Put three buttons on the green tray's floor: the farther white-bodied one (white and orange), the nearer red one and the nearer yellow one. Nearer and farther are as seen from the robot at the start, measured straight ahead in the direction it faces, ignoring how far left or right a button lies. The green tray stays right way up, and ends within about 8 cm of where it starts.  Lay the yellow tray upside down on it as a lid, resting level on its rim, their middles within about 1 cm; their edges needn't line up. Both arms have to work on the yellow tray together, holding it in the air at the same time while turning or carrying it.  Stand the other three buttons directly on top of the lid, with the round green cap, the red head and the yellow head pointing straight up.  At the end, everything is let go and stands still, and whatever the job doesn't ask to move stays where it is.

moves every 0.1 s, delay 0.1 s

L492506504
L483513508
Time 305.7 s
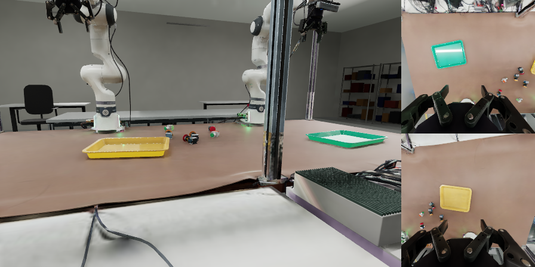C510 R381449473504598517404508475085e356397576 L636441554497600504404499472085e608394664

L469523514501501500500
L457529520
L444537528501502500477
L436542535500502500477
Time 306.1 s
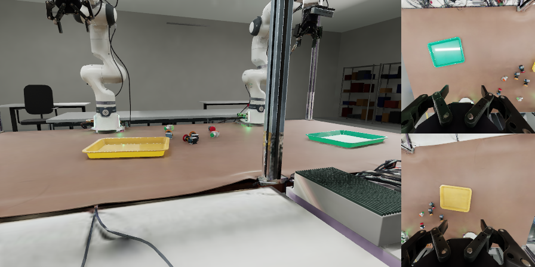C510 R381449473504598517404508475085e356397576 L629447556497600507404499473085e606393666

L431547540500503500477
L430549542500502500492
L431550543500502500500
L432550542500502500500
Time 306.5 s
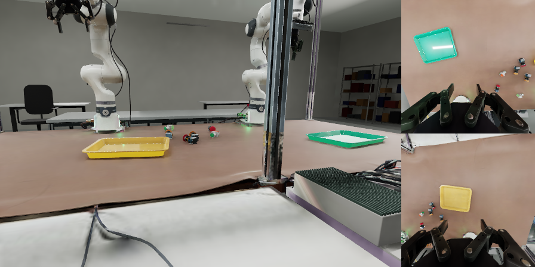C510 R381449473504598517404508475085e356397576 L609461565497599511403500476062e602392676

L433550541
L434550540499502500500
L434550539499502500500
L435549539500502500500
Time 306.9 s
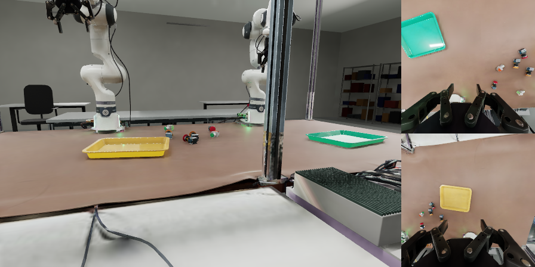C510 R381449473504598517404508475085e356397576 L588477575497599513402500479062e599393684

L436548538
L436548537500502500500
L436547536
L436547536500502501500
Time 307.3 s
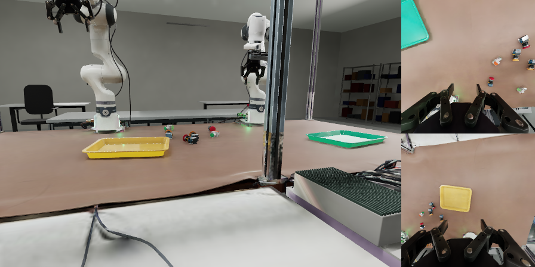C510 R381449473504598517404508475085e356397576 L567492586498599515402501481062e597393688

L436547534
L435549533501502501500
L434550531
L432552530502502501500
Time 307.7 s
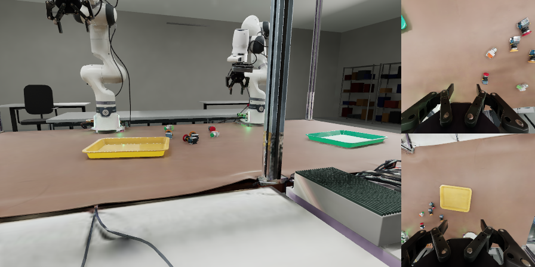C510 R381449473504598517404508475085e356397576 L548506597498599516401501484062e595393687

L432554529503502501500
L432555529504502502500
L436558528504502502500
L441559526504502502500
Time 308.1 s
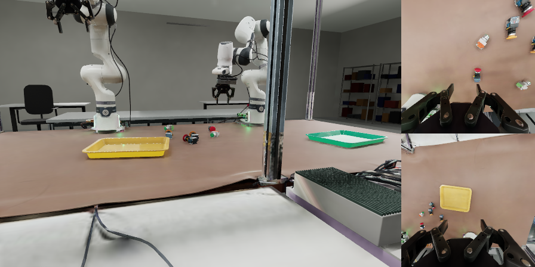C510 R381449473504598517404508475085e356397576 L528522607498598518401501486062e592393676

L453557520503502501500
L462554515
L475545508
L484537503
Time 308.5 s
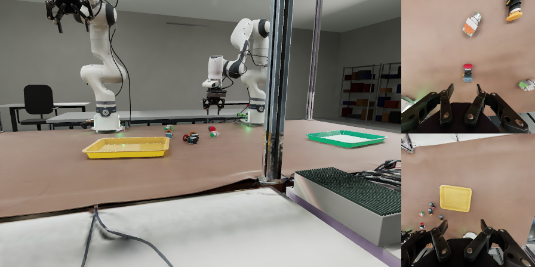C510 R381449473504598517404508475085e356397576 L516539615498598520401500488062e588396659

L491522499
L495510496
L496501494
L497497494497501499500
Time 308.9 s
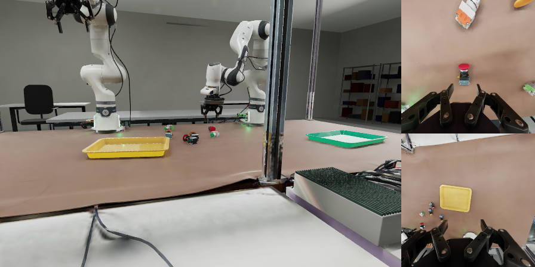C510 R381449473504598517404508475085e356397576 L513547617497597523401500487062e586400649

L498497496
L500498498
hold
L503499499
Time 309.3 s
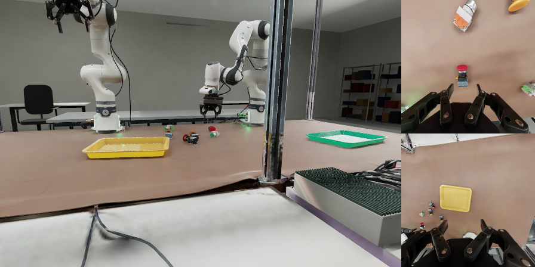C510 R381449473504598517404508475085e356397576 L512547615497598521401500488062e585400649

L503499500
L502499500
L502499501
L502499501
L502499501
L502499501
L502499501
L502500501
L502500502
L502501502
L501500502
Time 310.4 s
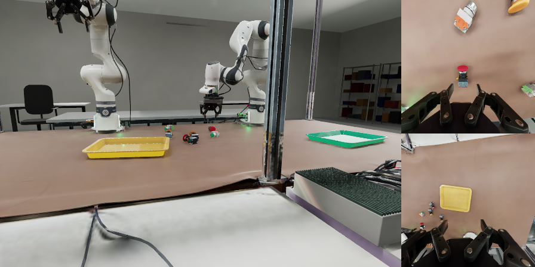C510 R381449473504598517404508475085e356397576 L513546615498598520401500488062e585400649

L501500501
hold
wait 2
L503510503
L506519506500498500500
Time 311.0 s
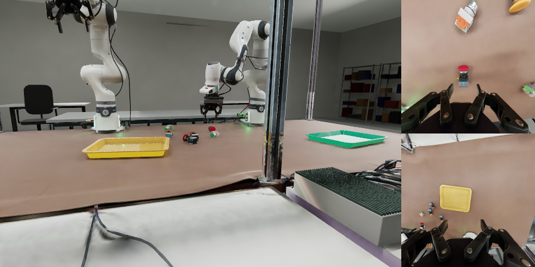C510 R381449473504598517404508475085e356397576 L513546615498598520401500488062e585400649

L505532508
L502542508
L496543507
L492541507503499502500
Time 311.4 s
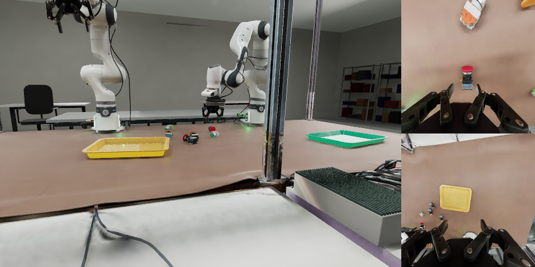C510 R381449473504598517404508475085e356397576 L516552617499598518401502487062e585401648

L490531504503499502500
L490521501502499502500
L490512498
L490507496
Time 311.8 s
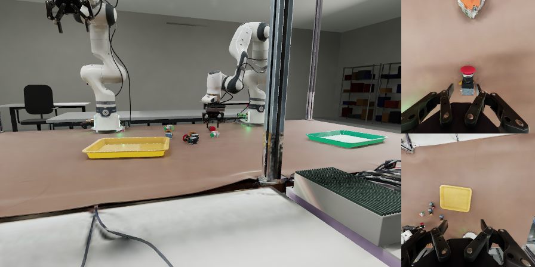C510 R381449473504598517404508475085e356397576 L516559620499598520401502487062e582404642

L491506496
L492506496
L493507497501499502460
L494507499502500501460
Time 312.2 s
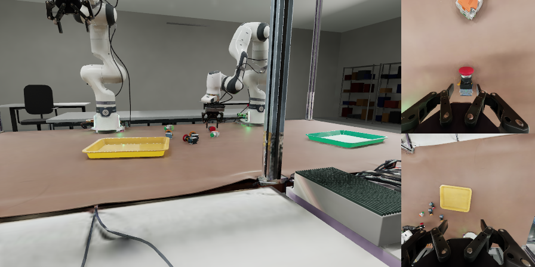C510 R381449473504598517404508475085e356397576 L515560619498598519401501487062e582404641

L496506500502500501460
L498504500501500500460
L499502500500500500463
L499501500500500500463
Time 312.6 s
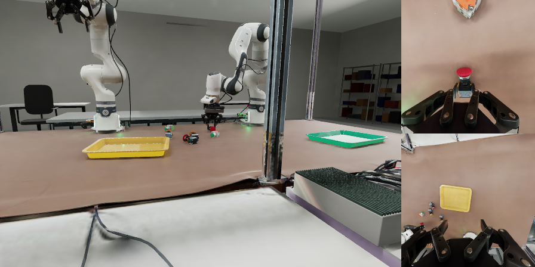C510 R381449473504598517404508475085e356397576 L514561619498598520401501486037e581406639

L499501500500500501463
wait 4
L499491500
L499480500
L506463497
L514447496
L542439490500499499490
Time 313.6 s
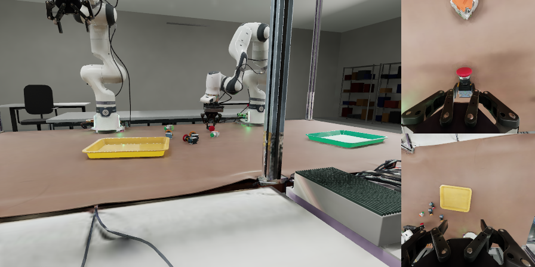C510 R381449473504598517404508475085e356397576 L513558618496598521401499485037e583404641

L567437485499498497490
L589450482498498497490
L602462482498497497490
L606476484498496497490
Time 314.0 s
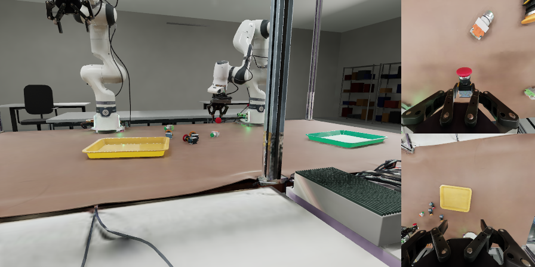C510 R381449473504598517404508475085e356397576 L529543609494598521402498483037e590397657

L604484485499496498490
L599489486500496499490
L595490487501496499490
L593490487501496500490
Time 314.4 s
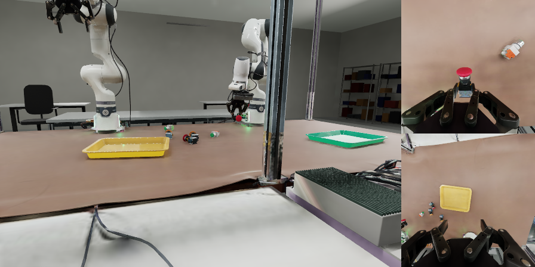C510 R381449473504598517404508475085e356397576 L555541602495598519402499478037e594394666

L593490486501497499490
L594489486501497499490
L593489486501497499490
L591488486501497499490
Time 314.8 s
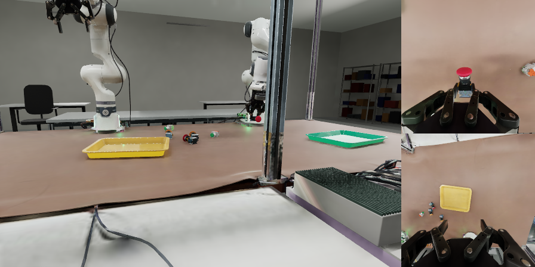C510 R381449473504598517404508475085e356397576 L582541594494598519404499473037e599393665

L589488484502497500490
L587489482502498500490
L585492480503498501490
L585495478503498502490
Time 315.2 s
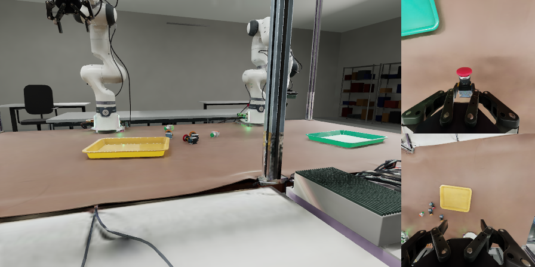C510 R381449473504598517404508475085e356397576 L610539587495598517405501468037e604394663

L584496477504497502490
L584497476504497502490
L584496476504497502490
L584496475503498502490
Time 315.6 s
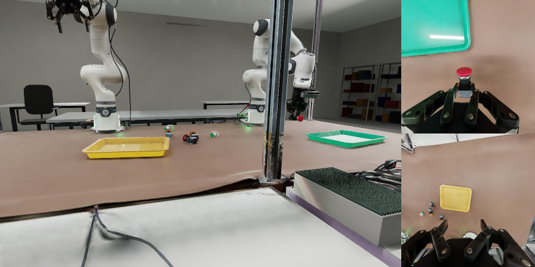C510 R381449473504598517404508475085e356397576 L636539579494598517407501463037e612396655

L584495475503498503490
L584495475503498503490
L584494474503498503490
L584497474502498503490
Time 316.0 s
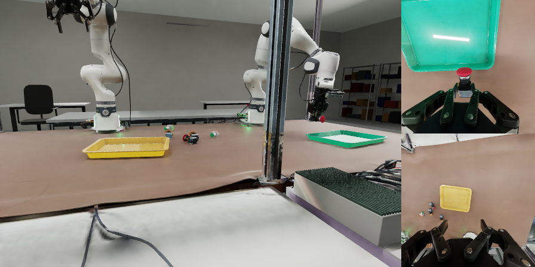C510 R381449473504598517404508475085e356397576 L663539571494598517409501459037e623402645

L584499473502498503490
L581508474502498503490
L577515474502498503490
L558527478502499503490
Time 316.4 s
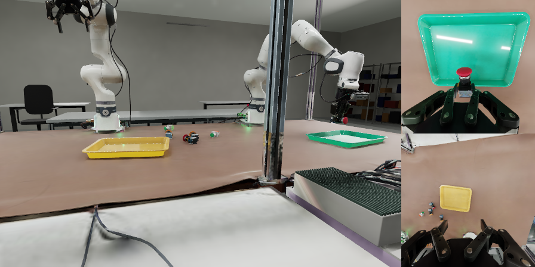C510 R381449473504598517404508475085e356397576 L689540564494598517411502454037e633411635

L541536482502500504490
L520535488501501504490
L507529493501502504490
L501513495500502504490
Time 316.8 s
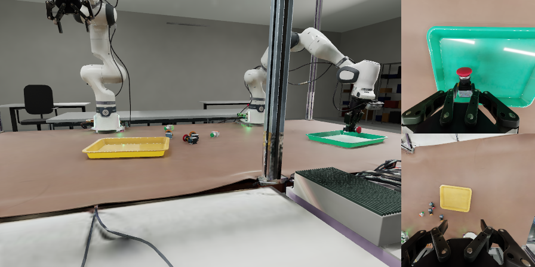C510 R381449473504598517404508475085e356397576 L702555559493598519412503452037e643424626

L500499496499502503490
L499490496498502503490
L498486497498502503490
L497487498498502503490
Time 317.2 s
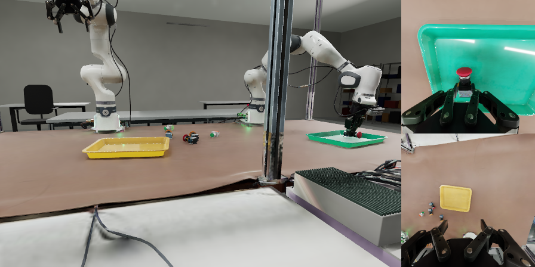C510 R381449473504598517404508475085e356397576 L703557558493598520412503453037e644428624

L496488499499502503490
L495489501499501503490
L494490502499500503490
L494493502
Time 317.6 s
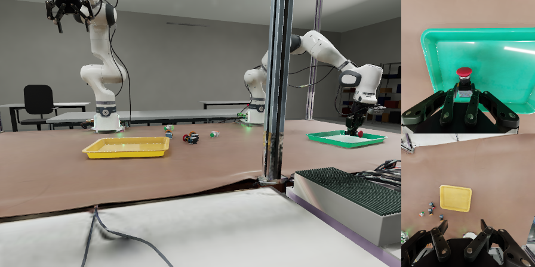C510 R381449473504598517404508475085e356397576 L704555558493598519411502454037e644428625

L494496501
L495499501
L495502501
L497502502
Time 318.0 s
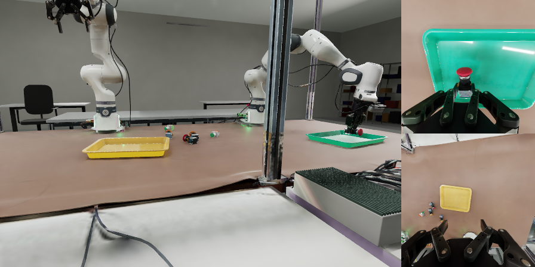C510 R381449473504598517404508475085e356397576 L703554558491598518411500454037e644427626

L498502502
hold
hold
hold
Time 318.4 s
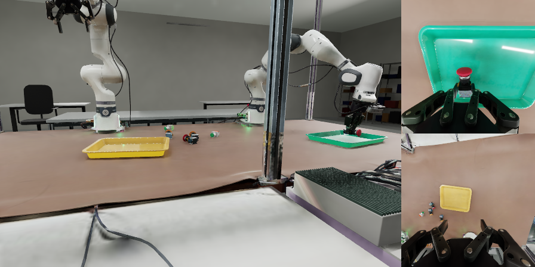C510 R381449473504598517404508475085e356397576 L702554558490598519411500454037e644427626

L502499499
L502500499
L501501499
L501501499
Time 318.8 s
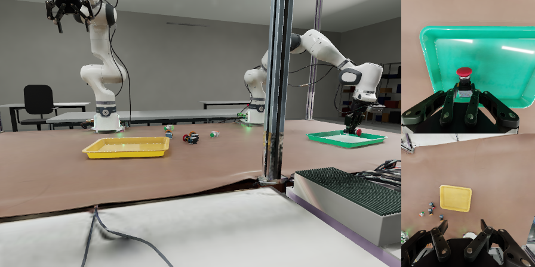C510 R381449473504598517404508475085e356397576 L702554558490598519411500454037e644426626

L501501499
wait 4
L502506498
L504512495
L505515494
L506517494
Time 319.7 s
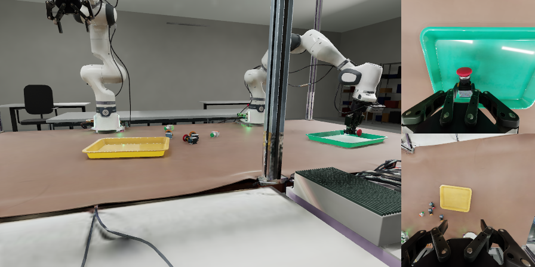C510 R381449473504598517404508475085e356397576 L702555558490598518411500454037e644427626

L506517494
L506515493
L506513493
L506511493
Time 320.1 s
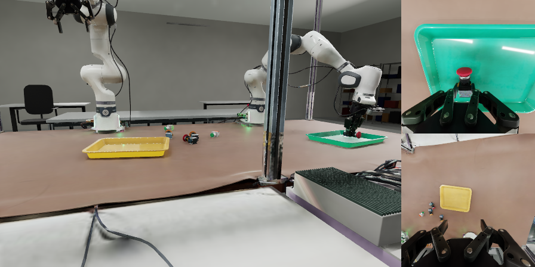C510 R381449473504598517404508475085e356397576 L702558558490598518411500454037e645428625

L506509493
L506507493
L506506493500500500514
L506506493500500500514
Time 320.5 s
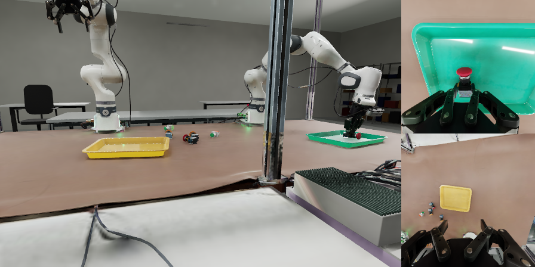C510 R381449473504598517404508475085e356397576 L702559558490598518411500454037e645429624

L506506494500500500514
L504505496501500500511
L502503499
hold
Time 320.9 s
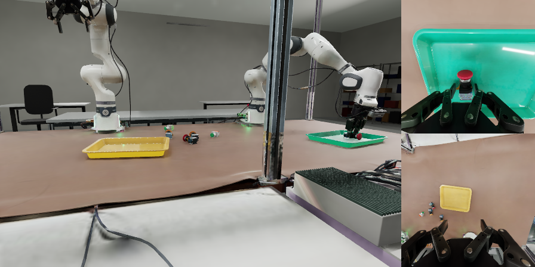C510 R381449473504598517404508475085e356397576 L704560556491598517411500454050e646431623

L498499502
L498497503
L498497503
L499497502
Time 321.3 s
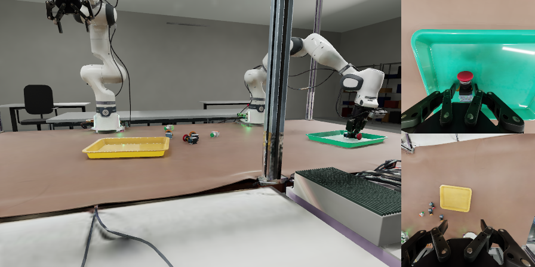C510 R381449473504598517404508475085e356397576 L704561556491598518411500454051e646432623

L499498502
L500488500
L500478498
L489464496500502500500
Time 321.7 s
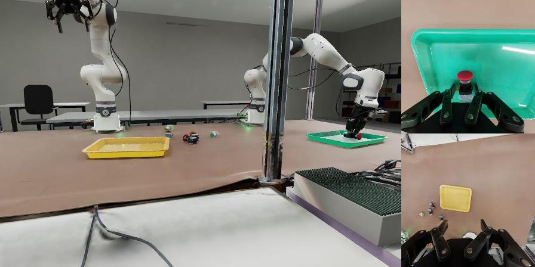C510 R381449473504598517404508475085e356397576 L704560556490598519411500454051e646431623

L477453496499504500500
L452454498498508500511
L430459502497511500511
L411470510497513500511
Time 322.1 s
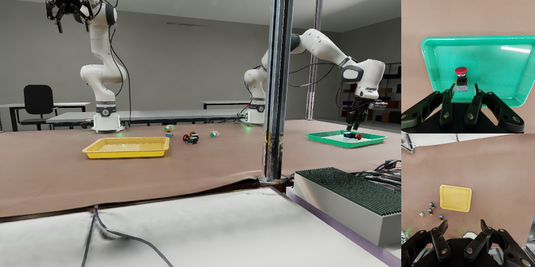C510 R381449473504598517404508475085e356397576 L696548553490598518409499458061e641424626

L403479515497515499500
L403487519496515498500
L404491521496515498500
L407493521495515497500
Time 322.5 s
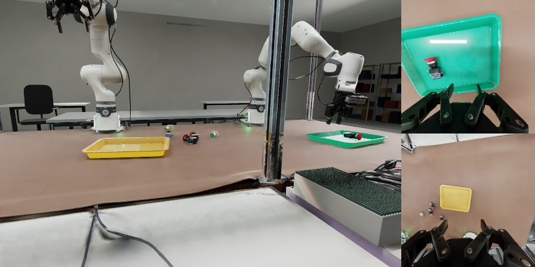C510 R381449473504598517404508475085e356397576 L671543553491598517405496470062e631413631

L409493520495514497500
L410492519495514497500
L411491518495514497500
L411491517494514497500
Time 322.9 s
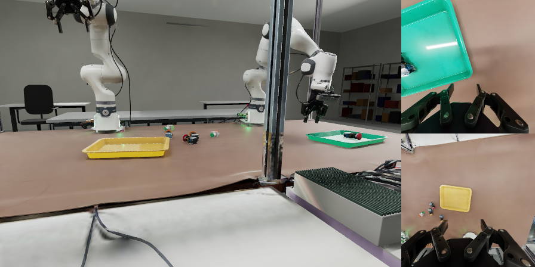C510 R381449473504598517404508475085e356397576 L643541557493598516401495485062e620405638

L412491516494514497500
L412491516494513497500
L412491515494513497500
L412491514493513498500
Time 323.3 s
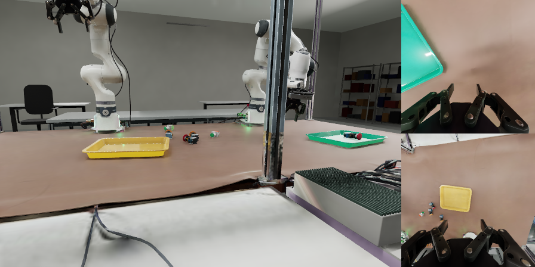C510 R381449473504598517404508475085e356397576 L615540560496599514400496500062e611400644

L413491514493513499500
L413491513493513499500
L414491513493513499500
L413491512493513499500
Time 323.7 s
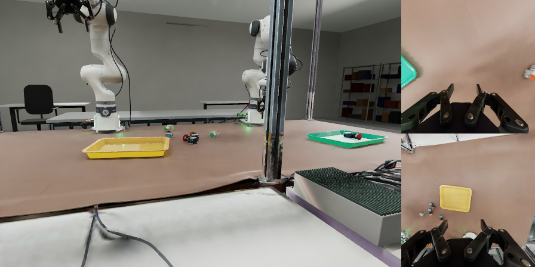C510 R381449473504598517404508475085e356397576 L588538563498599511401496514062e604398648

L413492511494513499500
L414492510494513499500
L415492508493513499500
L415493504493514499500
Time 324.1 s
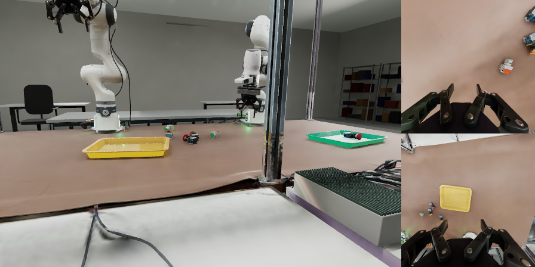C510 R381449473504598517404508475085e356397576 L560536568499600508404497527062e598398649

L413496501493514500500
L413505500494514500500
L414513499495513500500
L427526497496511501500
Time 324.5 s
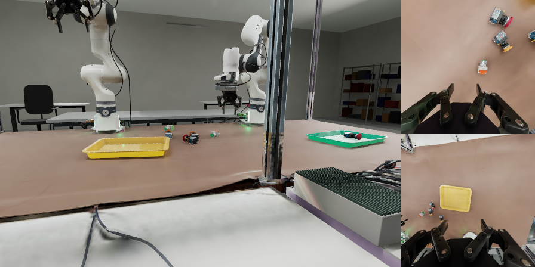C510 R381449473504598517404508475085e356397576 L535533572501600503409499541062e592399648

L439536496497509501500
L461539494498506502500
L477539492498503502500
L489527491
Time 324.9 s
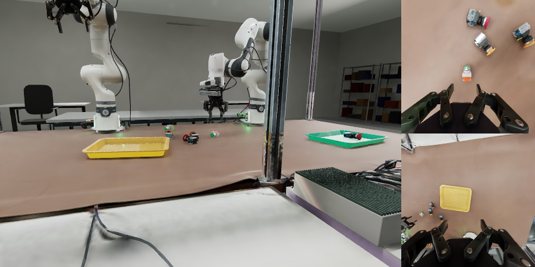C510 R381449473504598517404508475085e356397576 L519541573501600502413500549062e588404638

L495515491497501501500
L495505492497501501500
L494499494496501500500
L494498495496501500500
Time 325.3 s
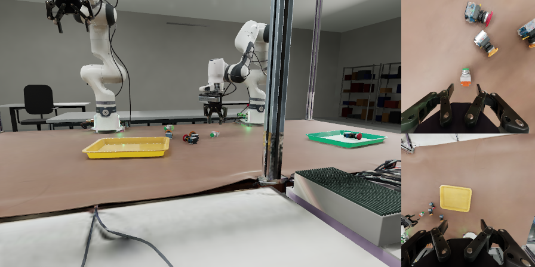C510 R381449473504598517404508475085e356397576 L518547572500600503413499549062e586408633

L495499496496501500500
L496500497497501500500
L498500498
hold
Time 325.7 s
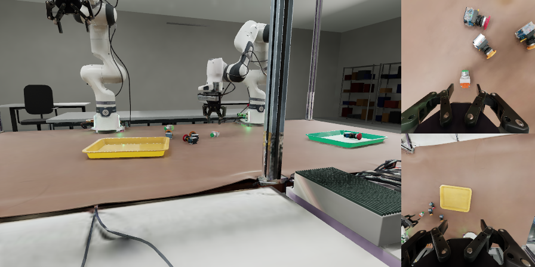C510 R381449473504598517404508475085e356397576 L516546571500600501413500550062e586408634

hold
hold
hold
hold
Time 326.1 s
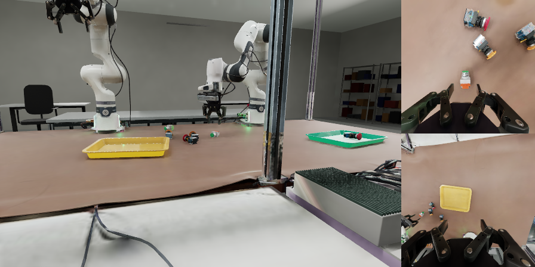C510 R381449473504598517404508475085e356397576 L516546571500600500413500550062e586408633

hold
L502511501500498500500
L503521501500497500500
L502534501500497501500
L501543502
L499542502
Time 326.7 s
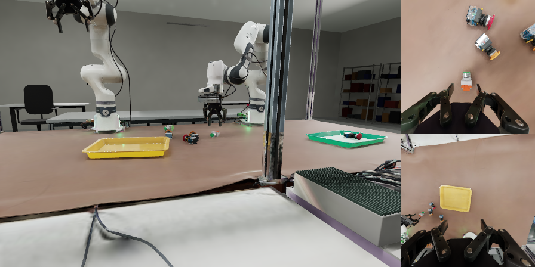C510 R381449473504598517404508475085e356397576 L517551570501600498412501548062e585410632

L498537501
L497523500
L496511497
L496502496
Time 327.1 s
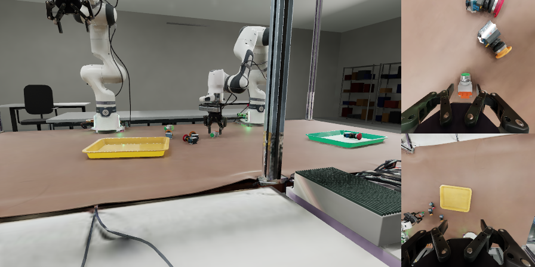C510 R381449473504598517404508475085e356397576 L518561572500600500412500547062e583414626

L497499496
L498499497
L499500498
L499500498501499499460
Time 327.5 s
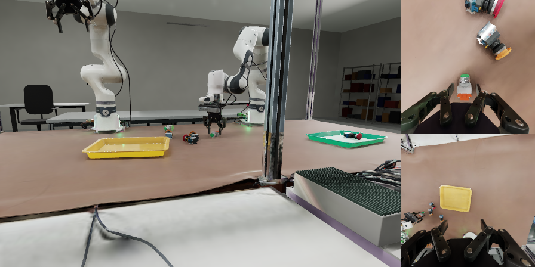C510 R381449473504598517404508475085e356397576 L517561571499600499412500547062e583415626

L500500499501499499460
L500501499501499499460
L501502501501500499460
L501502501501500499463
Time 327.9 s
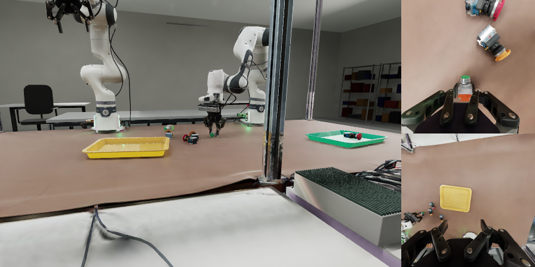C510 R381449473504598517404508475085e356397576 L517561570499600499412500547037e583415626

L501502501501500499463
L501501501501500500463
L501501501
L501501501
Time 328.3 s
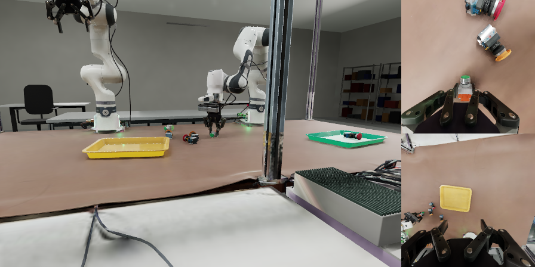C510 R381449473504598517404508475085e356397576 L517561570500600499412500547037e582415626

L501501501
L501501501
L501491501
L501480501
L509462500501499500490
L516445499500498500490
L540437497499495501490
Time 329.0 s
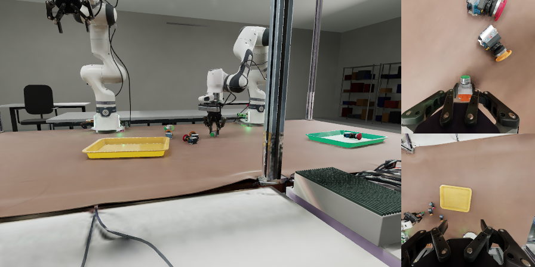C510 R381449473504598517404508475085e356397576 L518557570501600501411500545037e584413628

L562435496498492501490
L584448498498489500490
L597462500499488500490
L600475502499487500490
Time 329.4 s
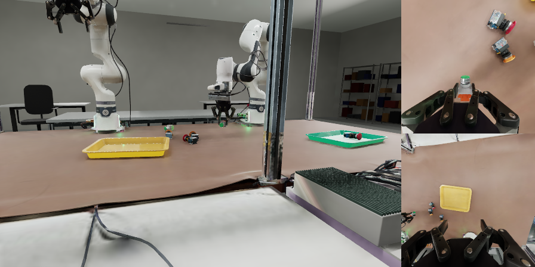C510 R381449473504598517404508475085e356397576 L533544565500600501407499536037e591405636

L599484502499487500490
L596488500498487500490
L593489498497487500490
L591489495496486501490
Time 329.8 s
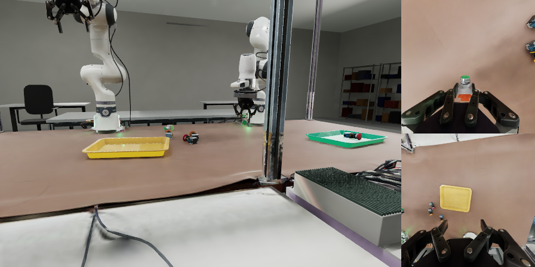C510 R381449473504598517404508475085e356397576 L563542563501600503402500522037e599400644

L591488494496486501490
L591488493496486501490
L590487493496487501490
L589488493496487500490
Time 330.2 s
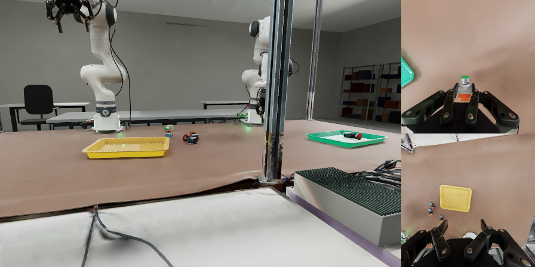C510 R381449473504598517404508475085e356397576 L591541560501600503400500506037e604399646

L588488492496487500490
L588487490496486501490
L587487487496486501490
L588489485497486501490
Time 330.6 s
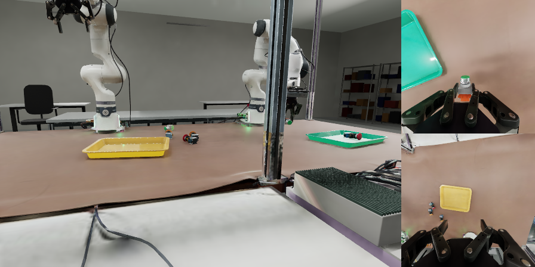C510 R381449473504598517404508475085e356397576 L619540558501600502400501491037e610399647

L587492485498487501490
L587495483499487502490
L587496482499487502490
L588499481499487502490
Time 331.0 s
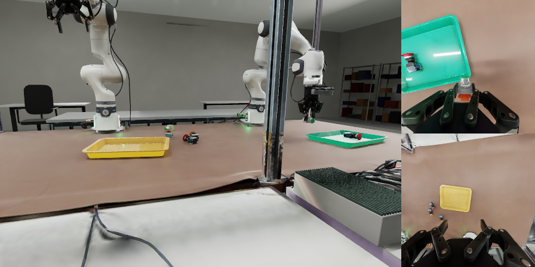C510 R381449473504598517404508475085e356397576 L651538555502600501404502474037e618402643

L588501480498487502490
L585510480498487502490
L582517481498488502490
L564530483499491502490
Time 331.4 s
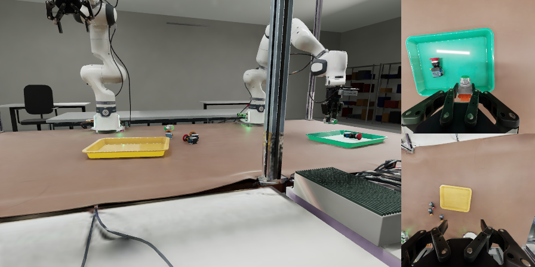C510 R381449473504598517404508475085e356397576 L674539552501600501408502461037e626407638

L547539484499493502490
L525538486499497502490
L511533486
L505518487496500500490
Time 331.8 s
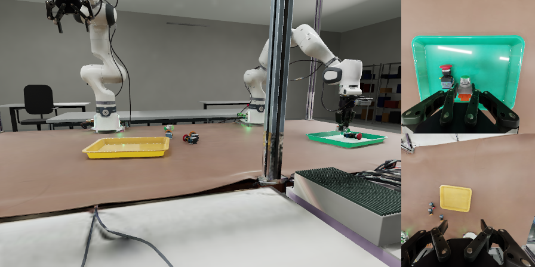C510 R381449473504598517404508475085e356397576 L688552550500600503411502454037e635416630

L503504488496500500490
L502495490496500500490
L502490491496501500490
L501490492496501500490
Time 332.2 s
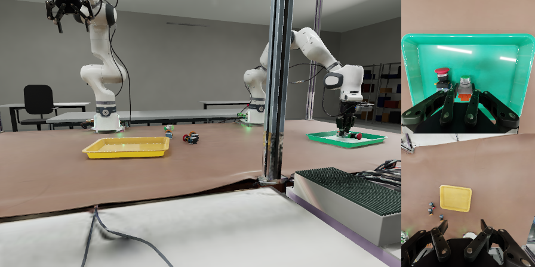C510 R381449473504598517404508475085e356397576 L689557549500600503411502454037e637420627

L500491493496501500490
L500492495497501500490
L499493497
L498495500
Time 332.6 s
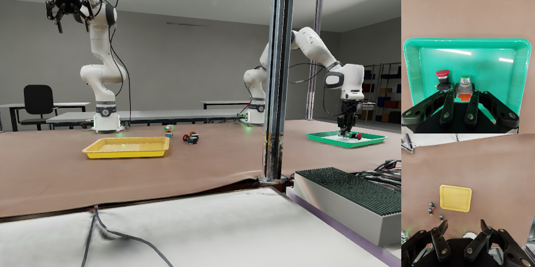C510 R381449473504598517404508475085e356397576 L690555547500600501411500454037e637420627

L498497501
L498499502
L497500503
L497501503
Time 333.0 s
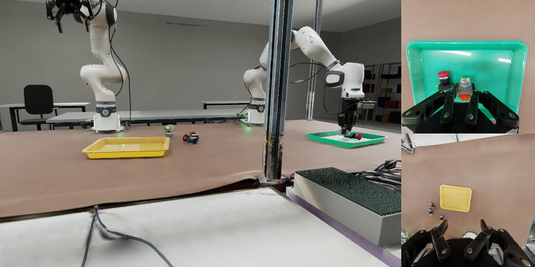C510 R381449473504598517404508475085e356397576 L690554547500600500411500454036e637419627

L498501502
L499500502
hold
hold
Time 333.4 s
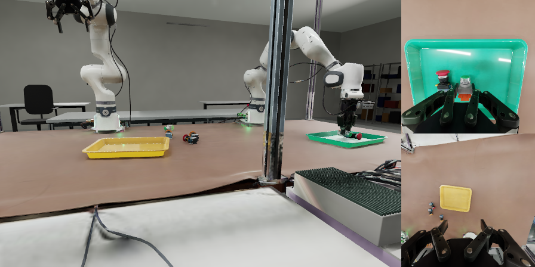C510 R381449473504598517404508475085e356397576 L689554547500600500411500454036e636419627

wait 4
L501507499
L501513499
L501516498
L501518497
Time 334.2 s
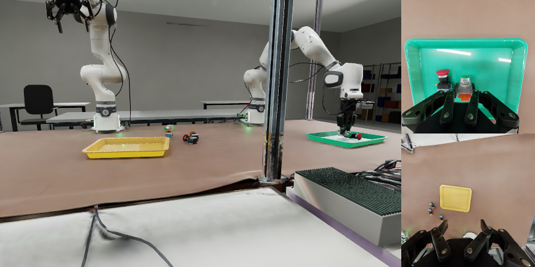C510 R381449473504598517404508475085e356397576 L689555548500600500411500454036e636419627

L502518496
L502517496
L503515496
L503513495
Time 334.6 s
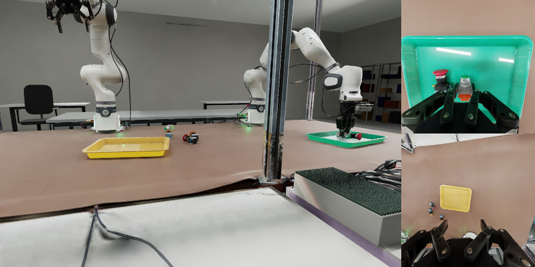C510 R381449473504598517404508475085e356397576 L689558548500600500411500454036e637420627

L503510495
L503509495
L503508495500499500514
L503507495500499500514
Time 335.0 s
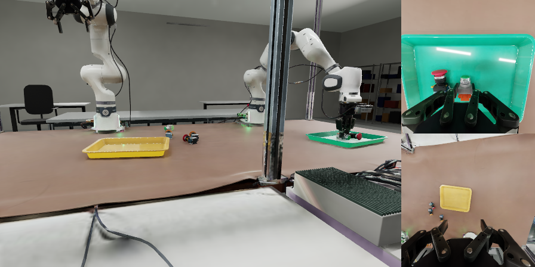C510 R381449473504598517404508475085e356397576 L689559548500600500411500454036e637421626

L503507495500500500514
L503507495500500500511
L503507495
L503506495
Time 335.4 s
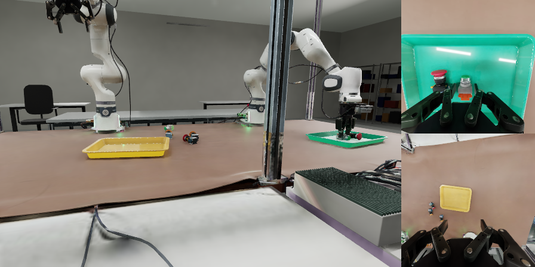C510 R381449473504598517404508475085e356397576 L689560548500600500411500454050e637421626

L503504495
L502502496
hold
hold
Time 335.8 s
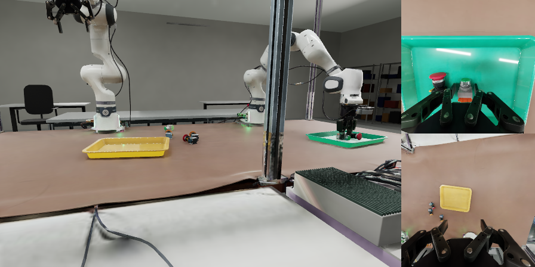C510 R381449473504598517404508475085e356397576 L689561547500600500411500454051e638423625

L499498502
R499511502500501498500 L498488502
R497521504500501496500 L498478503
R495539507500502492500 L487464504
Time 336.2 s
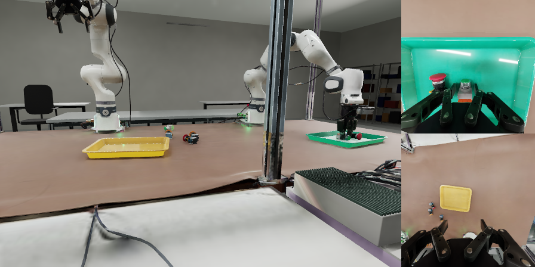C510 R381450473504598517404508475085e356397577 L690561546500600500411500454051e638423625

R493552511500503489500 L475453506
R490566518499504485460 L450451509501501501511
R488575523499505483460 L429454514501502500511
R487581528498505482460 L412465519502502500511
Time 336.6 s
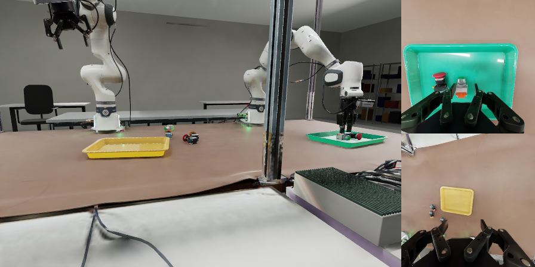C510 R380465472513598517404517478077e355396579 L685551543500600498410499456056e634417628

R487584530498506481460 L404475523503503500500
R488585530498506481468 L403483524502503499500
R489584529498506481481 L407487523502503498500
R489583526498506482493 L411490522501503497500
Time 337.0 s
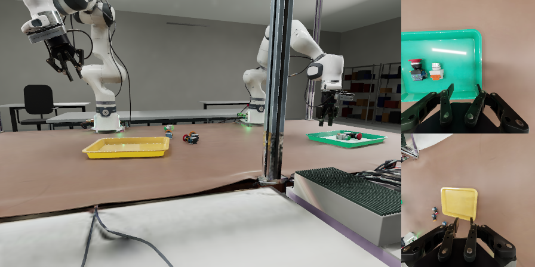C510 R376491478531594515407534483027e352395583 L657544545497600499409497459062e623408634

R490583524498506482500 L413490521500503497500
R491584520498506483500 L415490520500503496500
R492586516498506483500 L416490520500503496500
R495586513499506485500 L417490519500503496500
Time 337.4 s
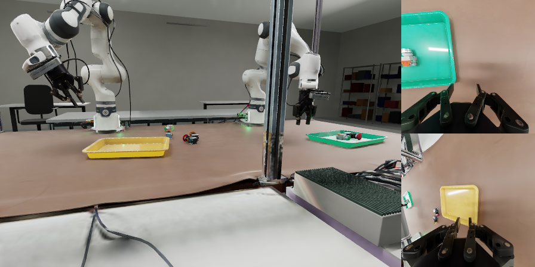C510 R373516485549587512414550487024e350396579 L628543547497600500408497462062e614404638

R497585511499505487500 L418490518499503496500
R502575508499504490500 L419490517499503496500
R507566505499503493500 L420490517499504497500
R510549502499502496500 L420490516499504497500
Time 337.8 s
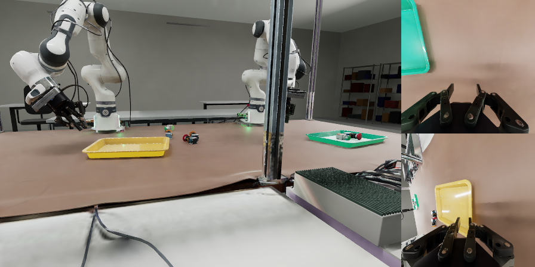C510 R372541489560579509421561491024e350402566 L601541550497600501406498465062e607401641

R513536499499501498500 L421491515499504497500
R510518496 L422491515499503496500
R507506493497501498500 L422491514499503496500
R503500492497502498500 L422491511499503496500
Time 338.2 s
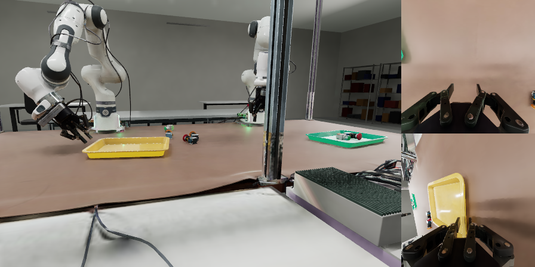C510 R375552491561578510422562492024e351407557 L574540553497600501405497469062e600401642

R501498493497502499500 L421491509499503496500
R500499494 L421493507500503496500
R500499495 L420496505501503497500
R501499497 L419498503501504497500
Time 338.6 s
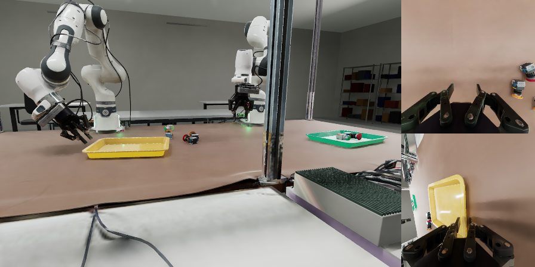C510 R375552490562578509422562491024e351407557 L547536556497600499404497472062e594401642

R501499498 L419500502501504497500
L419501501501503496500
L418501500501503496500
L417500500500503496500
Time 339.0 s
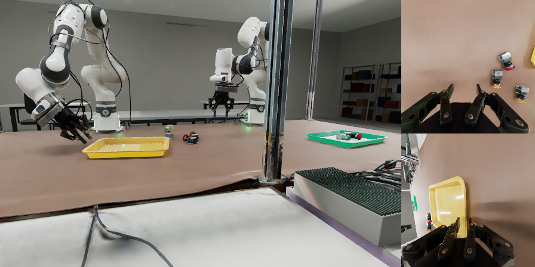C510 R376552489562578507423563491024e351407557 L518535559497600500403497477062e585406636

L416500499500503496500
L416500499500503496500
L416501498499503496500
L415503497499503496500
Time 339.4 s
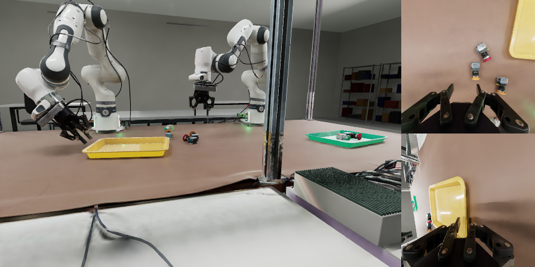C510 R376552489562578507423563491024e351407557 L491533561497600501402497481062e575414631

L414505497499503496500
L416511496499503496500
L419516495498502496500
L434528493498501496500
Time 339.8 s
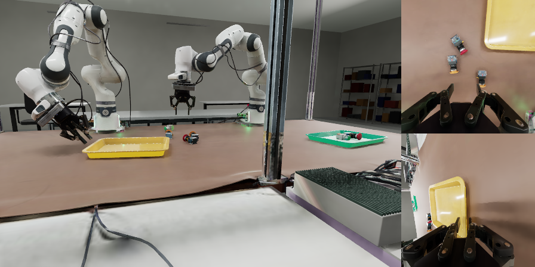C510 R376552489562578507423563491024e351407557 L465533564497600502401497485062e562427627

L447537491498501496500
L469539490497500496500
L485537489497500496500
L497524490497499496500
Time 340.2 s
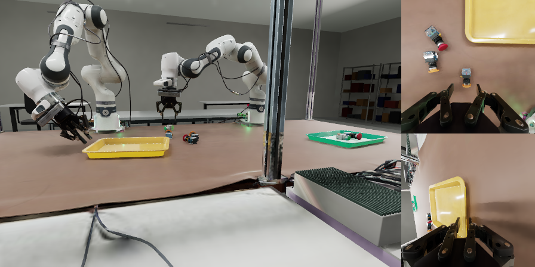C510 R376552489562578507423563491024e351407557 L452542564497600503401497486062e552440624

L501511491496499496500
L502501493495500496500
L502497495495500496500
L503498497496501496500
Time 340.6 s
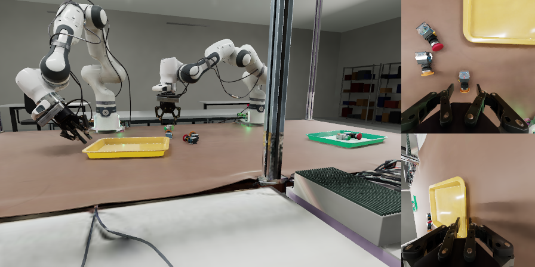C510 R376552489562578507423563491024e351407557 L451547562497600504401497485062e550445623

L504499498496501496500
L504500499497500496500
L503500500498500497500
L502500500
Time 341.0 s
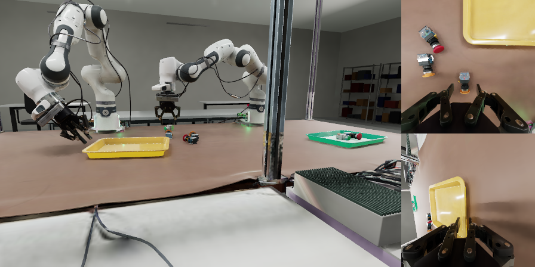C510 R376552489562578507423563491024e351407557 L452547562499600501401499486062e550445624

hold
hold
hold
hold
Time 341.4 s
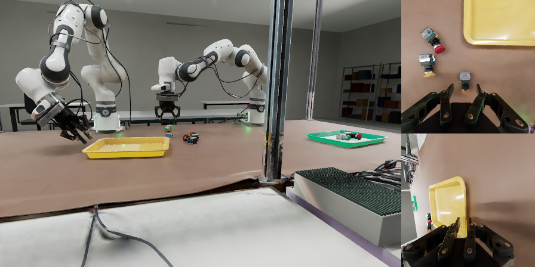C510 R376552489562578507423563491024e351407557 L452546562500600500401500486062e549445624

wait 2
R505504500 L501510500500499500500
R510508499 L502520500
R515513499 L501533499500498500500
R518518500500499500500 L499543499
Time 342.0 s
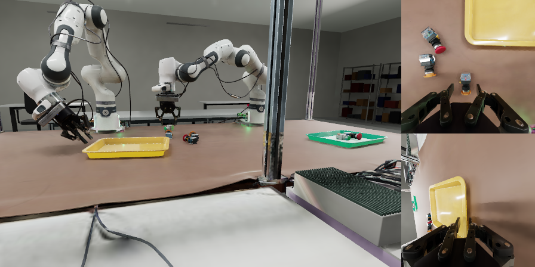C510 R377552490563578507423563491024e351407557 L453548561501600500401501485062e549446624

R518523500 L496543498
R517528500 L493538497
R515528500 L491525496
R514528499 L490513496498500502500
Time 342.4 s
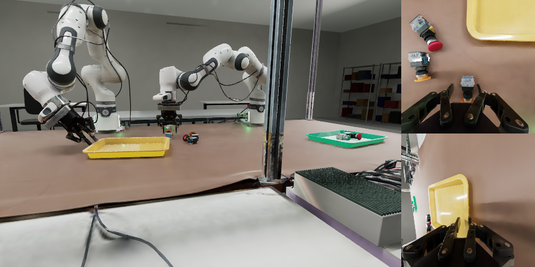C510 R382556491563578506423563491024e352408555 L454560562502600502401503484062e548451623

R510522497 L491505495498500502500
R506516495 L492502495498500502500
R504511493 L493502496
R503508492 L494503497
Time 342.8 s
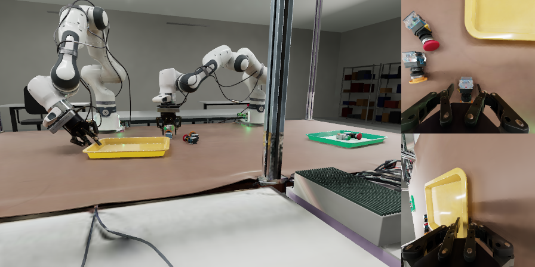C510 R384560492562578507423563491024e353410553 L454560562502600501401502484062e547453623

R502507492 L494504498499500502460
R502507494 L495504498499500502460
R501505497 L497503499499500501460
R499503499 L499502499500500500460
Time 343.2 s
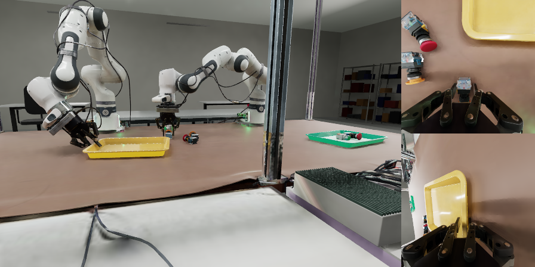C510 R385561490563578507423563491024e353411552 L452561561501600500401501484042e547453623

R498503502 L500500499500500500463
R498503502 L500500500500500500463
R498503502 L500500500500500500463
R498503502
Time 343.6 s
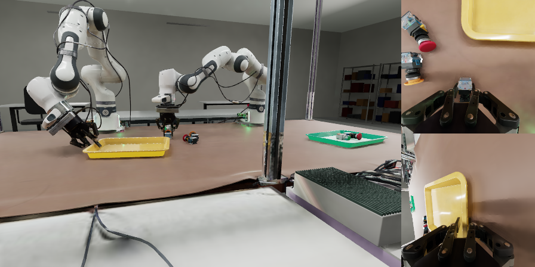C510 R385561489563578507423563490024e353411551 L452561561500600500401500484037e547453623

R498503502
R498503502
R498503502
R498503502 L501490500
R498503502 L501479500
R498503502 L508462500
R498503502 L517447501
R498503502 L542441501501498499490
R498503502 L568442502502497498490
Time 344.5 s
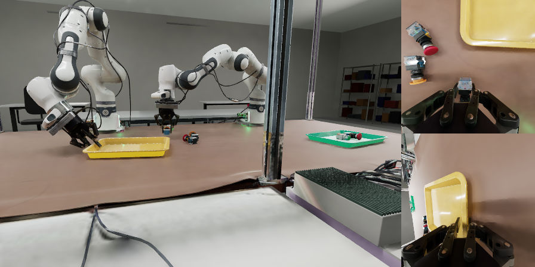C510 R385561489563578507423563490024e354411551 L451554558498600497401498484037e549450623

R498503502 L592455505504497498490
R498503502 L605467508504497499490
R498503502 L609480512505497500490
R498503502 L609488516505498500490
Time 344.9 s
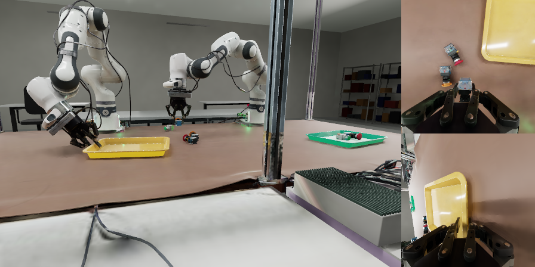C510 R385561489563578507423563490024e354411551 L471542552501600496402500479037e560433623

R498503502 L606492518504498501490
R498503502 L603492518504498501490
R498503502 L601491517503498502490
R498503502 L601490516503498501490
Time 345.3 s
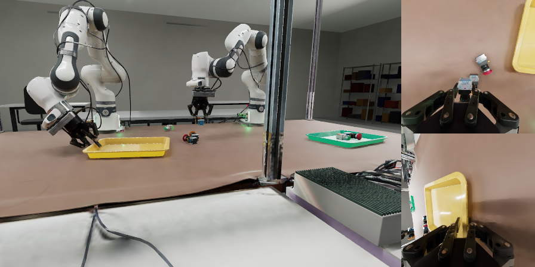C510 R385561489563578507423563490024e354411551 L501541549501600498403501476037e575419625

R498503502 L601490514502498501490
R498503502 L600490513502497501490
R498503502 L599491512501497502490
R498503502 L598491512501497502490
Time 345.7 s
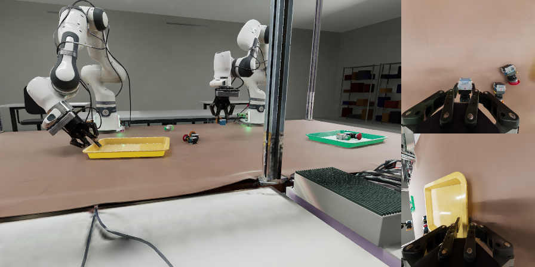C510 R385561489563578507423563490024e354411551 L529541547502600499404502472037e586411630

R498503502 L597491512501497502490
R498503502 L595491512501497502490
R498503502 L594491511501497502490
R498503502 L592491510501497502490
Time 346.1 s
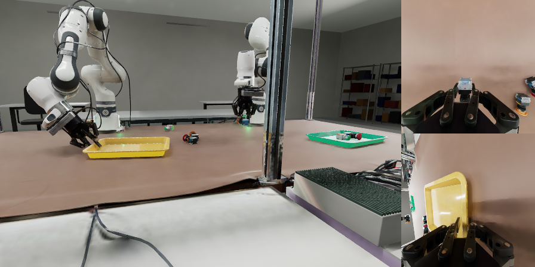C510 R385561489563578507423563490024e354411551 L558540544502600500405502469037e595406634

R498503502 L591492510500497502490
R498503502 L590492509500497502490
R498503502 L589492509500497502490
R498503502 L588492509500497503490
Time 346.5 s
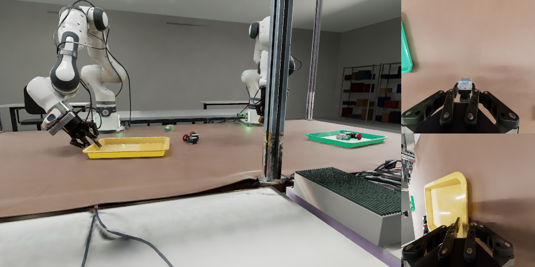C510 R385561489563578507423563490024e354411551 L587540541502600500406502465037e602404636

R498503502 L587492508500497503490
R498503502 L586493507500497503490
R498503502 L585492505500497503490
R498503502 L584492501500497503490
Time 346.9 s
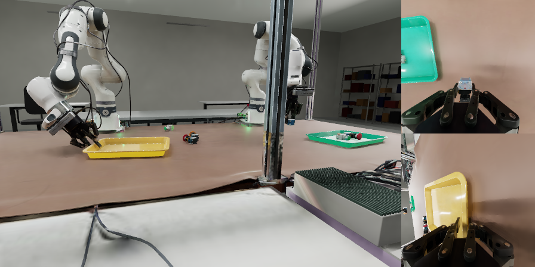C510 R385561489563578507423563490024e354411551 L619539540503600499408502461037e610404637

R498503502 L583494499501497503490
R498503502 L582497498501497503490
R498503502 L582502497502497504490
R498503503 L582506496502497504490
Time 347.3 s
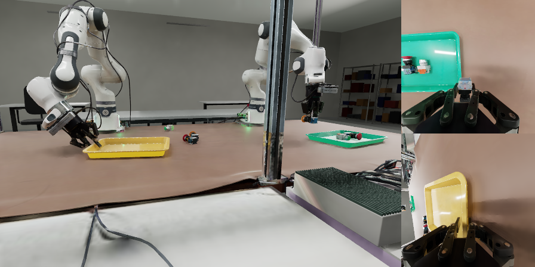C510 R385561489563578507423563490024e354411551 L643537538504600498409503458037e616406636

R498503502 L579515495502497504490
R498503502 L575523494502498505490
R498503502 L555535495502498505490
R498503502 L538543496501499505490
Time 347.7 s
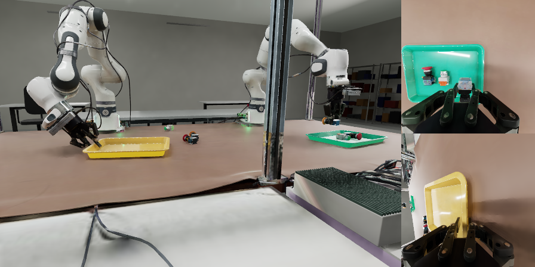C510 R385561489563578507423563490024e354411551 L669540537504600499411503455037e625412630

R498503502 L517542497501500505490
R498503502 L504537497500501504490
R498503502 L498522498499501504490
R498503502 L497508499499500504490
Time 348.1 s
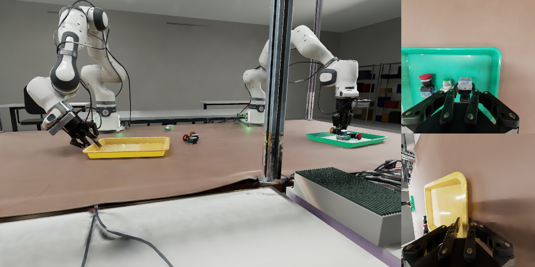C510 R385561489563578507423563490024e354411551 L677555535503600501411503454037e631420623

R498503502 L496499501498500503490
R498503502 L496494501498500503490
R498503502 L495494503498500503490
R498503502 L495495504499500503490
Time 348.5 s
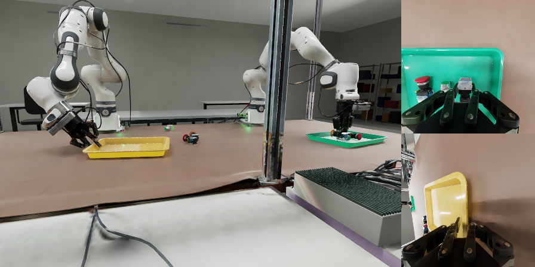C510 R385561489563578507423563490024e354411551 L677555535503600501411503454037e632422622

R498503502 L495495505499501503490
R498503502 L496496505
R498503502 L497496506
R498503502 L498497507
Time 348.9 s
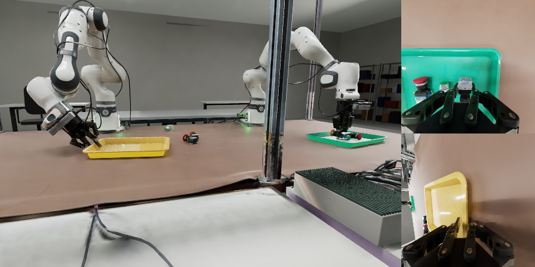C510 R385561489563578507423563490024e354411551 L676555534501600500411501454037e631422622

R498503502 L497498506
R498503502 L497499504
R498503502 L497500501
R498503502 L498501500
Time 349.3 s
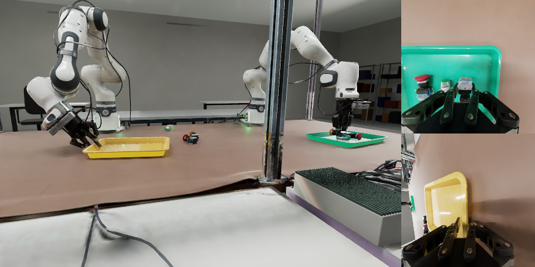C510 R385561489563578507423563490024e354411551 L676554536500600500411500454037e631421623

R498503502
R498503502
R498503502
R498503502
R498503502
R498503502
R498503502
R498503502
R498503502
R498503502 L501507498
R498503502 L502514497
R498503502 L502517496
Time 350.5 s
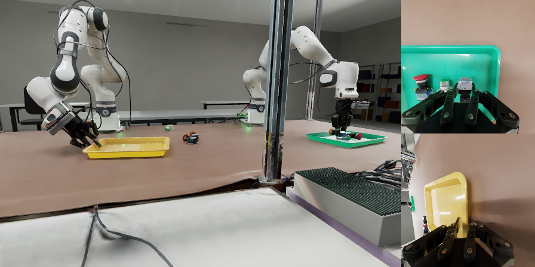C510 R385561489563578507423563490024e354411551 L676554536500600500411500454037e632421623

R498503502 L503518495
R498503502 L504516493
R498503502 L505514491
R498503503 L505511491
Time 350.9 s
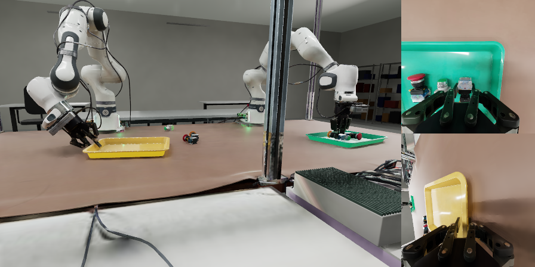C510 R385561489563578507423563490024e354411551 L675558537499600501411500454037e632422622

R498503502 L505510491
R498503502 L505508491
R498503502 L505506491
R498503502501500500476 L505505491498500499514
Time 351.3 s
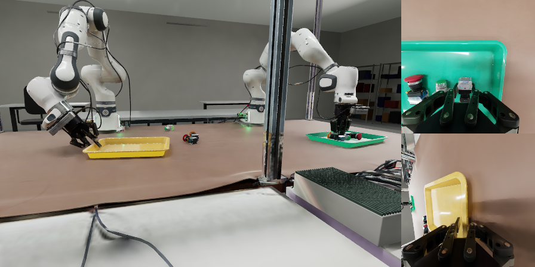C510 R385561489563578507423563490024e354411551 L675560537499600501411500454037e632423621

R498503502501500500476 L504505492498500499514
R498503502501500500477 L504505492498500499514
R499501502501499500487 L504505493499500499511
R499501502501499500488 L503504495
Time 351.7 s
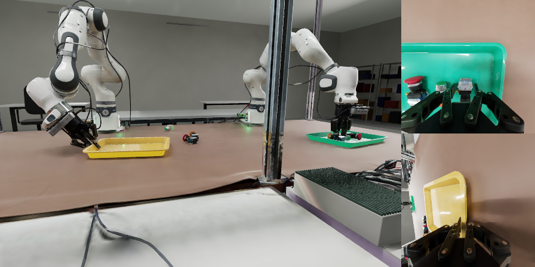C510 R385561490563578507423563491013e354412551 L676560536500600500411500454051e633424621

R499501502501499500488 L502503497
R499501502
R499501501
R499501501
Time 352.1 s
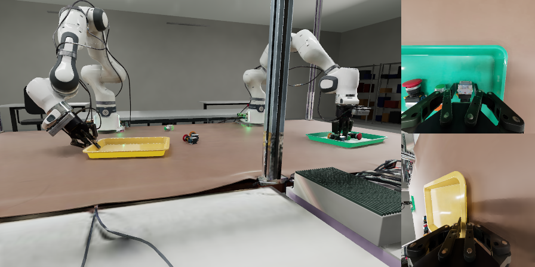C510 R385561490563577507423563491013e354412551 L676561535500600500411500454051e633425620

R499501501 L499498501
R499501501 L499498502
R499491501 L499488502
R499481501 L498478502
R500462502 L490461504499500502500
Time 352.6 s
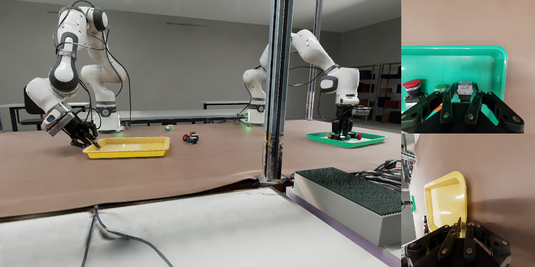C510 R385561490563577507423564491013e354412551 L677561534500600500411500454051e633424620

R502443503 L482446508499500505500
R512422506500500499490 L463435516498501510471
R522406510500500497490 L447429525496502515471
R537402520501499494490 L433431533495503518472
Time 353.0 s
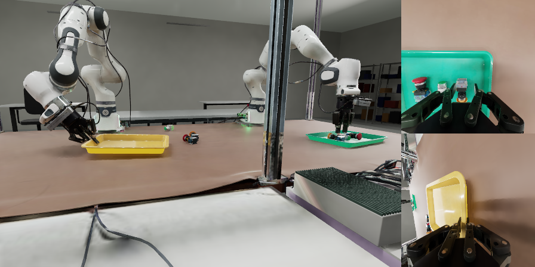C510 R386550487563577509423563490013e354407558 L671546532494600495411492455036e630417627

R546406529501498493490 L426434539494504520486
R555419536502498492490 L421440542494504521500
R561431540503497491490 L419444542493504521500
R567444542503497490490 L419447542493503521500
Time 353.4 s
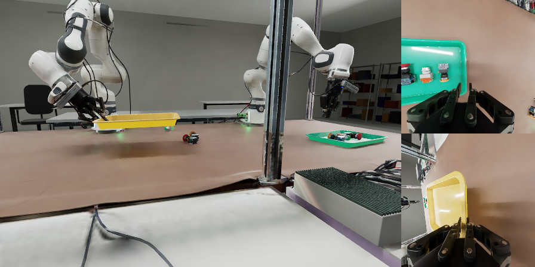C510 R399531491567573511428568488013e355400569 L652529537475596488413472459022e625406638

R572451540503497489490 L420449541493503520500
R574456538503498488490 L420449540493503520500
R574457537503498488490 L421448539493504520500
R574457536503498488490 L422448539492504521500
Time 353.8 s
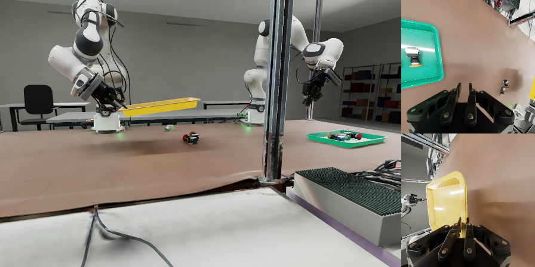C510 R420521499573566518436575486013e357397576 L628514544453587482421450465022e617398651

R573457536503498488490 L423448538492503521500
R573458535503498488490 L423448538492503521500
R574459533503498488490 L422448537492503520500
R575464531503498488490 L421449536491503520500
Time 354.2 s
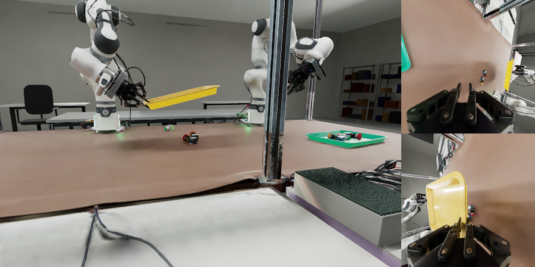C510 R445514510580556523446583486013e362397578 L603497552432569477436428474022e607394665

R575468529503498489490 L420449535491503520500
R569479524502499491490 L419452534491502520500
R563490519501500494490 L418454533492502519500
R549498511500501496490 L417461529492502518500
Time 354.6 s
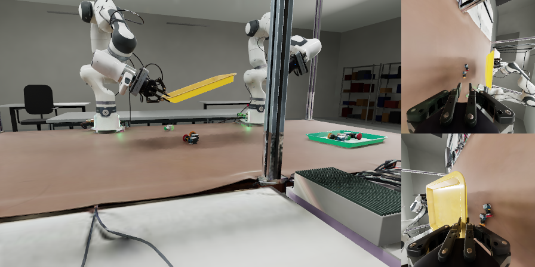C510 R464509518583549527453587486013e365398578 L582484558419553474450415482022e600392675

R539501507500501497490 L417467525493502516500
R525497501499502497490 L425480518495502512500
R515491497499502497490 L433491512496501509500
R508486495498502497490 L451501505498500505500
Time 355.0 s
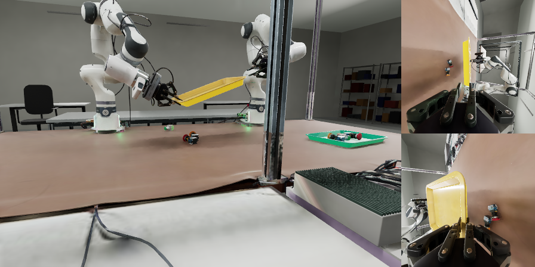C510 R474513522583548529454588487013e370400575 L558474562411537473465407489022e596393683

R506483495498502497490 L464507501
R505482496498502497490 L480506501
R504483497498502497490 L490505500
R503484499498502498490 L497504501
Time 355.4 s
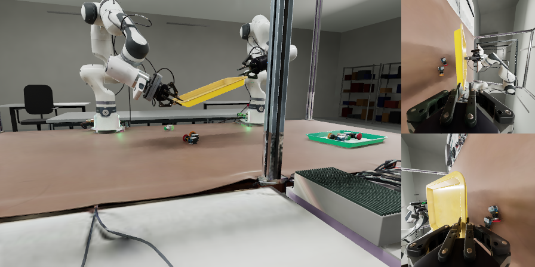C510 R475513521584547528454588487013e370400574 L547475563410534473467406490022e594393684

R501487501 L499503501
R498491502 L498503501
R496495502 L498503501
R495499503 L498503501
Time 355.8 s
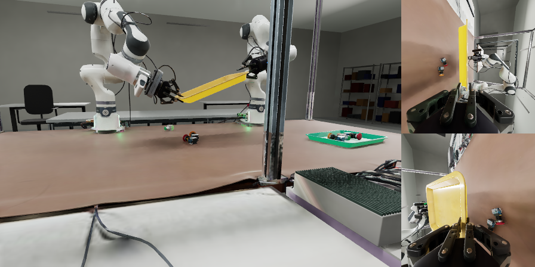C510 R477509520585546526456589486013e370400575 L547475562410534472467406490022e594393684

R495502503 L499502502
R496503503
R499502502
hold
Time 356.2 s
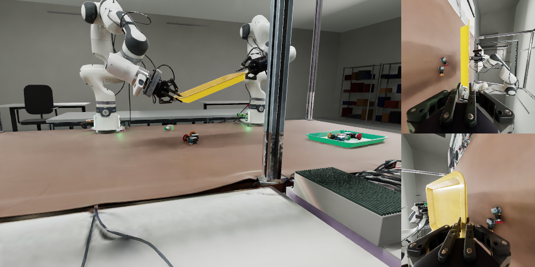C510 R475510520585547526455588486013e369399576 L546476563410534472467406490022e594393684

hold
hold
hold
hold
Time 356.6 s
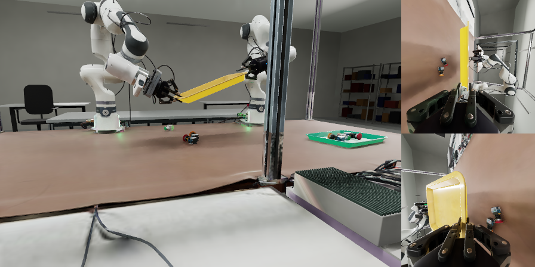C510 R475510521585547526455588486013e369399576 L546476563410534472468406490022e595393684

hold
L494500499
L488501497
L482502495
L477503493
L475506492
L475507490
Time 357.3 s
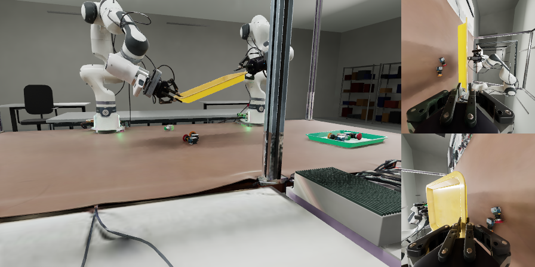C510 R475510521585547526455588486013e369399576 L542476563410534472468406490022e595393684

L478507488
L480506487
L486504489
L491502490
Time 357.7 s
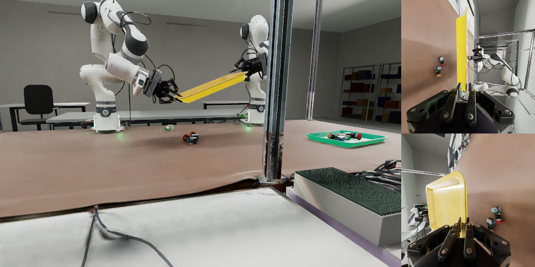C510 R476509520585547526455588486013e369399576 L536478562410534472468406490022e595393682

L494500492
L496499492
L496499493
L496499493
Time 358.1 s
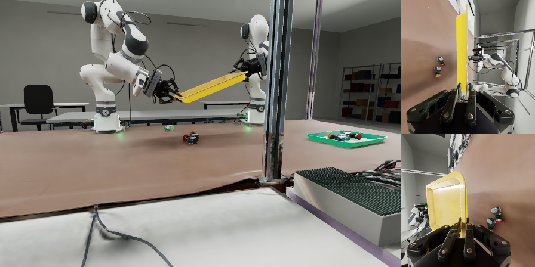C510 R476509520585547526455588486013e369399576 L535478561410534472468406490022e595393680

L497499494
L498500496
L500500497
L502500498
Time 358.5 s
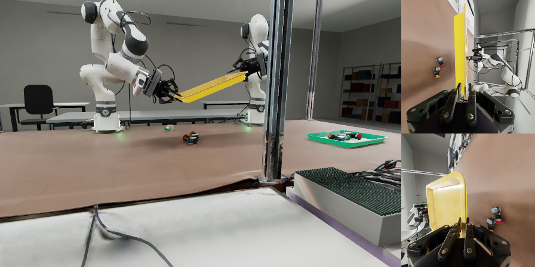C510 R476509520585547526455588486013e369399576 L534478560410534472467406490022e595393679

L502500499
L502500500
hold
hold
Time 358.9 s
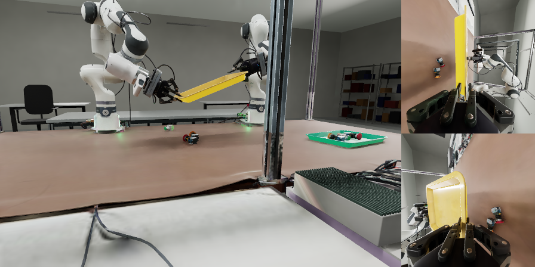C510 R476509520585547526455588486013e369399576 L534478559410534472468406490022e595393679

L500499502
L500499502
L500499502
L500499502
L500499502500500500478
L500499502500500500478
L500499502500500500479
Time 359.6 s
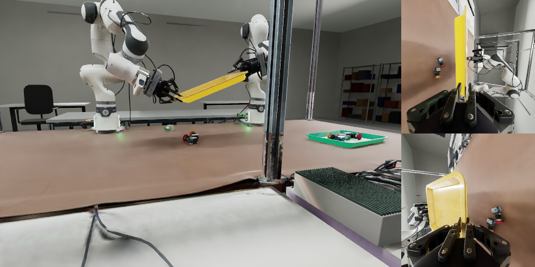C510 R476509520585547526455588486013e369399576 L535478559410534472467406490008e595393679

L499499502500500500492
R501500502 L499499502
R501500502 L499499502
R501500502 L499499502
R501500502 L499499502
R501500502 L499499502
R501500502 L499499502
L499499502
R508495504502499495490 L502485503501500496497
R515491506503499491490 L504472503503500492497
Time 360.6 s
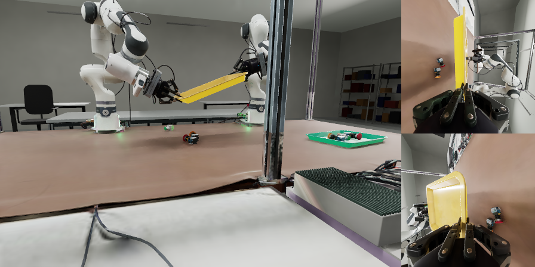C510 R475510520585547526455588487013e369399576 L535478559410534472467406490004e595393680

R526485509505500485490 L507452504505500486497
R536480510505500481490 L510438503505500481497
R543477510505500478490 L511430502505500478497
R546476510506500477490 L512430501506500477497
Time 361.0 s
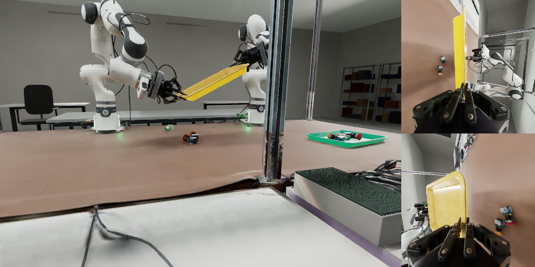C510 R481506523590534528467594491013e370401574 L536465561415546474456411485004e592394689

R549476511506500477490 L511432499506500477497
R550478511507501477490 L511435497507501477497
R551478510507501477490 L510438494507501477497
R552478509508501477490 L509440492508501477497
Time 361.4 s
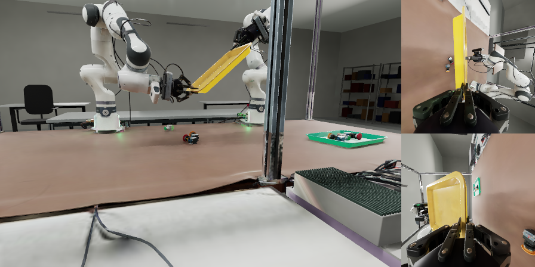C510 R497498529595508531493600498013e375406566 L538442563431569477435427479004e588396698

R553478509508502477490 L508443490508501477497
R554478508508502477490 L507446488508501477497
R554478506508502478490 L507449485508502478497
R555478505509502478490 L507451482509502478497
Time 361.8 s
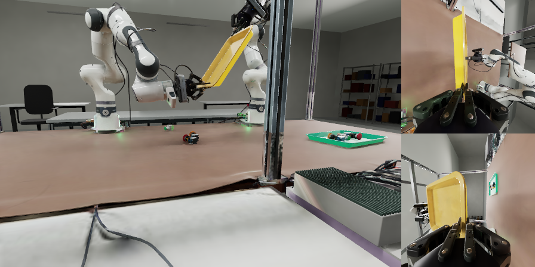C510 R510492534594486531513599503013e381412560 L538427566448583481421444475003e586396695

R557477504509503478490 L507454479509502479497
R558477504510503477490 L507456478510502479497
R559477504510502477490 L506459478510502480497
R559476504510502477490 L506462477510501481497
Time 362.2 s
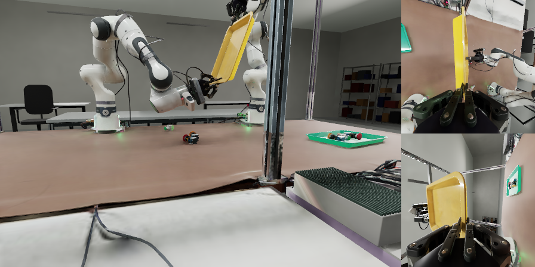C510 R527484540587461529538592511013e391425552 L537412567474596488408472472003e589394678

R553478501509502480490 L506468476509501485497
R547481498509502483490 L507474475508501489497
R531489493507502490490 L508484474507501496497
R517496488505502495490 L507493474505501502497
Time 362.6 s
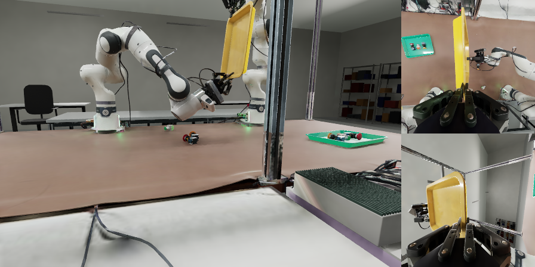C510 R540478544578444527554583516013e399437549 L537404567493599493405491471003e594395658

R506502486503502499490 L507499476504500505497
R502502487502502501490 L507501481502500504497
R501501489 L506500485
R500500491 L505500487
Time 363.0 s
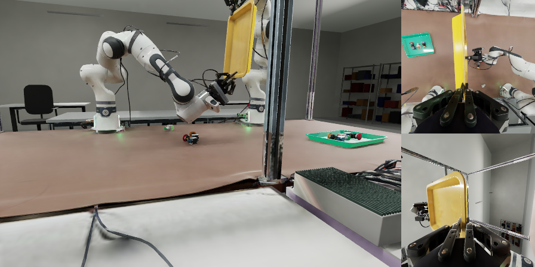C510 R543478543576440525557580517013e402442549 L537403564491600497405491471004e594399646

R500501492 L505500488
R500502493 L505501489
R500502496 L504501491
L502501495
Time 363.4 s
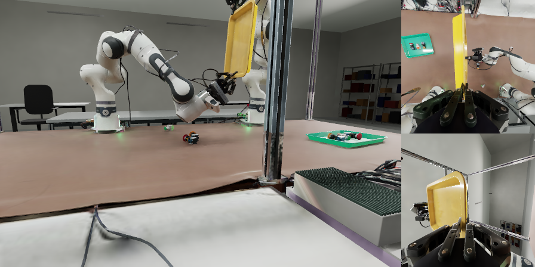C510 R543478541577441524556581517013e401442548 L539403561490599497405490471004e594401643

hold
R500500503 L499500501
R499500503 L498500502
R499500502 L498500502
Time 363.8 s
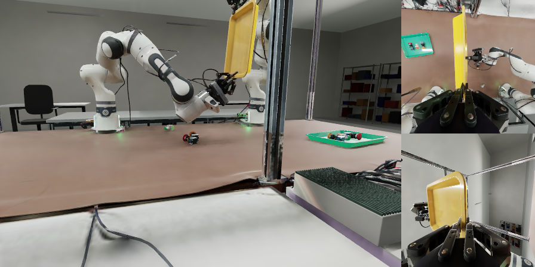C510 R543478541577441524556581518013e401442548 L539403560489599498405489471003e594401642

hold
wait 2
R499500501500500499533
R499500500500500500533
R499500500500500500533
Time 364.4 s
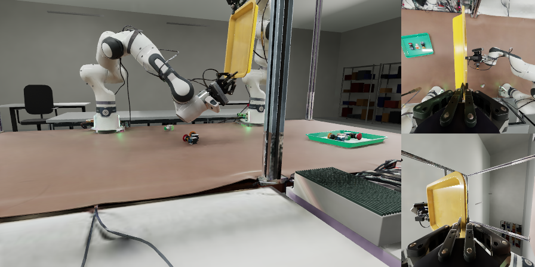C510 R543478541577441523556581518017e401442548 L539403561490599497405489471003e594401642

R499501500500500500523
R498502501499500500511 L503501498
R498502501 L504501497
R499501501 L505500497
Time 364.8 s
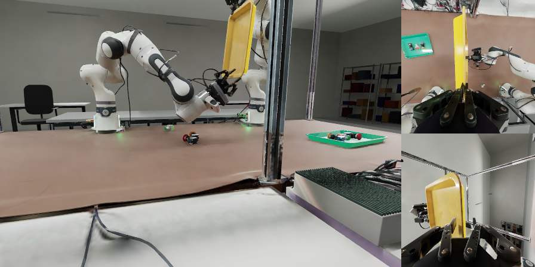C510 R543478541577441523556581518045e401442548 L537403561490599497405489472003e594401643

L505500498
L505500498
L503500499
hold
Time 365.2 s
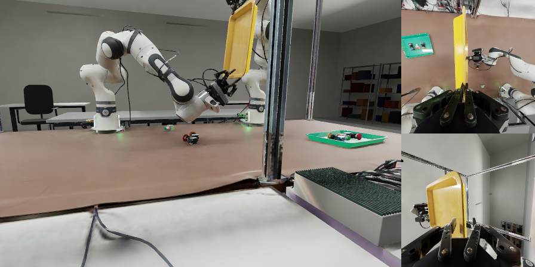C510 R543478541577441523556581518045e401442548 L539403560490599497405490471003e594401643

hold
R492507499 L507494504
R484513496 L514488506
R471514492 L527486509500501498497
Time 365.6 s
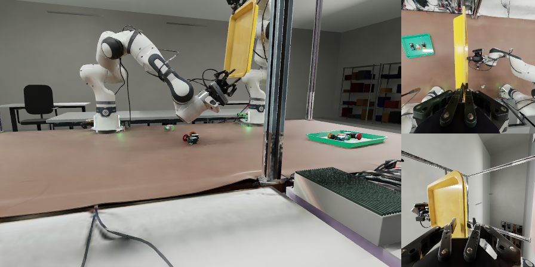C510 R542478540577440523557580518045e400442547 L539403560490599496405490470003e594401643

R461514490499499502500 L537486513501502497497
R445508489497499506500 L551502515502504492497
R433501489495499511500 L560518516504505487497
R420491490493498518500 L568540515504505480497
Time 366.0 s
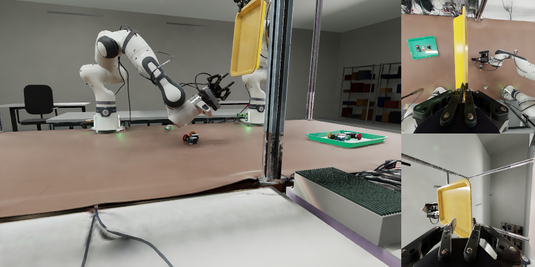C510 R532483536578441521557581518045e395439545 L549400562494600496405493471003e596399647

R410484492491498523500 L570556514504505476497
R404480495490497527500 L568565513504506474497
R402481496490497530500 L568570515504506472497
R403482497491498531500 L567571515504506472497
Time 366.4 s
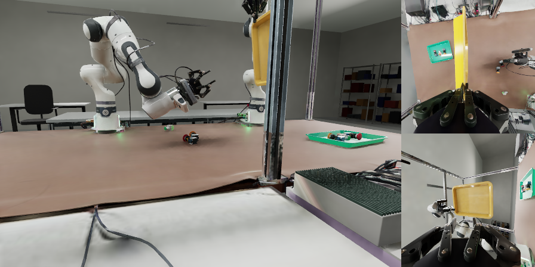C510 R504479529587458526541591511045e378418553 L572418563517599500404516476003e595394664

R404483497491499531500 L568569514503507471497
R406484496492499531500 L568567512502508470497
R407485495492500530500 L567564511502509471497
R408485492492500529500 L565562511503509471497
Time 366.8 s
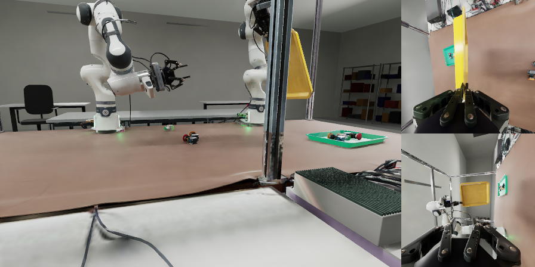C510 R480475526594482529518598504045e366401571 L590437564539592503410539480003e590393675

R409485490493501529500 L564560510503510471497
R409484488493501528500 L562558508503510471497
R410484486493502528500 L560556506503510471497
R412484486492502527500 L557555504503510472497
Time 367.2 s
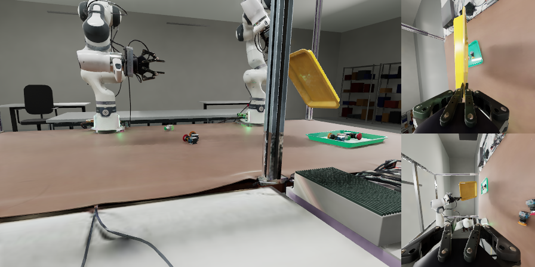C510 R452472523595509531491600496045e357394593 L611459567562578503423562487003e587394682

R414483486493502526500 L555554502502510472497
R423483488494502523500 L551554499502510472497
R431482488495501520500 L548556496502510473497
R446484488496501517500 L544559491502509475497
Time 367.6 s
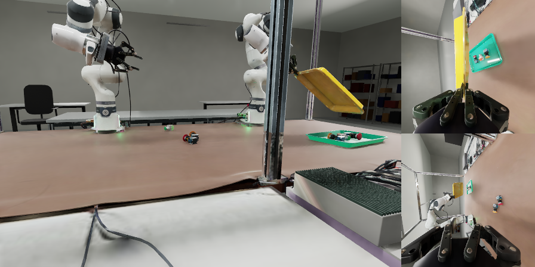C510 R426469520590534528468594489045e354393607 L632478571581558502442581494003e587394680

R457485488497501514500 L541564485502509477497
R474489490498500510500 L535568481501509481497
R485491493500500507500 L530571478501508484497
R493492495501500504500 L520565476500506489497
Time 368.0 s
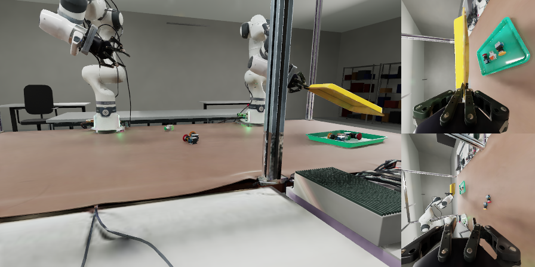C510 R414467518586545526458589485045e354393612 L650498574593537498463593501003e595394666

R495493495501500504500 L511560474498505492497
R495493495501500503500 L502546472497504495497
R495493495501501503500 L498532470496504496497
R496493495 L493513469496504497497
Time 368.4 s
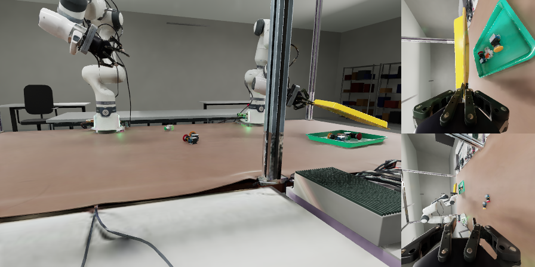C510 R414466518585546526456589486045e354393612 L658518576595531497469595504003e612399646

R497494496 L489498468495504497497
R499497498 L487489469495504496497
L486484470495505495497
L486485472495505495497
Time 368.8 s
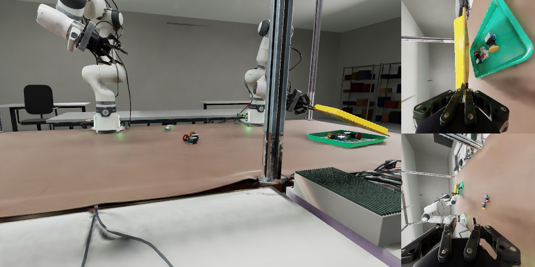C510 R413464516584547526455588486045e354393612 L659523575595532498468595505003e617403640

L486486473495505495497
L488490477496504497497
L491495485497502498497
L497501493
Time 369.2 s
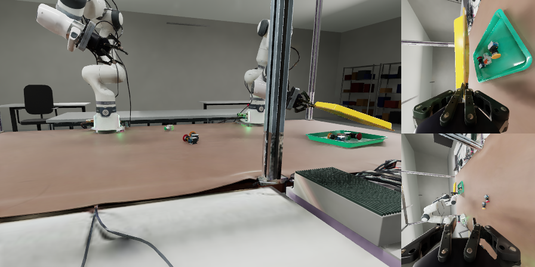C510 R413464516584547526455588486045e354393612 L655519568596528493472596502003e616403639

L501504499
L502505502
L502503502
L503501502
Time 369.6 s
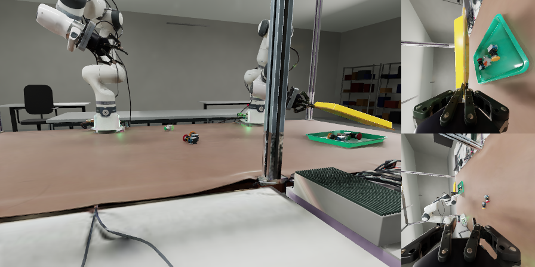C510 R413464516584547526455588486045e354393612 L655520568596528493472596501003e616404638

L503499501
L503498501
L501498500
hold
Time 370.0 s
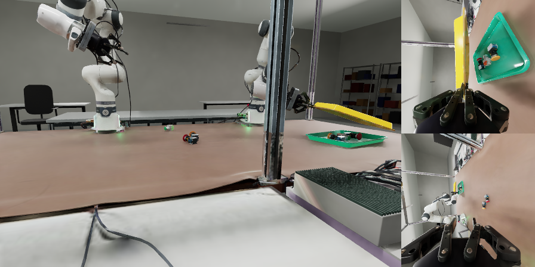C510 R413465517584547526455588487045e354393612 L655520568596528493472596501003e617404638

L499498500
L499498500
L499498500
hold
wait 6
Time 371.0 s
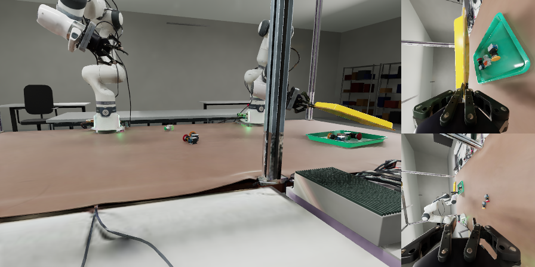C510 R413465517584547526455588487045e354393612 L655520568596528493472596501003e617404638

hold
L500501502
L500501502
L500501502
L500501502
hold
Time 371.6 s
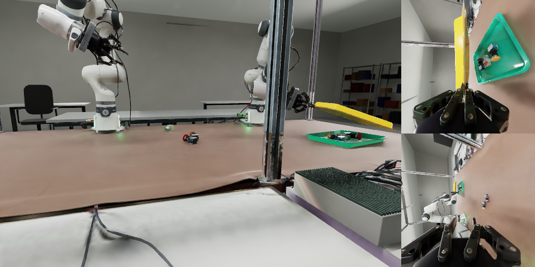C510 R413465517584547526455588487045e354393612 L655520568596528493472596501003e616404638

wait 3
L500509500
L500518500
L499529500
L499539499
L496546499500499501497
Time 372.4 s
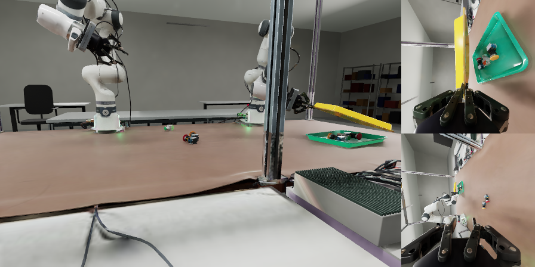C510 R413465517584547526454588487045e354393612 L655522569596528493472596502003e617405637

L493550498500499502497
L491549496500498503497
L490548494499498504497
L491551494500498506497
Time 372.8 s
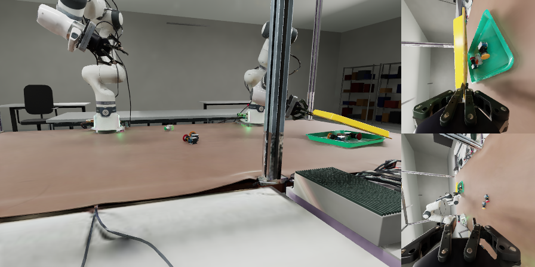C510 R413465517584547526454588487045e354393612 L654532570595531492469595503004e621410631

L491556495500499508496
L492560496501499509496
L492564497501499510496
L493561497501498509495
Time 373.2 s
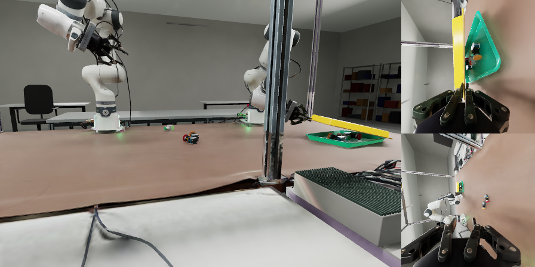C510 R413465517584547526454588487045e354393612 L653540569593535492465594503005e623414627

L494557497501498509494
L495546497500498507494
L495537498500498505493
L495530498500498504493
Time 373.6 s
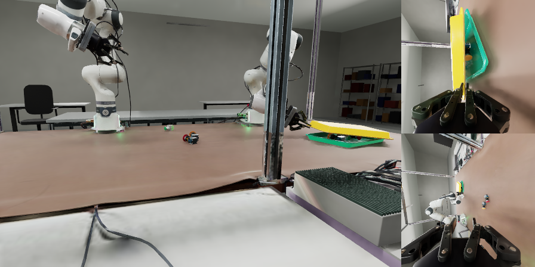C510 R413465517584547526455588486045e354393612 L652548569592539493461592503007e626418623

L495526498500499503493
L495525498500499503493
L495525499500499503493
L495524499500499503493
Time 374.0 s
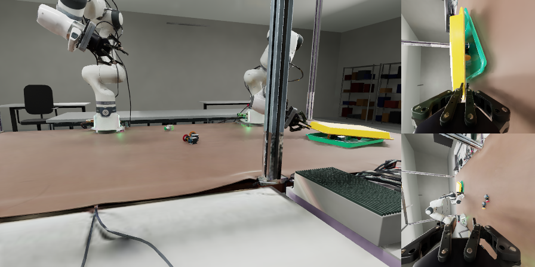C510 R413465517584547526455588486045e354393612 L652550569591540493460592503007e627419622

L496520500
L496514501
L497507501
L497500501
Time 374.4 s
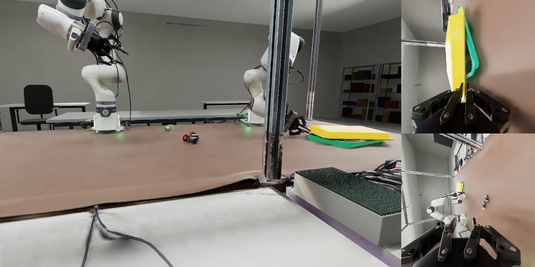C510 R413465517584547526455588486045e354393612 L652556568591542494458591503008e628423619

L498498501
L498498501
L498498501
L498498501
L498498501
L498498501
L498498501
L498498501
L498498501
L498498501500500500514
L498498502500500500507
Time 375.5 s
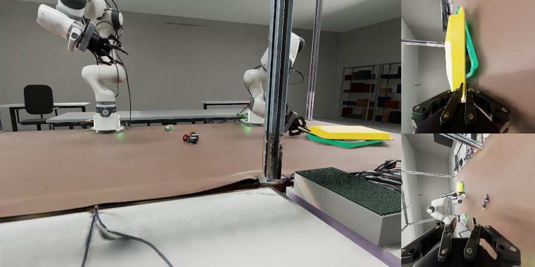C510 R413465517584547526455588487045e354393612 L651556568590542494458591503008e628423619

L499498503500500500507
L501497503
L505494504
L506495504
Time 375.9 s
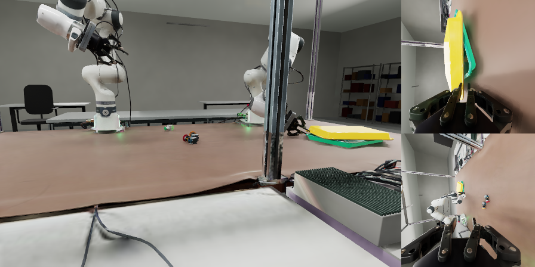C510 R413465517584547526455588487045e354393612 L650557568589544493456590503015e627423619

L506495504
L506495504
L506495504
L505496502
L504496500
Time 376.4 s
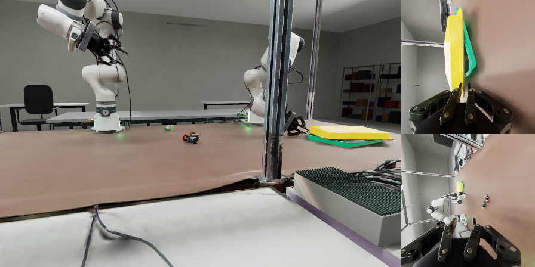C510 R413465517584547526455588487045e354393612 L650556569590543493457590503015e627423619

L502497499
L497496499
L492495499
L485493500
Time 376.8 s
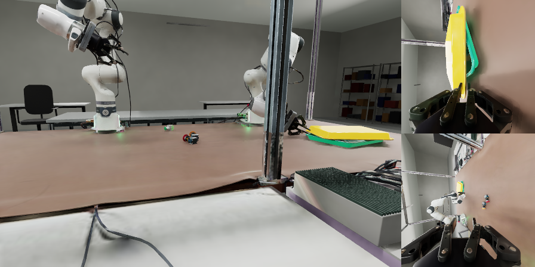C510 R413465517584547526455588487045e354393612 L651555569590542494458591502015e627422620

L479491499
L477477499
L477464498
L465451496499502502540
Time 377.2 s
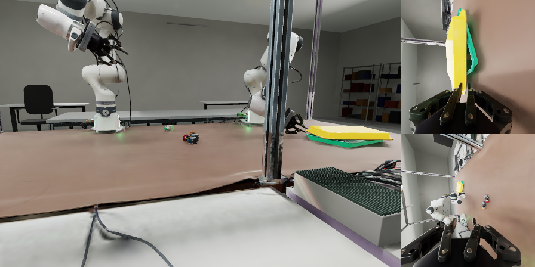C510 R413465517584547526455588487045e354393612 L647553570590543495457590501015e625420621

L454443495498503505540
L435448493495504509540
L421458492493505513535
L413473491492505516524
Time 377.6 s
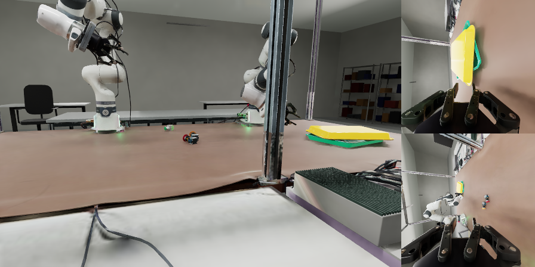C510 R413465517584547526455588487045e354393612 L632539570588548495452588497044e618411629

L409485491492505517513
L407494489491504518500
L405500489490503519500
L403501486490502520500
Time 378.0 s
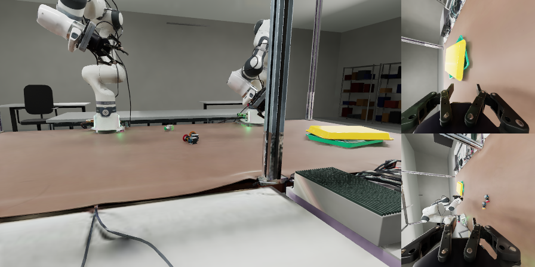C510 R413465517584547526455588487045e354393612 L606533569578561487438578492062e609404637

L401501484490501521500
L400499483490501521500
L399499483490501521500
L397501484490501521500
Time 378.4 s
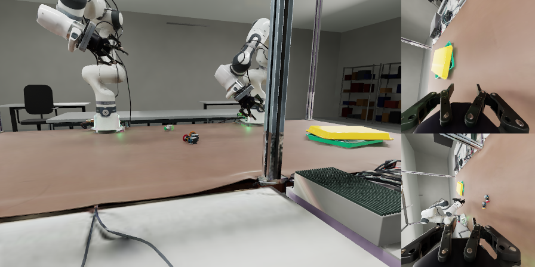C510 R413465517584547526455588487045e354393612 L579533568566572479425564486062e603403638

L395503485491500522500
L394505486492500522500
L393507486493500523500
L393507485493500523500
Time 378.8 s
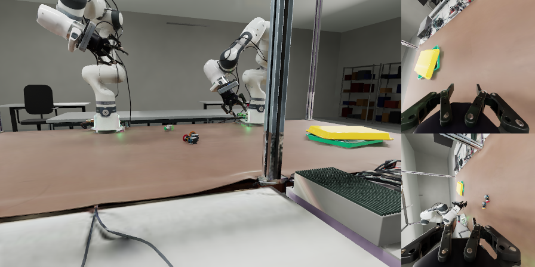C510 R413465517584547526455588487045e354393612 L547532567549581468413545480062e598405635

L393508484492500522500
L394509481491501522500
L394511479491501521500
L397517478492501521500
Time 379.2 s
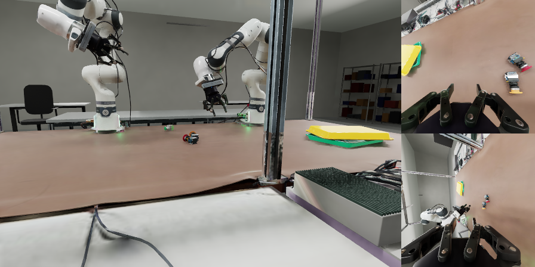C510 R413465517584547526455588487045e354393612 L518532566531586459406524477062e592409630

L400521476492501520500
L415532474494501517500
L430541473495501514500
L453545474498500510500
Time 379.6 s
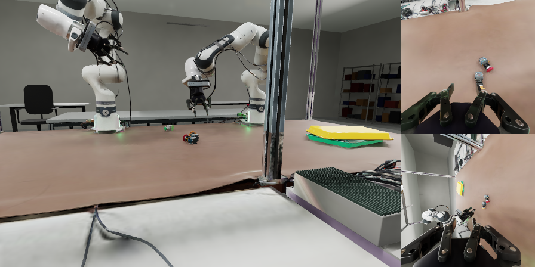C510 R413465517584547526455588487045e354393612 L497534563518586452403508477062e585416624

L471545475499500507500
L482534480500500504500
L487522483500500503500
L488512487
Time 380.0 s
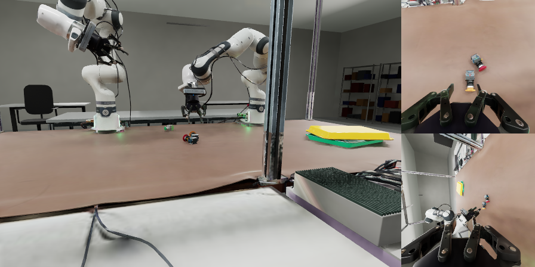C510 R413465517584547526455588487045e354393612 L490544560514587452403502476062e580424618

L488507488498501502500
L488506490498502502500
L489507491498502502500
L491508492
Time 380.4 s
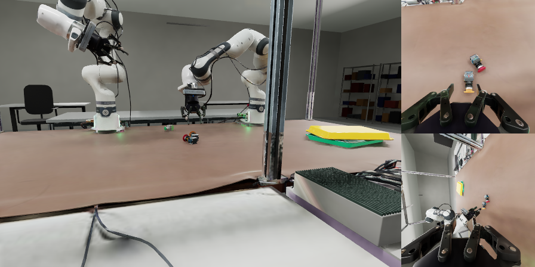C510 R413465517584547526455588487045e354393612 L489545558513587452403501477062e580425617

L494509495
L496507497
L498504499
hold
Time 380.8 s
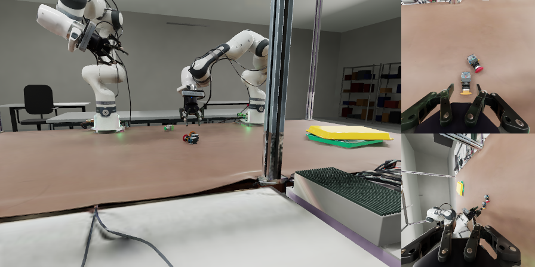C510 R413465517584547526455588487045e354393612 L487547557511587451403500477062e579427616

L501497500
L501496500
L502496500
L502497501
L502497501
L502497501
L502497501
L502497501
L502497501
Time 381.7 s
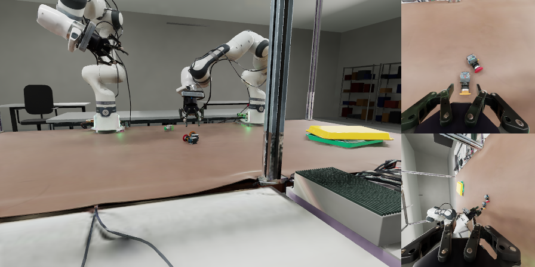C510 R413465517584547526455588487045e354393612 L487547556511587451403500477062e579428616

L502498502
L502499502
L502500503
L502501502
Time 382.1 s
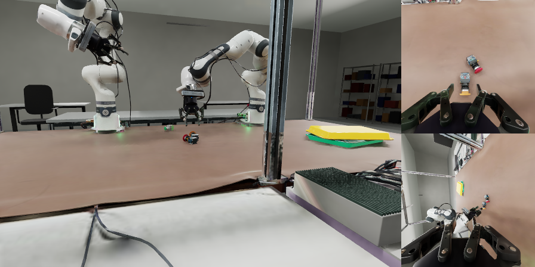C510 R413465517584547526455588487045e354393612 L487546556511586451403500478062e579427616

L501501502
hold
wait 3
L503509495500498500500
L505518490500497500500
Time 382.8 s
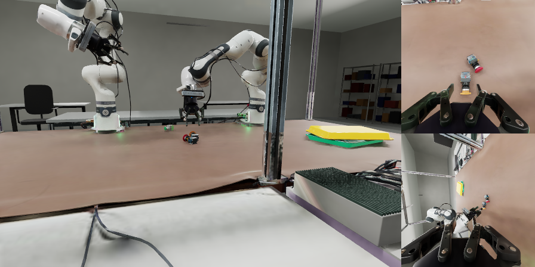C510 R413465517584547526455588487045e354393612 L487547557511586451403500478062e579427616

L506529483501497500500
L504539478
L498540478
L494539479
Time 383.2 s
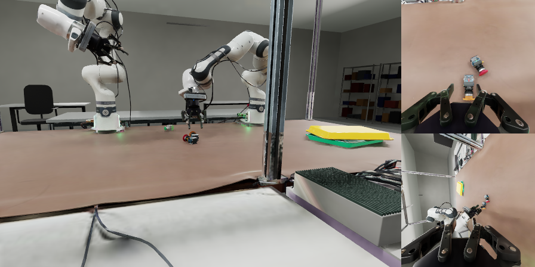C510 R413465517584547526455588487045e354393612 L491551553513586451403501475062e579429615

L490529485
L489520489
L489512493
L490508494
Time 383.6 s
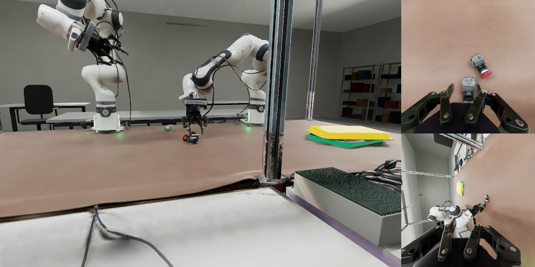C510 R413465517584547526455588487045e354393612 L491558550513587452403501474062e578434612

L492507494
L493508495
L496509496500500500460
L498507498500500500460
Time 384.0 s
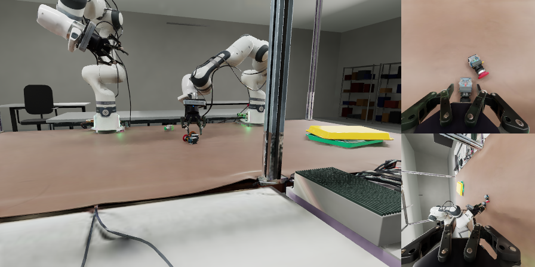C510 R413465517584547526455588487045e354393612 L489558549513587451403500475062e577435612

L500504499500500500460
L501500500500500500460
L501498500500500500463
L501498500500500500463
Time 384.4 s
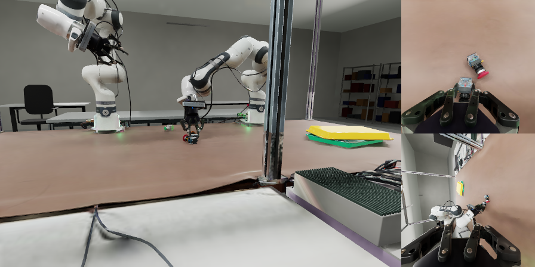C510 R413465517584547526455588487045e354393612 L489560549512587452403500475037e576437611

L501498500500500500463
L501498500
L501498500
L501498501
L501498501
L502487501
L502477501
L509460501501502498490
L517446502503503497490
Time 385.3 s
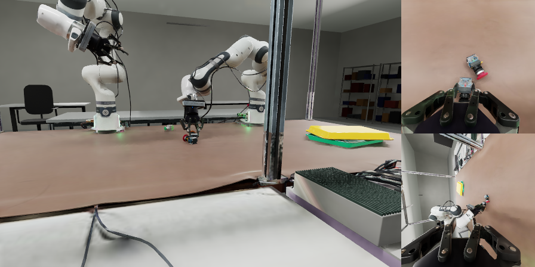C510 R413465517584547526455588487045e354393612 L488557548512586451403499475037e578434612

L543442505507508492490
L567442507510512488490
L590455510512516484490
L601467513514519482490
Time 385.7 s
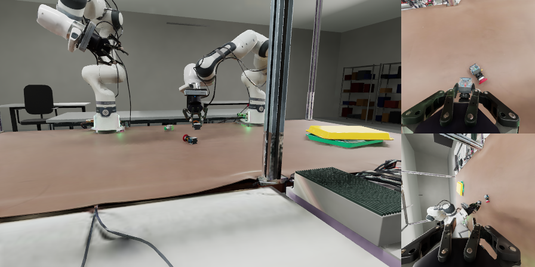C510 R413465517584547526455588487045e354393612 L496543545513588455402506484037e584426615

L605480516515520482490
L603488518516521483490
L600491518516521483490
L597491518516522483490
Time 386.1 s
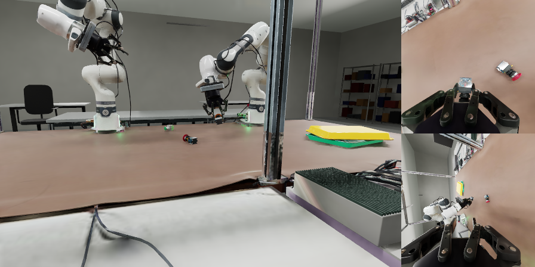C510 R413465517584547526455588487045e354393612 L525537545521591464403525506037e598415622

L596490517516522483490
L594489516516522483490
L594488515515521483490
L594487514515521483490
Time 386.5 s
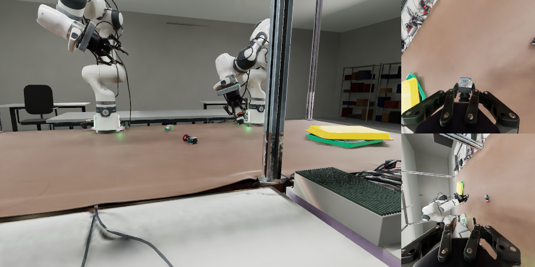C510 R413465517584547526455588487045e354393612 L557536545531591474415539535037e608408630

L593487514515521483490
L593487514515521483490
L593487514515521483490
L593487513515521483490
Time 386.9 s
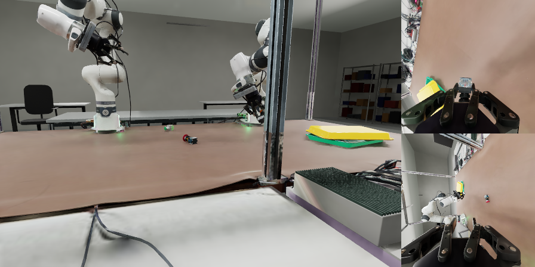C510 R413465517584547526455588487045e354393612 L585534545541589479433545558037e612404637

L594487512515521483490
L594487510514522483490
L594487508514522483490
L593488507514523483490
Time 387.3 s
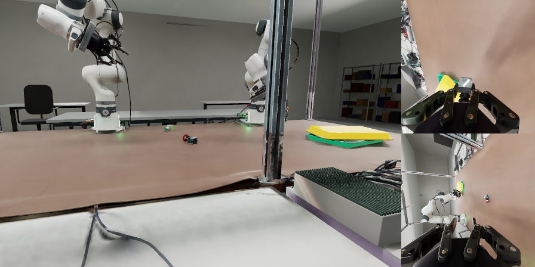C510 R413465517584547526455588487045e354393612 L610532546550585483452544575037e614401642

L593488507514523483490
L592488507514523483490
L591488507514522483490
L590488508515522483490
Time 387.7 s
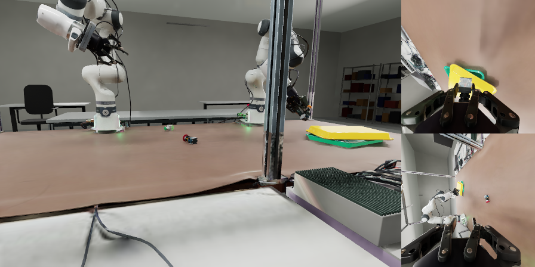C510 R413465517584547526455588487045e354393612 L638530546561577481478539589037e618401644

L589488507515522483490
L589488506515522483490
L589490505515522484490
L588492503516522484490
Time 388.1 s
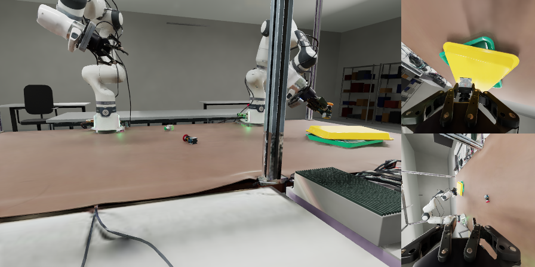C510 R413465517584547526455588487045e354393612 L670527547571567477508525596037e623402646

L586499500516521485490
L584506498515521486490
L570520495513517489490
L558531495511514492490
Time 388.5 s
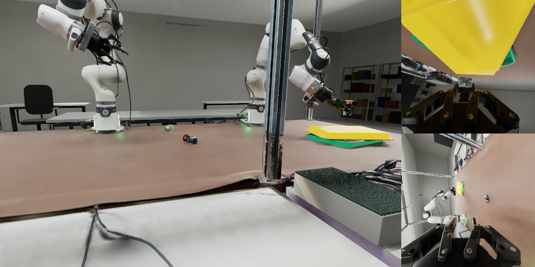C510 R413465517584547526455588487045e354393612 L696525548576557470531508595037e631404646

L535536494508509496490
L518537492505506499490
L507526492503504500490
L503513494
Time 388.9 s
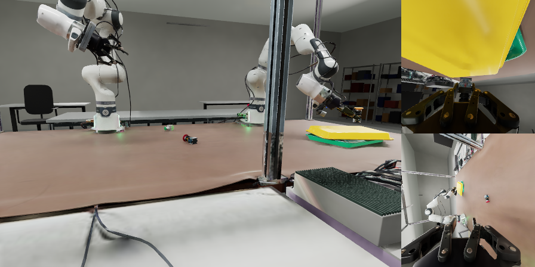C510 R413465517584547526455588487045e354393612 L704535548576557468538501593037e638409642

L503503496
L503497498
L503496498
L503497499
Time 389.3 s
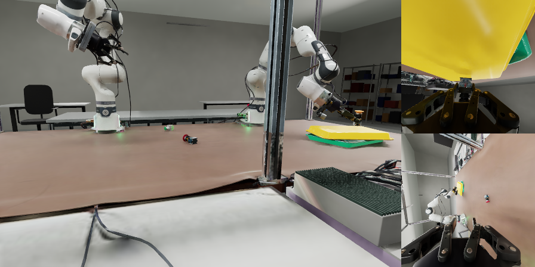C510 R413465517584547526455588487045e354393612 L704538547575557468539501592037e640411641

L502497499
L502498500
L501499501
hold
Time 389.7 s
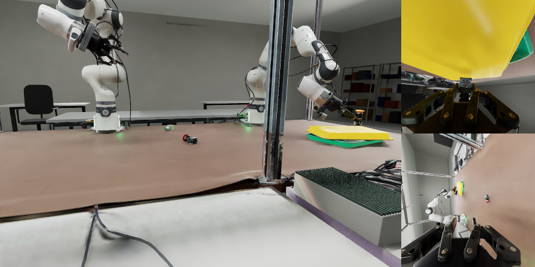C510 R413465517584547526455588487045e354393612 L705537546576557467539500592037e640411641

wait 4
L500505500
L501510499
L501513499
L501516498
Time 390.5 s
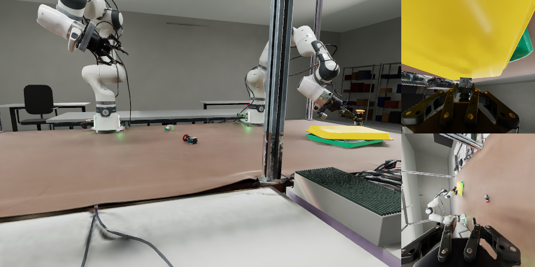C510 R413465517584547526455588487045e354393612 L705537546576556467540499592037e640411641

L501516498
L501514497
L501512496
L501510496498498501490
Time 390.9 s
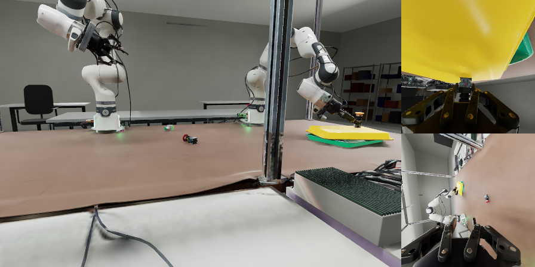C510 R413465517584547526455588487045e354393612 L705540547576556468540498591037e642413640

L501508496497498501490
L500507496497498501490
L500506496497499501490
L500505496
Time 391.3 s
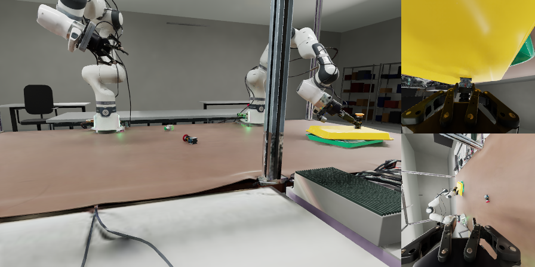C510 R413465517584547526455588487045e354393612 L705541547576556468540498592037e642414639

L501505497498499501519
L501505497498498501519
L500504497498499501519
L500504498499499501514
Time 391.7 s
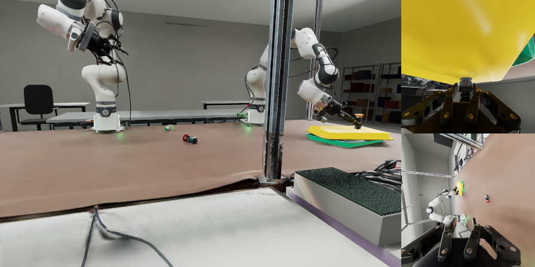C510 R413465517584547526455588487045e354393612 L705542546577556468539499592047e642414638

L500503499
hold
hold
hold
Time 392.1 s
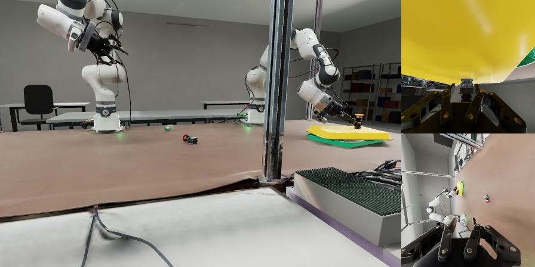C510 R413465517584547526455588487045e354393612 L705543546576556468539500592056e643415638

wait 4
L495497502
L492494504
L486490506
L482486509
L474476514
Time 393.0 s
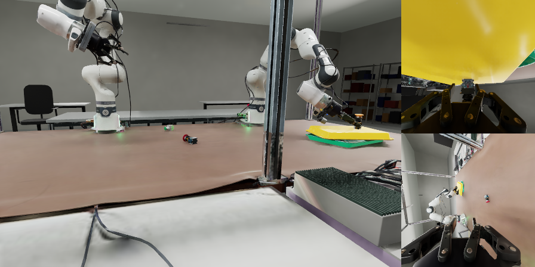C510 R413465517584547526455588487045e354393612 L704543545576556467540500592056e642414638

L467466518499498501500
L450460519496494503506
L436458519493491505506
L421464517489486507506
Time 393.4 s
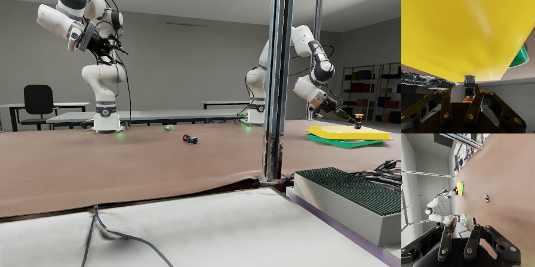C510 R413465517584547526455588487045e354393612 L696537546576557469537503593058e636410640

L413470515487482508500
L410479514485479509500
L410486511484477509500
L413492510483476510500
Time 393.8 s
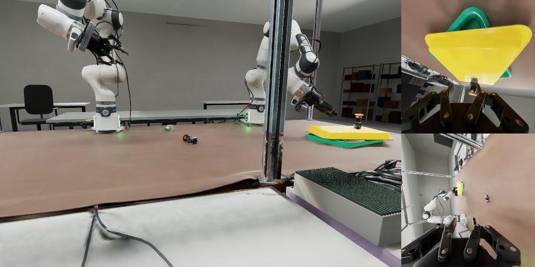C510 R413465517584547526455588487045e354393612 L670530547574562473519519596062e624403643

L415496508482475511500
L417498506482474512500
L417498504482474512500
L417497500482474512500
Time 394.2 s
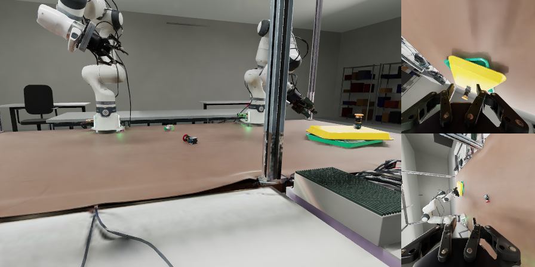C510 R413465517584547526455588487045e354393612 L639530548571567480487540591062e615402642

L416498497482474512500
L415501496482474513500
L414505495482474514500
L413507494483474514500
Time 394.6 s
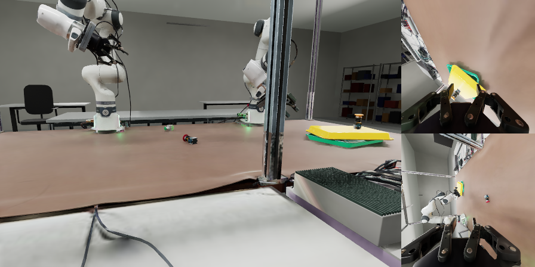C510 R413465517584547526455588487045e354393612 L616529547568572482464553576062e609402640

L413507494483473514500
L412507494484473515500
L411507494484474515500
L412506494484474515500
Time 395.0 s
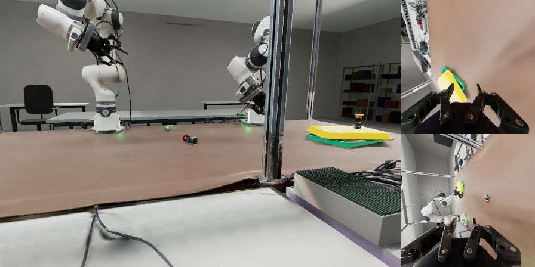C510 R413465517584547526455588487045e354393612 L590530545561578483439560552062e605405634

L412505494484474515500
L411505494484473515500
L411505494484473514500
L411505494484473514500
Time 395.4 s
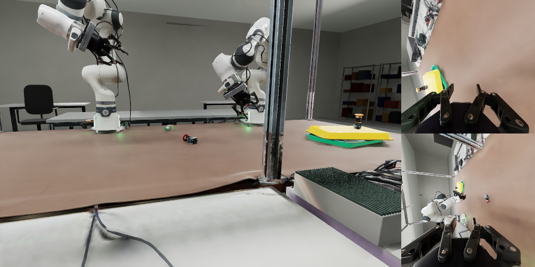C510 R413465517584547526455588487045e354393612 L560531543552583480418555518062e597411627

L411505494485473514500
L412506494485473514500
L412505493485474514500
L412505492485474514500
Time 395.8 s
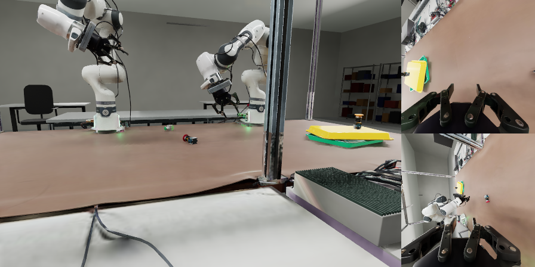C510 R413465517584547526455588487045e354393612 L533532541544586476410542486062e588417622

L412505492484474514500
L413506490484473514500
L413507489484473514500
L416512486484474513500
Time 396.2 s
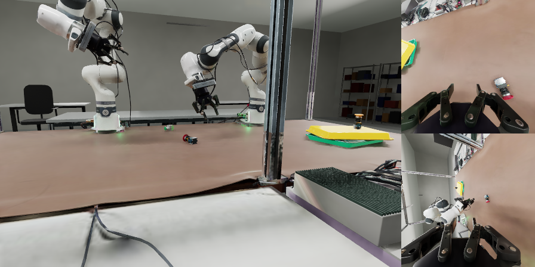C510 R413465517584547526455588487045e354393612 L509533541538588471412525460062e576425619

L419517484484475512500
L436526481486479510500
L451534479489483508500
L474536480493489504500
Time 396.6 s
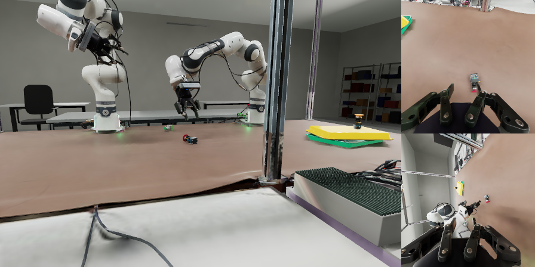C510 R413465517584547526455588487045e354393612 L485537539534587465422505438062e562437619

L492533480497493502500
L500521484499496501500
L502509487
L500500490
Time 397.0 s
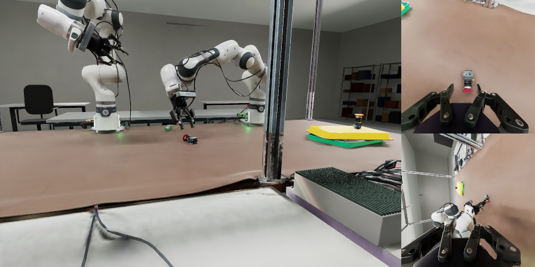C510 R413465517584547526455588487045e354393612 L482548536535587464427501432062e556447618

L499496493
L499497495
L499498497
L500499498
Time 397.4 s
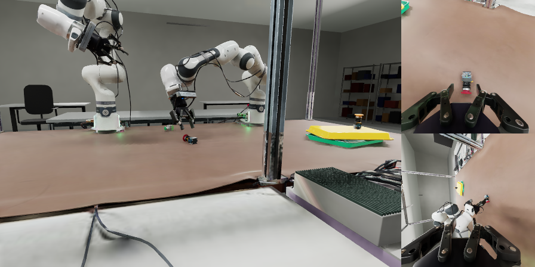C510 R413465517584547526455588487045e354393612 L482547535535586464427500431062e555448618

hold
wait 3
L504510495501501500500
L508518490501502500500
L512529485
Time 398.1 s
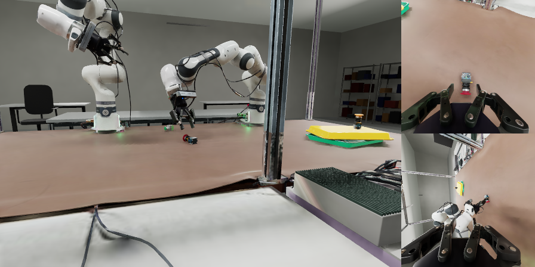C510 R413465517584547526455588487045e354393612 L482547534535586463427500431062e556448617

L513537481501503501500
L512536481501503501500
L509531483
L504518488
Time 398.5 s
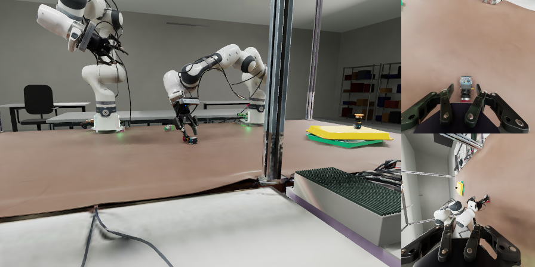C510 R413465517584547526455588487045e354393612 L486557530535586464427501432062e557452615

L500508492
L498501495
L498498496
L498498497
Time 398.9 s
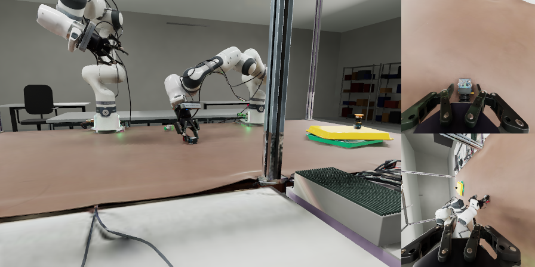C510 R413465517584547526455588487045e354393612 L487560528534587464427501432062e557455614

L499498498
L500499499499501500460
L501499499499500499460
L501499500500500499460
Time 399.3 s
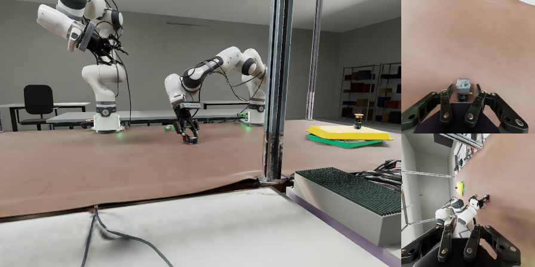C510 R413465517584547526455588487045e354393612 L487560527533587463425500433054e557455614

L501499501500500500460
L500499501500500500463
L501499501500499500463
L501499501500499500463
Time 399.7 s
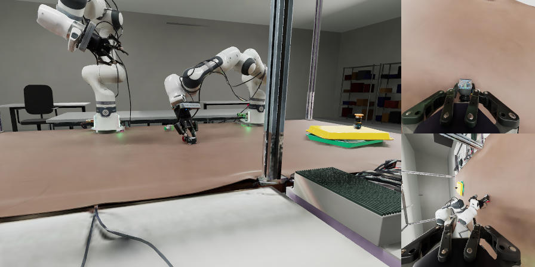C510 R413465517584547526455588487045e354393612 L486560527534586462425500434037e556455614

L501499501
L501499501
L501499501
L501499502
L500488502
L500478502
L508461503502502499490
L517449506505504497490
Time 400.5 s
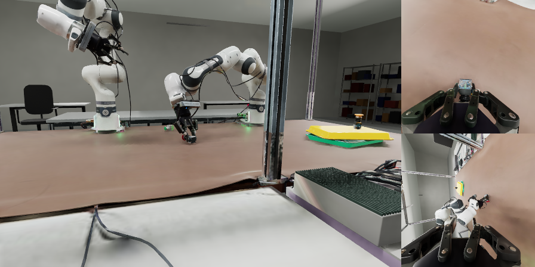C510 R413465517584547526455588487045e354393612 L486556526533586461425499434037e558452615

L542446511510511493490
L564448514515516490490
L585461519520521487490
L597473522522524486490
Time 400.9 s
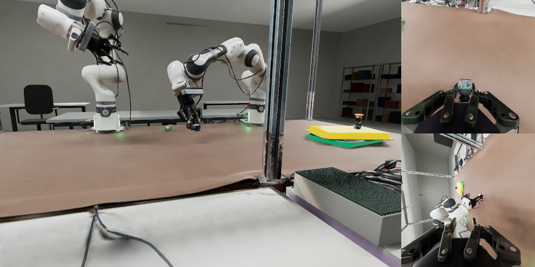C510 R413465517584547526455588487045e354393612 L497540524535587465418511445037e565440615

L602484526524526485490
L600491528524527485490
L595495529524528486490
L591495528523528487490
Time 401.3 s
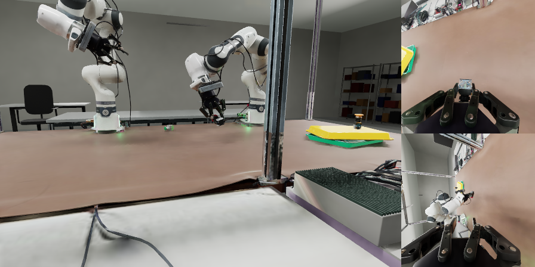C510 R413465517584547526455588487045e354393612 L525536527542587474411533468037e579427616

L588494526523529488490
L588492525523529488490
L587491524522529488490
L587491523522529488490
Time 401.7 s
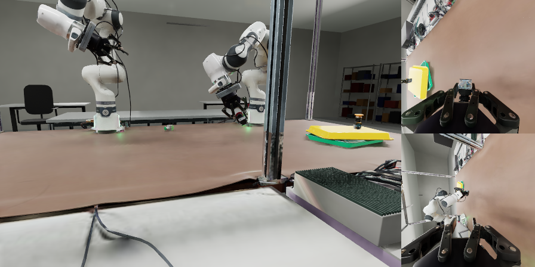C510 R413465517584547526455588487045e354393612 L557535531551584483415552506037e591418620

L587491523522529488490
L587490521522529487490
L588490518521530487490
L589489515520531486490
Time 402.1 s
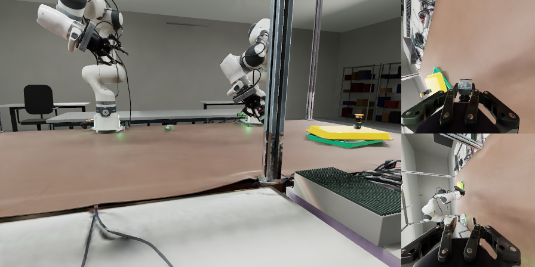C510 R413465517584547526455588487045e354393612 L584533535558581489428557541037e600411626

L589489514520531486490
L589489514520531486490
L588489513520531486490
L588489513520531486490
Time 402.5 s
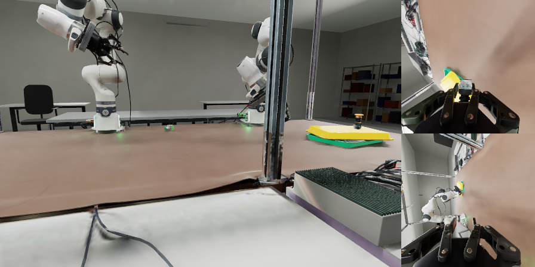C510 R413465517584547526455588487045e354393612 L609531538565575489449554567037e605407631

L587489513520531486490
L586489513521531486490
L586490513521531486490
L585490513521531486490
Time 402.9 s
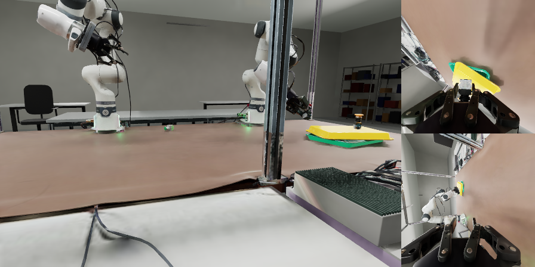C510 R413465517584547526455588487045e354393612 L638529540572568485478543588037e610404636

L584491513522531486490
L583492513522531486490
L580497512522530487490
L577502510521529487490
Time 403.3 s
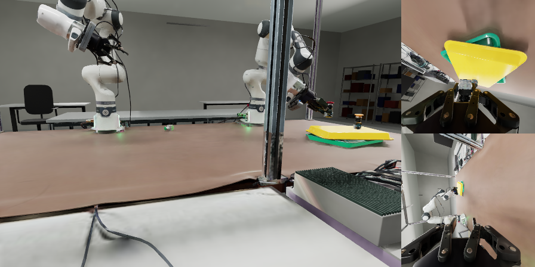C510 R413465517584547526455588487045e354393612 L666527543576561477510524597037e616403640

L563513508518525489490
L550524505515521491490
L526533500511515495490
L509538495507510498490
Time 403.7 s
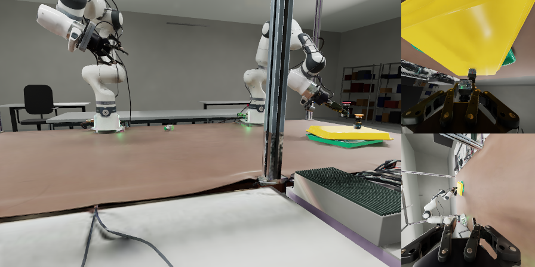C510 R413465517584547526455588487045e354393612 L690529549578555471533503594037e623404641

L499529489504507500490
L496519486502505500490
L497509487500504500490
L497503488499504500490
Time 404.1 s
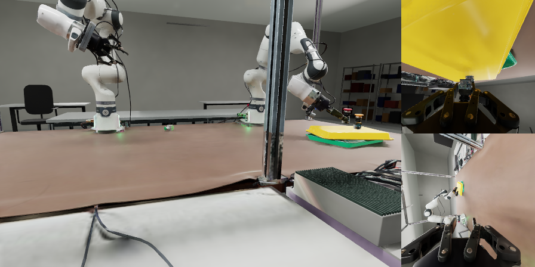C510 R413465517584547526455588487045e354393612 L690536549577557471536499593037e626407638

L497502489499504499490
L496502490499504500490
L496503492
L496504494
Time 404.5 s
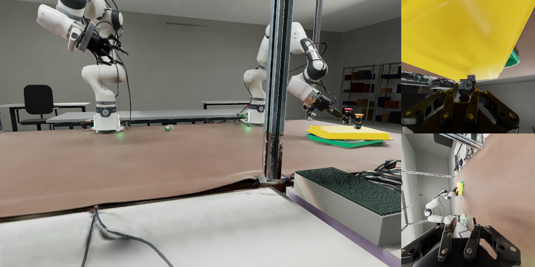C510 R413465517584547526455588487045e354393612 L690536547577556469538499592037e626407637

L498504496
L500504499
L501502500
L502501501
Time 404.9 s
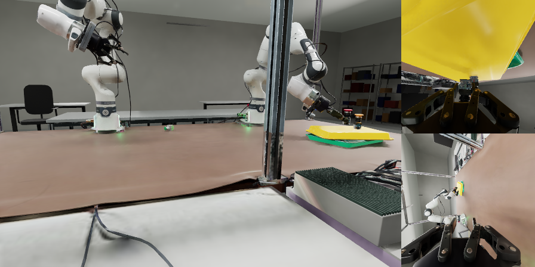C510 R413465517584547526455588487045e354393612 L689537546576556467539500592037e626408636

hold
hold
hold
hold
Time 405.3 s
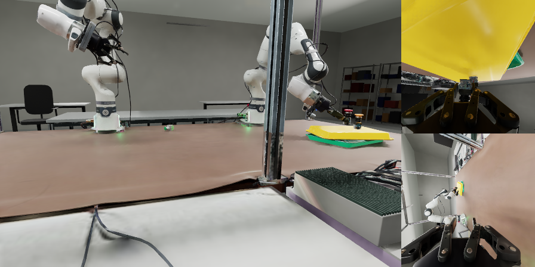C510 R413465517584547526455588487045e354393612 L690537546576557467539500592037e627408636

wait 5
L500505500
L501511499
L501515499
L502517499
L503515498
L503512498
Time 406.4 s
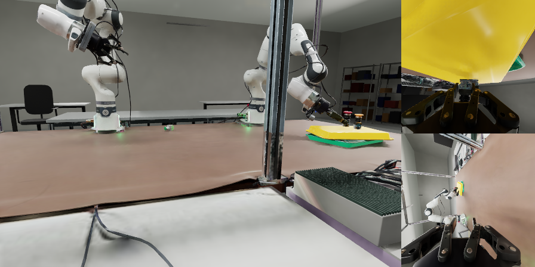C510 R413465517584547526455588487045e354393612 L689540546575557467540500592037e628409635

L504509498
L504506499
L504504499
L504502500
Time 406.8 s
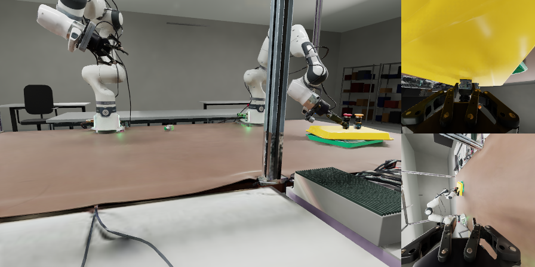C510 R413465517584547526455588487045e354393612 L689543545574558467540500591037e629410634

L504502500
L504502500
L504502500500498498519
L503502500500499498519
L502502499500499499519
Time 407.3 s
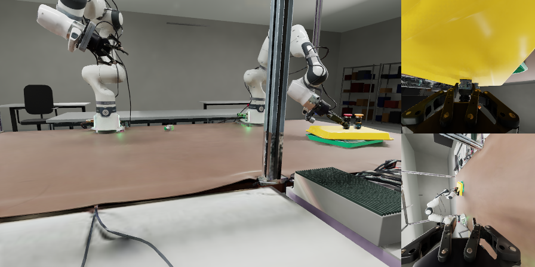C510 R413465517584547526455588487045e354393612 L690543545575557467540500592039e629411633

L500501499500499499514
hold
L498499499
L498499500
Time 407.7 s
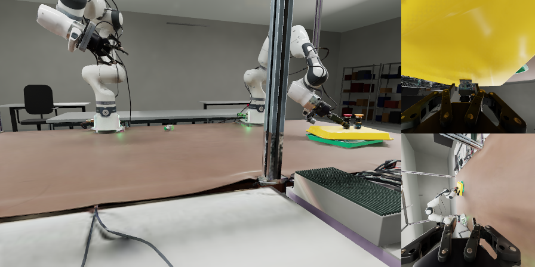C510 R413465517584547526455588487045e354393612 L690543545576556468539500592056e629411632

hold
L500500502
L501500503
L501500503
L501500503
L497497504
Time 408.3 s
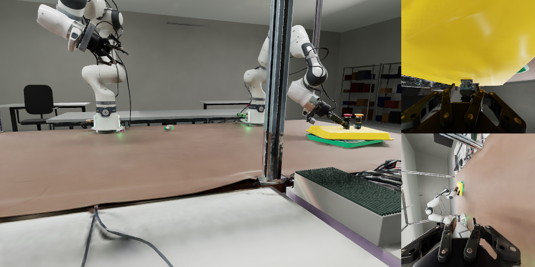C510 R413465517584547526455588487045e354393612 L690543545576556468539500592056e629411632

L492495505
L486490507
L482486509
L474475514
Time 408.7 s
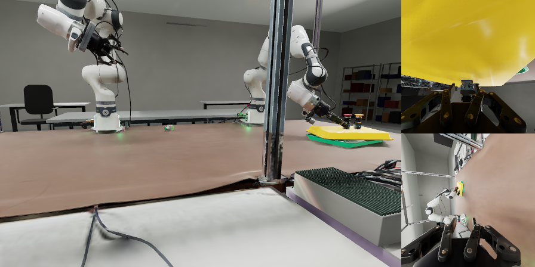C510 R413465517584547526455588487045e354393612 L688543545576556468539500592056e628411632

L469465518
L453459523501499501506
L440456528501498502506
L425461532501496503506
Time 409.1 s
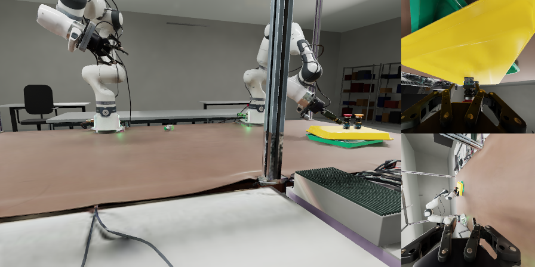C510 R413465517584547526455588487045e354393612 L679538547575558469536502593058e623407637

L417467535501495503500
L412476537501494504500
L412483536501493504500
L414488535501493505500
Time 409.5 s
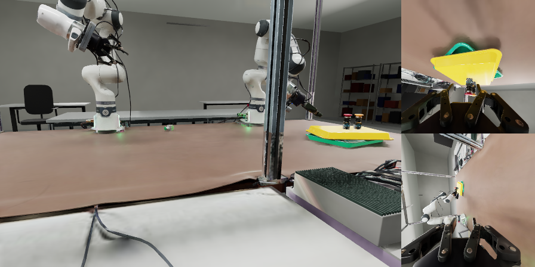C510 R413465517584547526455588487045e354393612 L651531555573563475528505596062e611399646

L417491533501493505500
L418492531500492506500
L419492530500492506500
L419493529499491506500
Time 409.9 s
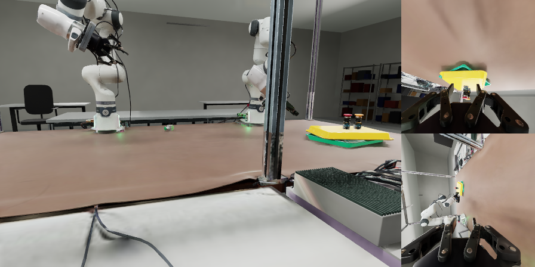C510 R413465517584547526455588487045e354393612 L627531563571569482519506598062e603397651

L419493528498491506500
L418492525498491506500
L417492522498491506500
L416492520498491506500
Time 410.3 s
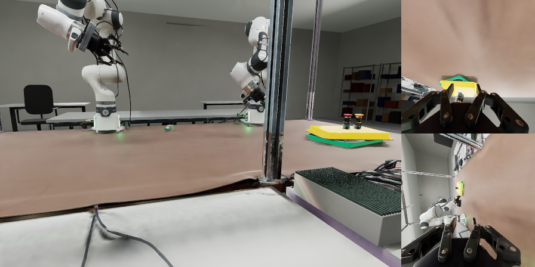C510 R413465517584547526455588487045e354393612 L601531573567574489509507599062e597397653

L415495520499490507500
L414499519499490507500
L413502519500490508500
L411504519501489508500
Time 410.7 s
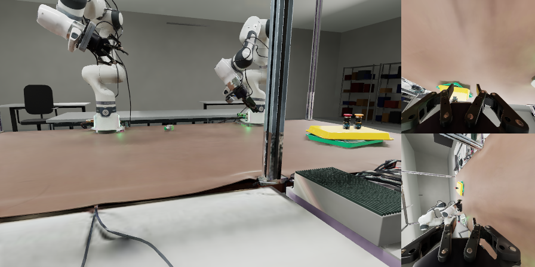C510 R413465517584547526455588487045e354393612 L573529581562579493498511599062e592398652

L410504519501489509500
L409504518501489509500
L409503519501489509500
L409503519501489508500
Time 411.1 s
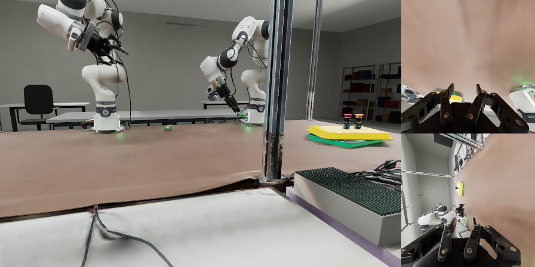C510 R413465517584547526455588487045e354393612 L550530588556583498488511599062e588401646

L408502520502489508500
L408502520502489508500
L407502520502489509500
L407501519502489509500
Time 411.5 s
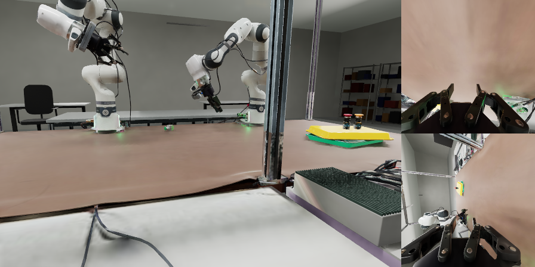C510 R413465517584547526455588487045e354393612 L520531596548588503476510596062e579408638

L407501520502488509500
L407500520502488509500
L406500520502488509500
L406500519502489508500
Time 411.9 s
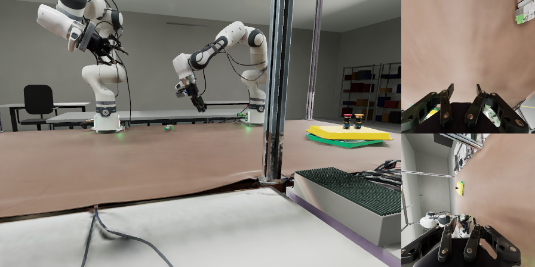C510 R413465517584547526455588487045e354393612 L497532603540592506466509594062e570415633

L406500518502489508500
L407502517502488508500
L407503517502488508500
L410509516502488508500
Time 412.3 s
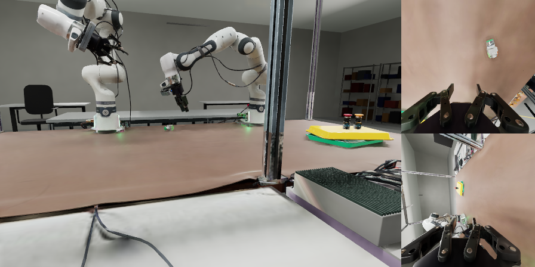C510 R413465517584547526455588487045e354393612 L467532611530595509455506589062e556427632

L412513516502489508500
L428523513502490507500
L442531510502492506500
L465533503502494504500
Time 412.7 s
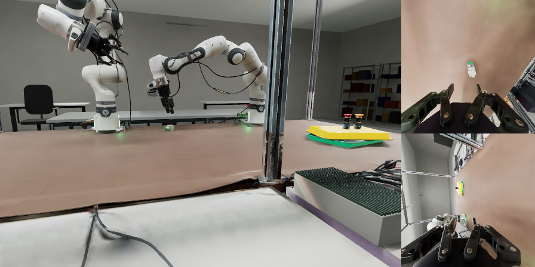C510 R413465517584547526455588487045e354393612 L447537618523597511448503585062e545439634

L481531497501496503500
L489519491501497503500
L492507488500498503500
L492498488499498503500
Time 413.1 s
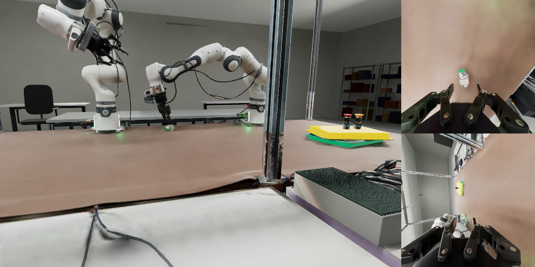C510 R413465517584547526455588487045e354393612 L443547621523596514445501583062e539447635

L492494490499499503500
L493494491499499503500
L494496492
L495497493
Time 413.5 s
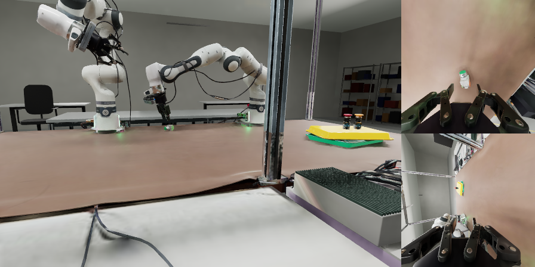C510 R413465517584547526455588487045e354393612 L442547620522597514444501583062e539448635

L497498495
L499500497
L500501498
L501501498
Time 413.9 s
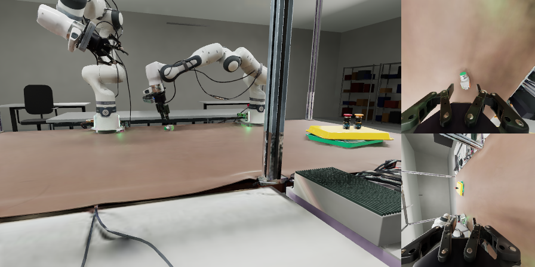C510 R413465517584547526455588487045e354393612 L440546619520597514444500583062e539448635

L501501499
hold
hold
hold
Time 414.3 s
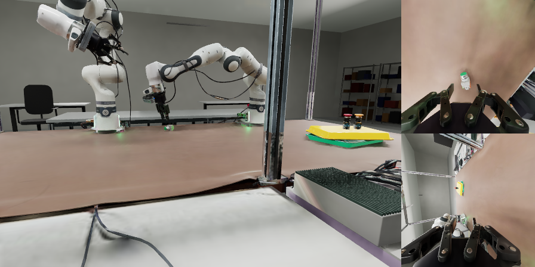C510 R413465517584547526455588487045e354393612 L440546618520597513444500583062e539448635

hold
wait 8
L503502500502496498500
L504505500503493497500
L505507501505488495500
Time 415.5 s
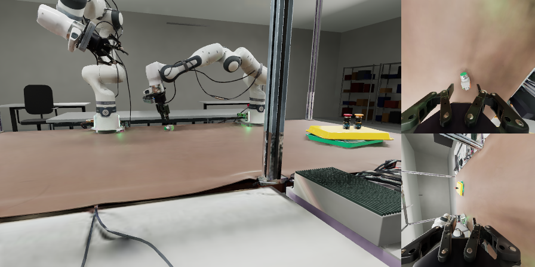C510 R413465517584547526455588487045e354393612 L441546618520597514443500582062e539449634

L506509502507484493500
L506512505508482492500
L505515507509481492500
L505522510507485494500
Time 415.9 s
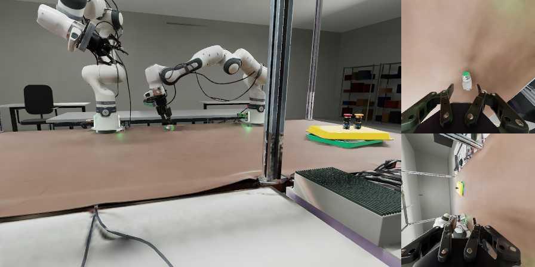C510 R413465517584547526455588487045e354393612 L443550617523595520434500575062e539452633

L505528512506488495500
L505526512504492496500
L502522511502494498500
L499512508501496499500
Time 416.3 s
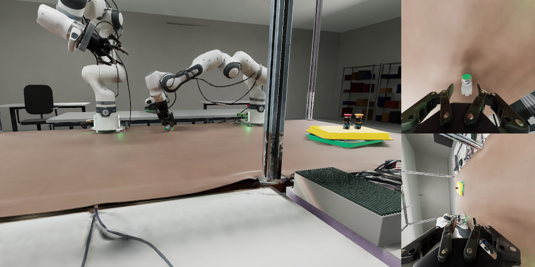C510 R413465517584547526455588487045e354393612 L446559620525593527427500569062e538458632

L499504506501497499500
L499499504501497499500
L499497503500497499500
L499497503500497499500
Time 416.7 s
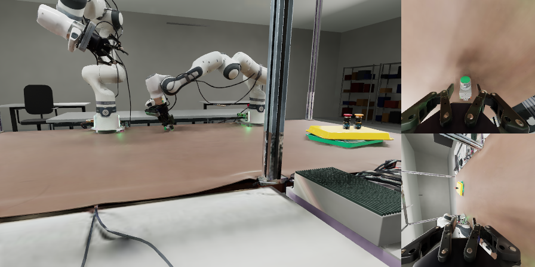C510 R413465517584547526455588487045e354393612 L446561620525593527427500568062e538459632

L499497503500497499500
L499497503500498499460
L499497501499499499460
L499496500499499500460
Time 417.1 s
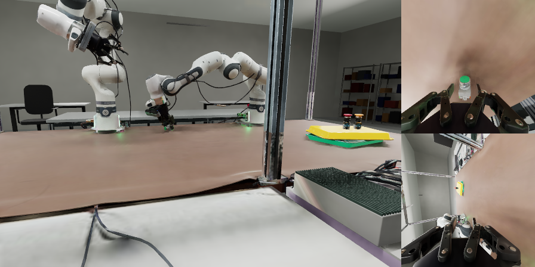C510 R413465517584547526455588487045e354393612 L446561621525592529425499567054e538459632

L499496500499500500460
L499498499500500500467
L500499500500500500471
L501501500500500500471
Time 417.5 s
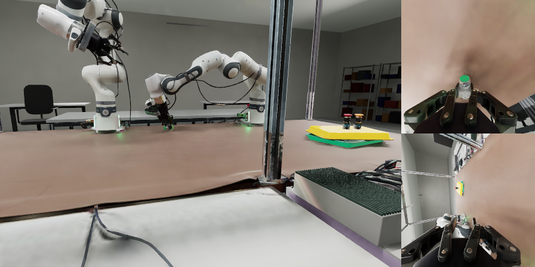C510 R413465517584547526455588487045e354393612 L445560621525593528425500566029e538458633

L501501500500500500471
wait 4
L501490501
L501480501
L508463499499498499490
L516449497498497497490
L540444490494493494490
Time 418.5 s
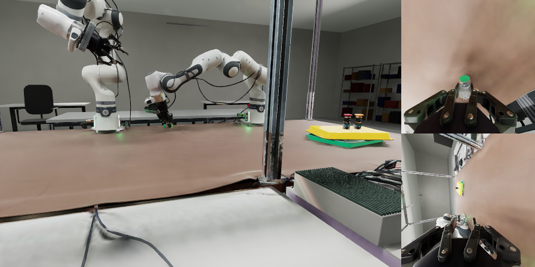C510 R413465517584547526455588487045e354393612 L444554621523593527424500565029e540453633

L562444484490489491490
L583455479487484488490
L597466476485482487490
L602480476483481487490
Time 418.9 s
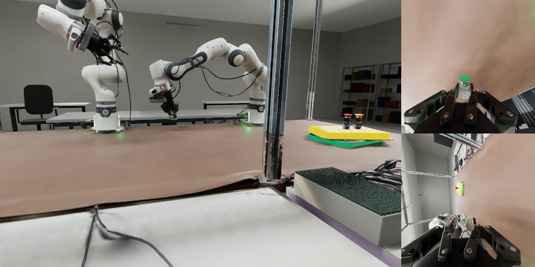C510 R413465517584547526455588487045e354393612 L457541615528594521417512555029e547438632

L603488477482480487490
L601492479481480488490
L598493479480480488490
L596491478480481488490
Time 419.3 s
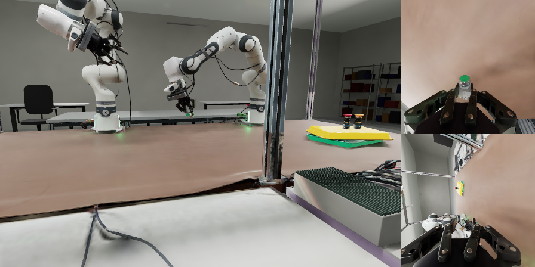C510 R413465517584547526455588487045e354393612 L485538606537592513410531531029e560421634

L594490475479482488490
L592489473479483488490
L590489472479483488490
L589489472479484488490
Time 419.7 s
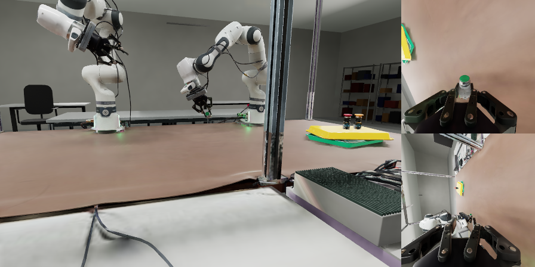C510 R413465517584547526455588487045e354393612 L513536598547588506412547504029e570410640

L588490471479484488490
L588490471479484488490
L587490471479484488490
L586489471479484488490
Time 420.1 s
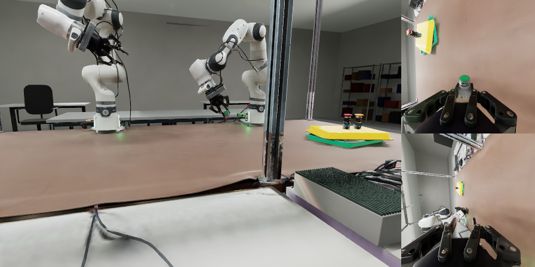C510 R413465517584547526455588487045e354393612 L544534589559580501423557472029e578404645

L585489470479484488490
L584489470479484488490
L584489469480484488490
L584488469480484488490
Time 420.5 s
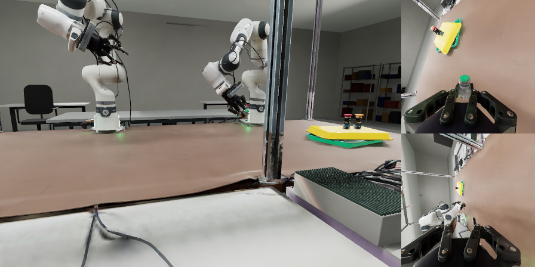C510 R413465517584547526455588487045e354393612 L567533582568573500437558449029e583402646

L584488469480484488490
L584487469480484487490
L584487469481484487490
L583487468481484486490
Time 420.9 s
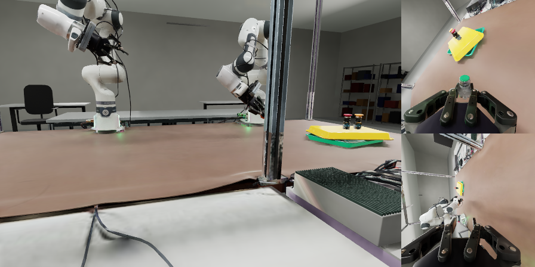C510 R413465517584547526455588487045e354393612 L593531574576565502457552426029e587402644

L583487467482483486490
L583489466482483485490
L583491464482483484490
L583492461483483484490
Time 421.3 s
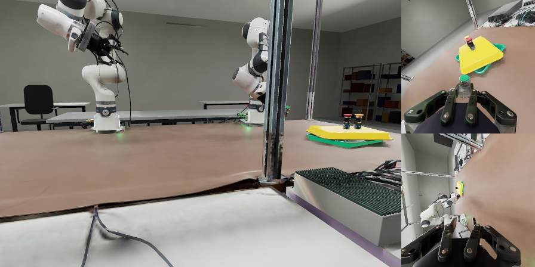C510 R413465517584547526455588487045e354393612 L620528567582557507480540411029e592402641

L583493459483482484490
L583494457483482483490
L584494456483482483490
L582499456484483483490
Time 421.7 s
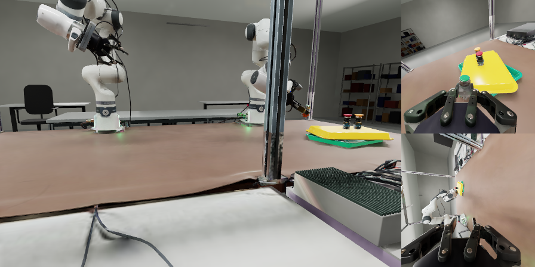C510 R413465517584547526455588487045e354393612 L645527560585549516505524403029e596407633

L580504456485483483490
L568514460487487485490
L556523464490490486490
L534528470494495489490
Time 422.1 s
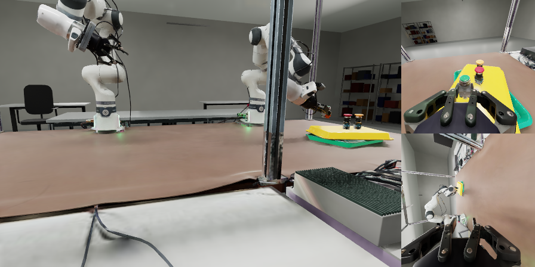C510 R413465517584547526455588487045e354393612 L669529553586543527527506404029e599415622

L517530475498499492490
L505520478500502495490
L501510481500503496490
L500501483500503497490
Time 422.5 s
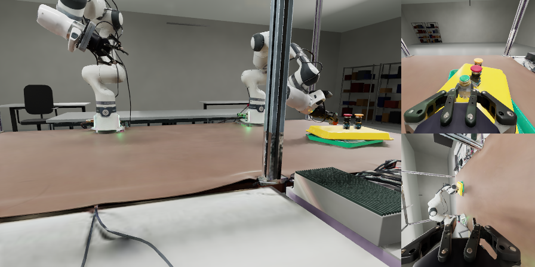C510 R413465517584547526455588487045e354393612 L675538550587539530532501405029e600424613

L499497485500503498490
L499497486500503498490
L499497488501503498490
L499498489501503498490
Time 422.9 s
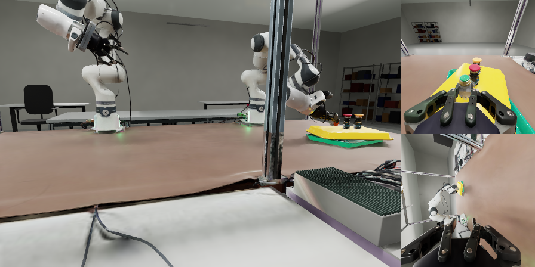C510 R413465517584547526455588487045e354393612 L675537548587539529532500405029e600425613

L500500492502503498490
L500501495502502498490
hold
hold
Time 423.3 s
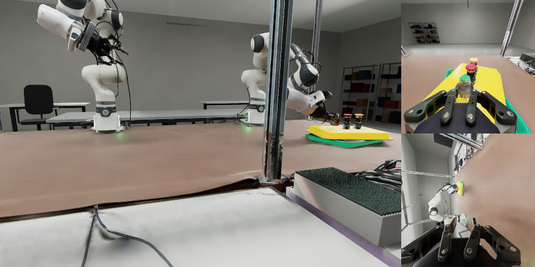C510 R413465517584547526455588487045e354393612 L675537546589537527529500404029e600426612

hold
L501498501
L500498501
L500498501
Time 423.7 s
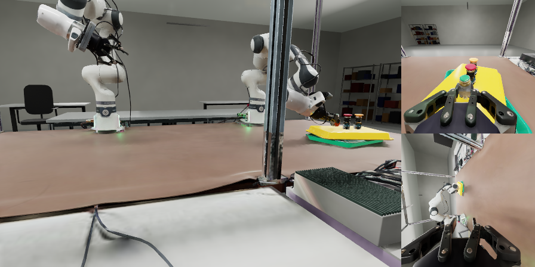C510 R413465517584547526455588487045e354393612 L675537546589536527529500404029e600427611

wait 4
L501503500
L501508500
L501511499
L501515499
L501516498
L501517498
L501516497
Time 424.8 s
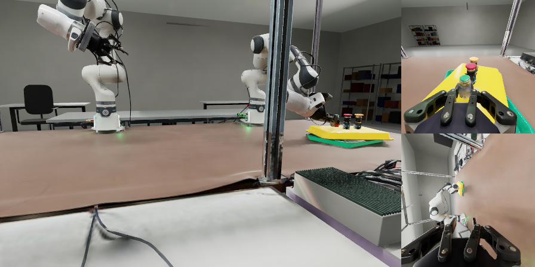C510 R413465517584547526455588487045e354393612 L675539546589536528529501404029e600428611

L501515496
L501513496
L501511496
L501510496
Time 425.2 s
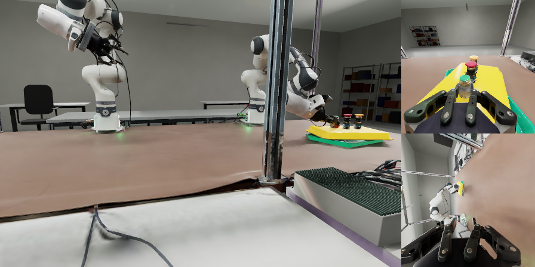C510 R413465517584547526455588487045e354393612 L675540546589535528529502404029e600429610

L501509496
L501509497497500501519
L500507498498500501519
L500505499499500501519
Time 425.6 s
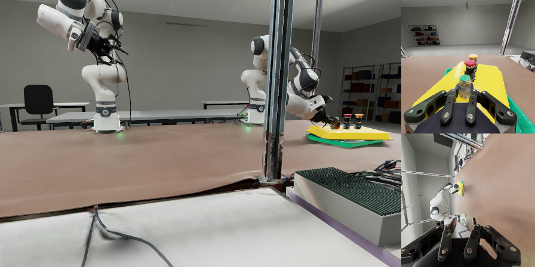C510 R413465517584547526455588487045e354393612 L675541545589536527529501404031e600430609

L500504500499500501514
hold
hold
hold
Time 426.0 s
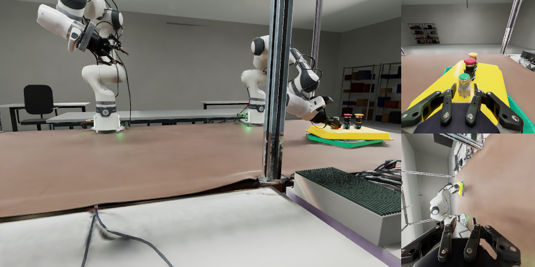C510 R413465517584547526455588487045e354393612 L676543545589537527529500404048e600430609

L499498500
L499498500
L499498501
L499498501
L499498501
L495497500
L491495499
L485492497
L480489496
L474480495
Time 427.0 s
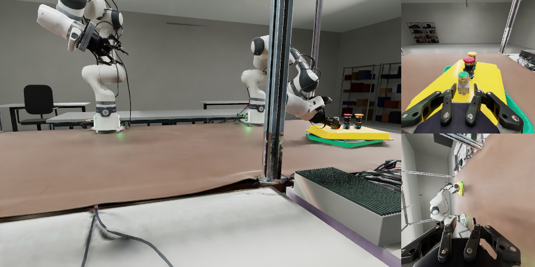C510 R413465517584547526455588487045e354393612 L674543544589538526528500404048e600430609

L469473496
L461462495
L456454494502498499500
L454447494503498500500
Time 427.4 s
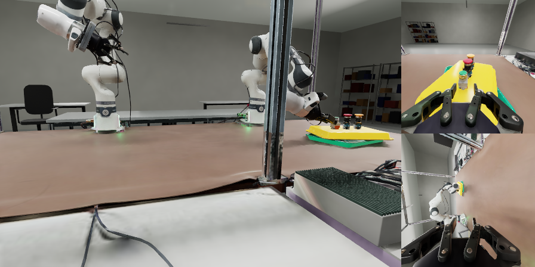C510 R413465517584547526455588487045e354393612 L664535540589537525528498404048e597428611

L454444494503498501500
L460448496503498501500
L466454498503498501500
L474465501503498501500
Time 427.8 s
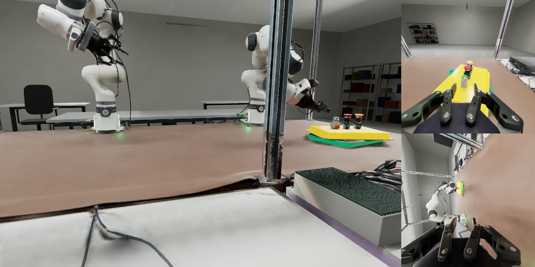C510 R413465517584547526455588487045e354393612 L653521536590537525528497404048e593423615

L480473503504498501500
L487485505504498501500
L491492506504498501500
L494497507504498501500
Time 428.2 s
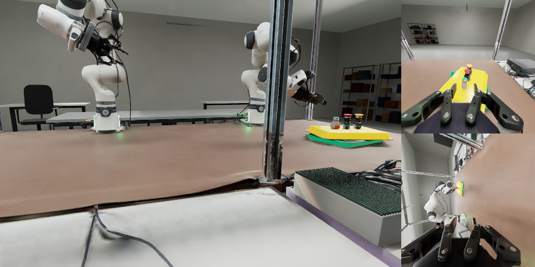C510 R413465517584547526455588487045e354393612 L648513534590537525528497404048e591421617

L495498507504498501500
L495498507503498501500
L495498507503498501500
L496498505503498501500
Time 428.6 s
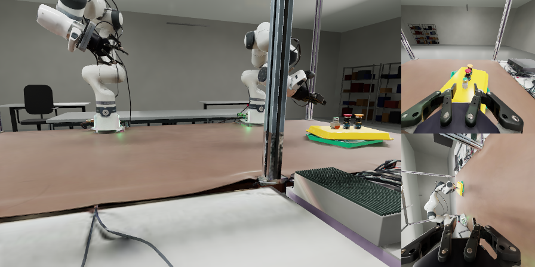C510 R413465517584547526455588487045e354393612 L647514536589537526529499404048e591421617

L497497503
L498498501
hold
hold
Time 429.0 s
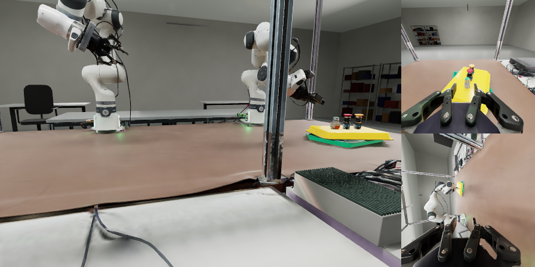C510 R413465517584547526455588487045e354393612 L646513536589537528530501404048e591421617

hold
L502500500
hold
hold
hold
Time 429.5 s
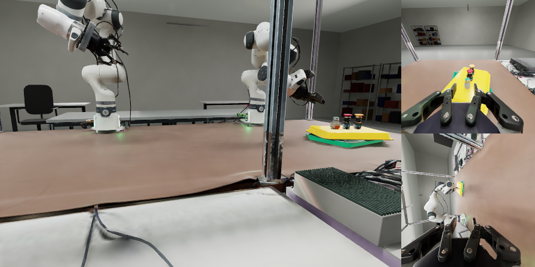C510 R413465517584547526455588487045e354393612 L646513536589537528530501405048e591421617

hold
hold
hold
hold
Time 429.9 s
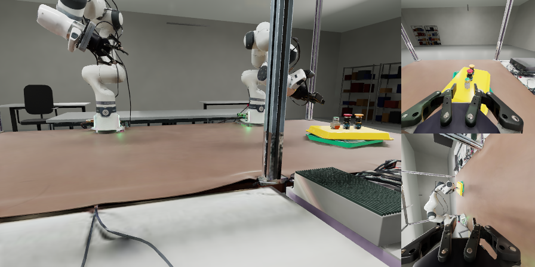C510 R413465517584547526455588487045e354393612 L646513536589537528530501405048e591421617

hold
hold
hold
hold
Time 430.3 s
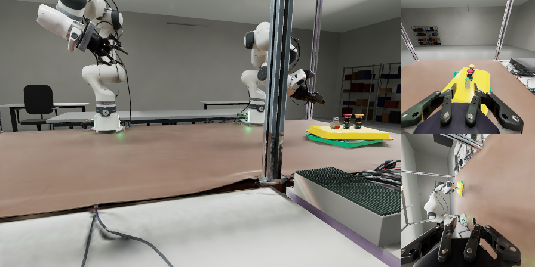C510 R413465517584547526455588487045e354393612 L646513536589537528530501405048e591421617

hold
hold
hold
hold
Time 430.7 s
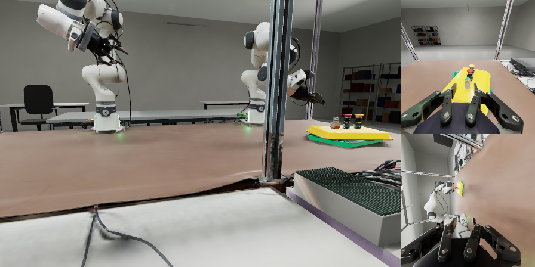C510 R413465517584547526455588487045e354393612 L646513537589537528530501405048e591421617

done
